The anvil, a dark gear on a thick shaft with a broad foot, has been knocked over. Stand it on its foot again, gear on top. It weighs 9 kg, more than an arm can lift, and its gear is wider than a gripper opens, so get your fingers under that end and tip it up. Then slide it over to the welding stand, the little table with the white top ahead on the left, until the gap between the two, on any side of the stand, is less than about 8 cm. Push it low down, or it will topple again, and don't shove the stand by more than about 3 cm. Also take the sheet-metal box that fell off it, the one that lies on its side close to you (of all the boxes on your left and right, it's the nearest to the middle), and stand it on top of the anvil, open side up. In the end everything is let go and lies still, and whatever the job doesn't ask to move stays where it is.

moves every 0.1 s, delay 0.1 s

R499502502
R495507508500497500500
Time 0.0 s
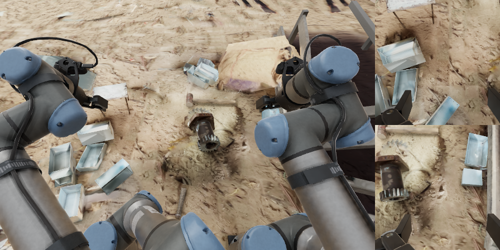C550 R574628373502588547600499497088 L418628376501588547600500498088

R489516517499493501500
R483526527499488501500
R480535534499486501500
R477543538500483501500
R476550540501481502500
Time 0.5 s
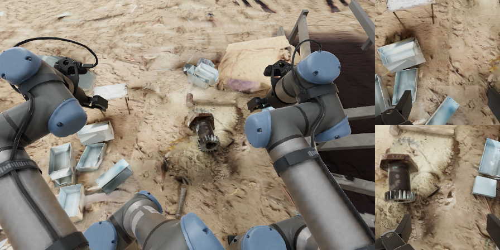C550 R568638384494589546599500512088 L418628376501588547600500498088

R477556540502478503500
R479561538503476503500
R481565533505475503500
R483567528507475502500
R486566521508475503500
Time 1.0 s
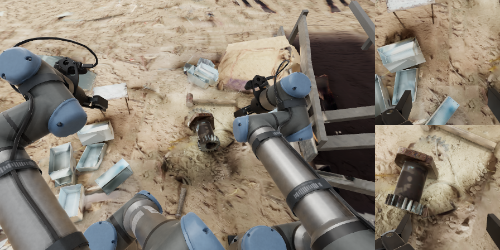C550 R559664401474585545589502546088 L418628376501588547600500498088

R489564514509475503500
R492560506511476503500
R493556499513477502500
R495549493513479502500
R496543489512481502500
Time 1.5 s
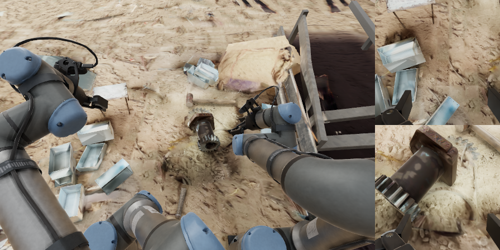C550 R554691405454576546565494576088 L418628376501588547600500498088

R497535486512484502500
R498529486511486502500
R498522486509489501500
R499516489507492501500
R499509492505495501500
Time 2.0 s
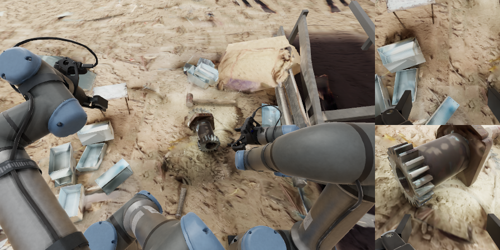C550 R553705400442567546547481586088 L418628376501588547600500498088

R500504497502498501500
hold
hold
hold
hold
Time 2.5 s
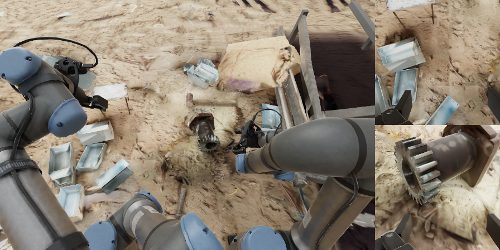C550 R553707398440566546544479587088 L418628376501588547600500498088

L501502503500501500500
L502509512501504499500
L506519525502509499500
L512531537503514498500
L521541546503518498500
L531551550504521497500
L543560551505524496500
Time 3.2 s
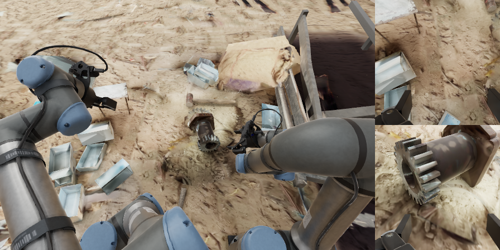C550 R552707398440566546544479587088 L425642393514586549597498477088

L555567548506526496500
L567572541506527496500
L578574530506527495500
L586575517506528495500
L589572504506527494500
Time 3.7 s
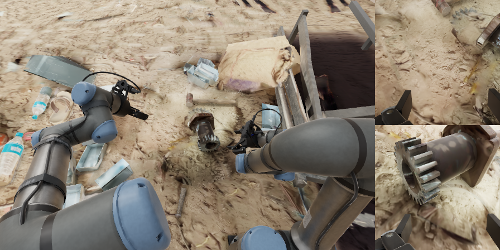C550 R552707398440566546544479587088 L452671408538580547581495442088

L589568490506526495500
L585561479505524494500
L578553471505522495500
L567544468504520495500
L555534468503516496500
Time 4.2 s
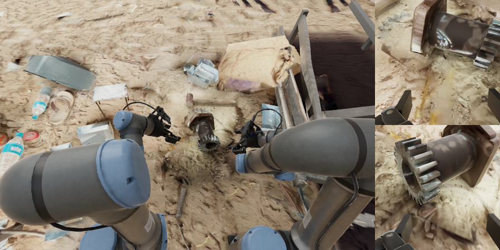C550 R552707398440566546544479587088 L493701398562571533551496414088

L540524473502512497500
L525515482501507498500
L510507492501503499500
L503502498
hold
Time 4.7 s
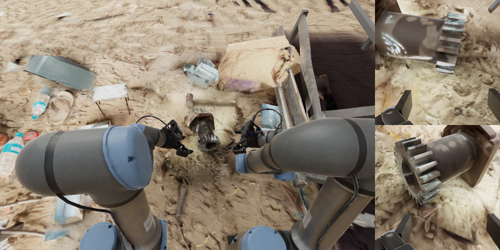C550 R552707398440566546544479587088 L503707391567569527540496409088

hold
hold
R498505500500500500460 L503506500500500500460
R496511499500500500460 L505511500500500500460
R495516499500500500460 L507516500500500500460
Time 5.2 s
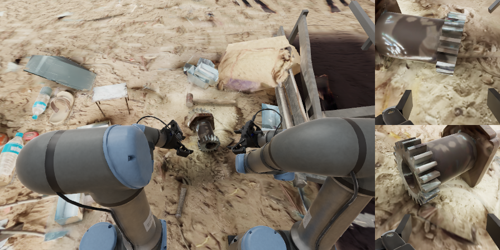C550 R552708399440566546544479587079 L504708391567569527540497409079

R495516498500500500460 L507515501500500500460
R495516499500500500460 L507515501500500500460
R494516499500500500460 L507515501499500500460
R494516499499500500466 L507515501500500500470
R494515499499500500482 L507515501500500500485
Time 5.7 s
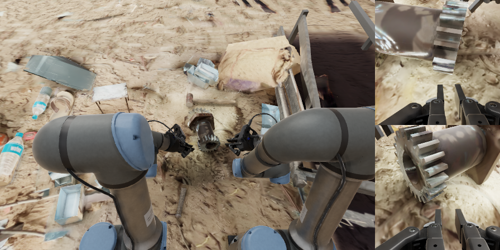C550 R550714399440565547544478587013 L507715391567569527540496409011

R494515498499500500492 L507514501500500500495
R494514498 L507513501
R494513498 L507511502
R495511499 L505509502
R495510498 L505508502
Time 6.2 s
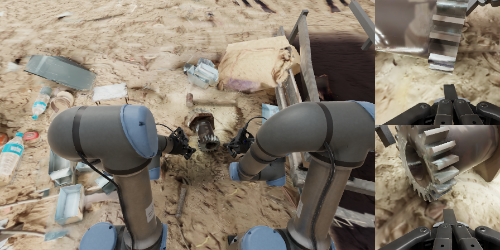C550 R547720398440566546544479587000 L510721391568569527540496409001

R495508498 L506507502
R494507497 L507506502
R494507498 L506506501
R496505498 L503504501
R496505498 L503503501
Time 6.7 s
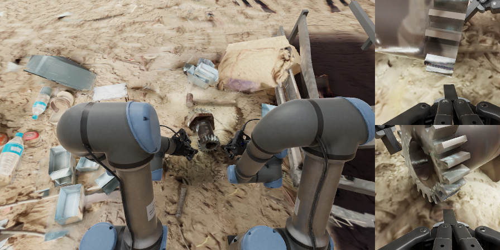C550 R544723398440566546544479587000 L512724392568569527540496409001

R496504498 L504502501
R495504498 L505503501
R496504499 L504503501
R497504499 L504502502
R498503499 L503501501
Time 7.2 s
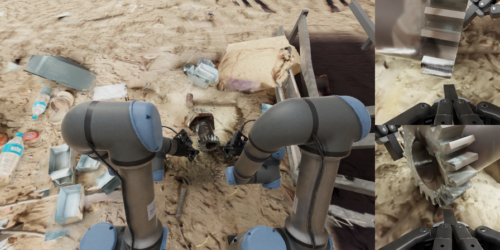C550 R543724398440566546544479587000 L514725392568569527540496409001

R498502499 L503501501
R498502498 L502501501
R497502498 L503502501
R497502498 L502501501
R497502499 L503501501
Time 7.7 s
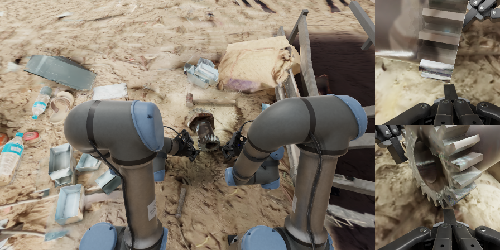C550 R541725397440566546544479587000 L515726392568569527540496409001

R498503499 L502501501
R498503499 L503501501
R497502499 L502501501
R498501499 L502500501
R498501498 L502500501
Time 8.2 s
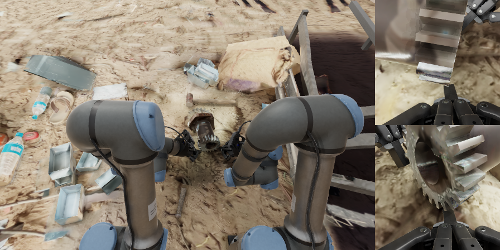C550 R541725397441566546544479587000 L516726392567569527541496409001

R497501498 L503500502
R497501498 L503500502
R496500498 L503499501
R496500498 L503498501
R496500498 L503498501
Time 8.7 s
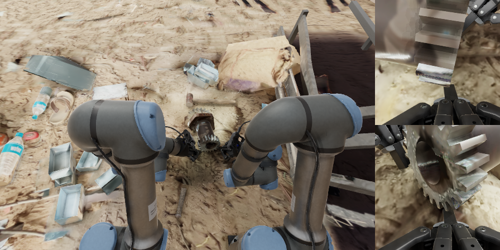C550 R540726397441566546545479587000 L517727392567569527541496409001

R496499499 L503498501
R496499499 L503498501
R496499499 L503497501
R496499499 L502497501
R496499499 L502497501
R496499499 L502497501
R496499499 L502497501
R497499499 L502497501
R498499499 L502496501
R498499500 L502496501
R498499500 L502496501
R498499499 L502496501
R498499499 L502496501
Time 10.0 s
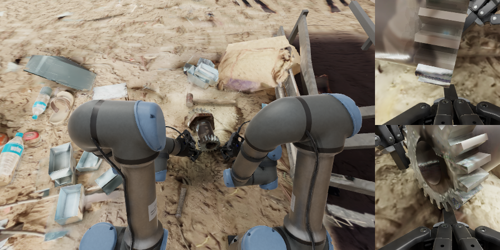C550 R540726397441566546545479587000 L517727392567569527541495409001

R498499499 L502496501
R498499499 L502496501
R498499499 L502496501
R498499499 L502496501
R498499499 L502496501
R498498499 L502496501
R498498500 L502496501
R498498500 L502496501
R498498499 L502496501
R499498499 L502496501
R499498499 L502496501
R499498500 L502496501
R498498500 L502496501
R498498500 L502496501
R498498500 L502496501
R498497500 L502496501
R498497499 L502496501
R498497499 L502496501
R497497500 L502496501
R497497500 L502496501
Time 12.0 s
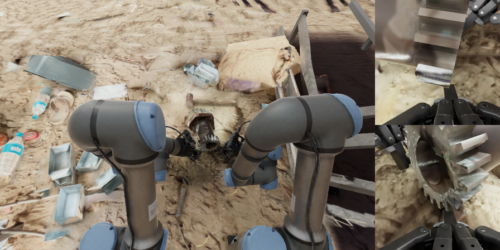C550 R540726397441567546545480587000 L517727392567569527541495409001

R497497500 L502496501
R497497500 L502496501
R497497500 L502496501
R497497500 L502496501
R497497500 L502496501
R498497500 L502497501
R498497500 L502497501
R498497500 L502497501
R498497500 L502497501
R498497500 L502497501
R498497500 L502497501
R498497500 L502497501
R498497500 L502497501
R498497500 L502497501
R498497500 L502497501
R498496500 L502497501
R497496501 L502497501
R497495501 L502496501
R500500500500500500500 L500500500500500500500
R500500500
R501501500 L499500500
R501505500
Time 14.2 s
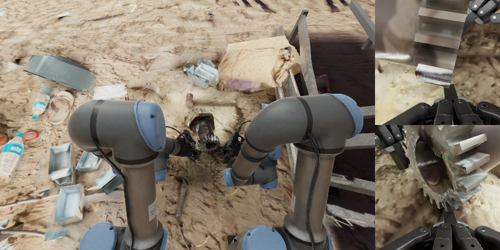C550 R540726397441567546545480587000 L517727392567569527541495409001

R501505500
R500505499
R500501500
hold
hold
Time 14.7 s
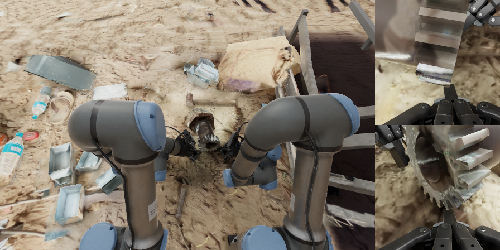C550 R540727398441567546545480587000 L517727392567569527541495409001

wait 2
R500500499
R499499499 L501499500
L501498500
R498498500 L501498501
R499498500 L501498501
R499499500 L502498501
L502498501
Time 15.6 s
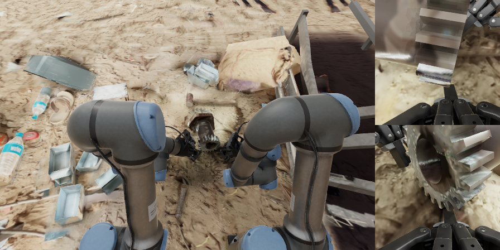C550 R540727397441567546545480587000 L517727392567570526541495409001

L502498501
L501498501
L501498501
L501498501
L502498501
L501498501
R499499500 L501498501
R498498500 L501498501
R497497500 L502498501
R498497500 L501498501
R498497500 L501498501
R498497500 L501498501
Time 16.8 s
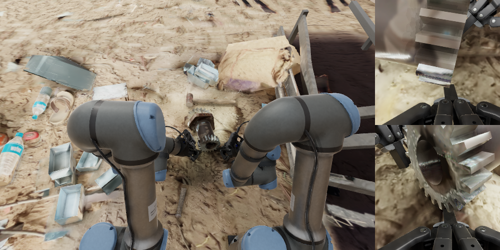C550 R540727397442567546545480587000 L517727392567570526541495409001

R498497500 L502498501
R498497501 L501498501
R498497501 L501498501
R498497500 L501498501
R498497500 L502498501
R498497501 L501498501
R497497501 L501497501
R497497501 L501497502
R497497501 L502497502
R497497501 L502497502
R497497501 L502497502
R497497501 L502497502
R497497501 L502497502
R497497501 L502497502
R497497501 L502497502
R497496501 L502497502
R497496501 L502497502
R497497501 L502497502
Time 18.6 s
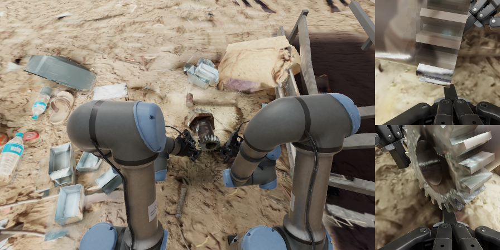C550 R540727397442567546545480587000 L517727392567570526541495409000

R497497501 L502497502
R497496501 L502497502
R497496501 L502497502
R497495501 L502496502
R497494501 L502495502
R497493501 L502494502
R497493502 L502494502
R497493502 L502494502
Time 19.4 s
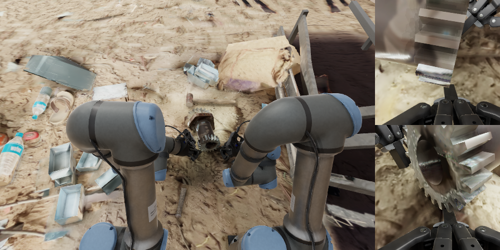C550 R540726397442568545545480587000 L517726392566570526541495409001

R497493502 L502494502
R497492503 L502493503
R497492503 L502493503
R497492503 L502493502
R497492502 L502493502
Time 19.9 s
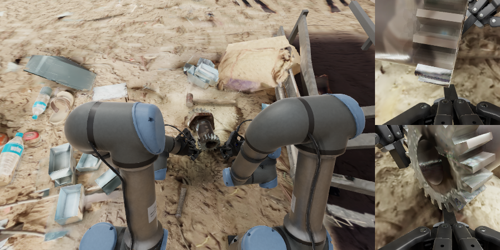C550 R540725397442568545545481587000 L517725392566570526541495409001

R497492502 L503493502
R497492502 L503493502
R497492502 L503493502
R497492502 L503493501
R497492501 L502493501
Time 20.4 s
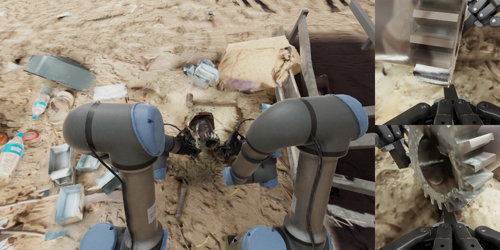C550 R540724398442568545545480587000 L517724393566570526541495409001

R497493502 L503493502
R497493502 L503493502
R497493502 L503494502
R497492502 L503493502
R497492502 L503493501
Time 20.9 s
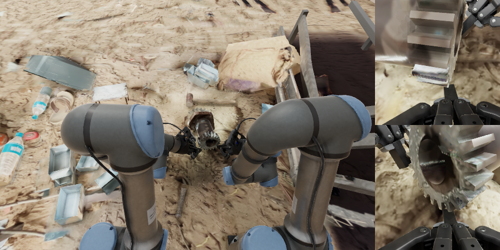C550 R540723398442568545545480587000 L517723393566570526542495409001

R497492502 L503493501
R497492502 L502493502
R497493502 L502493503
R497492502 L502493503
R498492502 L502493502
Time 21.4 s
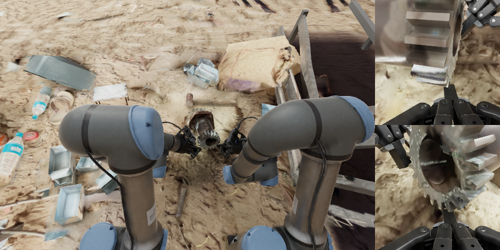C550 R540721398442568545545480587000 L517722393566570526541495409001

R497492502 L502492502
R497492502 L502493502
R497493502 L502493502
R498493502 L502494503
R497493502 L502493503
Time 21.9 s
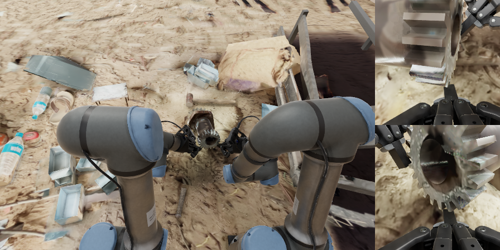C550 R539720399442568545545480587000 L517720393566570526541495409001

R497492502 L502493502
R496492502 L502493503
R497492502 L502493503
R497493502 L502494502
R497492502 L502493502
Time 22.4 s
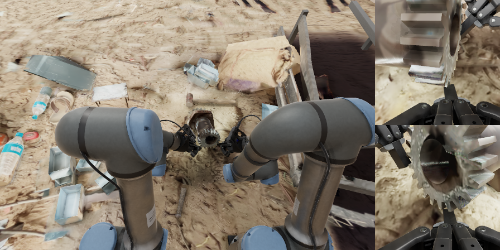C550 R539719399442568545545480587000 L517719394566570526541495409001

R497492502 L502493502
R497492502 L502493503
R497492502 L502493503
R497493501 L502493502
R497492502 L502493503
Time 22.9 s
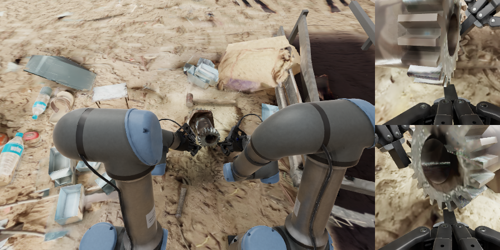C550 R539718399442568545545480587000 L517718394566570526541495409001

R497493503 L501493503
R497492503 L501494503
R497491503 L502494503
R497491503 L502494503
R497491503 L502494502
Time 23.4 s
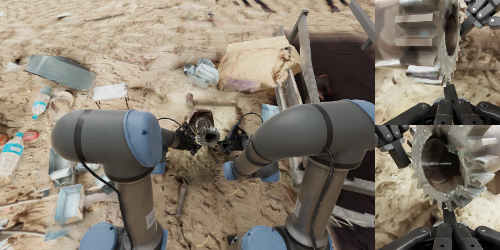C550 R539717400442568545545481587000 L516717394566570526541495409001

R500500500500500500500 L500500500500500500500
R500500500 L500500500
R501505499 L500506500
R500497501 L501499502
R500495501 L501496502
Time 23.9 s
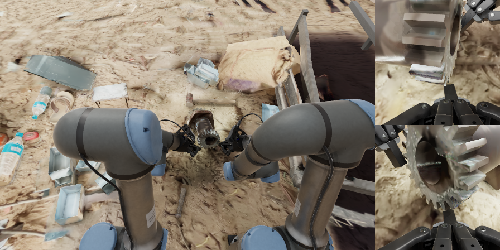C550 R540719399443569544546482587000 L516720393566571525542493409000

R500499499 L497496498
R498496500 L498493499
R498498500 L498491500
R499497501 L500494501
R499494502 L500491502
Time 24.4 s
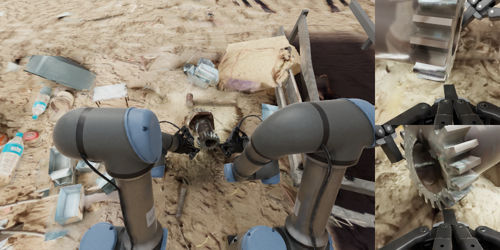C550 R541720398443569544546482587000 L514720391566571525542494409000

R499491502 L496496498
R496485505503498502500 L498491500
R496488503503498502500 L498494501
R502497500 L499495501
R501495501 L500497501
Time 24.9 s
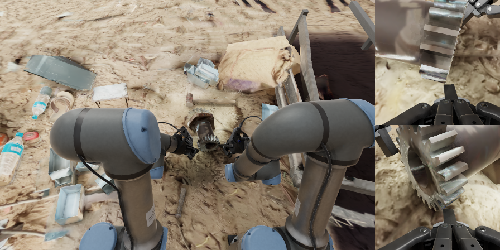C550 R542720398443569545545481587000 L513721390565571525542493409000

R501497500 L500494502
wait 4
R502500500 L499500500
R503502500 L498501500
R503502500 L498501500
R502503500 L498503500
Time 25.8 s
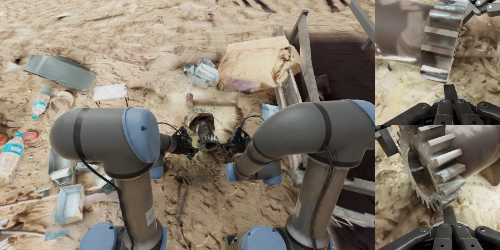C550 R543720398442568545545481587000 L513720391567570526541495409000

R502502500 L498503499
R502503500 L497504500
R502503500 L498504500
R502503500 L498504500
R502503500 L498503500
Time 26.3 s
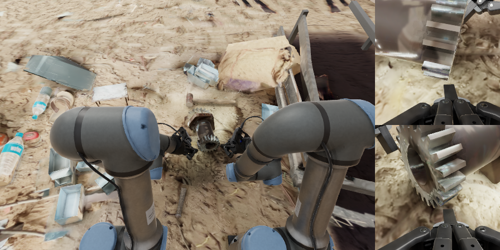C550 R544721398442568545545481587000 L512721391567570526541495409000

R502503500 L498503500
R501503500 L499504501
R501503500 L500504501
R501503500 L500504501
R501503499 L499503501
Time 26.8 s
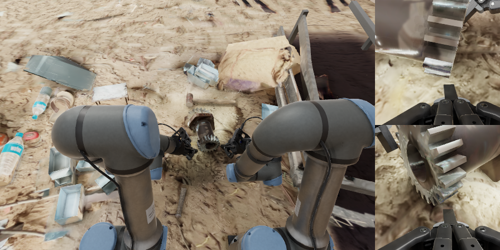C550 R544722398442568545545481587000 L512722391567570526541495409000

R501503499 L499503501
R501503500 L499502501
R501502500 L500502501
hold
hold
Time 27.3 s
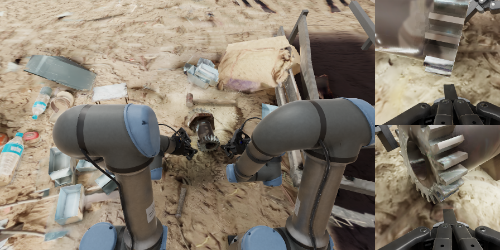C550 R544723398442568545545481587000 L512723391567570526541495409000

hold
hold
L500501500499501500500
L500502500498503500500
L500504501497506499500
L500504501496509498500
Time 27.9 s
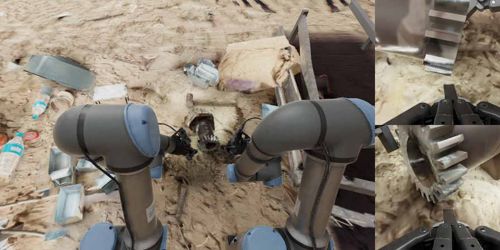C550 R544723398442568545545481587000 L512724391567570523539493408000

L500504501495512497500
L500502500495513496500
L499499500496512495500
L499496500496511493500
L499493500496510493500
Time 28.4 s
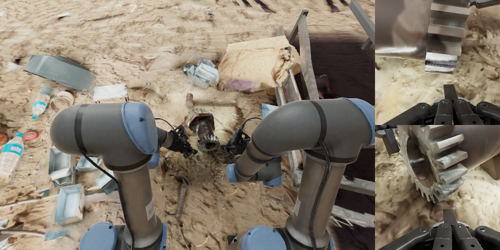C550 R544723398442568545545481587000 L512725391573568505522484404000

L499492501497509493500
L499493501498506495500
L499495501499504496500
L500497500
hold
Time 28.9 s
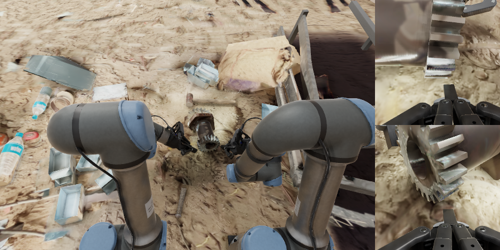C550 R544723398442568545545481587000 L511722391579561494509479403000

hold
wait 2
R496503499501499501500
R491509497503496502500
R488511496504495502500
R492508496502496501500
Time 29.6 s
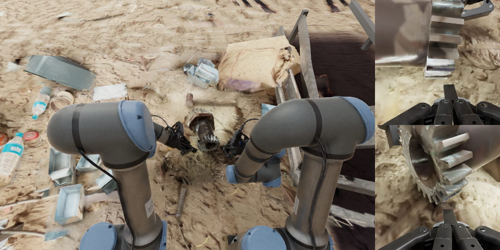C550 R543724398440567545543480588000 L511722391579561494509479403000

R497502498
hold
hold
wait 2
R499499501 L501502501498506497500
L502504502496512494500
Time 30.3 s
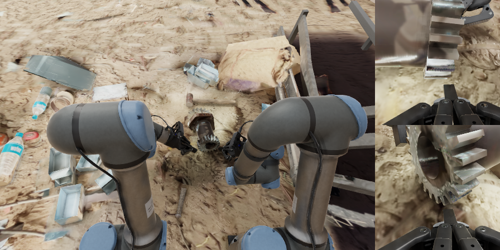C550 R541726397439566544541479589000 L511722391579560492508478403000

L502505503494517492500
R499501500 L502506501493516492500
L502504501496511495500
R498501500 L502504500496510496500
R498501500 L502504499497510496500
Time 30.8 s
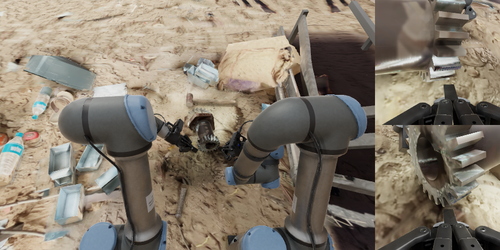C550 R541726397439566544541479589000 L512723392581551472486471406000

R498501500 L502504500496511495500
R498501499 L503504499498506497500
R498501499 L503503500
R498501499 L503504500
R499502500 L503504500
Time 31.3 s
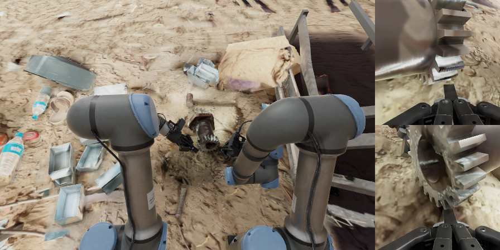C550 R540726397439566544541479589000 L513725392580546462475468409000

L502503500
R499502500 L502502500
L502502501
R498501500 L503502501
L502502501
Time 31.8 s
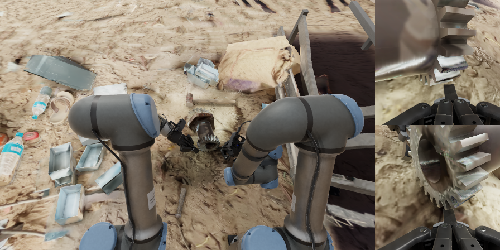C550 R540726397439566544541479589000 L514725392580546462475468409000

R498501500 L502502500
R498501500 L502502500
R498501500 L502501500
R498500500 L502500500
R497499499
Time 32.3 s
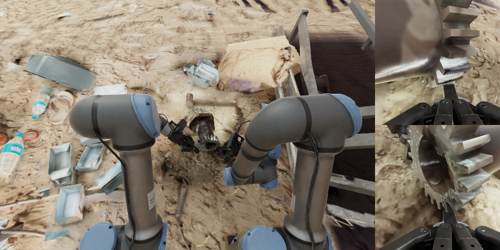C550 R539726397439566544541479589000 L515726392580546462475468409000

R497499499
R497498499 L502499500
R497498499 L503499500
R497498499 L503499500
R497498499 L503499500
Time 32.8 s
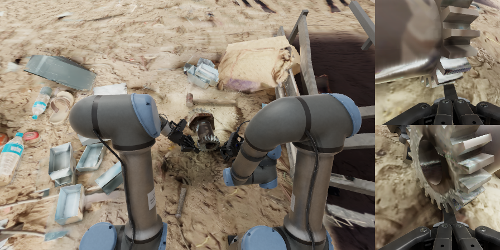C550 R539726397440566544542479588000 L515726392580547462475468409000

R497498499 L502498500
R497498499 L502498500
R497498499 L502498500
R497498499 L502499500
R497498499 L502499500
R497498499 L502498500
R497497499 L502498501
R497497500 L502499501
R497496500 L502499501
R497496500 L503499501
R497495501 L503498501
R497494502 L503497501
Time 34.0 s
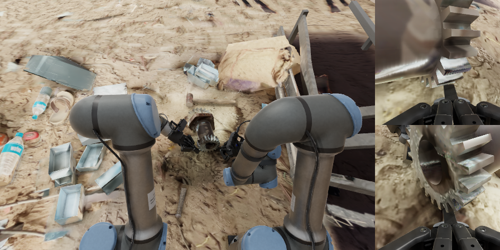C550 R539726397440567544542480589000 L515726392580547461475467409000

R497493502 L503496502
R497492503 L502496502
R497492502 L502495502
R497491502 L502495502
R497491502 L502494502
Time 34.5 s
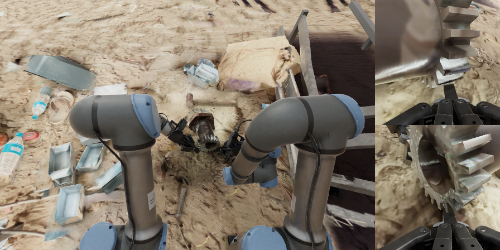C550 R539726397440567543542480589000 L515725392580547461475467409000

R497491502 L502495502
R497491502 L502495502
R497492502 L502495501
R497492502 L502495502
R497492502 L502495502
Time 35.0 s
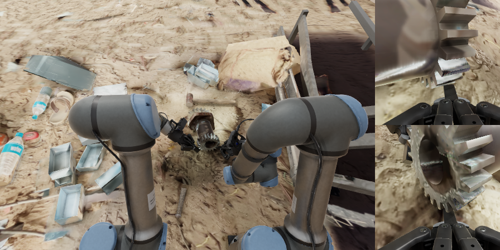C550 R539724398440567543542480589000 L515724393580547461475467409000

R497491502 L503494502
R497491502 L503494502
R497491502 L503494502
R497492502 L502495501
R497492502 L502495502
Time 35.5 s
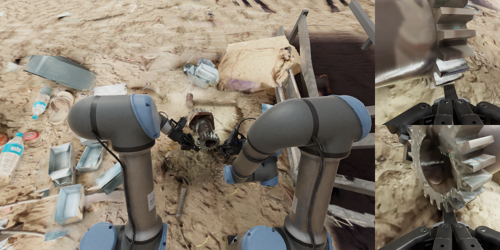C550 R539723398440567543542480589000 L515723393580547461475467409000

R497492502 L502495502
R497492502 L503494502
R497492502 L503494502
R497493502 L503495501
R497494502 L503496501
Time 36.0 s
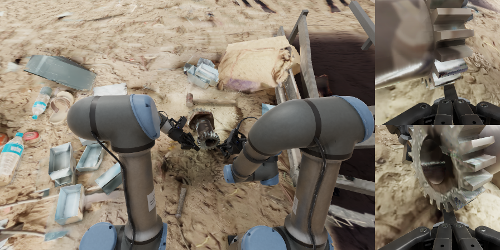C550 R539722398440567544542480589000 L515721393580547461475467409001

R497494502 L503497501
R497495501 L503497501
R497495501 L503497501
R497495501 L503497501
R497495501 L503497501
R497495501 L503497501
R497494502 L502496502
R497493501 L501495503
R497492502 L502494503
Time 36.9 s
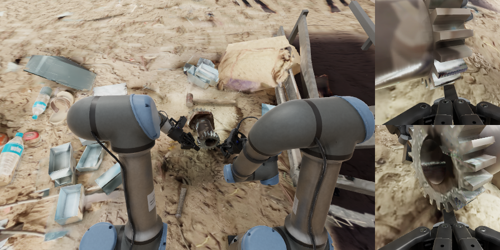C550 R539721398440567544542480589000 L515721393580547461475467409001

R497492502 L502494503
R497492502 L502495503
R497492502 L502494503
R497492502 L502494503
R497492502 L502494503
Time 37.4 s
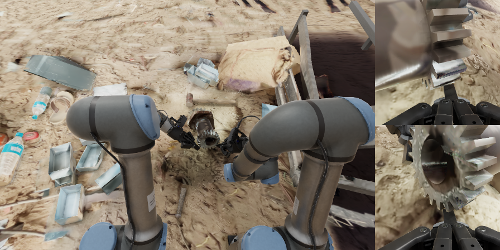C550 R539720399440567544542480589000 L515720393579547461475467409000

R497492502 L502495502
R497492502 L502494502
R497492502 L502494502
R497492502 L502494503
R497493502 L502495502
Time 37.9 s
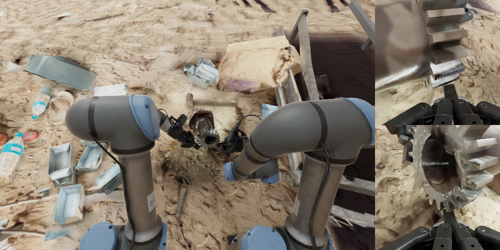C550 R539719399440567544542480589000 L515719394580547461475467409001

R500500500500500500500 L500500500
R500500500 L500500500500500500500
R499497500 L502501502
R497497499 L502500503
R495493500503499502500 L504502504
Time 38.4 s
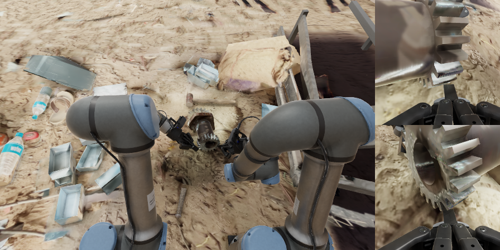C550 R541723398442569542543482589001 L513722392578548460474466410000

R493491499504498502500 L501501502
R494492499504498502500 L502505502
R499495500502498502500 L493503497
R497497498502498502500 L495508498
R497498498502498502500 L495510497
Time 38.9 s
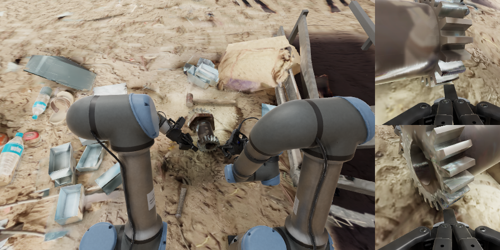C550 R542723398441568543543481588000 L512723393579547461475467409000

R499500499 L501509500
R500500499 L501505499
R501499500 L500502499
hold
hold
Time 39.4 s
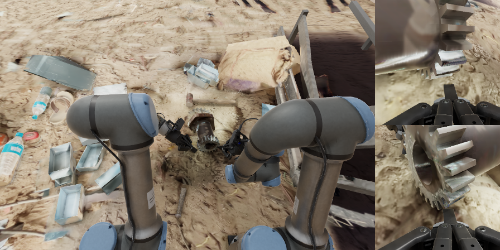C550 R541723397440567543542480589000 L512725393579547461475467409000

hold
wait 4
R502499500498494501500 L497495500502498499500
R504498500495489502500 L493490500503496497500
R505498500496489502500 L494489500503496497500
R503498500497492502540 L496488501503495497500
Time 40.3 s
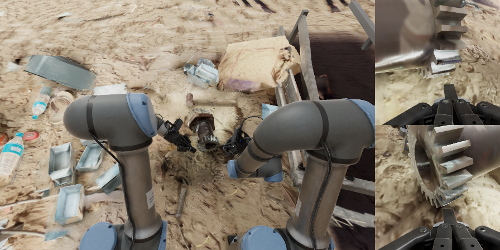C550 R543722398434567534533485593000 L510723392582546465477470407000

R502499500497493501540 L497486501504495497500
R501498501497492501540 L496483502505493496500
R501498501497491501539 L496482503505494496500
R501498500497492502527 L497484502505494496500
R501497501497492502514 L499483503504495496540
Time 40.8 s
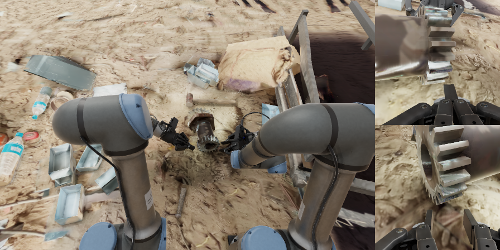C550 R543722398430567524523489597045 L509717393586543474483476404000

R500498500497493502500 L501484503504495496540
R499498501497493501500 L502482504504495496540
R499498501497493501500 L502483503505494496539
R499497501498492501500 L503482503505494497526
R500498501498494501500 L502485502503495497514
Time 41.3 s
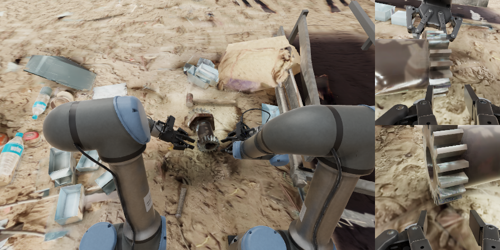C550 R543721398426566513512494599053 L509710394591539484490483402045

R499498500498494501500 L504486503503496497500
R499498500498495501500 L506488503503496497500
R499498501498494501500 L508488503504495497500
R499498501498495501500 L508489502503496497500
R499499501498495501500 L507490502503496497500
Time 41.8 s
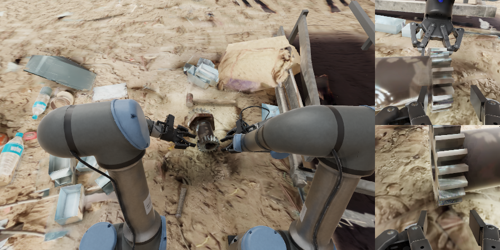C550 R543720398424565504503497600053 L511705395593535492496488401053

R499500500498496501500 L506491502503497498500
R499500500498496501500 L505492502502497498500
R499500500499497501500 L505493502502497498500
L504494501
R499501500499498500500 L504496501502498499500
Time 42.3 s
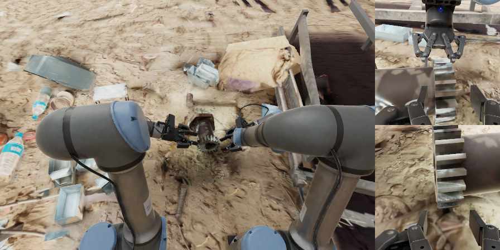C550 R542719398423564498496499600053 L514702396595532498501492400053

L505496501502498499500
L506497501502498498500
R499501499499499500500 L505497500501498498500
L504498501501498499500
R499500500499498501500 L504498501501498499500
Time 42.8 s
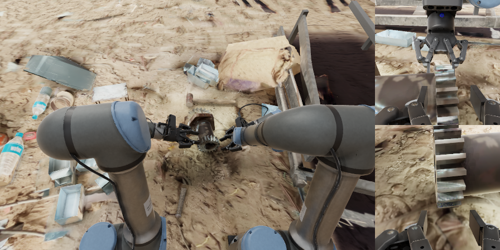C550 R542719398423564496495501600053 L516700396595530502504494400053

L504498501
R499499501 L504498500501499499500
R500499500499499500500 L503498500501498499500
L503499500
L503499501501499499500
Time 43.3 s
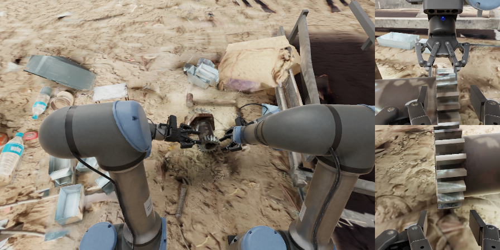C550 R542719398423563494493502600053 L517700396596529505507496400053

R499499500500499500500 L503499501
L503498500501499499500
L503498500501498499500
R500499501500498500500 L503498500
L503499500501499499500
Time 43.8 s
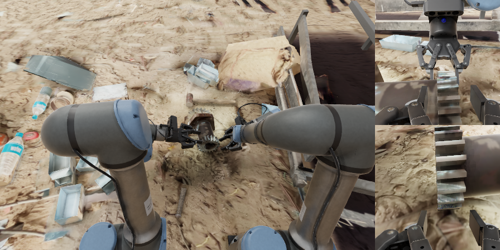C550 R542719398423563493492502600053 L518699397596527508509498400053

L503498500
L503499500501499499500
L502499500
hold
hold
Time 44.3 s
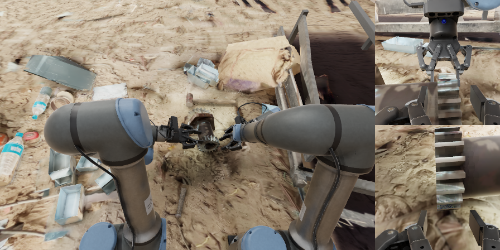C550 R542719399423563492491502600053 L519699397596526509510499400053

hold
hold
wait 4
R498500500500500501493 L501501501500500500493
R497500500500500501493 L502502501500500500493
R496500500500499501493 L503503501500500500493
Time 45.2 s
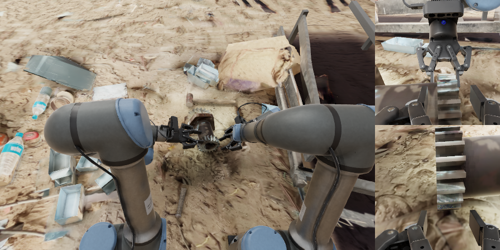C550 R541719399423563492490502600050 L519699397596526509510499400049

R496500499 L503503500
R497500499 L502502500
R497500499 L502502500
R498500500 L502503501
R497500499499500501500 L502503501499499500500
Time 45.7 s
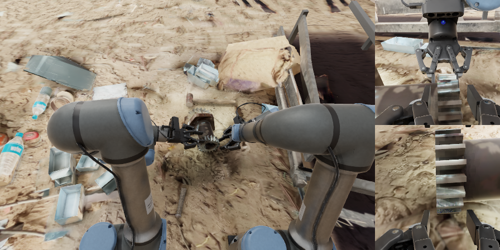C550 R540719399423563491489502599046 L520700397596526509510499400046

R497500500 L502503501
R497500500 L502502500
R498500500 L502503499
R498499500 L502503500
R497500500 L502504500
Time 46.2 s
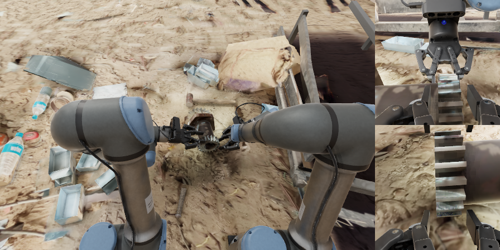C550 R539719399422562490489502599046 L521700397596526510511498401046

R497500499 L502504500
R497500499 L501503500
R499500499500500501460 L501502500500500500460
R499499500500500501460 L500501500500500500460
R500500500500500500460 L500501500500500500460
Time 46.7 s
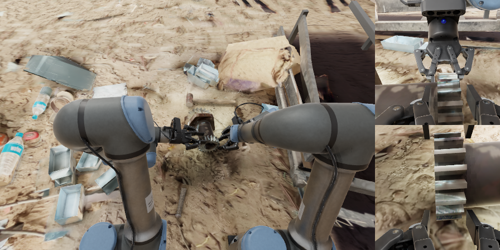C550 R538719399422562490489502599038 L522701397596526510511498401038

R500500500500500500470 L500500500
R500500500500500500470 L500500500
R500499499500500500470 L502503504
R500499500 L500503502500500500514
R500499501 L500502502
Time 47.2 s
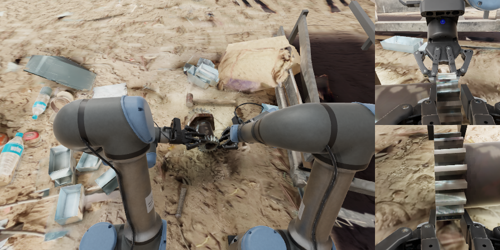C550 R538719398422562490489502599031 L522701397596526510510498401031

L500502503
R499498502 L499502502500500501493
R502493500 L499501502500500500486
R502493501 L499501501500500500487
R502493501 L498500500
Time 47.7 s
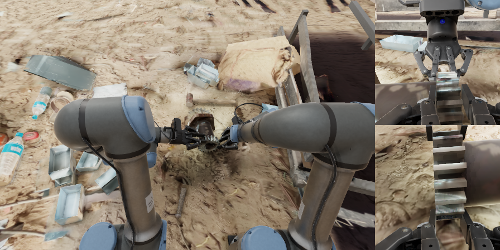C550 R538720398422562490490504599031 L522702397596526509510498401032

R503491500 L498500499
R502490505 L497500499
R501491504 L498500501
R500493505 L496500499
R500491505
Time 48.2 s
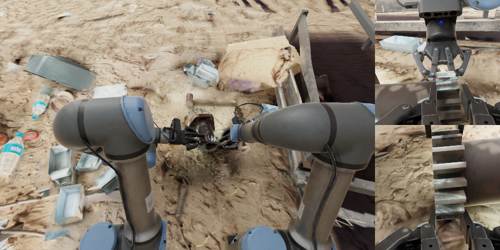C550 R538720398422562489489504599031 L522701396596526509510498401031

R500490505
R500490506
R500490505
R500490505
R501488506503499501490
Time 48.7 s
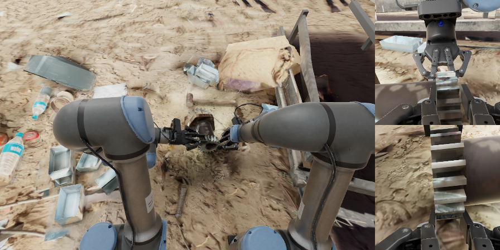C550 R538721398422562489490505599031 L522701396596526510510498401031

R500489505503500501490
R500490505503500501490
R500489505503500501490
R500490505503500501490
R500489505503500501490
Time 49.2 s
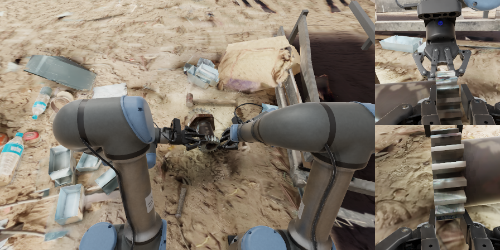C550 R538720398422562488489505599031 L522701396596526510510498401031

R500489505503500502490
R501486506504500501490
R501486506504500502490
R501487505504500502490
R501484506505499502490
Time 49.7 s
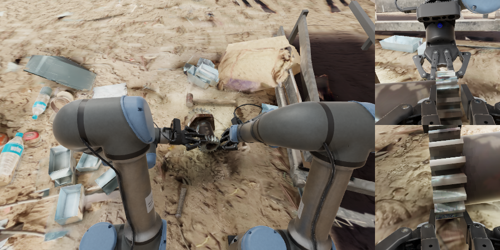C550 R538722398422562488490507599031 L522701396596526510510498401031

R501483506505499502490
R501482506506499502490
R501483506505499502490
R501481506506499502490
R501479506508499502490
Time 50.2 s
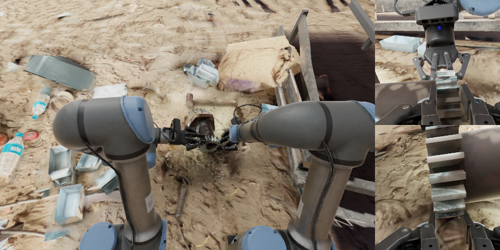C550 R538723398422562487490509599031 L522701396596526510510498401031

R501481506507499502490
R501478506508499502490
R501476507508499502490
R501475507509499502490
R501478506508499503490
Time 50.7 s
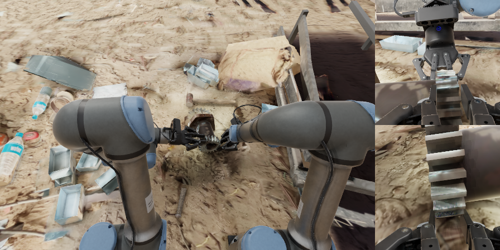C550 R538724398423562486490510599031 L522701396596526510510498401031

R501474507509499503490
R503469507511498502490
R502473506509499503490
R502468507510499503490
R502467507511499503490
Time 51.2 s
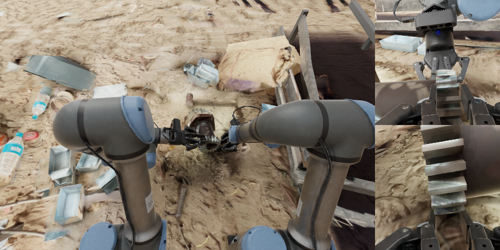C550 R538726397423562485491512599029 L522702396596526510511498401031

R504462506512498503473
R501466507510499504478
R501458508512498504484
R498464508510499504491
R498455509513498504500 L501499501
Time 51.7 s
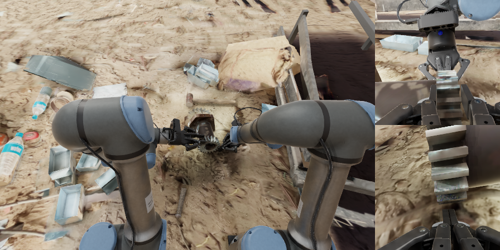C550 R540727396423562485491514599001 L521702396596526510511498401031

R500453507513498504500 L501499501
R500464505510498503500 L501499501
R498470504508499503500 L502499501
R497473505507500503500 L503499501
R498497501
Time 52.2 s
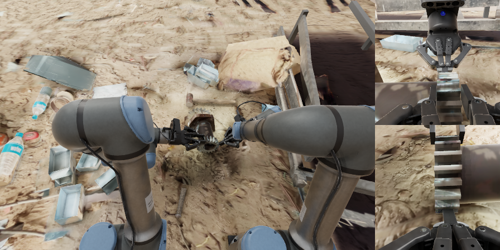C550 R541716398422562489489503599000 L521702396596526510511498401031

R497494501
R496494501 L503500501
R498497501
R498498501 L503499501
R498498500
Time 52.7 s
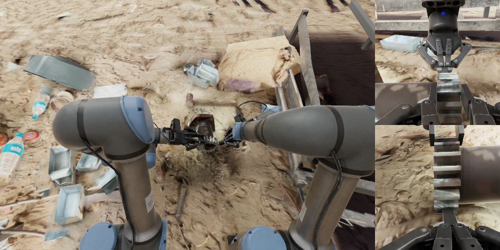C550 R540716398422562491490502599000 L522702396596526510511498401031

R498498500
R498498500
R498498500
R498498500
R498498500
R498498500
R502498501
R506498501
R505503499501503500500 L501500500500500500469
R502509497501507499500 L501500500500500500469
R499513495501509498500 L501500500500500500470
R500500500500500500500 L500500500
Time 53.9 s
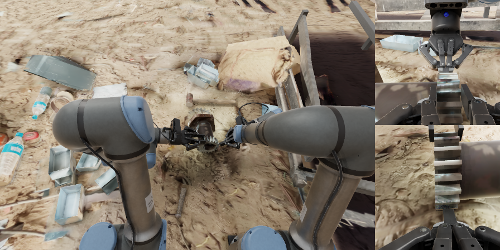C550 R542717397422562495495501600000 L521702396596526510511498401031

R500500500500500500500 L500500500
R500498502 L496499495
R500503498500503500500 L498499497
L502499501
L505499504
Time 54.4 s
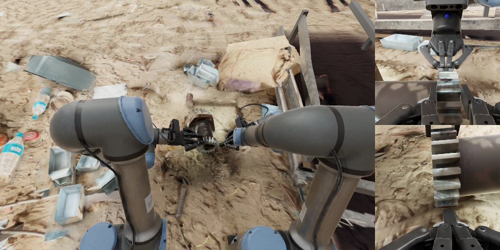C550 R541718397422563496496502600000 L521702395596526510511498401031

L503499501
L499498497
L504498502
L507498506
L509498511
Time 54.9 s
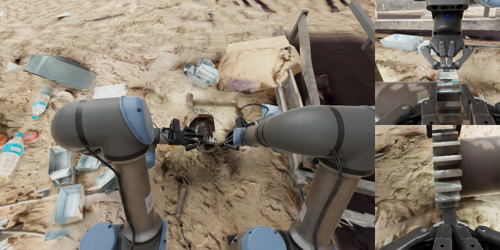C550 R541718397422562496496502600000 L521701396596527510511498401031

L501498505
L505497509
L506497509
L505497508
L503497505501500500515
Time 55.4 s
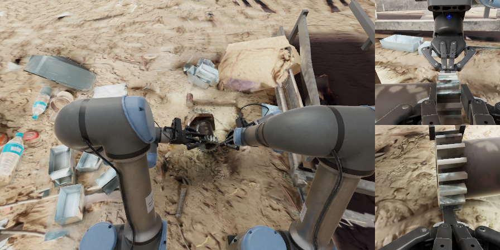C550 R542718397422562496496501600000 L523701397596527510511497401031

L503497505501500500515
L500500500500500500515
L500500500500500500509
hold
L499501498
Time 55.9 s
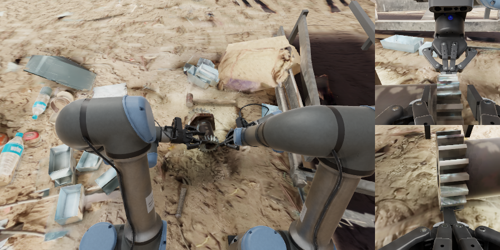C550 R542718397422562496496501600000 L523701397596527510511497401046

hold
hold
R501500500 L496498499
R503500500 L491495498
R504500500498500500500 L486496498498500501500
R504500501497501500500 L485499498496501501500
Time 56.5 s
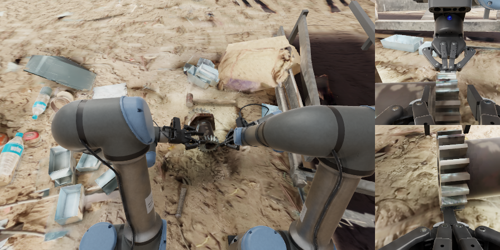C550 R542718397422562496496502600000 L521700397596527510511497401046

R504500501496501500500 L484502498495501502500
R504501501496501500500 L484501498495502502500
R503500501497501500500 L487501498496501502500
R502501501496501500500 L488505499496501502500
R501501500496501501500 L489509500496501502500
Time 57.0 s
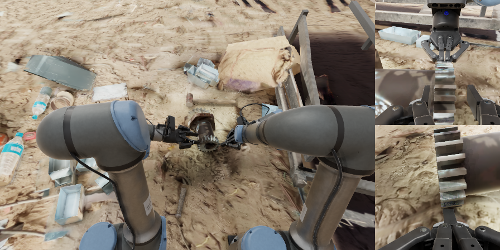C550 R543718397422562493497507600000 L514701396595530506509490401046

R502502501495501501500 L488512500495501502500
R501502500495501501500 L489511500494501502500
R502502501495501500500 L488512499494501502500
R501502500495501500500 L488512500494502503500
R501502501496501500500 L490511499495501502500
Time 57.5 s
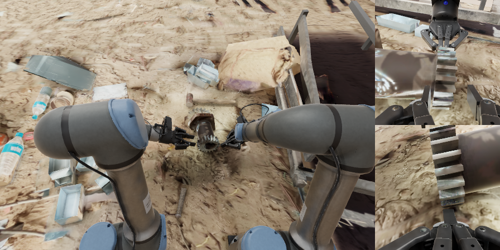C550 R543719397421560489498515599000 L509706396594534502508482402046

R501502501496501500500 L495513499494501502460
R501503501495501500500 L498515498494501502460
R500503500494501500500 L500517498493502503460
R500504500494501501500 L500517498493502503472
R500503500494501501500 L501516499493502503487
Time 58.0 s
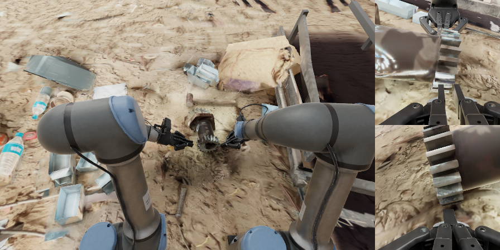C550 R543720397420559486499523597000 L507712395592538496507473404009

R500503501496501501500 L501513499494501502500
R500503501496501500500 L503511499494501502500
R500503500495501500500 L504511498494501502500
R500503500494501500500 L505511499494502503500
R499503500495501500500 L504510499494502502500
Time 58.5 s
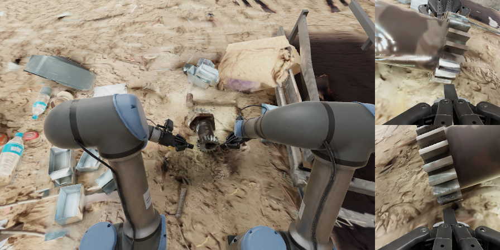C550 R543722397419556482500530595000 L508718395591541491507464407000

R499503500496501500500 L504509499495501502500
R499502500496501500500 L504508499495501502500
R499501500497500500500 L504507499496501502500
R499501501498500500500 L503506499496501501500
R498502501497500500500 L503505499496501501500
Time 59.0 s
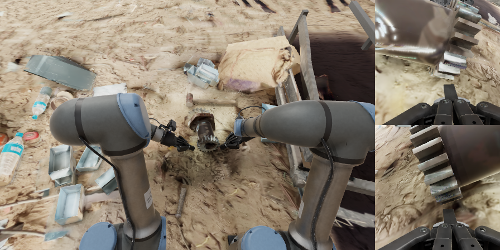C550 R542723397419555479501536593000 L509722394589544486506457410000

R498502500496501501500 L504504500495501502500
R498502500496501501500 L504504500495501502500
R498501500496501500500 L504504500495501502500
R499501501497501500500 L504503500496501501500
R498501500497501500500 L504503500496501501500
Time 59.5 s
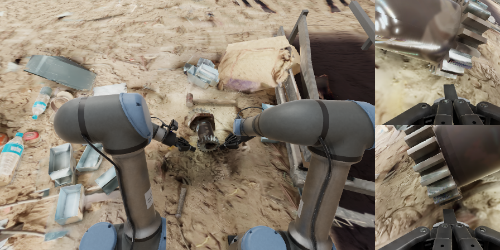C550 R542724397418553477501541591000 L510723394587545482506452413000

R499502500497500500500 L503503500497501501500
R499501500 L503503500497501501500
R499501501498500500500 L503502500497501501500
R498501500498500500500 L503502500497500501500
L502502500
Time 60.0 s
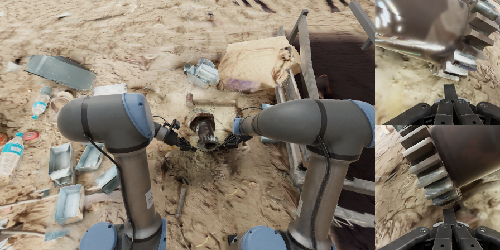C550 R541724397418551476501545589000 L512724394586545478506448415000

R499501500498500500500 L502502500498501501500
R499501500498501500500 L502502499497501501500
R498501500497501500500 L503502500496501502500
R498501500497501500500 L503502500496501502500
R498501500497500500500 L503502500496501502500
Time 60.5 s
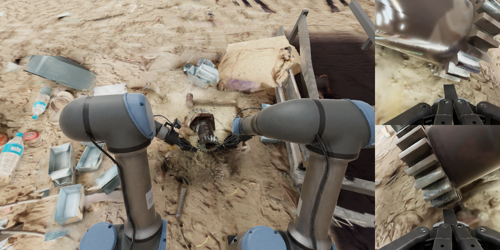C550 R540724397417550474502548588000 L512725394585547476507445417000

R498501500497500500500 L503502500496501501500
R498501500497500500500 L503502500496501501500
L502501500
hold
hold
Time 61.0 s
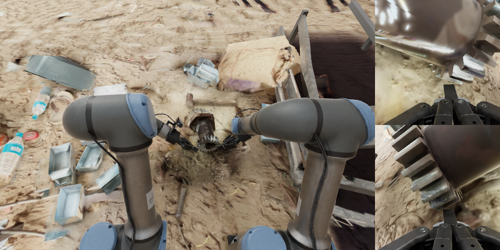C550 R539725396417549473502551586000 L513725394584547472507441420000

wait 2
R499500500 L502500500
R498500500 L502501500
R497501500 L503501500
R498500499 L502501500
R498500499 L502500500
R498499499 L502500500
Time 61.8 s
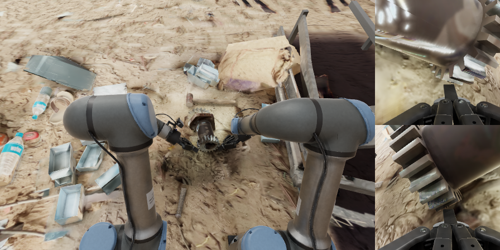C550 R539725397417549473502551586000 L514725394584547472507441420001

R498499499 L502500500
R498498499 L502499500
R498498500 L502498500
R498497500 L502498501
R498497500 L502497501
R498497500 L502497501
R498497500 L502497501
R498497500 L502497501
R498497500 L501497501
R500500500 L500500500
hold
R501500501
hold
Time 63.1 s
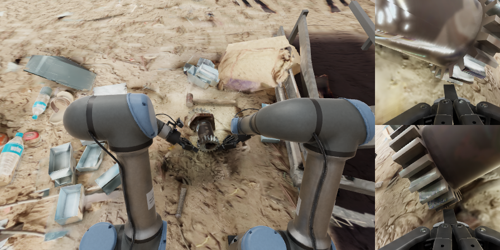C550 R539725396417549472502551586000 L514725394584547472507441420000

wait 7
R499499500
R499498501 L500499501
R499498501
R498498501 L501499501
R498498501 L501498501
R498498501 L501498501
R498498501 L501498501
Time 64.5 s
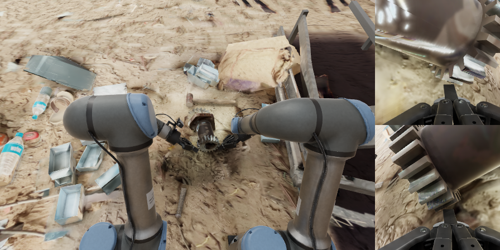C550 R539725397417549473502552586000 L514725394584547472507440420000

R498498501 L501498501
R498498501 L501498501
R498498501 L501498501
R498498501 L501498501
R498498501 L501498501
R498498501 L501498501
R498497501 L501498501
R498497501 L501497502
R498496501 L502497502
R497496502 L502497502
R496496502 L502496503
R495495501 L501494503
R495494502 L501493503
R496493502 L501493503
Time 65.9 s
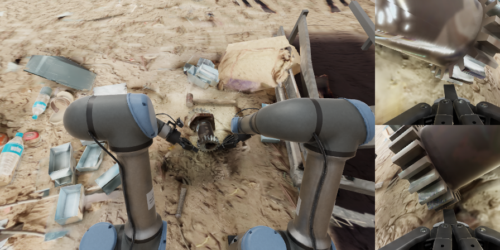C550 R539725397417549472502552585000 L514725394583547472507440420000

R496493502 L502493503
R496492503 L503490504
R496493503 L503491504
R496493503 L504487504
R500500500500500500500 L500500500500500500500
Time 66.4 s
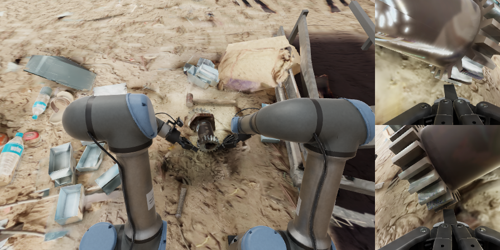C550 R539725397418549472502552585000 L513724394583547471507440420000

R500500500 L500500500
R501501500 L495504498
R500497501 L496507497
L496505497
L500504499
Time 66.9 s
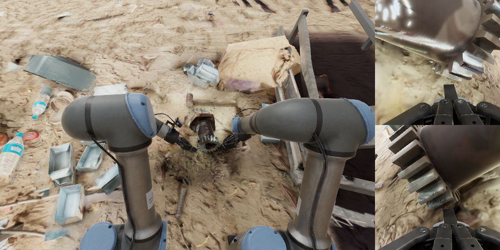C550 R539725397417549472502553585000 L512725394583547471507440420000

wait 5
R500501498 L501500498
R500502497 L503500497
R500502496 L504500497
R500502497 L503499498
R500501498 L503499498
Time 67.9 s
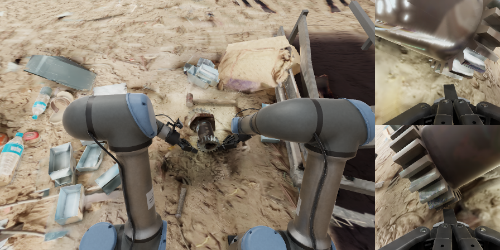C550 R539725396418549472502552585000 L513726393583547471507440420000

R500501498 L503499498
R500501498 L503499498
R500501497 L502499498
R500501498 L502499498
R500502498 L502499498
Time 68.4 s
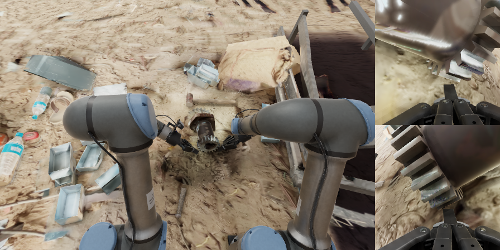C550 R539725395418549472502552585000 L514726392583547471507440420000

R499502498 L502499498
R499502498 L502499499
R499501498 L502499500
R499500499 L502499501
R498499500 L501498501
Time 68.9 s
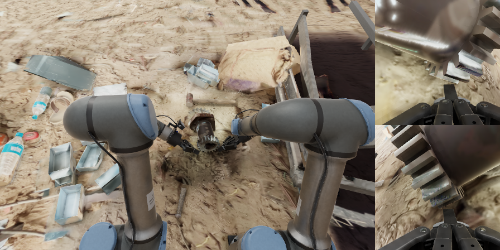C550 R539726395418549472502552585000 L515726391583547471507440421000

R498498501 L501497501
R498498501 L501497502
R498498501 L501496502
R498499501 L501497503
R498499501 L501497503
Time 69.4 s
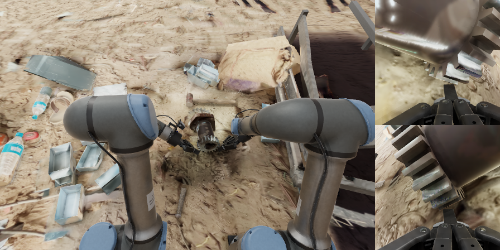C550 R539725395418549472503552585000 L515726391583548471507439421000

R498499501 L501497503
R498499501 L501497503
R498499501 L501497503
R498499501 L501497503
R498499501 L501497503
R498499501 L501497503
R498498501 L501497502
R497498501 L502497502
R497496501 L502495502
R496494502 L502492503
R496491502 L502489503
R496490503 L502488504
R496488503 L502487505
R496488504 L501486505
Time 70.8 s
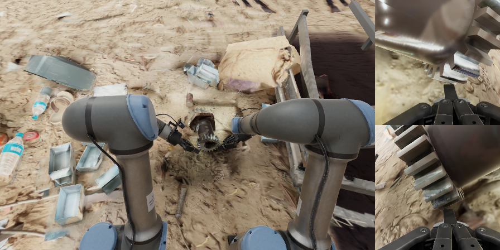C550 R539723395418550472503553585000 L515724391583548471507439421000

R496487504 L501486505
R496488504 L501486505
R497488504 L501487506
R496487505 L501487506
R494483505 L502483509
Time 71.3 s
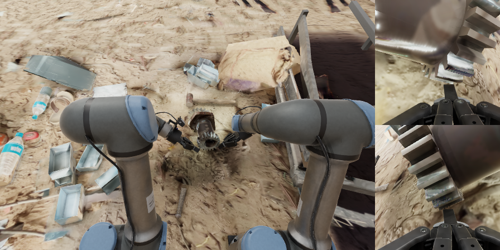C550 R540721396418550472503553585000 L514722391582548469507438422001

R500500500500500500500 L500500500500500500500
R500500500500500500500 L500500500
R500506497 L503495503
R499507498 L503497504
R499505497 L503498503
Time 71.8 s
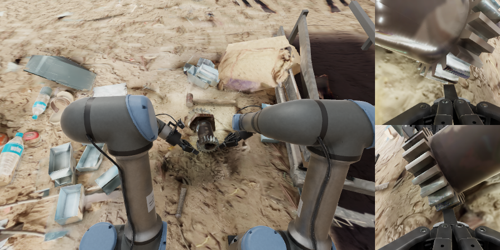C550 R541721396419551472503552585000 L514723389581549468507437422001

R499501499 L503499503
L503498503
L503498502
L504497503
L503498502
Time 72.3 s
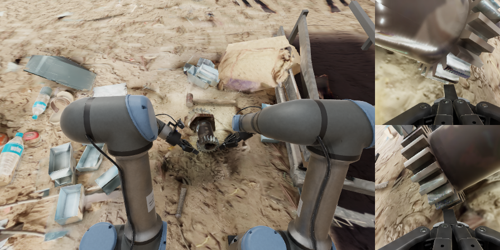C550 R541722396419551472503552585000 L514724389582549469507438422000

L504498503
L503498502
L504498502
L503498502
L505497503
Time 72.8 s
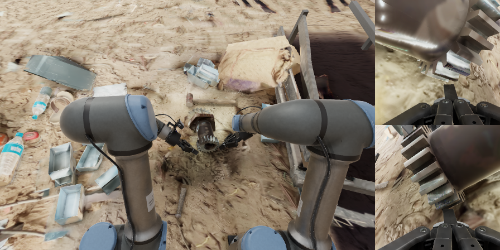C550 R541722396419551472503552585000 L513724389582548469507438422000

L504497502
L503498502
L504498502
L503498502
L504498502
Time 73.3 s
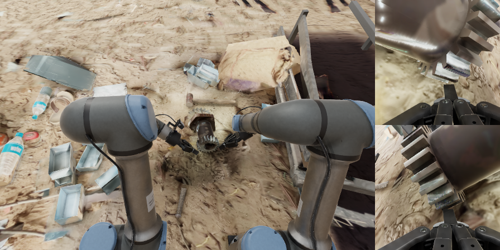C550 R541722396419551472503552585000 L514724389582548469507438422000

L502498502
L504497502
L502498502
L503497503
L502498503
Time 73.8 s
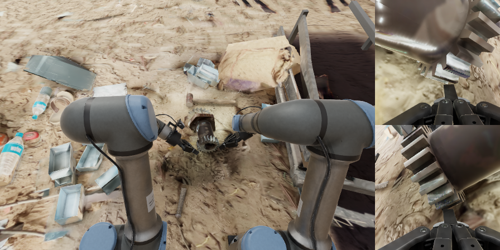C550 R541722396419551472503552585000 L514724389582548469507438422000

L503498503
L503498502
L504497503
L502498502
L504497503
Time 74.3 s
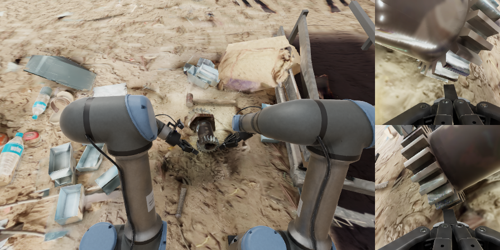C550 R541722396419551472503552585000 L514724389582548469507438422000

L502498502
L503498502
L502498502
L503498502
L502498502
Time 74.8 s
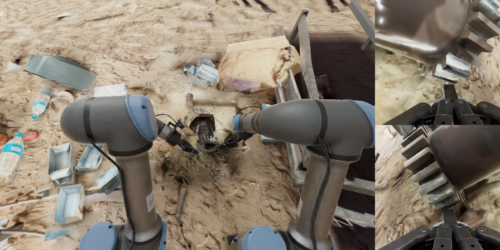C550 R541722396419551472503552585000 L514724389582548469507438422000

L502498502
L502498502
L502498502
R503501500500501502500 L498497502502498497500
R507501500501501504500 L494496502504497496500
R506501500501501503500 L494496502504497496500
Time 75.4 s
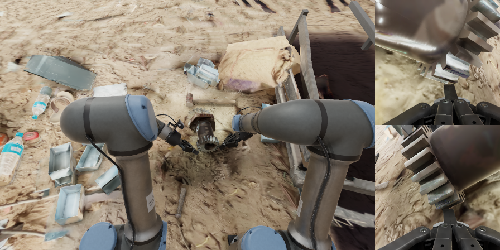C550 R541721396418550472503552585000 L513723389583547470507439421000

R501502497500500501525 L497498500502499499524
R497503494499500500525 L500499500501500500524
R496504492500500500524 L500500500500500500523
R496503493500500500511 L500500500500500500511
R496502494 L501500500
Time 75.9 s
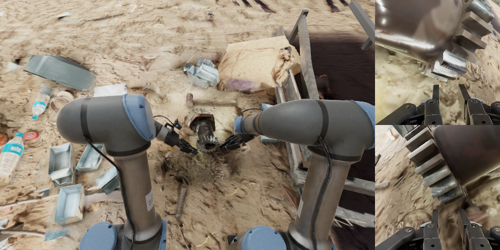C550 R542722394417549473502552586025 L512723389584546473507441420025

R496502495 L502500501
R495502495 L503500500
R495503496 L502501500
R496502496 L502501500
R496502497 L502501500
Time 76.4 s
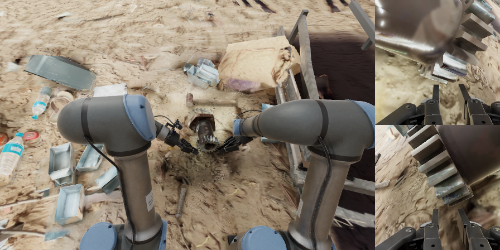C550 R540723392417549473502552586025 L513723390584546473507441420025

R497502496 L502501500
R496502497
R497502497 L501501500
R497501498
R498501498 L502501500
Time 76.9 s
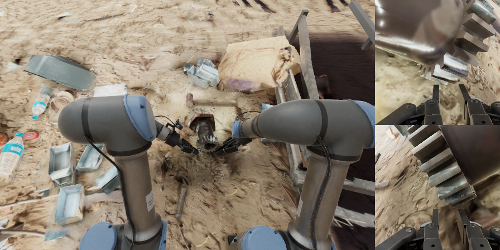C550 R539724391417549473502552586025 L514723390584546473507441420025

R497501499 L502501500
R496501499 L503501500
R496501499 L503500500
R497501499 L503500500
R497501499 L503500500
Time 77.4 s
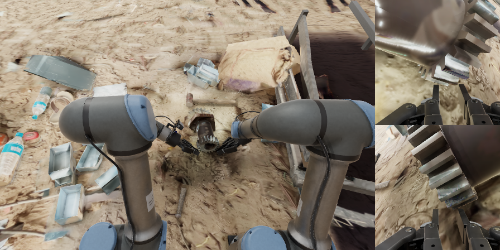C550 R538724391417549473502552586025 L514723390584546473507441420025

R497500499 L503499501
R498499500 L503498501
R498498501 L503497502
R498497501 L503496502
R498498501 L503496502
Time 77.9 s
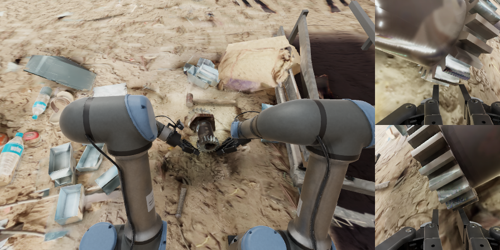C550 R538724391417549473502552585025 L515723390584547473507440420025

R498498501 L503497502
R497498501 L503497502
R497498501 L502497502
R497498501 L502497502
R497498501 L502497502
R497498501 L502497502
R497498501 L502497502
R497497501 L502497502
R497496502 L502497502
R497496502 L502497502
R497496502 L501497502
R497496502 L501497502
R497496502 L501497502
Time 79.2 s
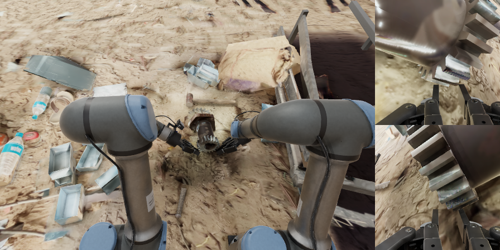C550 R538724391417549472502552585025 L515723390584547473507440420025

R497497502 L501497502
R497497502 L501497502
R497497502 L501497502
R497497502 L501497502
R497497502 L501497502
R497495502 L502495503
R497494502 L502494503
R496493502 L502492503
R495493502 L502492504
R495492502 L502491504
R496492503 L502491504
R496491503 L502490504
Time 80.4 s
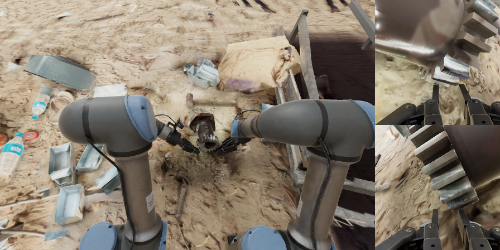C550 R538722391417549472503552585025 L515722390584547472507440420025

R496491503 L501490504
R497491503 L501490504
R497491503 L501490504
R495489503 L502489505
R494488505 L502485505
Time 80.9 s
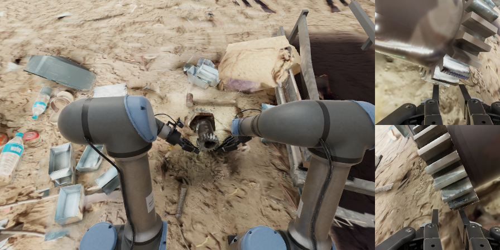C550 R538721391418549472503553585025 L515721390584547472507440421025

R500500500500500500500 L500500500500500500500
R500500500 L500500500500500500500
R498498501 L500500500
R498500501
R498498501 L500503500
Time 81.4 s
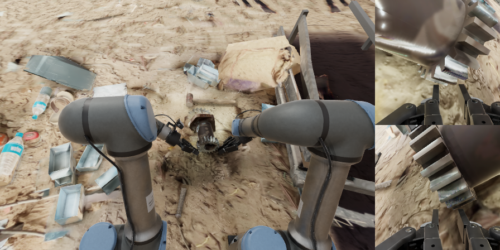C550 R539722391418550472503553585025 L514723389583547471507439421025

R499500500 L500505498
R500501500 L500505498
R501501500 L500504498
R501502500
R501502500
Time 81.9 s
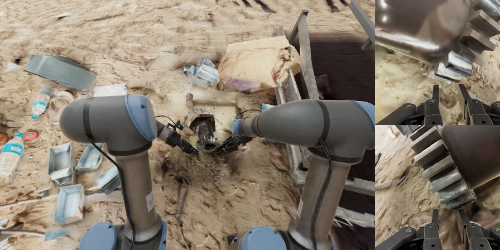C550 R539722391418550472503552585025 L514724389583547471507439421025

R500503500
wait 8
R499500499
R498501498 L500499499
R498502498
R498502498
R498501499 L501499500
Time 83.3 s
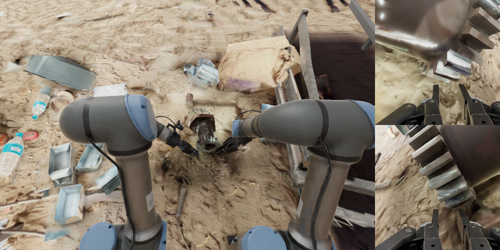C550 R539723391418550472503552585025 L514724388583547471507439421025

R497501498 L502499500
R497501499 L502499500
R497502498 L502499500
R498502499 L502499500
R499501498 L502499500
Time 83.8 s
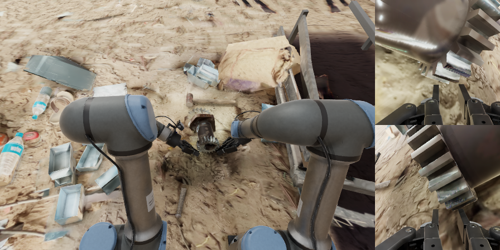C550 R538724390418550472503552585025 L514724388583547471507439421025

R499500498 L502499500
R499499499 L502498501
R499497500 L502497501
R499496502 L501497502
R499496502 L501498502
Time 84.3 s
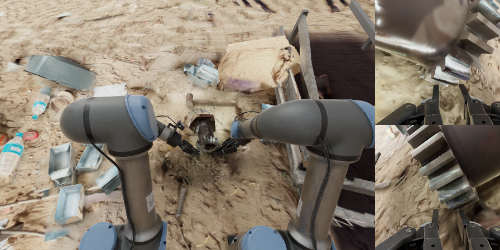C550 R538724390418549472503553585025 L515724388583547471507439421025

R498497502 L501498502
R498497502 L501498502
R498497502 L501498502
R498497501 L501498502
R498497501 L501498502
R498497501 L501498502
R498497501 L501498502
R498497501 L501498502
R498497501 L501498502
R498496502 L501498502
R498495502 L502497501
R498494502 L502496501
R498493502 L502495501
R498494502 L502495501
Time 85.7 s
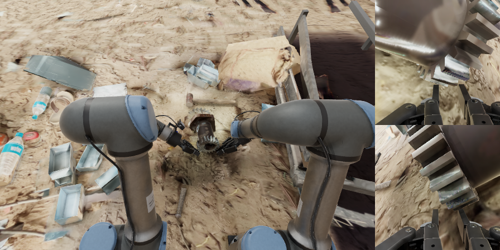C550 R538723390418550472503553585025 L515723388583548471507439421025

R498494502 L502495502
R498494502 L502495502
R498493502 L502495502
R498493503 L501495502
R498493503 L501495502
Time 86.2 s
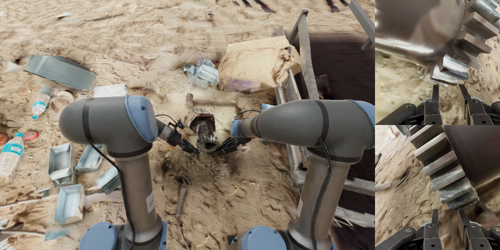C550 R538722390418550472503553585025 L515722389583548471507439421025

R498493503 L501495502
R498493503 L501495502
R498493502 L501495502
R498494502 L501495503
R498494503 L501495503
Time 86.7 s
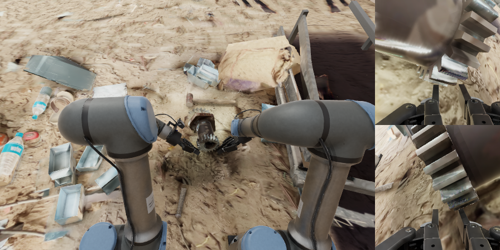C550 R538721390418550472503553585025 L515721389583548471507439421025

R498494503 L501496503
R498493503 L501495502
R498493503 L501495502
R498492503 L501494502
R498493503 L501495502
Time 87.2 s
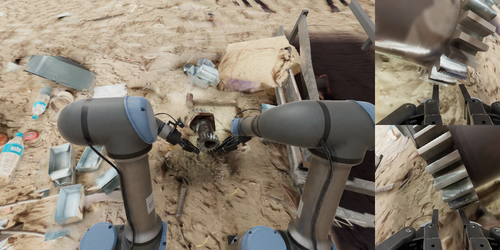C550 R538720391418550471503553585025 L515720389583548471507439421025

R498493503 L501494502
R498494503 L501495502
R498494502 L501494503
R498494502 L501495503
R498493503 L501494503
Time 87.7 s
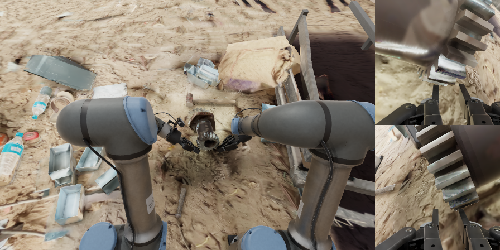C550 R538719391418550472503553585025 L515719389583548471507439421025

R498493503 L501494503
R497493503 L502494503
R497493503 L502495502
R497493503 L502495502
R497493503 L502495503
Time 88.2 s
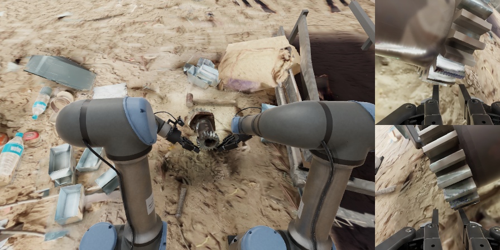C550 R538718391418550472503553585025 L515718390583548471507439421025

R497493503 L502495503
R497493503 L502494502
R497493503 L502494503
R497493503 L502494503
R497492503 L502494502
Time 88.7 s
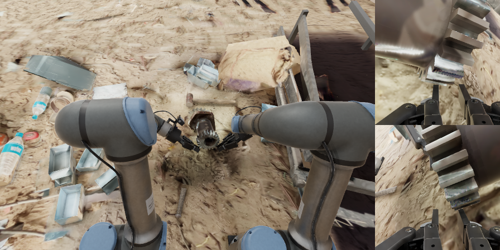C550 R538717392418550472503553585025 L515717390583548471507439421025

R497492504 L502494502
R497492504 L502493503
R497492503 L502493504
R497491504 L501493504
R497491504 L501493504
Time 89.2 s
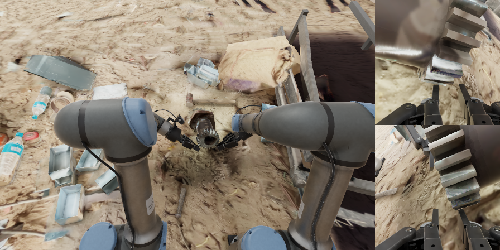C550 R538715392418550472503553585025 L515715390583548471507439421025

R497492504 L501493504
R497492503 L501492504
R497492503 L501493504
R498492504 L501493503
R498492503 L501493504
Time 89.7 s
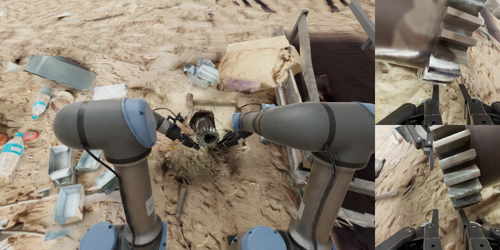C550 R538713393418550472503553585025 L515713391583548471507439421025

R498493503 L501493504
R498493503 L501493504
R498493503 L501493504
R498491504 L501493504
R498491504 L500493504
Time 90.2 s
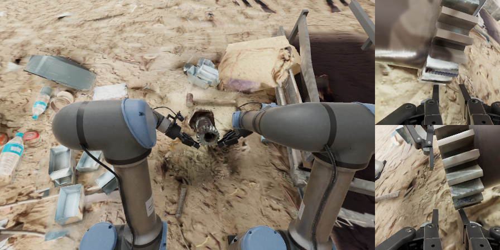C550 R538712394418550472503553585025 L514712392583548471507439421025

R498491505 L501493504
R498491505 L501493505
R498491505 L501492505
R498491505 L501492505
R497491505 L501491505
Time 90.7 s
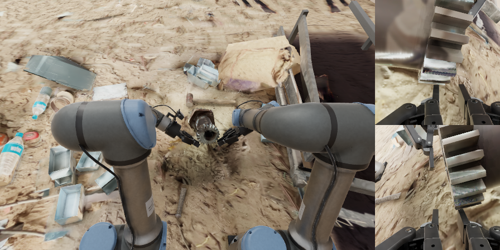C550 R538709395418550472503553585025 L514709393583547471507439421025

R497491504 L501491506
R497491505 L501491506
R497491505 L501491505
R497491505 L501492506
R498491504 L500492506
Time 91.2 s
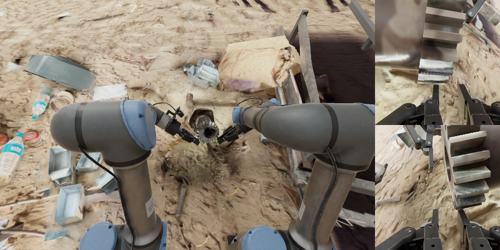C550 R538707396418550472503553585025 L514707394583548471507439421025

R498491505 L501492506
R498492505 L501492505
R497492505 L501492506
R497492504 L501493506
R497491505 L501493506
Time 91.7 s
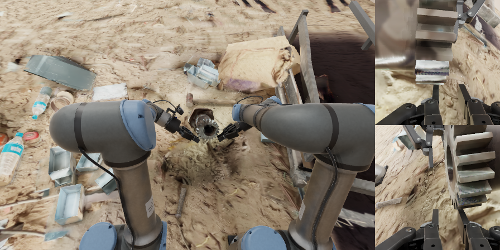C550 R537704398418550472503553585025 L514705396583548471507439421025

R497491506 L500492506
R498491506 L500492507
R498491506 L500492507
R498492506 L500493507
R498492506 L500493506
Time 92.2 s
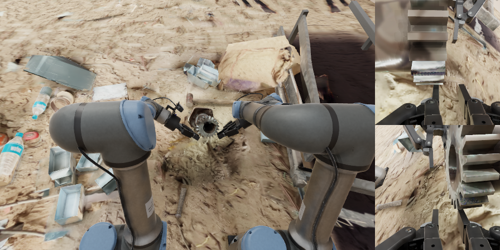C550 R537702400418550472503553585025 L514702398583547471507439421025

R498492506 L500493506
R497492506 L500493507
R497494504 L500495505
R498496502 L501497503
R498498500
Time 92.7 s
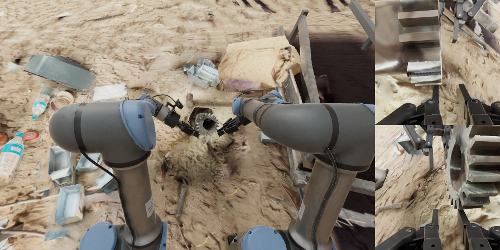C550 R537699402418550472503553585025 L514700400583548471507439421025

R498498500
R498498501
R498498501
R498498501
R498499501
R498498502 L501498502
R498498503 L501497503
R498496504 L500495504
R498495505 L500495505
R499495505 L500495506
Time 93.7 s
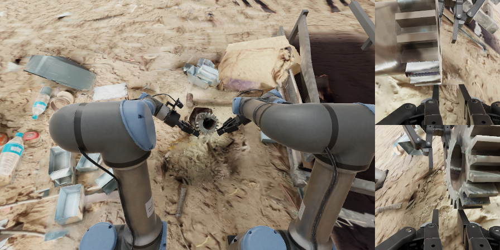C550 R537699403418550472503553585025 L514699401583547471507439421025

R499495505 L500495507
R499495505 L500495507
R499495506 L500495507
R499496506 L499495507
R499496507 L499496507
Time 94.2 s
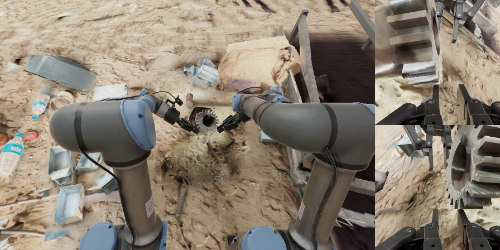C550 R537697406418550472503552585025 L514697404583547471507439421025

R499496506 L499496506
R499495506 L500497506
R499496504 L499498504
R499497504 L499498504
R499499502 L498500501
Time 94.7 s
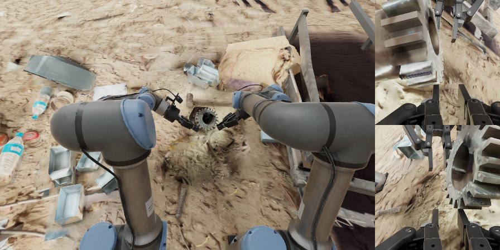C550 R537695408418550472503552585025 L513695406583547471507439421025

R499499501 L497501500
L494504497
L491505493
L490502499500500500476
L490497506500500500476
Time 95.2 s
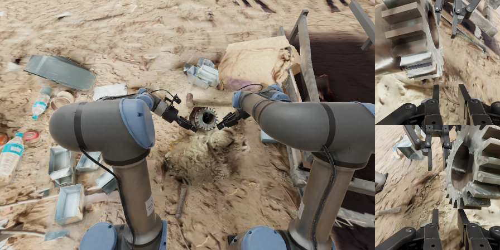C550 R537695408418550472503552585025 L511696405583547471507439421024

L491495513500500500476
L490495512499500500492
L491495512
L491495512
L491495513
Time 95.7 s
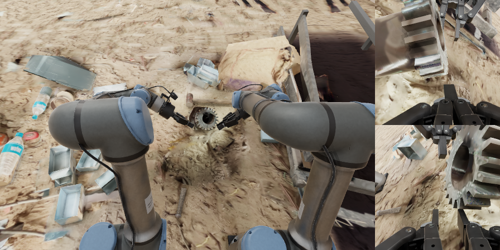C550 R537695408418550472503552585025 L507693410583547471507439421000

L493497509
L496496510
L499495511
L499492514
L499492513
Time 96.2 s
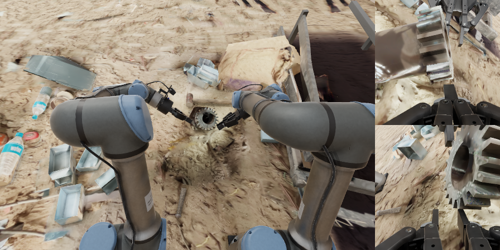C550 R537695408418550472503552585025 L505690415583547471507439421000

L499492513
L499493514
L499493514
L500495510
L503495509
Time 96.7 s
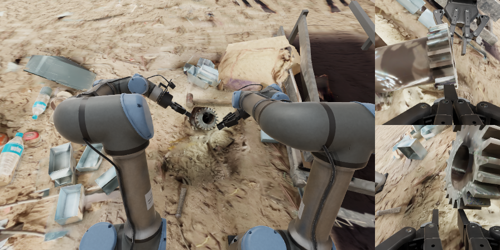C550 R537695408418550472503552585025 L505687422583547471507439421000

L506495510
L507494513
L507494513
L507494513
L508494513
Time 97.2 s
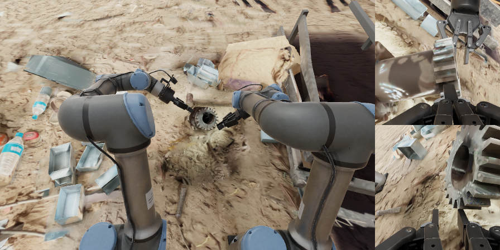C550 R537695408418550472503552585025 L508683427583547471507439421000

L507495512
L509496510
L511497508
L512498507
L511498507
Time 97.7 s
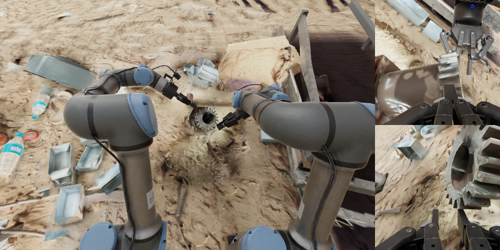C550 R537695408418550472503552585025 L512681431583547471507439421000

L509499507
L509499506
L508499505
L507499504
L506500503
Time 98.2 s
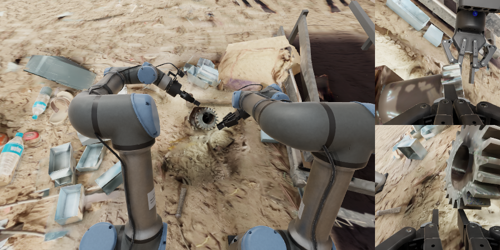C550 R537695408418550472503552585025 L516680434583547471507439421000

L506501503
L507502502
L506502502
L505502501
L504501501
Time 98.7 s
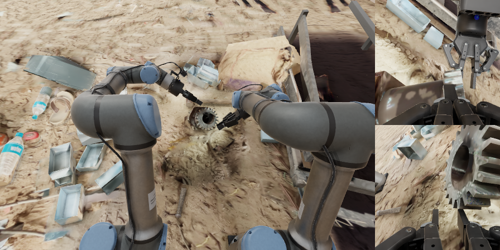C550 R537695408418550472503552585025 L519680435583547471507439421000

L504501501
L504501501
L504502501
L503502501
L503502501
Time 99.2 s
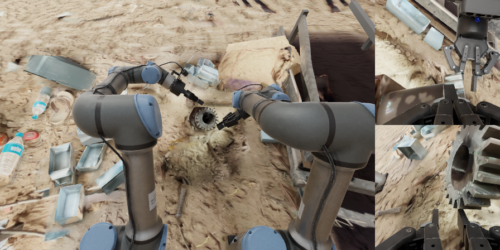C550 R537695408418550472503552585025 L521679435583547471507439421000

L502501501
L503501500
L502502500
L503502500
L503503500
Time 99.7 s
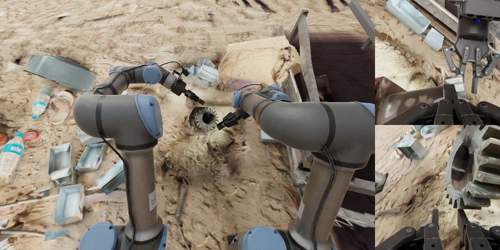C550 R537695408418550472503552585025 L522679435583547471507439421000

L503503499
L503502500
L502502499
L502502499
L501502499
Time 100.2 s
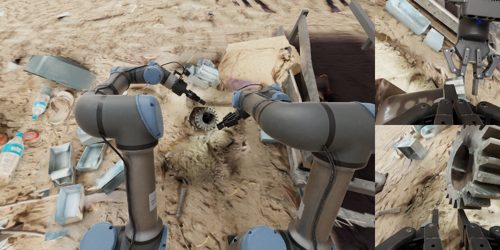C550 R537695408418550472503552585025 L523680435583547471507439421000

L501502499
L501502499
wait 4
R499499501
L500502500
R499498502 L500502501
R499498503 L500502501
R499497504 L500501503
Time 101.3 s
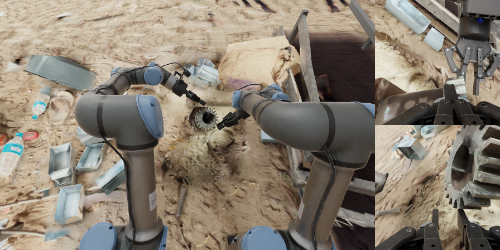C550 R537695409418550472503553585025 L523681435583547471507439421000

R499497505 L500501504
R498497505 L500500506
R498497506 L499500506
R498497505 L499499507
R499497505 L499500506
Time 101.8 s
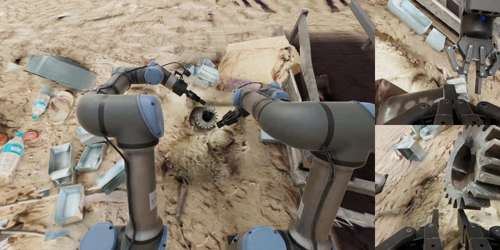C550 R537694411418550472503552585025 L523681437583547471507439421000

R499497505 L499499507
R499497505 L499500507
R499497505 L499500508
R500498504 L499500507
R500498505 L498499507
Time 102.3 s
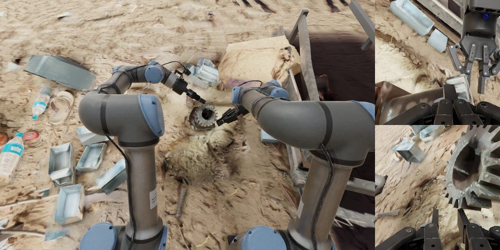C550 R536692413418550472503552585025 L523682440583547471507439421000

R500498505 L498499507
R500498505 L498500507
R500498504 L499500507
R503499502499502499500 L499500507
R506499500500504498500 L499500507
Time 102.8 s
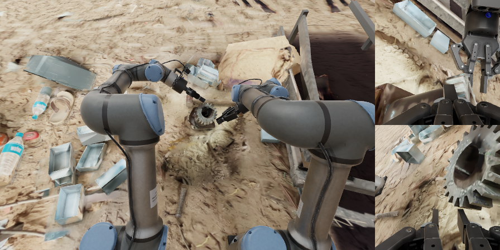C550 R537692415418550472503552585025 L523682443583547471507439421000

R511498497500507496500 L499501506
R514495495501509495500 L499501505
R512495495500507496500 L499501504
R511495495501507496500 L499500503
R512494495501507495500 L499500503
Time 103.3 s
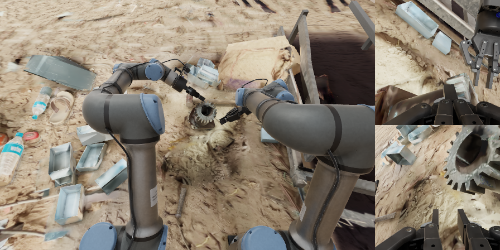C550 R541690413418554480514552584025 L523682445583547471507439421000

R515493494501510494500 L499500503
R513493495500508495500 L500500503
R512493494500508496500 L500500503
R512492493500508495500 L500501503
R513491492501509495500 L500501503
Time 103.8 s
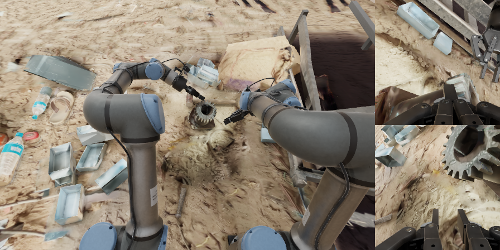C550 R546687411421561492530550581025 L523682447583547471507439421000

R513490493501509495500 L500501503
R512490492501508495540 L500501503
R512489492500508495540 L500501503
R512490492501508495540 L500500502
R512490492501508496540 L500500502
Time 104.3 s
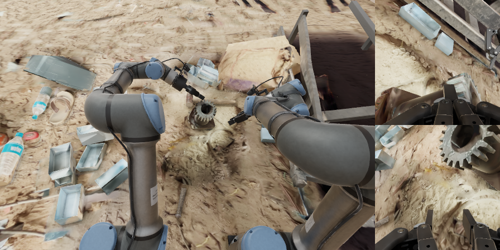C550 R551683407425566501543547577044 L523683448583547471507439421000

R509492494501506497537 L500500501
R508491494500506497525 L500500502
R509490494500507496512 L500500502
R510489491500508495500 L499501502
R510489492501508495500 L499501502
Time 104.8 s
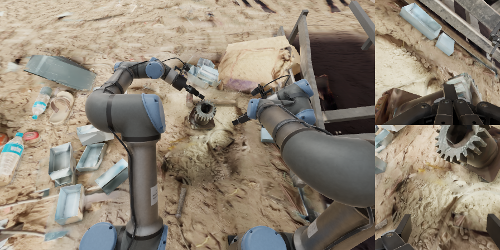C550 R554679404429570509553544572088 L523683449583547471507439421000

R509490493501506496500 L500501502
R509490493501506496500 L500501502
R509489492500506496500 L500501501
R509488491500507496500 L500500501
R508487492500507496500 L500501502
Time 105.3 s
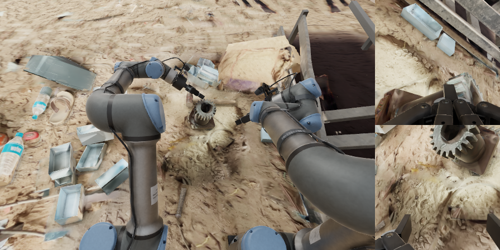C550 R558675401436575517563540566088 L523683450584547471507439421000

R508489492501507496500 L500501502
R508488492501507496500 L500501502
R507488491501507496500
R507487492500507496500 L500500501
R507488491500507496500 L500500501
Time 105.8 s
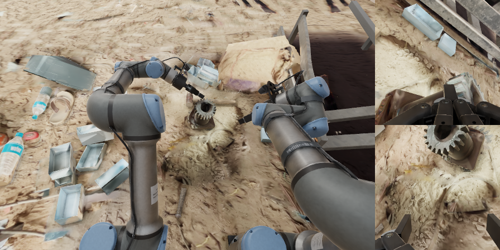C550 R562669397443579525573535558088 L523683451584547471507439421000

R507488492500507496500 L500501502
R505492494501504497500
R504491495501504497500 L500500501
R505490493501505497500 L500500500
R506486491500507497500 L500500501
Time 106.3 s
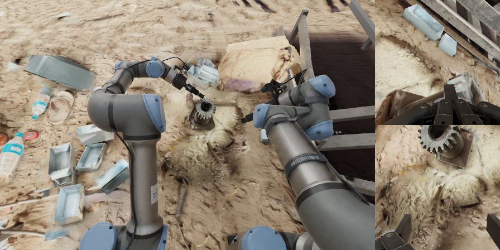C550 R564665394449581529579531553088 L522684452584547471507439421000

R507487491500507497500 L500500501
R506487492500506496500 L500501502
R504490494501505497500
R504491493500504497500
R505490493500505497500 L500500500
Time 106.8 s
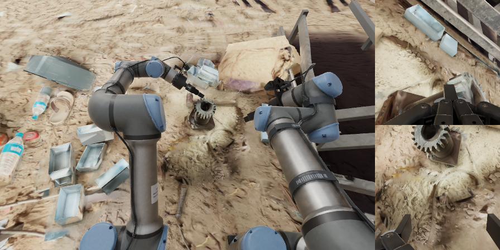C550 R566659391456583534585527545088 L522684453584547471507439421000

R506486492500506496500 L500500501
R505485492501507496500
R505486492501507496500 L500500501
R504490494501505497500
R504491494500505497500 L500500501
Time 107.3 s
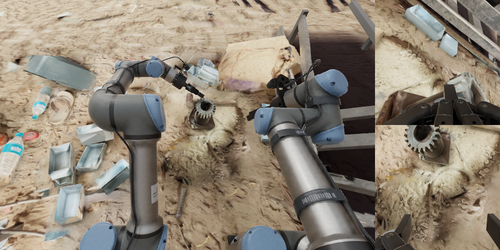C550 R568653387464585538590522537088 L522684453583547471507439421000

R504489493500505497500 L500500501
R505486491500506496500
R505485492501506496500 L500500501
R505485492501507496500
R503488494500505497500 L500500501
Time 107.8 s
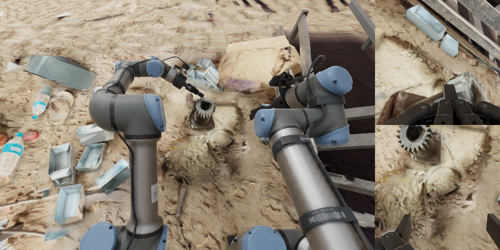C550 R570648384472587541594517529088 L522684454583547471507439421000

R503488494500505497500
R503488494500505497500 L500500501
R504485492501507497500 L500500500
R505485492501507496500 L500501501
R504485492501506496500
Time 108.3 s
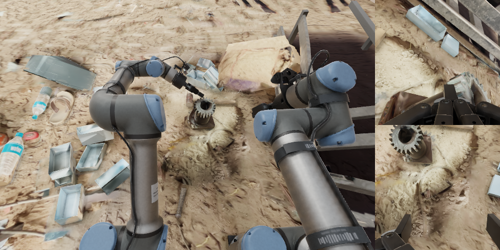C550 R571643381480588543597512520088 L522685455583547471507439421000

R503489495501504497500
R503489495500505498500 L500500500
R503488494500506497500 L500501501
R503484492500507496500
R503484492501506496500 L500501501
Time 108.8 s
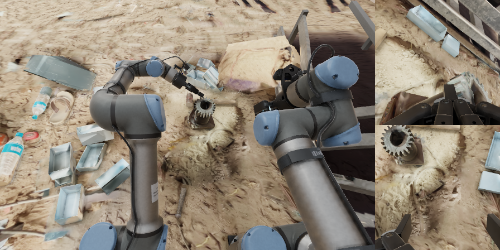C550 R573637378489589545599507510088 L522685455584547472507439421000

R503484493501507496500 L500501501
R503485493501507496500 L500501502
R503486494501507496500
R503487494501506497500 L500501502
R502487494500505497500 L500501502
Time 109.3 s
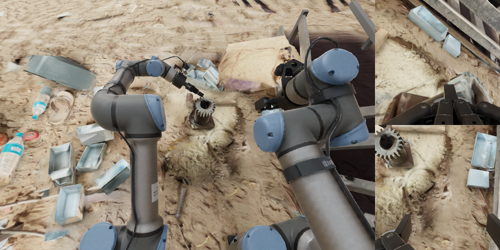C550 R574631375498589546600501501088 L522685456584547472507439421000

R501490496500503498500 L500501502
R501495498 L501500501
L501501502
L500501503
L500501503
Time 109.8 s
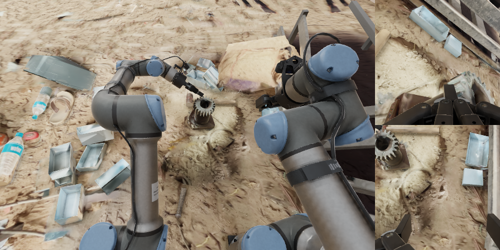C550 R574628374502589546600499497088 L522686458583547472507439421000

L501501502
L501501502
L501501502
L501501503
L500501503
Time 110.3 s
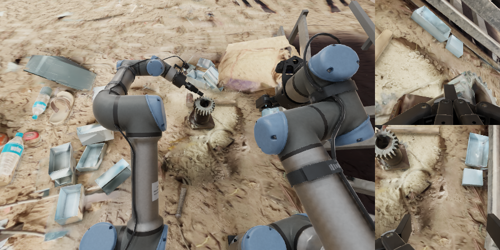C550 R574628374502589546600499497088 L522687460583547472507439421000

L501501503
L501501502
L501501502
L501501502
L501501502
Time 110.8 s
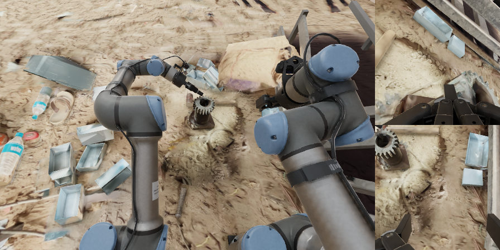C550 R574628374502589546600499497088 L522688461583547472507439421000

L501501503
L501501502
hold
L501500500
L501500501
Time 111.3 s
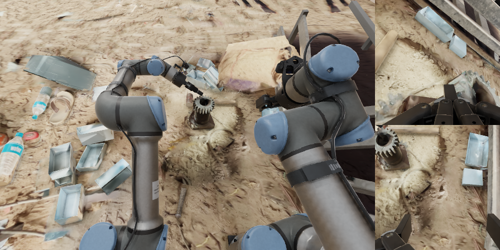C550 R574628374502589546600499497088 L522689463583547472507439421000

L501501501
L501501501
L501500501
L501501501
hold
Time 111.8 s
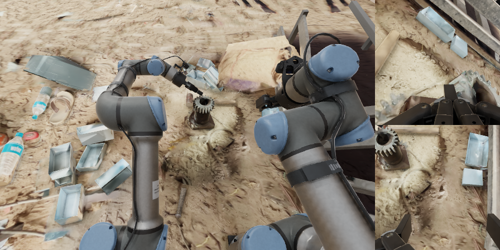C550 R574628374502589546600499497088 L522689464583547472507439421000

L501500501
L501501501
L501501502
hold
L500501502
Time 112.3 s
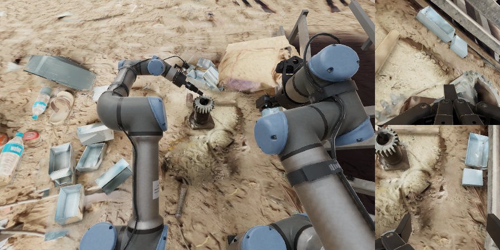C550 R574628374502589546600499497088 L522690464583547471507439421000

L499501502
L499501503
L499500502
hold
hold
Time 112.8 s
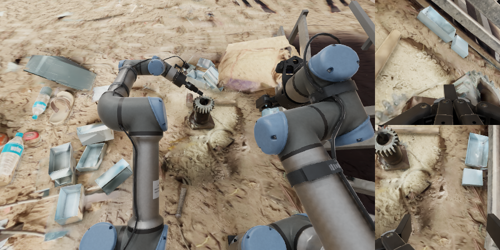C550 R574628374502589546600499497088 L522690465583547471507439421000

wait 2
L498494502501499501500
L497490504501497501500
L495481502501491504500
L494476500502486505500
L492471489502481507500
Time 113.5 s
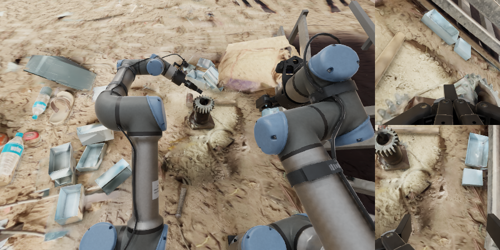C550 R574628374502589546600499497088 L521687466584550477514440421000

L491470481502480507500
L493477478501484506500
L496485483501489504500
L499491486501492503500
L499491485501492503500
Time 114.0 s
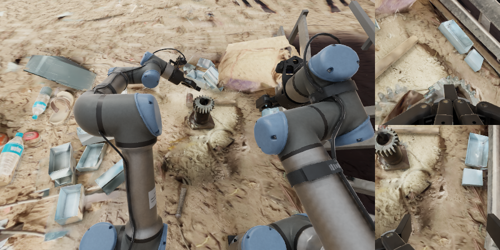C550 R574628374502589546600499497088 L518677459582557499538445426000

L499491486501492503500
L501493485501492503500
L502494485501492503500
L503495484501492503500
L503495484501492503500
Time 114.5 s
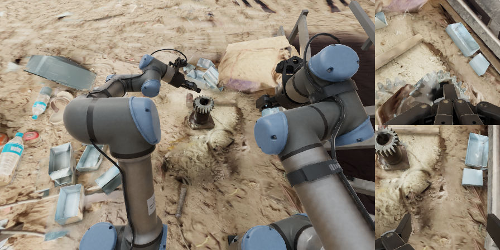C550 R574628374502589546600499497088 L517674452578561510550448431000

L503495484501492503500
L505496484501493503500
L506497485501493503500
L507499485501492503500
L506499485501492503500
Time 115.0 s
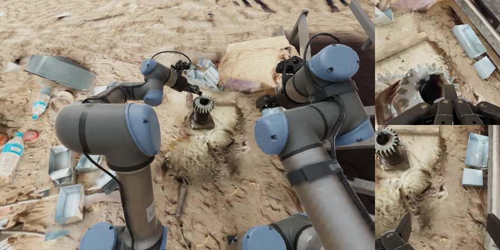C550 R574628374502589546600499497088 L519673445574565520560452436000

L506499485501492503500
L508499485501492503540
L510500486501492503540
L510502487501492503540
L510502487501492503540
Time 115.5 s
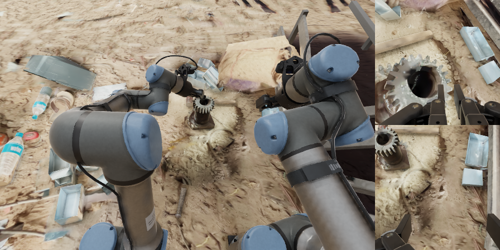C550 R574628374502589546600499497088 L522673439566568531571456445027

L510502487501492503540
L511502488501492503538
L511504489501492503525
L511504489501492503513
L512505489501492503500
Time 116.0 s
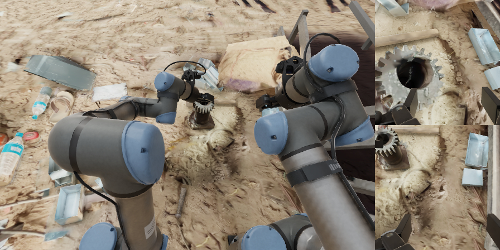C550 R574628374502589546600499497088 L527675433558570541580461454077

L512504489501492503500
L512506490501492503500
L511506491501492503500
L511507491501492503500
L511508491501492503500
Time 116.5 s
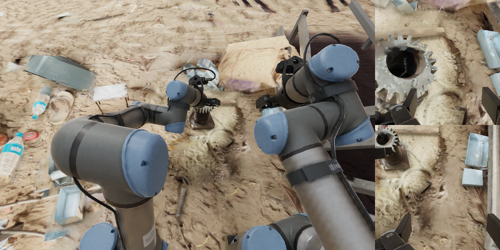C550 R574628374502589546600499497088 L531678429549572549587465464077

L512509491501493503500
L511511493501493503500
L510512494501492503500
L510513494501492503500
L510512494501492503500
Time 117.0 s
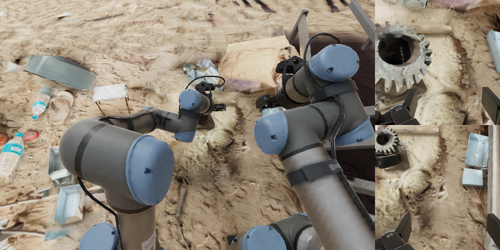C550 R574628374502589546600499497088 L535682426540573555591470473077

L510512494500492503500
L507514496500492503500
L505515498501492503500
L503516499501492503500
L504515499501492503500
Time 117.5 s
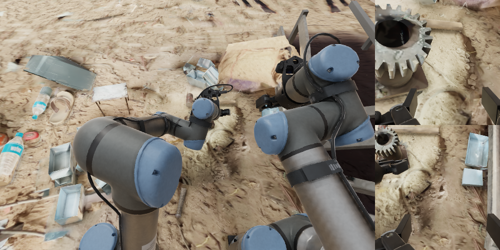C550 R574628374502589546600499497088 L538688424529574560596475485077

L504515499501492503500
L502515501501492503500
L499515502501492503500
L498515503501492503500
L498515503501492503500
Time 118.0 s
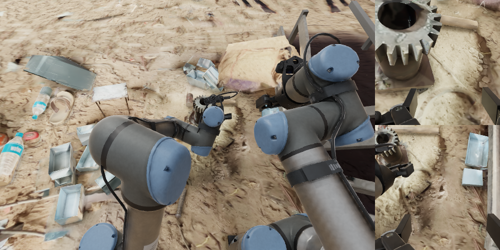C550 R574628374502589546600499497088 L539695424518575564598480497077

L498515504501492503500
L496515505501493503500
L495514506501493503500
L495514506501492502500
L495513506501492502500
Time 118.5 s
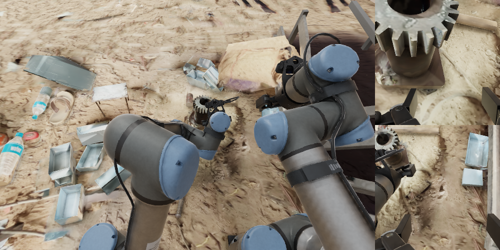C550 R574628374502589546600499497088 L537702426506574567598485508077

L495514506501492503500
L494512508501492504500
L493512508501491504500
L492511509501490503500
L492512509502490503500
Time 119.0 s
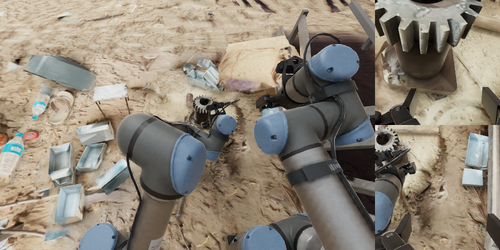C550 R574628374502589546600499497088 L534709430492573568597490523077

L495508507501493502500
L495507506501493503500
L495505507501493503500
L494506509501491504500
L494506508501492503500
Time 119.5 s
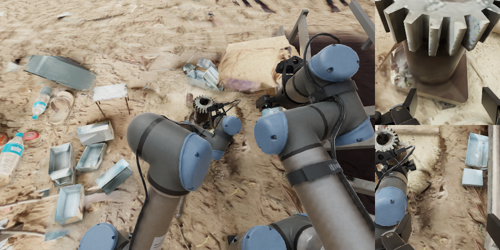C550 R574628374502589546600499497088 L531712433481571568594493534077

L496505506501493502500
L496504505501494502500
L496503505501493503500
L496503506501493503500
L497503505501493502500
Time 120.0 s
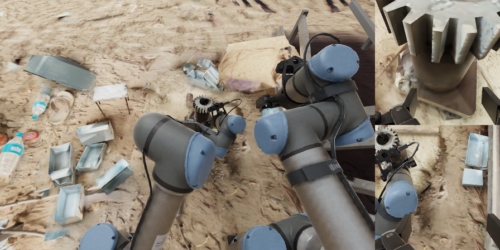C550 R574628374502589546600499497088 L529714436470569566590497544077

L497503505500494502500
L497502504500495502500
L498502503500497502500
L499501502501497501500
L499501503
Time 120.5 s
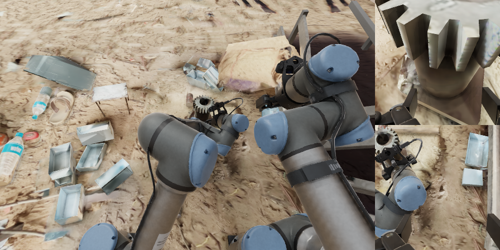C550 R574628374502589546600499497088 L527715438463567564586499551077

L499501503501497501500
L498502503
L498501503500497501500
L499501502
L499501503500497500500
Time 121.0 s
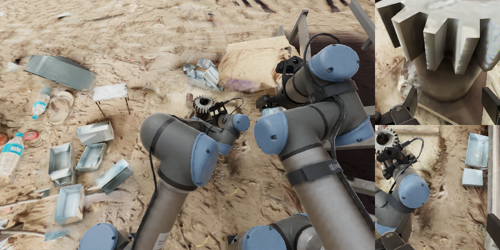C550 R574628374502589546600499497088 L526716439460566563584500554077

L498501502
L498501503500498501500
L498501502
L499501502
L499501502
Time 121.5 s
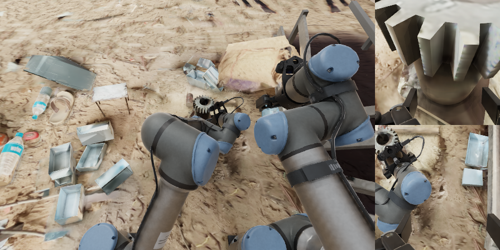C550 R574628374502589546600499497088 L526716440457566562583501556077

L499501502
L499501503
L499501503
L499501502
hold
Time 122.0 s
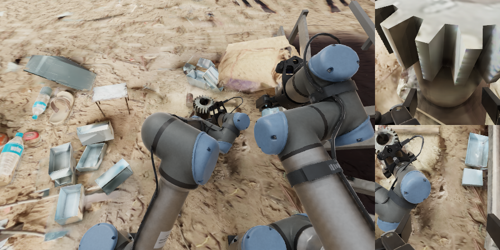C550 R574628374502589546600499497088 L525717441457566562583501556077

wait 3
L500500500500499500500
L499500501500498500500
L498500502
L497501502
L496501501
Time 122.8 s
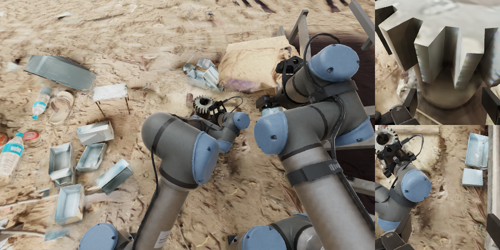C550 R574628374502589546600499497088 L525717442456566561582501558077

L496501501
L496501501
L497500501
L496500501
L495499501
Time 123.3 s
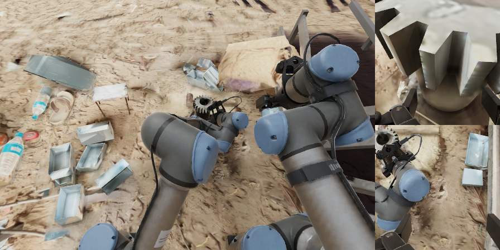C550 R574628374502589546600499497088 L524717442457566562582500557077

L494499501
L494499501
L493498501
L492498501
L491498501
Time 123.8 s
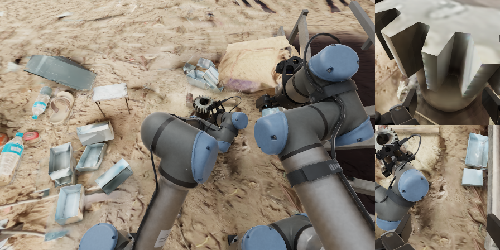C550 R574628374502589546600499497088 L524717442457566562582500557077

L491498501
L490498501
L490498501
L490498501
L490498501
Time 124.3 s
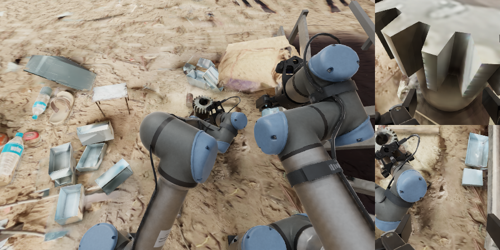C550 R574628374502589546600499497088 L523717442458566562582500557078

L490498501
L489498501
L490497502
L490497502
L490497502
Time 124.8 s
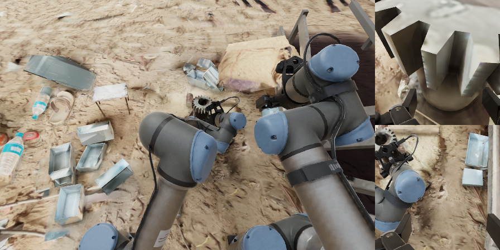C550 R574628374502589546600499497088 L522717441458566562582500557078

L489497502
L489497502
L489497502
L489497502
L489497501
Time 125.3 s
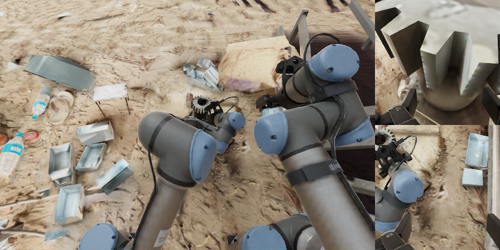C550 R574628374502589546600499497088 L521717441458566562583500556078

L490497501
L490496501
L490496502
L489496501
L489495502
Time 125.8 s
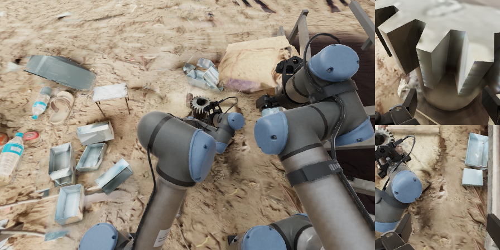C550 R574628374502589546600499497088 L520717441458567561582500557077

L487495502
L488495503
L485493501
L489494504
L487493503
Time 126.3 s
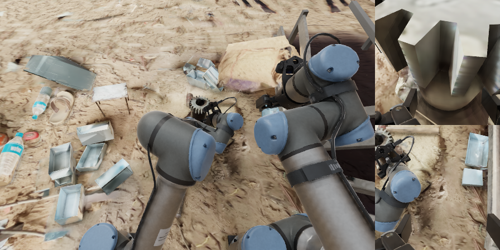C550 R574628374502589546600499497088 L518718441458567561583501556077

L489494505
L487493504
L488493504
L485492503
L488493504502498500500
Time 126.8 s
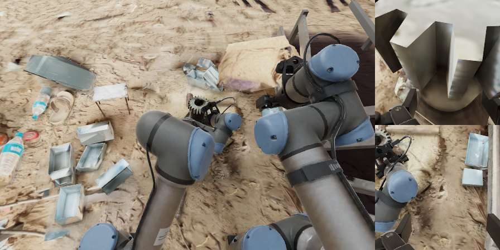C550 R574628374502589546600499497088 L517719441458567561583501556077

L485491503502498501500
L489493504
L500500500500500500500
L500500500
L502500500
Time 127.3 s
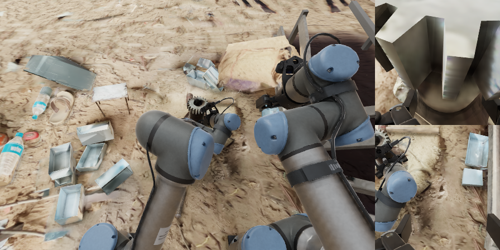C550 R574628374502589546600499497088 L516719442457567561583502556077

L501498499
L501498500
L500498500
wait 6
L500498499
L500496498501500500500
L500495498502500500500
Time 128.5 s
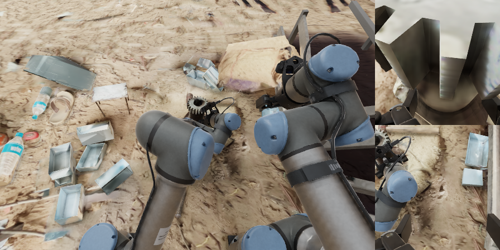C550 R574628374502589546600499497088 L516719441457567561582501557077

L500496498
L498498499
L496499500
L494500501
L493500502
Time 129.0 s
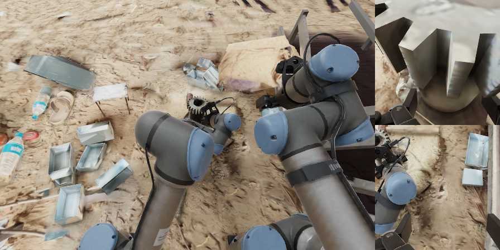C550 R574628374502589546600499497088 L516717441458566562583500556077

L491499502
L490499501
L488499501
L487499501
L486498502
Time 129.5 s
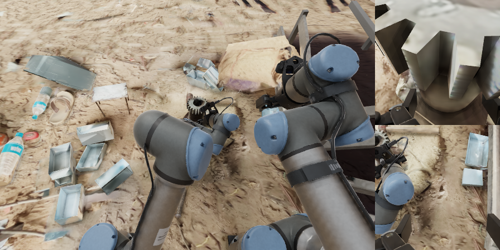C550 R574628374502589546600499497088 L515717441459566562583500555078

L486498502
L486498502
L486498502
L483500503
L482500503
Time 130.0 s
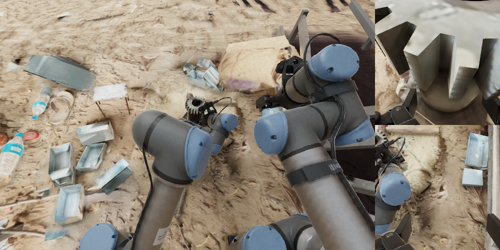C550 R574628374502589546600499497088 L514717441459566562583500555077

L479501502
L480501503
L478501502
L480501503
L477500502
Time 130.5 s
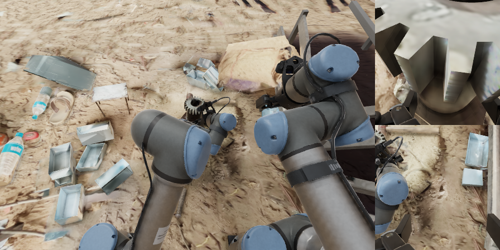C550 R574628374502589546600499497088 L512717441459566563584499555077

L478502503
L476501504
L476501503
L473502504
L473501504500497502500
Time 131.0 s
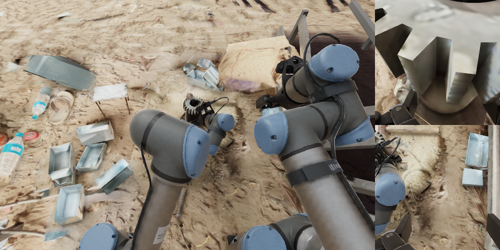C550 R574628374502589546600499497088 L512717441460567563584499554077

L462502505500496503500
L464501505500496503500
L500500500500500500500
L500500500500500500504
L499504501500500500505
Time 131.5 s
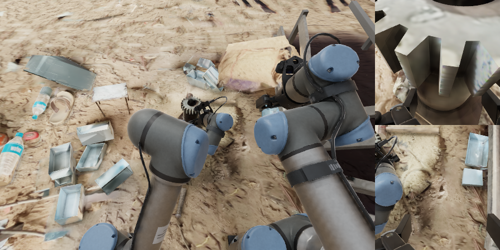C550 R574628374502589546600499497088 L509716441460566563584498555077

L502502500500500500505
hold
hold
L500502499
L500502499
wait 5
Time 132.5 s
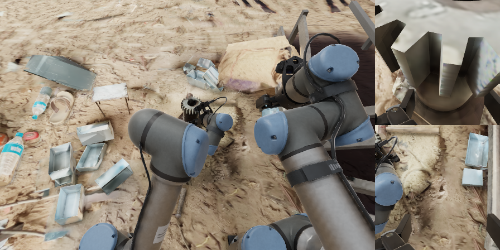C550 R574628374502589546600499497088 L509717441460566563584498555082

L500500499499503500495
L499500498499506501495
L497500498499509502495
L497499499500508502500
L497499500500505501500
L497499500
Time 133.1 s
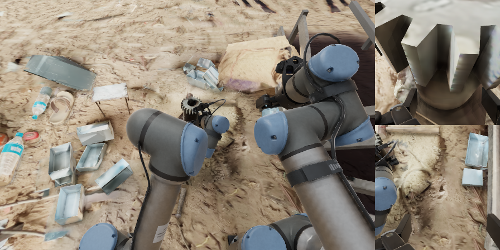C550 R574628374502589546600499497088 L508717440465566566589501547077

L496499501
L496499502
L497498503
L497499502
L497499502
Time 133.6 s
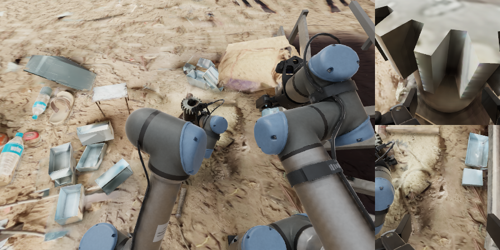C550 R574628374502589546600499497088 L507718441465566566589501546077

L496499502
L495498502
L494498502
L494498502
L493498501
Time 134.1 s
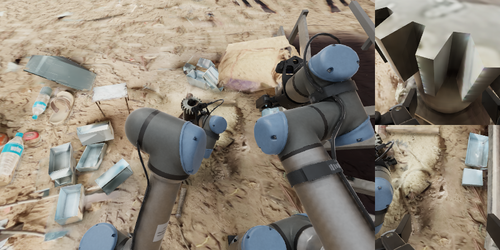C550 R574628374502589546600499497088 L507718441466566567589501545077

L492497501
L491497501
L490498502
L489497502
L489497503
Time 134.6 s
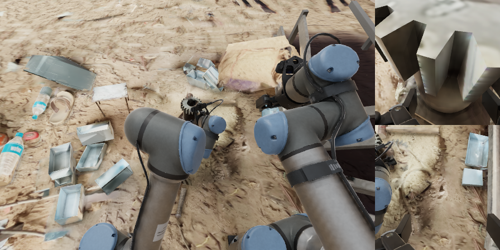C550 R574628374502589546600499497088 L507718441466567567589500545077

L486496502
L488496503
L486494502
L489495504
L486493503
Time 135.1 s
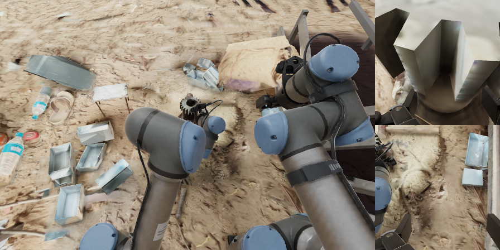C550 R574628374502589546600499497088 L506719441467567566590501544077

L488494504
L486492503
L488493505
L486492504
L485492506
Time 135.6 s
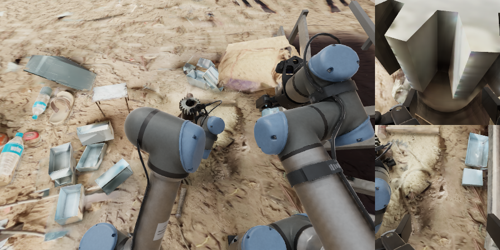C550 R574628374502589546600499497088 L504719441467567566590501544077

L487492505
L484491506
L488491505
L485490505
L489492505
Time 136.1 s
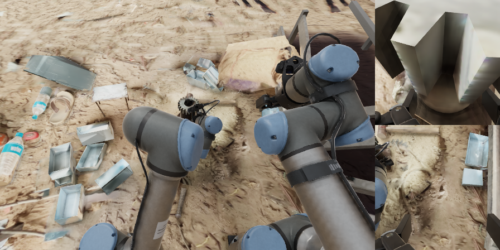C550 R574628374502589546600499497088 L503720441466567566590501544077

L486489506
L489492506
L486490506
L489493506
L486490506
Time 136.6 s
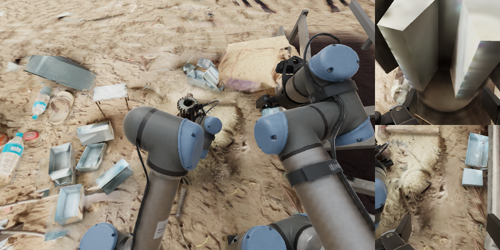C550 R574628374502589546600499497088 L502720441466567566590501544077

L488491505
L486490506
L489492506
L486489507
L485488508503499500500
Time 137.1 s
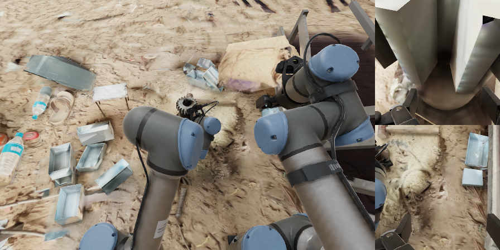C550 R574628374502589546600499497088 L501721441466567566590502545077

L500500500500500500500
L500500500
L508505498
L506502500
L503501501
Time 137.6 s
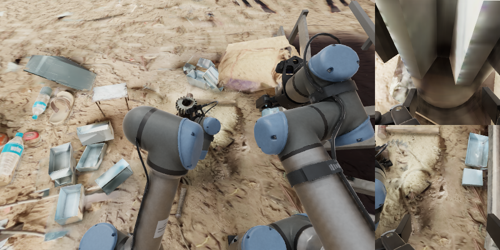C550 R574628374502589546600499497088 L501722441466567566589502545077

L503501501
L503501501
L503501501
L503501501
L503500501
L502499499
L501498498
L501495496501500499500
L500491496503499499500
L500488498503499499500
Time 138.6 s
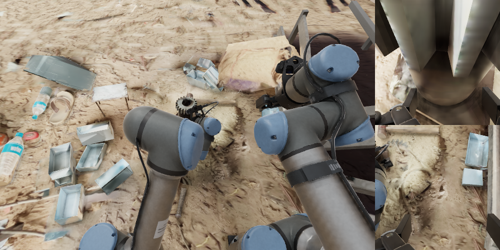C550 R574628374502589546600499497088 L501721440466567566589501545077

L500487500
L500489501
L500492500
L500496500
L500497500
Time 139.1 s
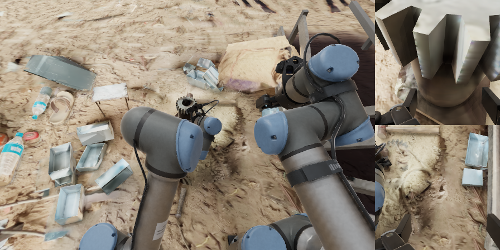C550 R574628374502589546600499497088 L501718440466566567589500545077

hold
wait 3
L499499500
L498500501
L497500501
L496501502
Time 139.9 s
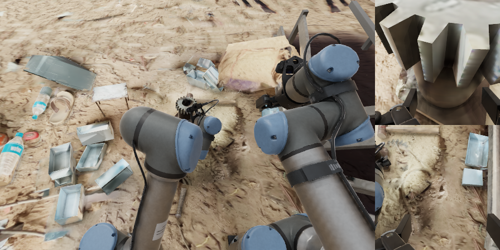C550 R574628374502589546600499497088 L501717440466566567589500545077

L496501502
L497500502
L497501501
L497501501
L496501501
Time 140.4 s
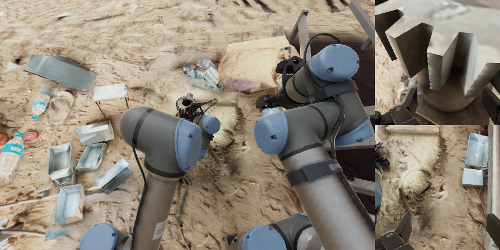C550 R574628374502589546600499497088 L500717441466566567589499545077

L495501501
L494500501
L494500501
L493500501
L492500501
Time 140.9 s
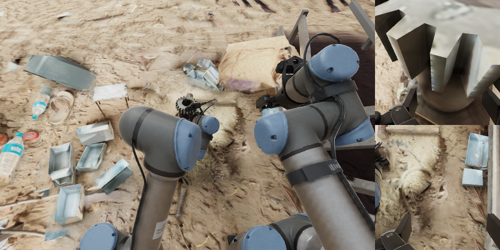C550 R574628374502589546600499497088 L500717441467566567590499544077

L491500501
L491499500
L490499500
L489499501
L488499501
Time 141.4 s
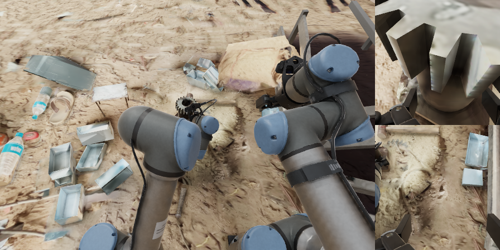C550 R574628374502589546600499497088 L499717441467566567590499544077

L487499501
L489499502
L489499502
L489498502
L488498501
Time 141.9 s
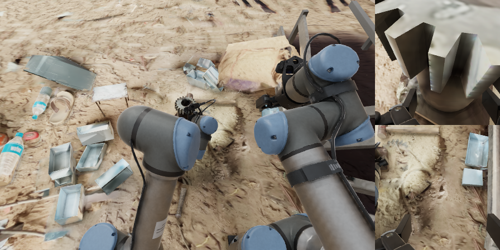C550 R574628374502589546600499497088 L498717440468566567590499544077

L487498502
L488497502
L489498503
L489497502
L489497502
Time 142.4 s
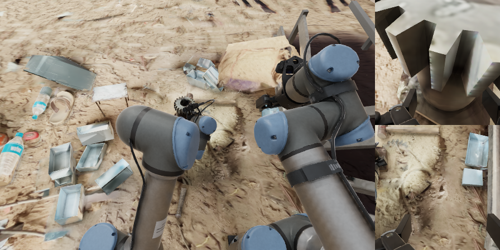C550 R574628374502589546600499497088 L497717440468567567590499544078

L489497502
L490497502
L489497502
L489497502
L489497502
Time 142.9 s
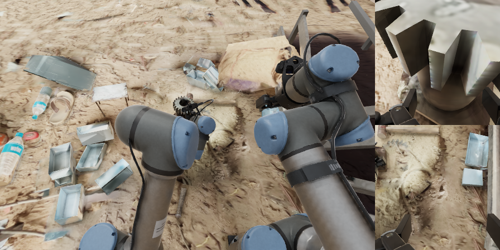C550 R574628374502589546600499497088 L496717440468567567590499544078

L490497503
L490497503
L491497503
L493497502
L500500500500500500500
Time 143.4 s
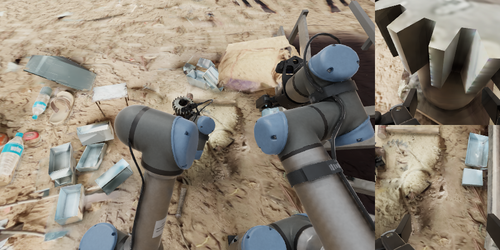C550 R574628374502589546600499497088 L495717440467567567590500544077

L500500500
L501500500
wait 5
L500500501502500501500
L500500501504499503500
L499501501506499504500
L499501501506499504500
L499501501506499504500
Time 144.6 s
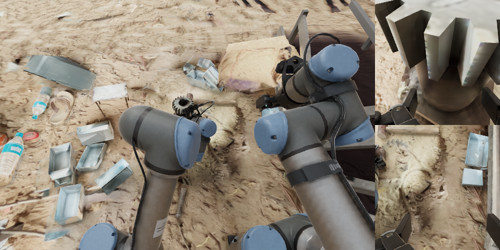C550 R574628374502589546600499497088 L495717441465562570589500545077

L499501500506499504500
L498501500504499502500
L498500500
L497500500
L496499500
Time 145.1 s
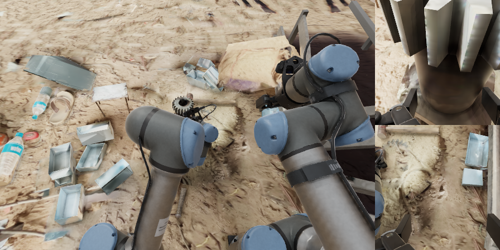C550 R574628374502589546600499497088 L495717441462556574589500546077

L495499500
L494498500
L493498500
L492499501
L491499501
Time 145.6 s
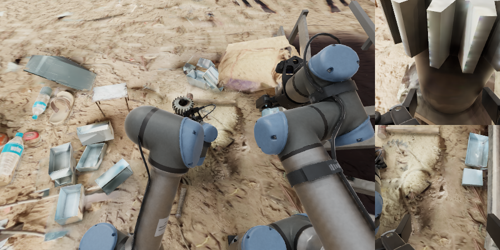C550 R574628374502589546600499497088 L495717441463556574589500545077

L489499501
L488499501
L489499501
L488499501
L488498501
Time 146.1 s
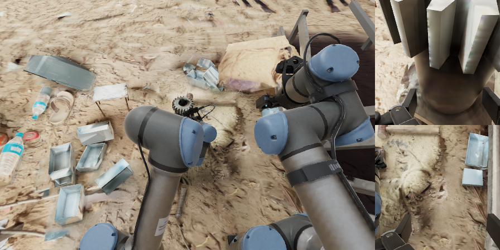C550 R574628374502589546600499497088 L494717441464557574590499544078

L488498501
L488498501
L488498500
L488498500
L488498500
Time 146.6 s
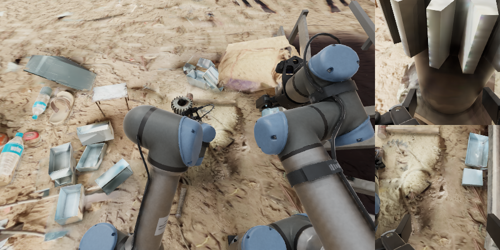C550 R574628374502589546600499497088 L493717441464557574590499544078

L489498501
L489497501
L489497500
L488497500
L489497500
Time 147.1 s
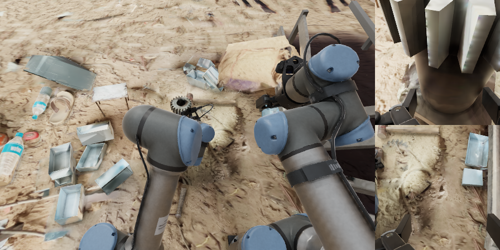C550 R574628374502589546600499497088 L492717441464557574590499544078

L489497501
L489497501
L489497501
L489497501
L489497501
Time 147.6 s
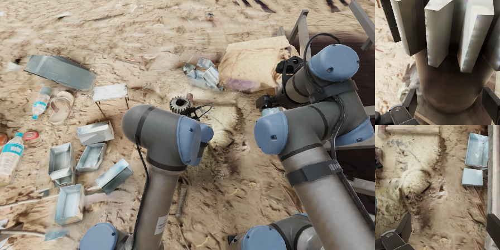C550 R574628374502589546600499497088 L491717441464557574590500544078

L489496500
L488496500
L489496500
L490496501
L490496501
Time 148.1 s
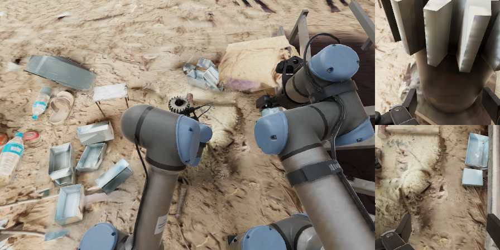C550 R574628374502589546600499497088 L489717440464557574590500544078

L489496501
L489496501
L489496501
L489496501
L489496501
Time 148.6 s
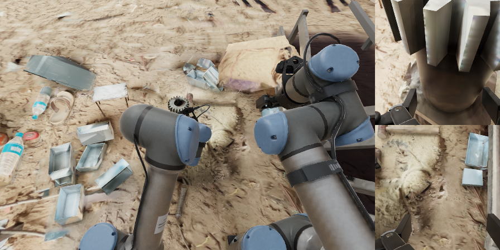C550 R574628374502589546600499497088 L488717440464557574590500544078

L489496501
L489496501
L489496501
L489496501
L490496501
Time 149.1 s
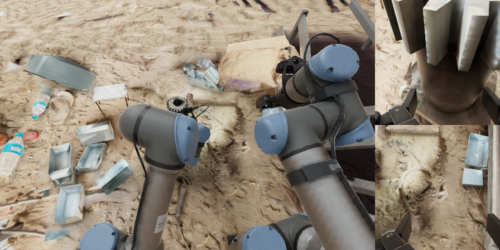C550 R574628374502589546600499497088 L487717440464557574590500544078

L489496501
L489496501
L489496501
L490496501
L489496501
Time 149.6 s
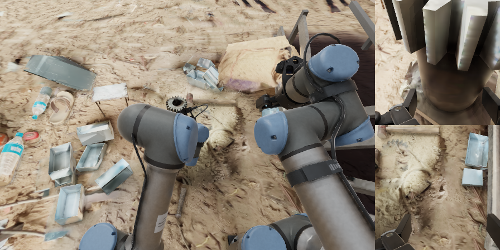C550 R574628374502589546600499497088 L486717440464557574590500544078

L489496501
L489496501
L489496501
L489495501
L489495501
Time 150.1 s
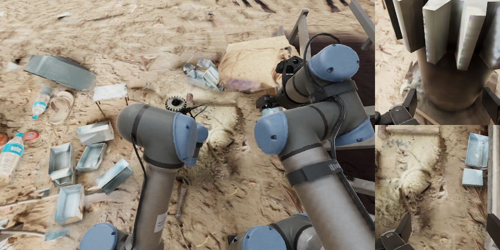C550 R574628374502589546600499497088 L485717440464557574590500544078

L489495501
L490496501
L490495501
L490495501
L490495501
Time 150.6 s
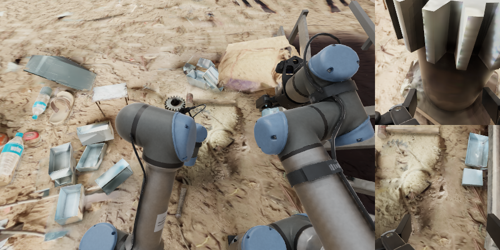C550 R574628374502589546600499497088 L484717440464557574590500544077

L490496501
L490496501
L491496501
L491495501
L490495501
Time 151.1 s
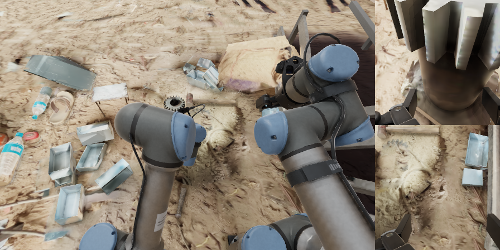C550 R574628374502589546600499497088 L483717440464557574590500544077

L491495501
L490495501
L491495501
L491495501
L491495501
L490495501
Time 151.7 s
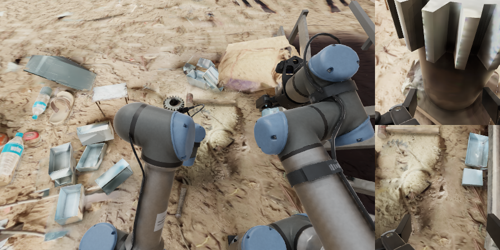C550 R574628374502589546600499497088 L482717440464557574590500544077

L491495501
L491495501
L493495501
L493495501
L493495501
L500500500500500500500
hold
L501500500
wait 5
L499500500500501500500
L498500501501502501500
L496500501
L496500500
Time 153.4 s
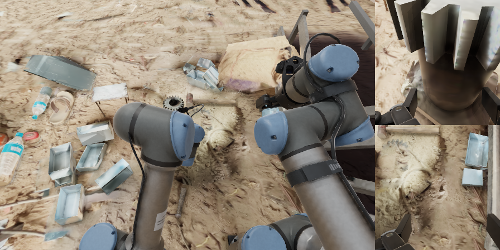C550 R574628374502589546600499497088 L482716440464556575590500543077

L495500500
L495499499
L494499499
L493498499
L492498500
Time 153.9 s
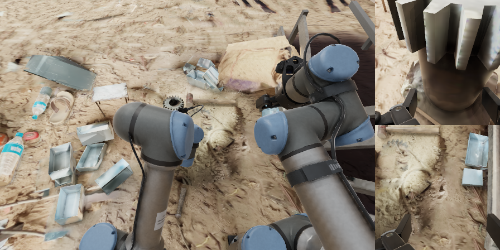C550 R574628374502589546600499497088 L481716440465556575591500542077

L492498500
L491498501
L490498500
L489498500
L488498500
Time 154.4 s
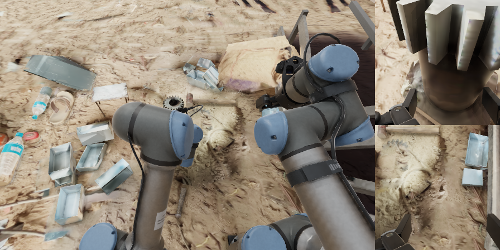C550 R574628374502589546600499497088 L481716440466556575591500541078

L489498500
L489498500
L489497500
L489497500
L488497500
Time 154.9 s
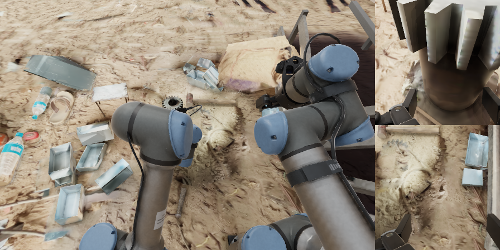C550 R574628374502589546600499497088 L480716440466557575591500541078

L489497500
L489497500
L490496500
L490496501
L489496501
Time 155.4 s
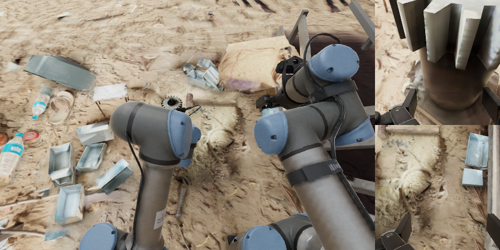C550 R574628374502589546600499497088 L479716440466557575591500541078

L489496501
L489496501
L489496500
L490496500
L489495500
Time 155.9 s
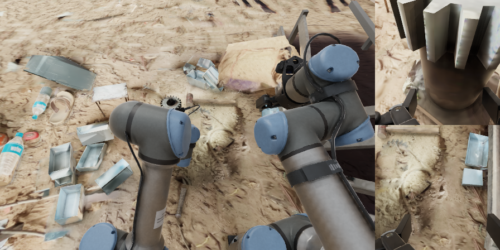C550 R574628374502589546600499497088 L478716440466557575591500541078

L490495501
L489495501
L490495501
L490495501
L490495501
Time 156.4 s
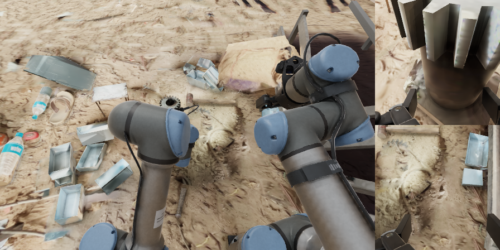C550 R574628374502589546600499497088 L477716440466557575591500541078

L490495501
L490495501
L490495501
L490495501
L490495501
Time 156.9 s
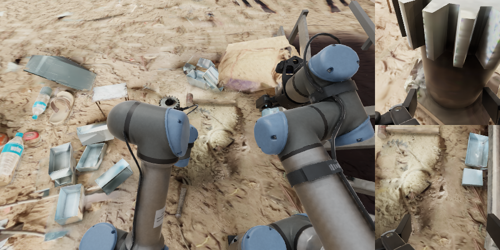C550 R574628374502589546600499497088 L475716440466557575591500541078

L490495501
L489494501
L489494501
L490494501
L491494501
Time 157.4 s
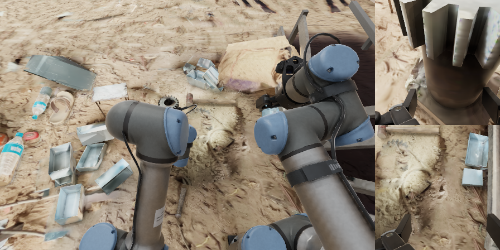C550 R574628374502589546600499497088 L474716440466557575591500541077

L491494501
L490494501
L490494502
L489494502
L489494502
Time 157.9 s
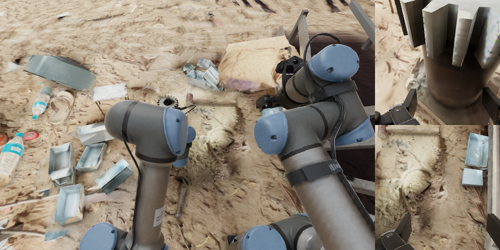C550 R574628374502589546600499497088 L473716440466557575591501541077

L490494501
L490494501
L490494501
L491494502
L490494501
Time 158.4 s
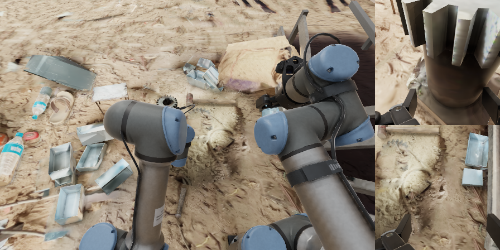C550 R574628374502589546600499497088 L472716440466557575591501541077

L490494501
L490494501
L491494502
L490494502
L490494501
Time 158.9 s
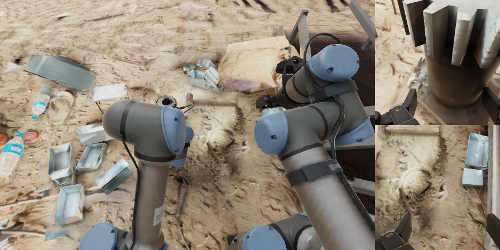C550 R574628374502589546600499497088 L471715440466557575591501541077

L490494501
L489494501
L488494503
L490494502
L491494502
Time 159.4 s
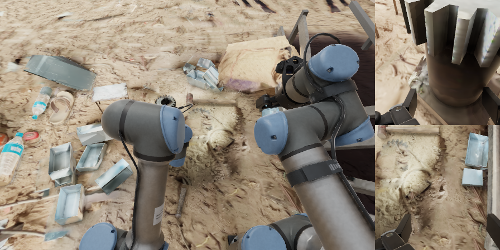C550 R574628374502589546600499497088 L469715440466557575591501542077

L492494502
L491494501
L491494501
L491493502
L491493502
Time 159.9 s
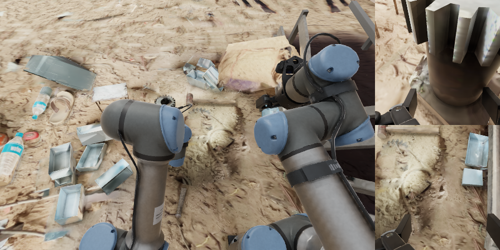C550 R574628374502589546600499497088 L469715440466557575591501542077

L491493502
L491493503
L490493503
L488491505
L491492503
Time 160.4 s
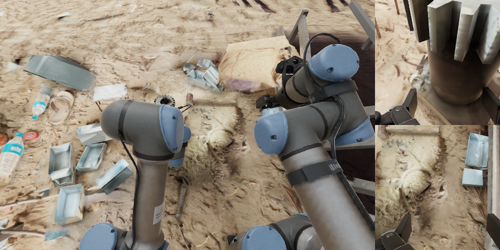C550 R574628374502589546600499497088 L468716439465557574591501542077

L488491505
L491493503
L490492504
L492493503
L490492505
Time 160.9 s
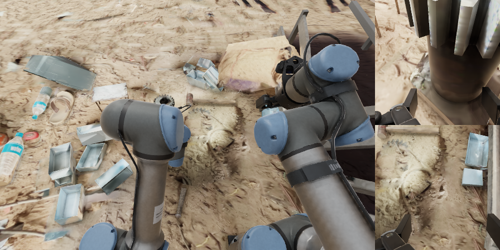C550 R574628374502589546600499497088 L467716440465557574591501542077

L492492504
L491491505
L500500500500500500500
L500500500
L503502498
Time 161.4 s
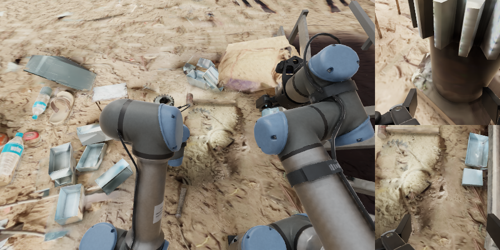C550 R574628374502589546600499497088 L467716440465557574591501542077

L502501499
hold
hold
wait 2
L502500503499499499500
L504500507
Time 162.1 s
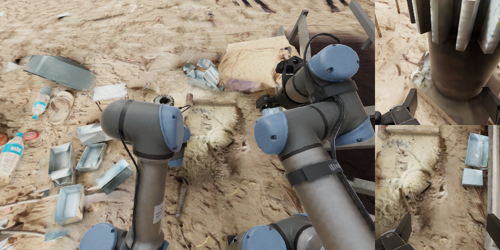C550 R574628374502589546600499497088 L467717440465558574591501542077

L505500510498498498500
L504499511
L503500511497498498500
L502499511498499499500
L500500507
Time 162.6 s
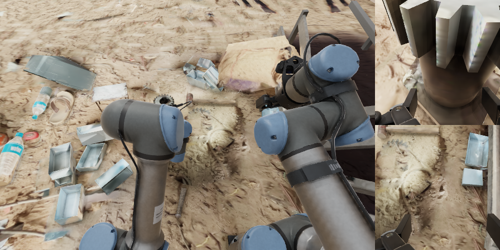C550 R574628374502589546600499497088 L469717444465561571590500544077

L497499504
L496500502
L496499501
L495499500
L494498500
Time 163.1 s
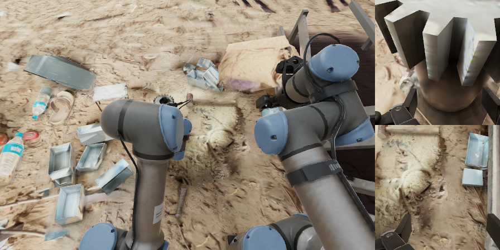C550 R574628374502589546600499497088 L469717445466561571590500544077

L493497500
L492497501
L491498501
L490498502
L490498502
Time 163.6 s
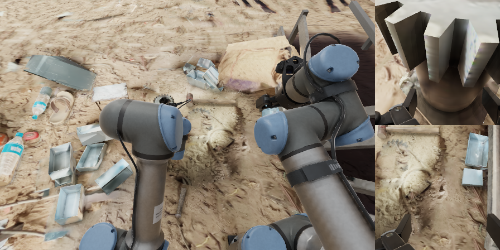C550 R574628374502589546600499497088 L469717445466562571590500543078

L489497502
L489497501
L489497501
L489497501
L489497501
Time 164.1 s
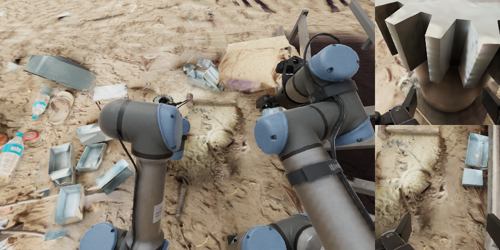C550 R574628374502589546600499497088 L468717445467562571590500543078

L489497501
L488497501
L488496501
L488496501
L489496501
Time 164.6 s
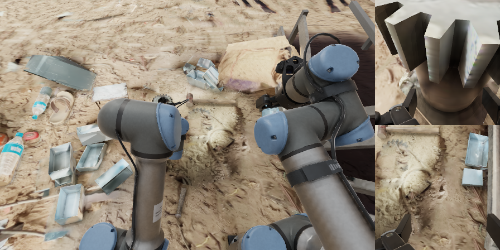C550 R574628374502589546600499497088 L467717445467562571590500543078

L490496501
L489496501
L489496501
L489496501
L489496501
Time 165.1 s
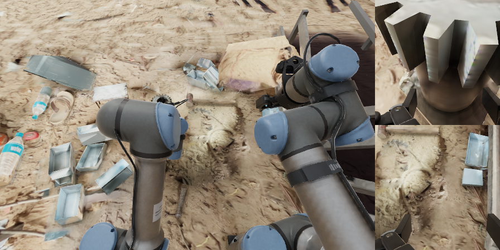C550 R574628374502589546600499497088 L466717445467562571590500543078

L489496501
L488496502
L489496502
L490495502
L490495501
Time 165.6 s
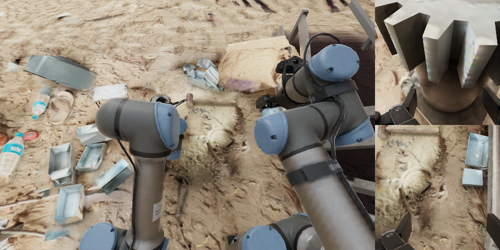C550 R574628374502589546600499497088 L464717445466562571590500543077

L488496502
L489496501
L486495503
L486494503
L486494503
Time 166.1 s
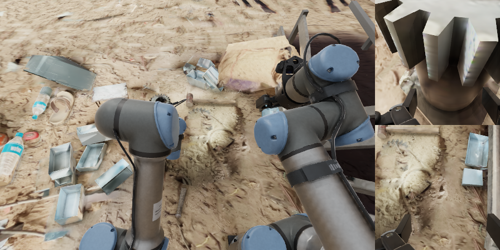C550 R574628374502589546600499497088 L464718445466562571590500543077

L483493504
L488495503
L485494504
L488494503
L485494505
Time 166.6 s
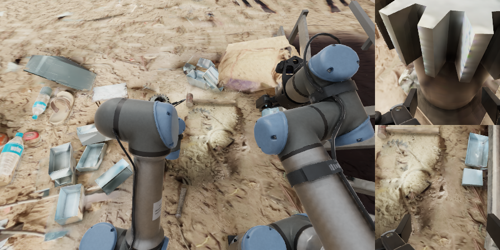C550 R574628374502589546600499497088 L462717446466562571590500543077

L488494503
L485494505
L488494503
L486494504
L488494503
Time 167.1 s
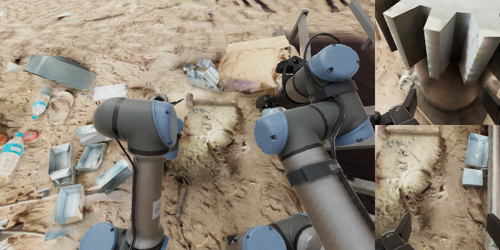C550 R574628374502589546600499497088 L461718446467562571590500543077

L485493504
L486493504
L484493506
L500500500500500500500
L500500500
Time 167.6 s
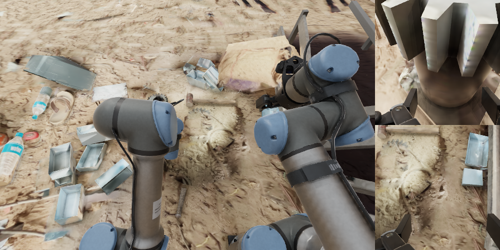C550 R574628374502589546600499497088 L460718446467563570591500543077

L509503498
L513503497
L509502499
L504500499
hold
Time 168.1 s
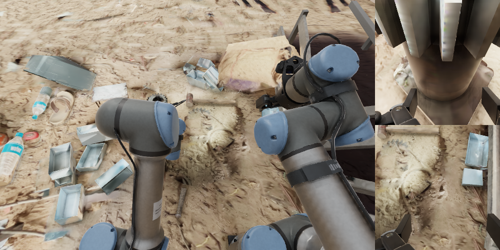C550 R574628374502589546600499497088 L463719445466562570590500543077

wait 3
L498498501500499500500
L496496503501497500500
L492495504501495500500
L489495505501495500500
L491498503
L493498502
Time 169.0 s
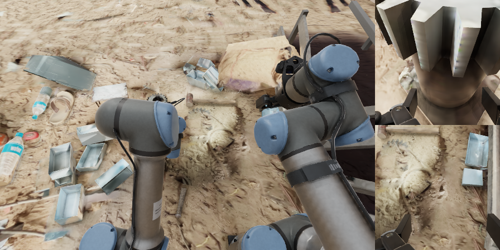C550 R574628374502589546600499497088 L460717446463562569588500547077

L496498501
L495497501
L494496500
L493496500
L492495500
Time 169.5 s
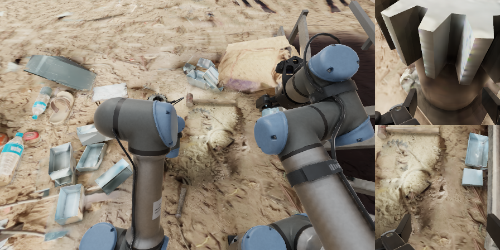C550 R574628374502589546600499497088 L460717447464563569589500547077

L491496501
L489496502
L489496502
L488496502
L488496502
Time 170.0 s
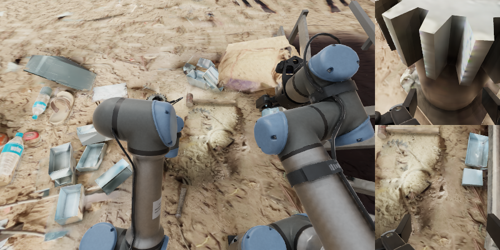C550 R574628374502589546600499497088 L459717447464563569589500546077

L486496503
L486496502
L485496503
L485495502
L483495503
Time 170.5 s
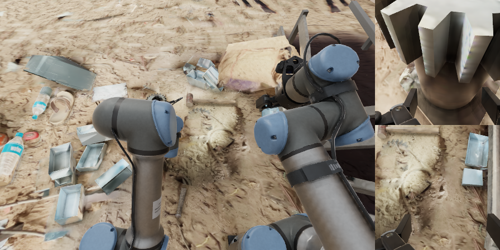C550 R574628374502589546600499497088 L459717447464563569589500546077

L484495502
L481495503
L486496502
L482495503
L500500500500500500500
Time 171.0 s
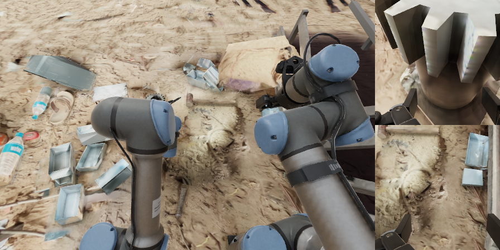C550 R574628374502589546600499497088 L457717447464563569589500546077

hold
L507501498
L506500499
L505500499
hold
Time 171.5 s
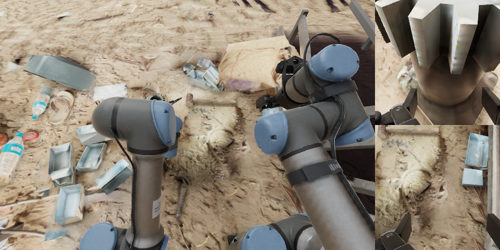C550 R574628374502589546600499497088 L458718447464563569589500546077

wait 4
L500500501501499501500
L499499501503498502500
L496499502504497502500
L494499502504497502500
L494500503502498501500
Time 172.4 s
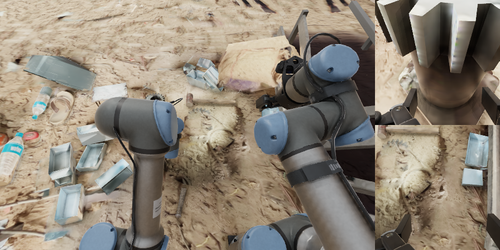C550 R574628374502589546600499497088 L457717447461560570588500548077

L495500502
L496500501
L495499500
L495499500
L494498500
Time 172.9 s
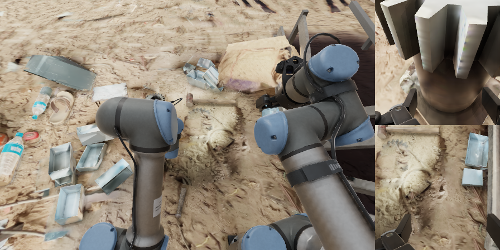C550 R574628374502589546600499497088 L456717448461559571587500549077

L493498499
L493497499
L492497499
L491497500
L490497500
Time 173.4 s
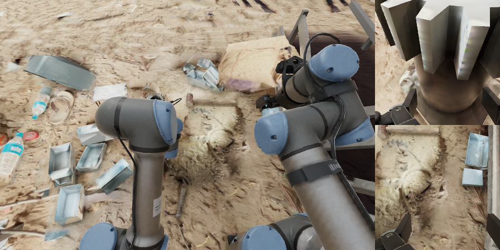C550 R574628374502589546600499497088 L456717448461559571588500548077

L488497500
L487497500
L488496500
L487496501
L486496501
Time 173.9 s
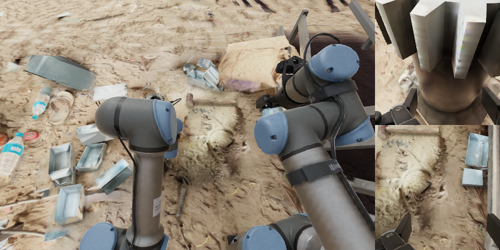C550 R574628374502589546600499497088 L456718448462559571588500548077

L486496501
L483496502
L486496501
L483495502
L486495501
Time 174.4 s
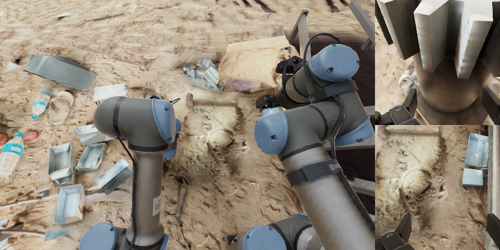C550 R574628374502589546600499497088 L455718448462559571588500548077

L483496502
L486496501
L483495502
L487495501
L483495502
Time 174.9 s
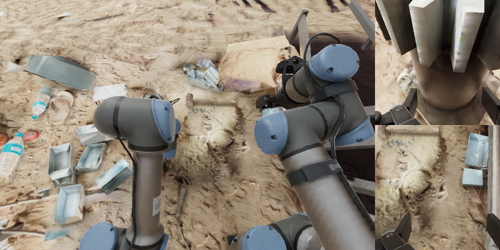C550 R574628374502589546600499497088 L454718449462559571588500548077

L500500500500500500500
L500500500
L507500499
L505499499
L504500500
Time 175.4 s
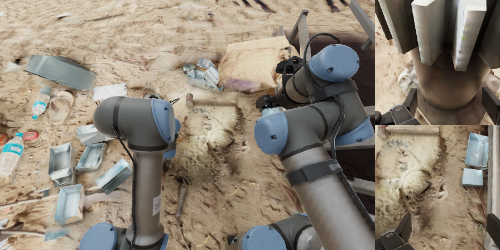C550 R574628374502589546600499497088 L454718448462559571588500548077

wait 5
L499499498
L499498497500498501500
L496497497
L494496498501497501500
L494497499
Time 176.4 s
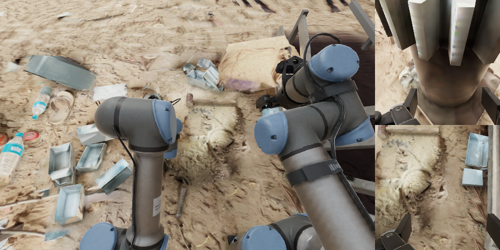C550 R574628374502589546600499497088 L454718448460559570587500549077

L496498499
L496499500
L495499500
L495498500
L494497499
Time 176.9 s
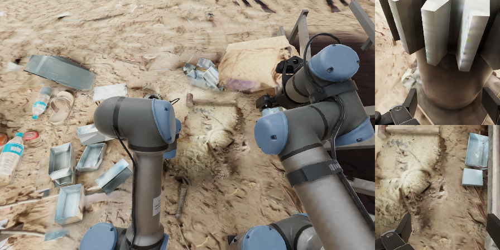C550 R574628374502589546600499497088 L453717448460559570587500550077

L493497499
L493497498
L492497499
L490497499
L490497501
L489497500
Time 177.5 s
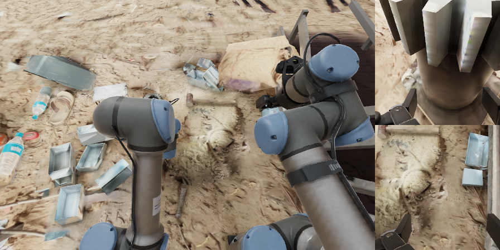C550 R574628374502589546600499497088 L453717448461559570587500549078

L489497500
L489496499
L489496499
L489496499
L490496499
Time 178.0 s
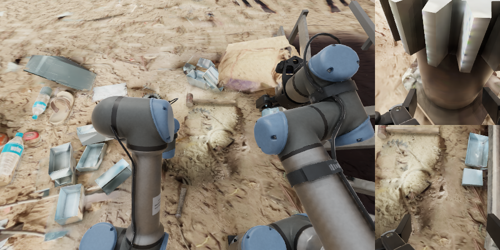C550 R574628374502589546600499497088 L452717448460559570587500549077

L488496499
L487495499
L487495500
L484494500
L488494501502497501500
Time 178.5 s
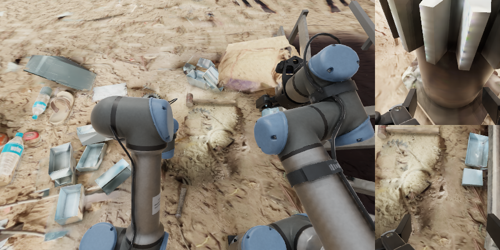C550 R574628374502589546600499497088 L451718448461560570587500549077

L484493499
L488493500502498501500
L484492500502498501500
L488493501
L484492499
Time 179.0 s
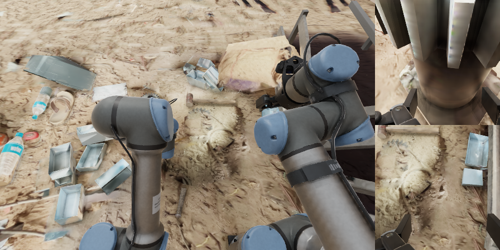C550 R574628374502589546600499497088 L450719448461560570587500549077

L488493501
L484491499
L488493501
L484492500
L488494502
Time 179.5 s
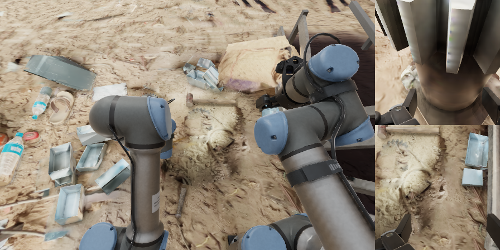C550 R574628374502589546600499497088 L448719448461560570587500549077

L484492501
L488493501
L485492501
L488492501502497501500
L484491501502498501500
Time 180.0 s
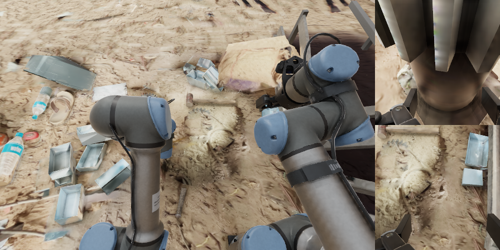C550 R574628374502589546600499497088 L447720449461560570587500549077

L500500500500500500500
L500500500
L507503500
L505501500
L504501501
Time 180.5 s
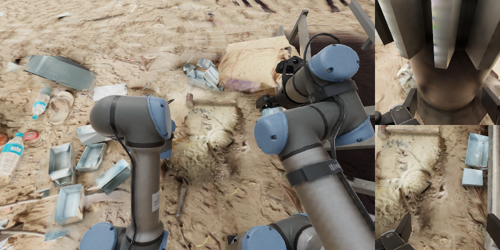C550 R574628374502589546600499497088 L447720449461560570587500549077

hold
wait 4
L500498498499500499500
L500495496
L499493495498501499500
L497493496498501499500
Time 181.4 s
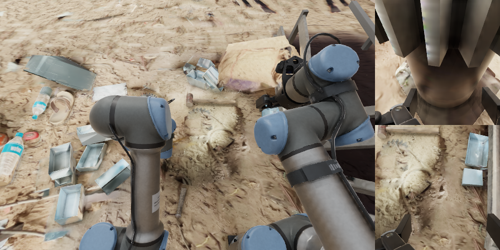C550 R574628374502589546600499497088 L448720448461561569587500549077

L495494497498501499500
L494494497498501498500
L495496498
L496498500
L496500501
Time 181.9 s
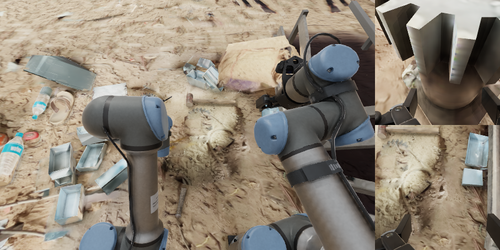C550 R574628374502589546600499497088 L446717447464563568588500547077

L496499500
L495498500
L494497499
L493497499
L492496499
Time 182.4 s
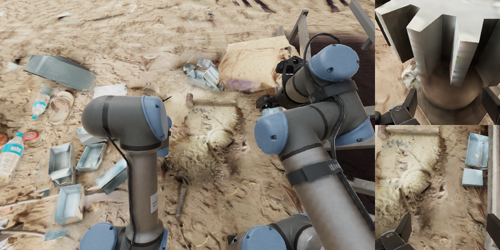C550 R574628374502589546600499497088 L446717447465564568589500546077

L491497500
L489496500
L490497502
L489497502
L489497501
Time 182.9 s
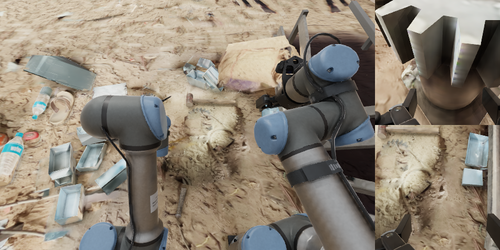C550 R574628374502589546600499497088 L446717447465564568589500546078

L489497501
L489496500
L487496501
L487496501
L486496501
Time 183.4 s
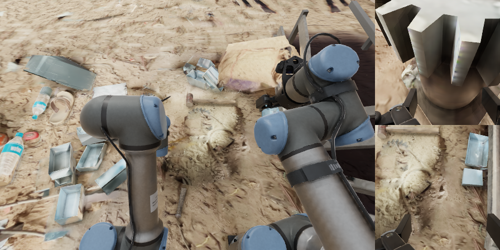C550 R574628374502589546600499497088 L445718447465564568589500546077

L484496502
L483496502
L481496503
L486496502
L483495502
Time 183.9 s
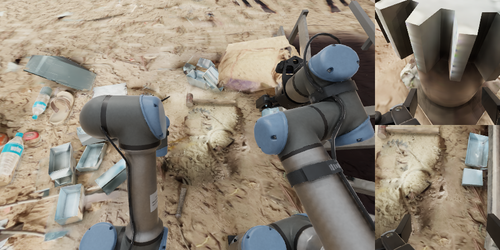C550 R574628374502589546600499497088 L444718448465564568589500546077

L500500500500500500500
hold
L506500498
L506500499
L505500499
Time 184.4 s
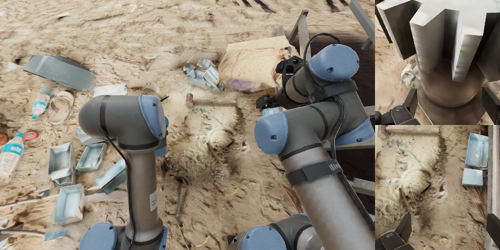C550 R574628374502589546600499497088 L444718447465564568589500546077

hold
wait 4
L502498496499500500500
L504495492498501500500
L507491487494503501500
L509488484490506501500
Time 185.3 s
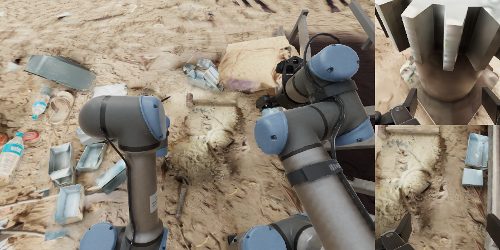C550 R574628374502589546600499497088 L445717446466566567589501545077

L512483481485508501500
L514479479483509501500
L514475479482509502500
L514474480482510502500
L512473480482510502500
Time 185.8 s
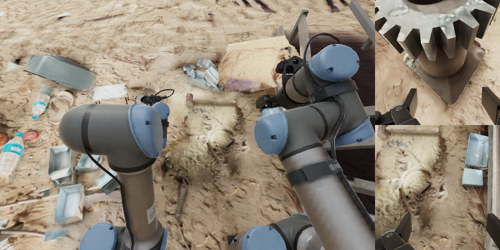C550 R574628374502589546600499497088 L451709436471579553594513532077

L511473479482510502500
L507473478482510502500
L505474477482510501500
L501475475482510501500
L499476474482509502500
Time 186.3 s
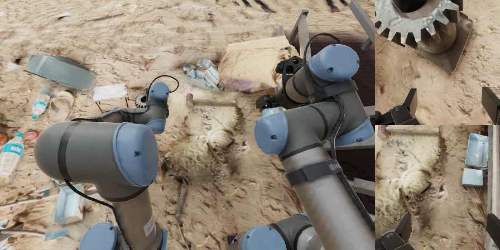C550 R574628374502589546600499497088 L454698426475591533597523511077

L495478473482510502500
L493479472482510502500
L493484476485508501500
L494489482489506501500
L495493486491504501500
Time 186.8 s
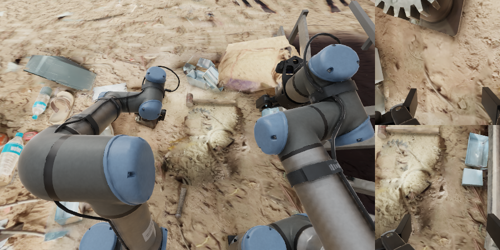C550 R574628374502589546600499497088 L452689414474596511596527491077

L494492486492505501500
L496493490494503501500
L495495490494503500500
L495496488493503500500
L494496485491505501500
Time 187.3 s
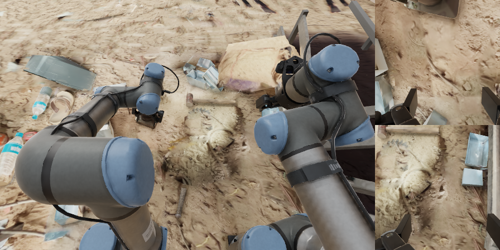C550 R574628374502589546600499497088 L449687409473596501595526482077

L494495485492505501500
L495496490495503501500
L495498489494503500500
L495499488493504501500
L493499485491505501500
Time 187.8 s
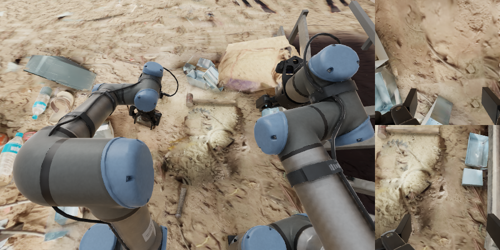C550 R574628374502589546600499497088 L447686403472596492593525473077

L493500484491505501500
L495500489494503500500
L495501489494503501500
L495502489494503501500
L494503485491505501500
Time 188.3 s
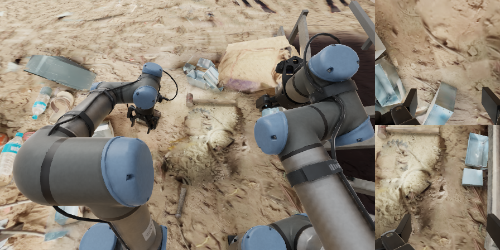C550 R574628374502589546600499497088 L444686397469594483591523465077

L494504485491505500500
L495503490494503500500
L495504490494503501500
L495505488493504501500
L493507485491505501500
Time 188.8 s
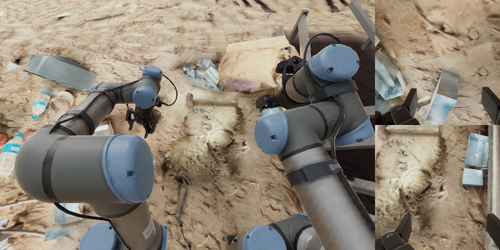C550 R574628374502589546600499497088 L442688392467591474588520457077

L494507485491505501500
L495505489493503501500
L496505490493503501500
L496505491493503500500
L495505490492504500500
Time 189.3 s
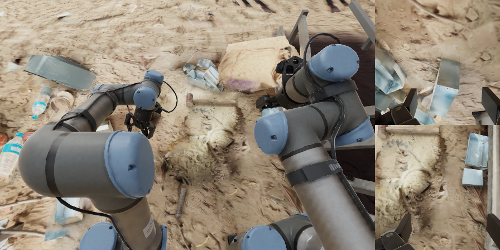C550 R574628374502589546600499497088 L440690386463586465585516449077

L496504491493504500500
L496504492494504501500
L498503495496502501500
L498503494496502501500
L498503494495502500500
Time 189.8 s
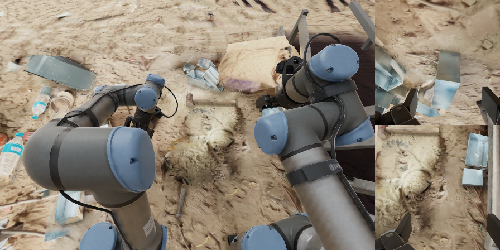C550 R574628374502589546600499497088 L438692383460582459582511444077

L497503494494503500500
L497504494494503500500
L497503496495503501500
L498502496496503501500
L499502496496502501500
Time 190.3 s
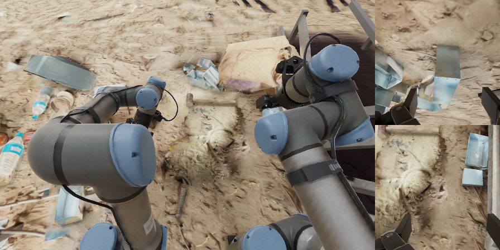C550 R574628374502589546600499497088 L437693380458578454579507439077

L499502497497502500500
L499502498
L499501498498501500500
L499501497498501500500
L499502497497501500500
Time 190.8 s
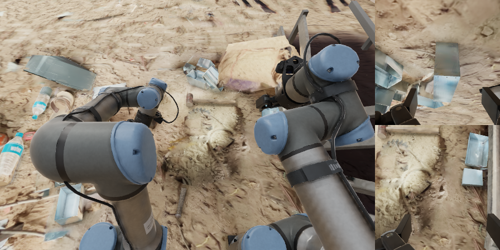C550 R574628374502589546600499497088 L436694379456576452578505437077

L499501498497502500500
L499502498497502501500
L499501498497502501500
L499501498
L499501498497501500500
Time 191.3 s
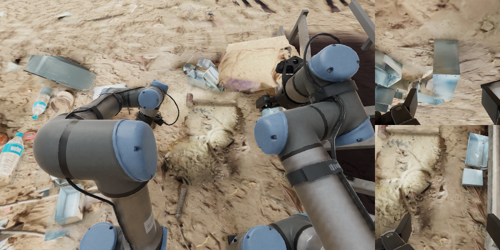C550 R574628374502589546600499497088 L436695378454574450576503435077

L499501498
L498501498497502500500
L498501498497502500500
L499502497497502500500
L500501498
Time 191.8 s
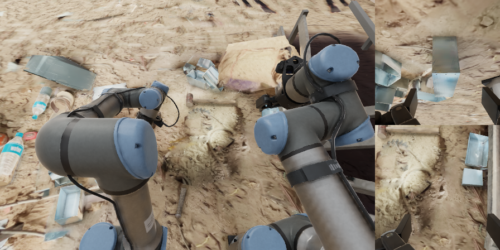C550 R574628374502589546600499497088 L435695377453571448575500433077

hold
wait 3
L497504497
L494509494
L492512492
L492512492500501500500
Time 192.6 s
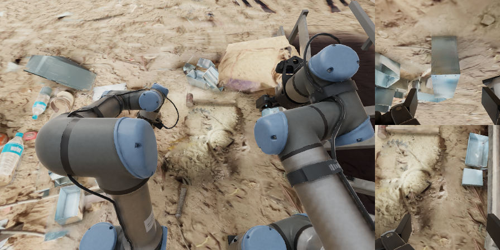C550 R574628374502589546600499497088 L434697375453571448574500433077

L493512492
L495508494
L495508494
L494509493
L492512491
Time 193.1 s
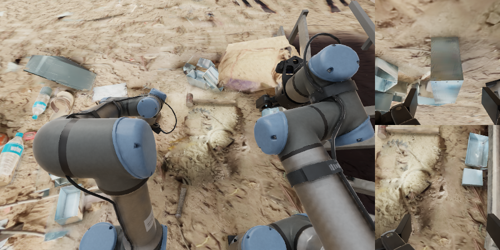C550 R574628374502589546600499497088 L431702372452571448574500432077

L492511491
L494508494
L494509494
L493510493
L492511491
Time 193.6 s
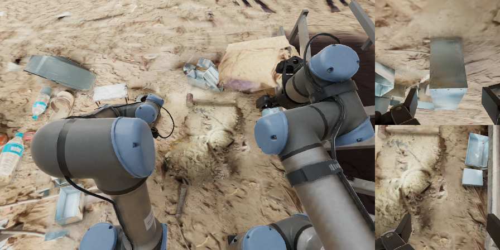C550 R574628374502589546600499497088 L428706369452571448574500432077

L493510492
L494509493
L495508494
L496505496
L498503498
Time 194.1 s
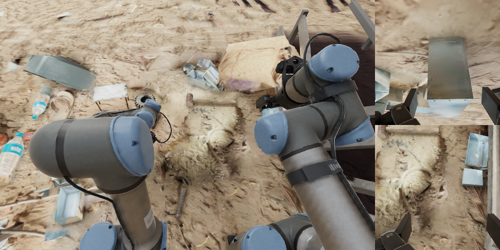C550 R574628374502589546600499497088 L425711366452571448574500432077

L498502499
L499501499500500500460
L499500500500500500460
L500500500500500500460
L500500500500500500460
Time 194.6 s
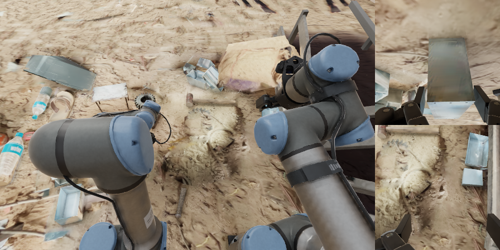C550 R574628374502589546600499497088 L425711365452571448574500432056

L500500500500500500460
L500500500500500500460
L500500500500500500460
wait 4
L500496501
L501493501
L502481503
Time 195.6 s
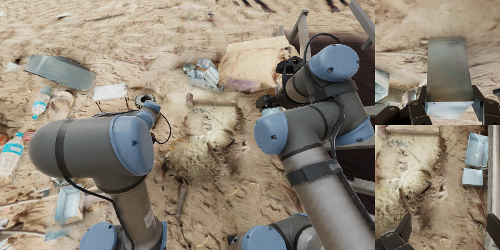C550 R574628374502589546600499497088 L425710365452571448574500432052

L503472504
L504457506
L505450506
L505448507
L505452506
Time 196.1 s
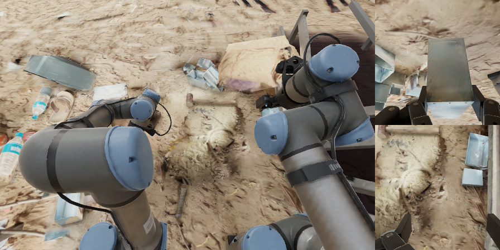C550 R574628374502589546600499497088 L426695367452571448574500432052

L504458505
L504462505
L502477503
L502490502
hold
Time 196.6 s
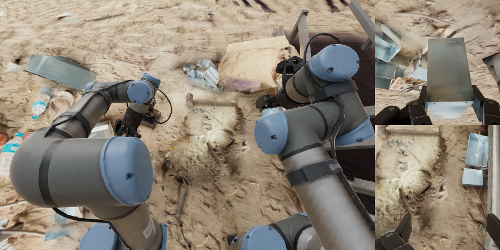C550 R574628374502589546600499497088 L428679369452571448574500432052

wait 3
L502498505496502500490
L503496511493505500490
L505495515490507500490
L504496514491507500490
L505496514491506499490
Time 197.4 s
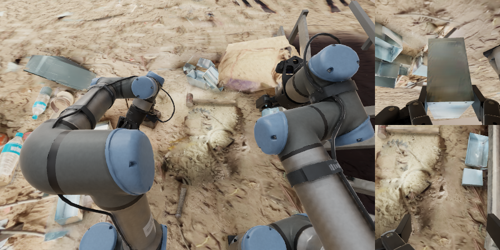C550 R574628374502589546600499497088 L429677373449566445570494428052

L504495515491507499490
L505495515491507499490
L504496514491507500490
L505496514491506500490
L505496515491507500490
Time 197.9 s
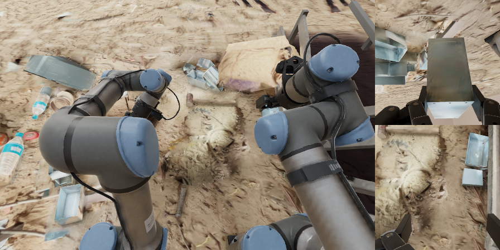C550 R574628374502589546600499497088 L432675379444558442562483423052

L505495515491507499490
L504496514491507499490
L504496514491506499490
L505497515491507500490
L505496515491507500490
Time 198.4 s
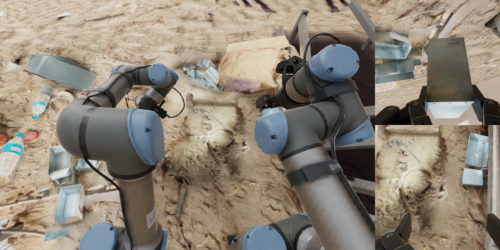C550 R574628374502589546600499497088 L434673385438550440554472420052

L505497514491507500490
L504497514491506499490
L505497515490506499490
L505497516490507499490
L505497514491507500490
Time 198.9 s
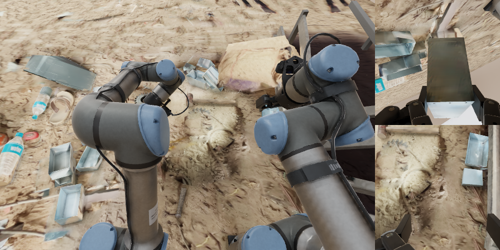C550 R574628374502589546600499497088 L437672392432542440545460420052

L504498514491507500490
L504498515491507500490
L505498516490507499490
L505498514491506499490
L505498514491506499490
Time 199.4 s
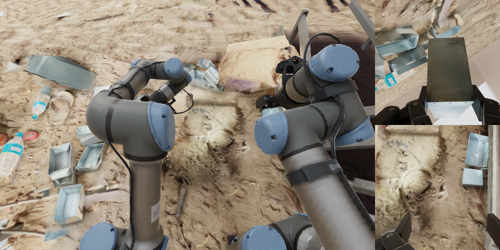C550 R574628374502589546600499497088 L439670398425533443537449422052

L504499515491507500490
L505499516490507500490
L504499514491507500490
L505499514491506499490
L505500515491507499490
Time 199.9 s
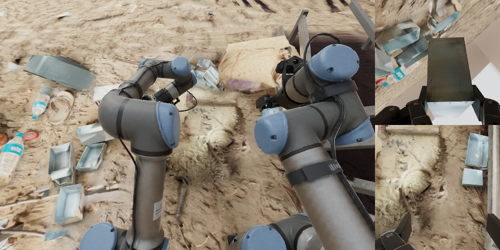C550 R574628374502589546600499497088 L441670405420525446529438427052

L505500517490507499490
L505500515491507500490
L504500514491506500490
L505501514491506500490
L505501516490507499490
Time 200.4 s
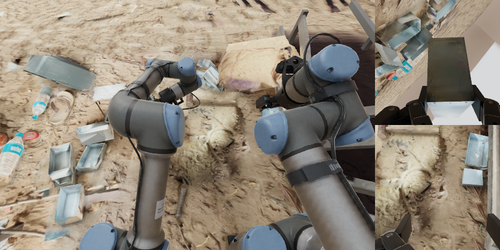C550 R574628374502589546600499497088 L444670411414518452522428434052

L505501515491507499490
L505501515491507499490
L505502515491507500490
L505502516490507500490
L504502514491506500490
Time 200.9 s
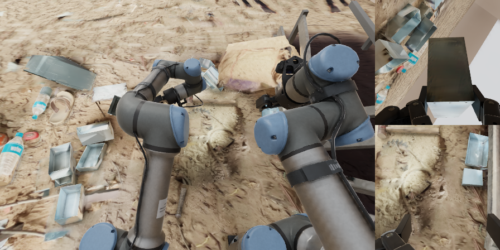C550 R574628374502589546600499497088 L446670418410512459515419443052

L504502514491506499490
L505502515491507499490
L506503516490507499490
L505503515491506500490
L505503514491506500490
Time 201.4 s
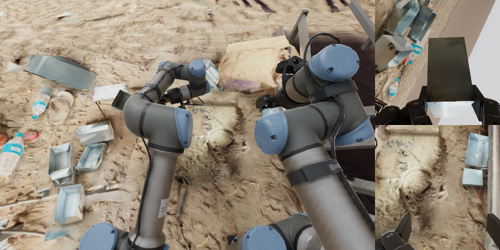C550 R574628374502589546600499497088 L449671425406507468509411456052

L505503515491507500490
L506504516491507499490
L505504515491506499490
L505504515491506499490
L505503515491507500490
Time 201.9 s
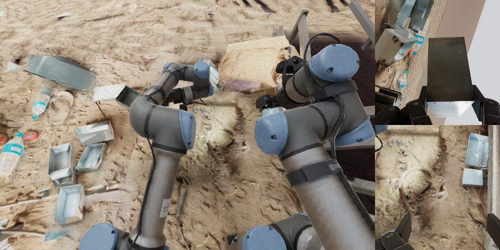C550 R574628374502589546600499497088 L451672431403504476505406466052

L505504516491507500490
L504504514491507500490
L504504513491506499490
L504503512492505499490
L504504511493504500490
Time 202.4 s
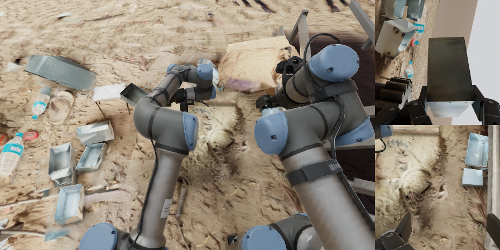C550 R574628374502589546600499497088 L453673438401501486502402479052

L503503510494504500490
L503503509495504500490
L503503508495504500490
L503503506496503500490
L502502505496503500490
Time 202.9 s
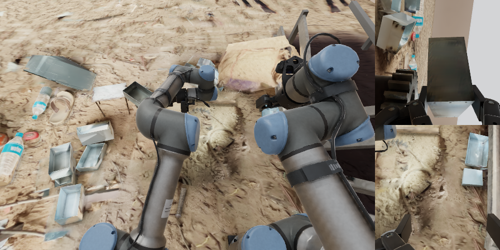C550 R574628374502589546600499497088 L455675442400500492501401488052

L502502505497502499490
L502502506497502500490
L502502505497502500490
L501501505497502500490
L501502504498502500490
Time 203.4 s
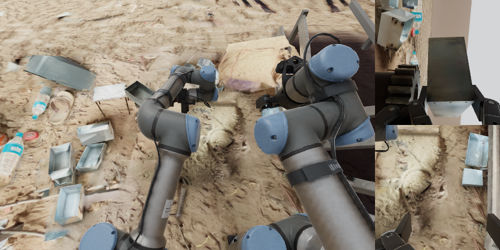C550 R574628374502589546600499497088 L456675444400500495501400493052

L501501503498502500490
L501500503
L501501503498501500490
L501500503498501500490
L501502503
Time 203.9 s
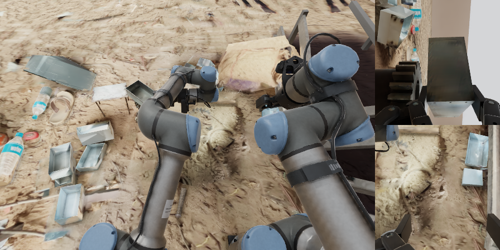C550 R574628374502589546600499497088 L456675446400500497501400495052

L501501503498501499490
L501502502498501499490
L501501502
L501500502499502500490
L501500503499502500490
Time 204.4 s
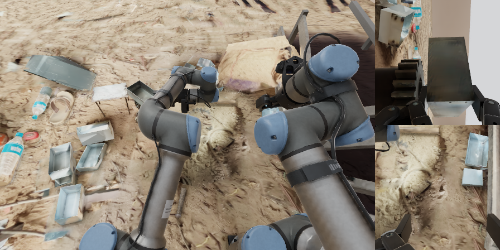C550 R574628374502589546600499497088 L457676447400500499500400498052

L501501503498502500490
L501500503
hold
hold
hold
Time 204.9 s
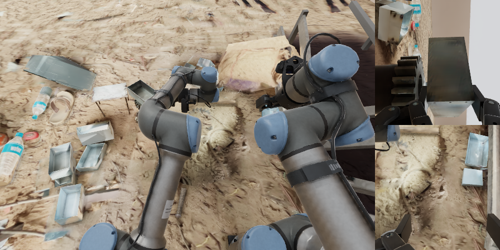C550 R574628374502589546600499497088 L457676448400500501500400499052

hold
L500501500
L500502500
L500503500
L500504500
L500503500
L500503501
L500503501
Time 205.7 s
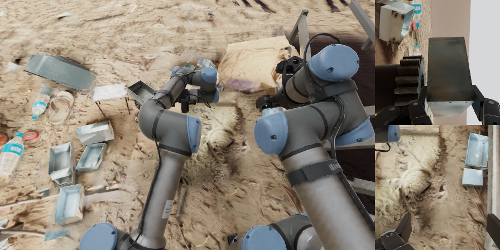C550 R574628374502589546600499497088 L457677448400500501500400500052

L500503501
L500503500
L500503500
L500503500
L500502500
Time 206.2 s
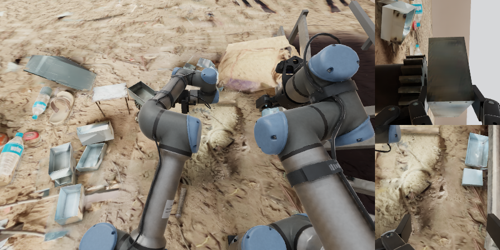C550 R574628374502589546600499497088 L457679448400500501500400500052

L500502500
L499503500
L499503500
L500503500
L500502500
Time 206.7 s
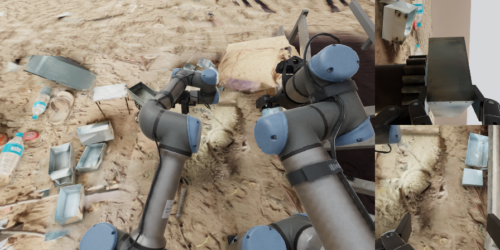C550 R574628374502589546600499497088 L457680448400500501500400500052

L500503500
L500502500
L499503500
L499502500
L499502500
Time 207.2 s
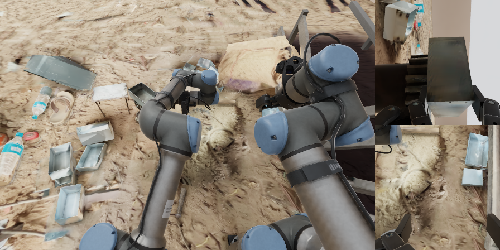C550 R574628374502589546600499497088 L457681448400500501500400500052

L500502500
L500503500
L500503500
L500500500
hold
L500499500
hold
L500499500500500500524
L500499500500500500523
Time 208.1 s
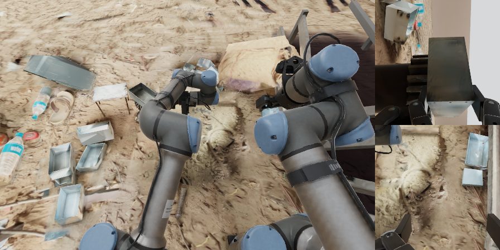C550 R574628374502589546600499497088 L457681448400500501500400500052

L500499500500500500523
L500499500500500500517
hold
hold
hold
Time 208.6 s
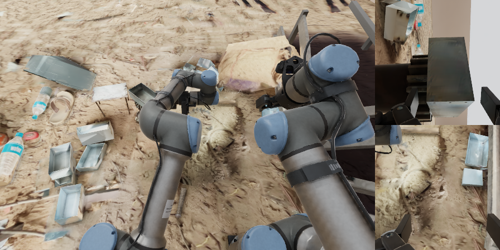C550 R574628374502589546600499497088 L457681448400500501500400500075

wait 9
L505501497500498495500
L509501495501496490500
L513500492501496489500
L514500492500498492500
L515501491500499494500
L515501491500499493500
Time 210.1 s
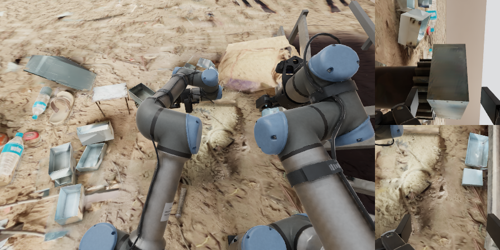C550 R574628374502589546600499497088 L463681445401513497487401499075

L514500491500499493500
L509500494500499495500
L515487491500500492500
L523474487501500488500
L525458486501500486500
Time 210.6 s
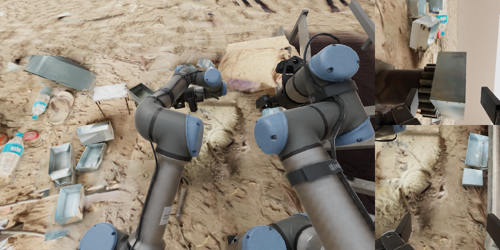C550 R574628374502589546600499497088 L468678442403523496477403499075

L518454489501500488500
L508468495500500493500
L503486498500500497500
hold
L500503501
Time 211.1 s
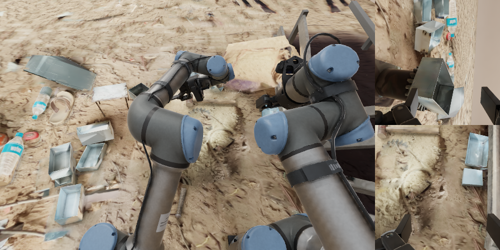C550 R574628374502589546600499497088 L474664438407536496464407498075

L500502500
L500502500
hold
hold
hold
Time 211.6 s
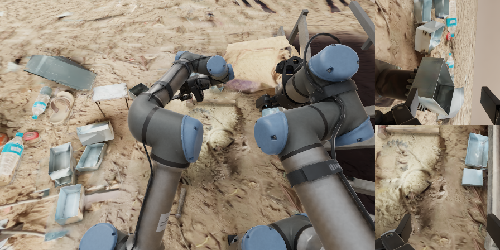C550 R574628374502589546600499497088 L474665438407536496464407498075

hold
hold
hold
hold
hold
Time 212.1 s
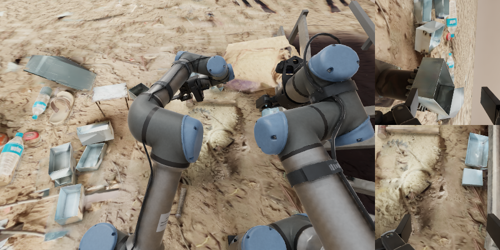C550 R574628374502589546600499497088 L474665438407536496464407498075

hold
hold
hold
hold
hold
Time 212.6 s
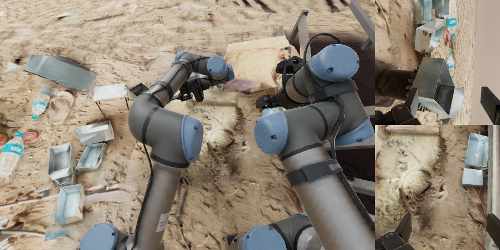C550 R574628374502589546600499497088 L474665438407536496464407498075

done
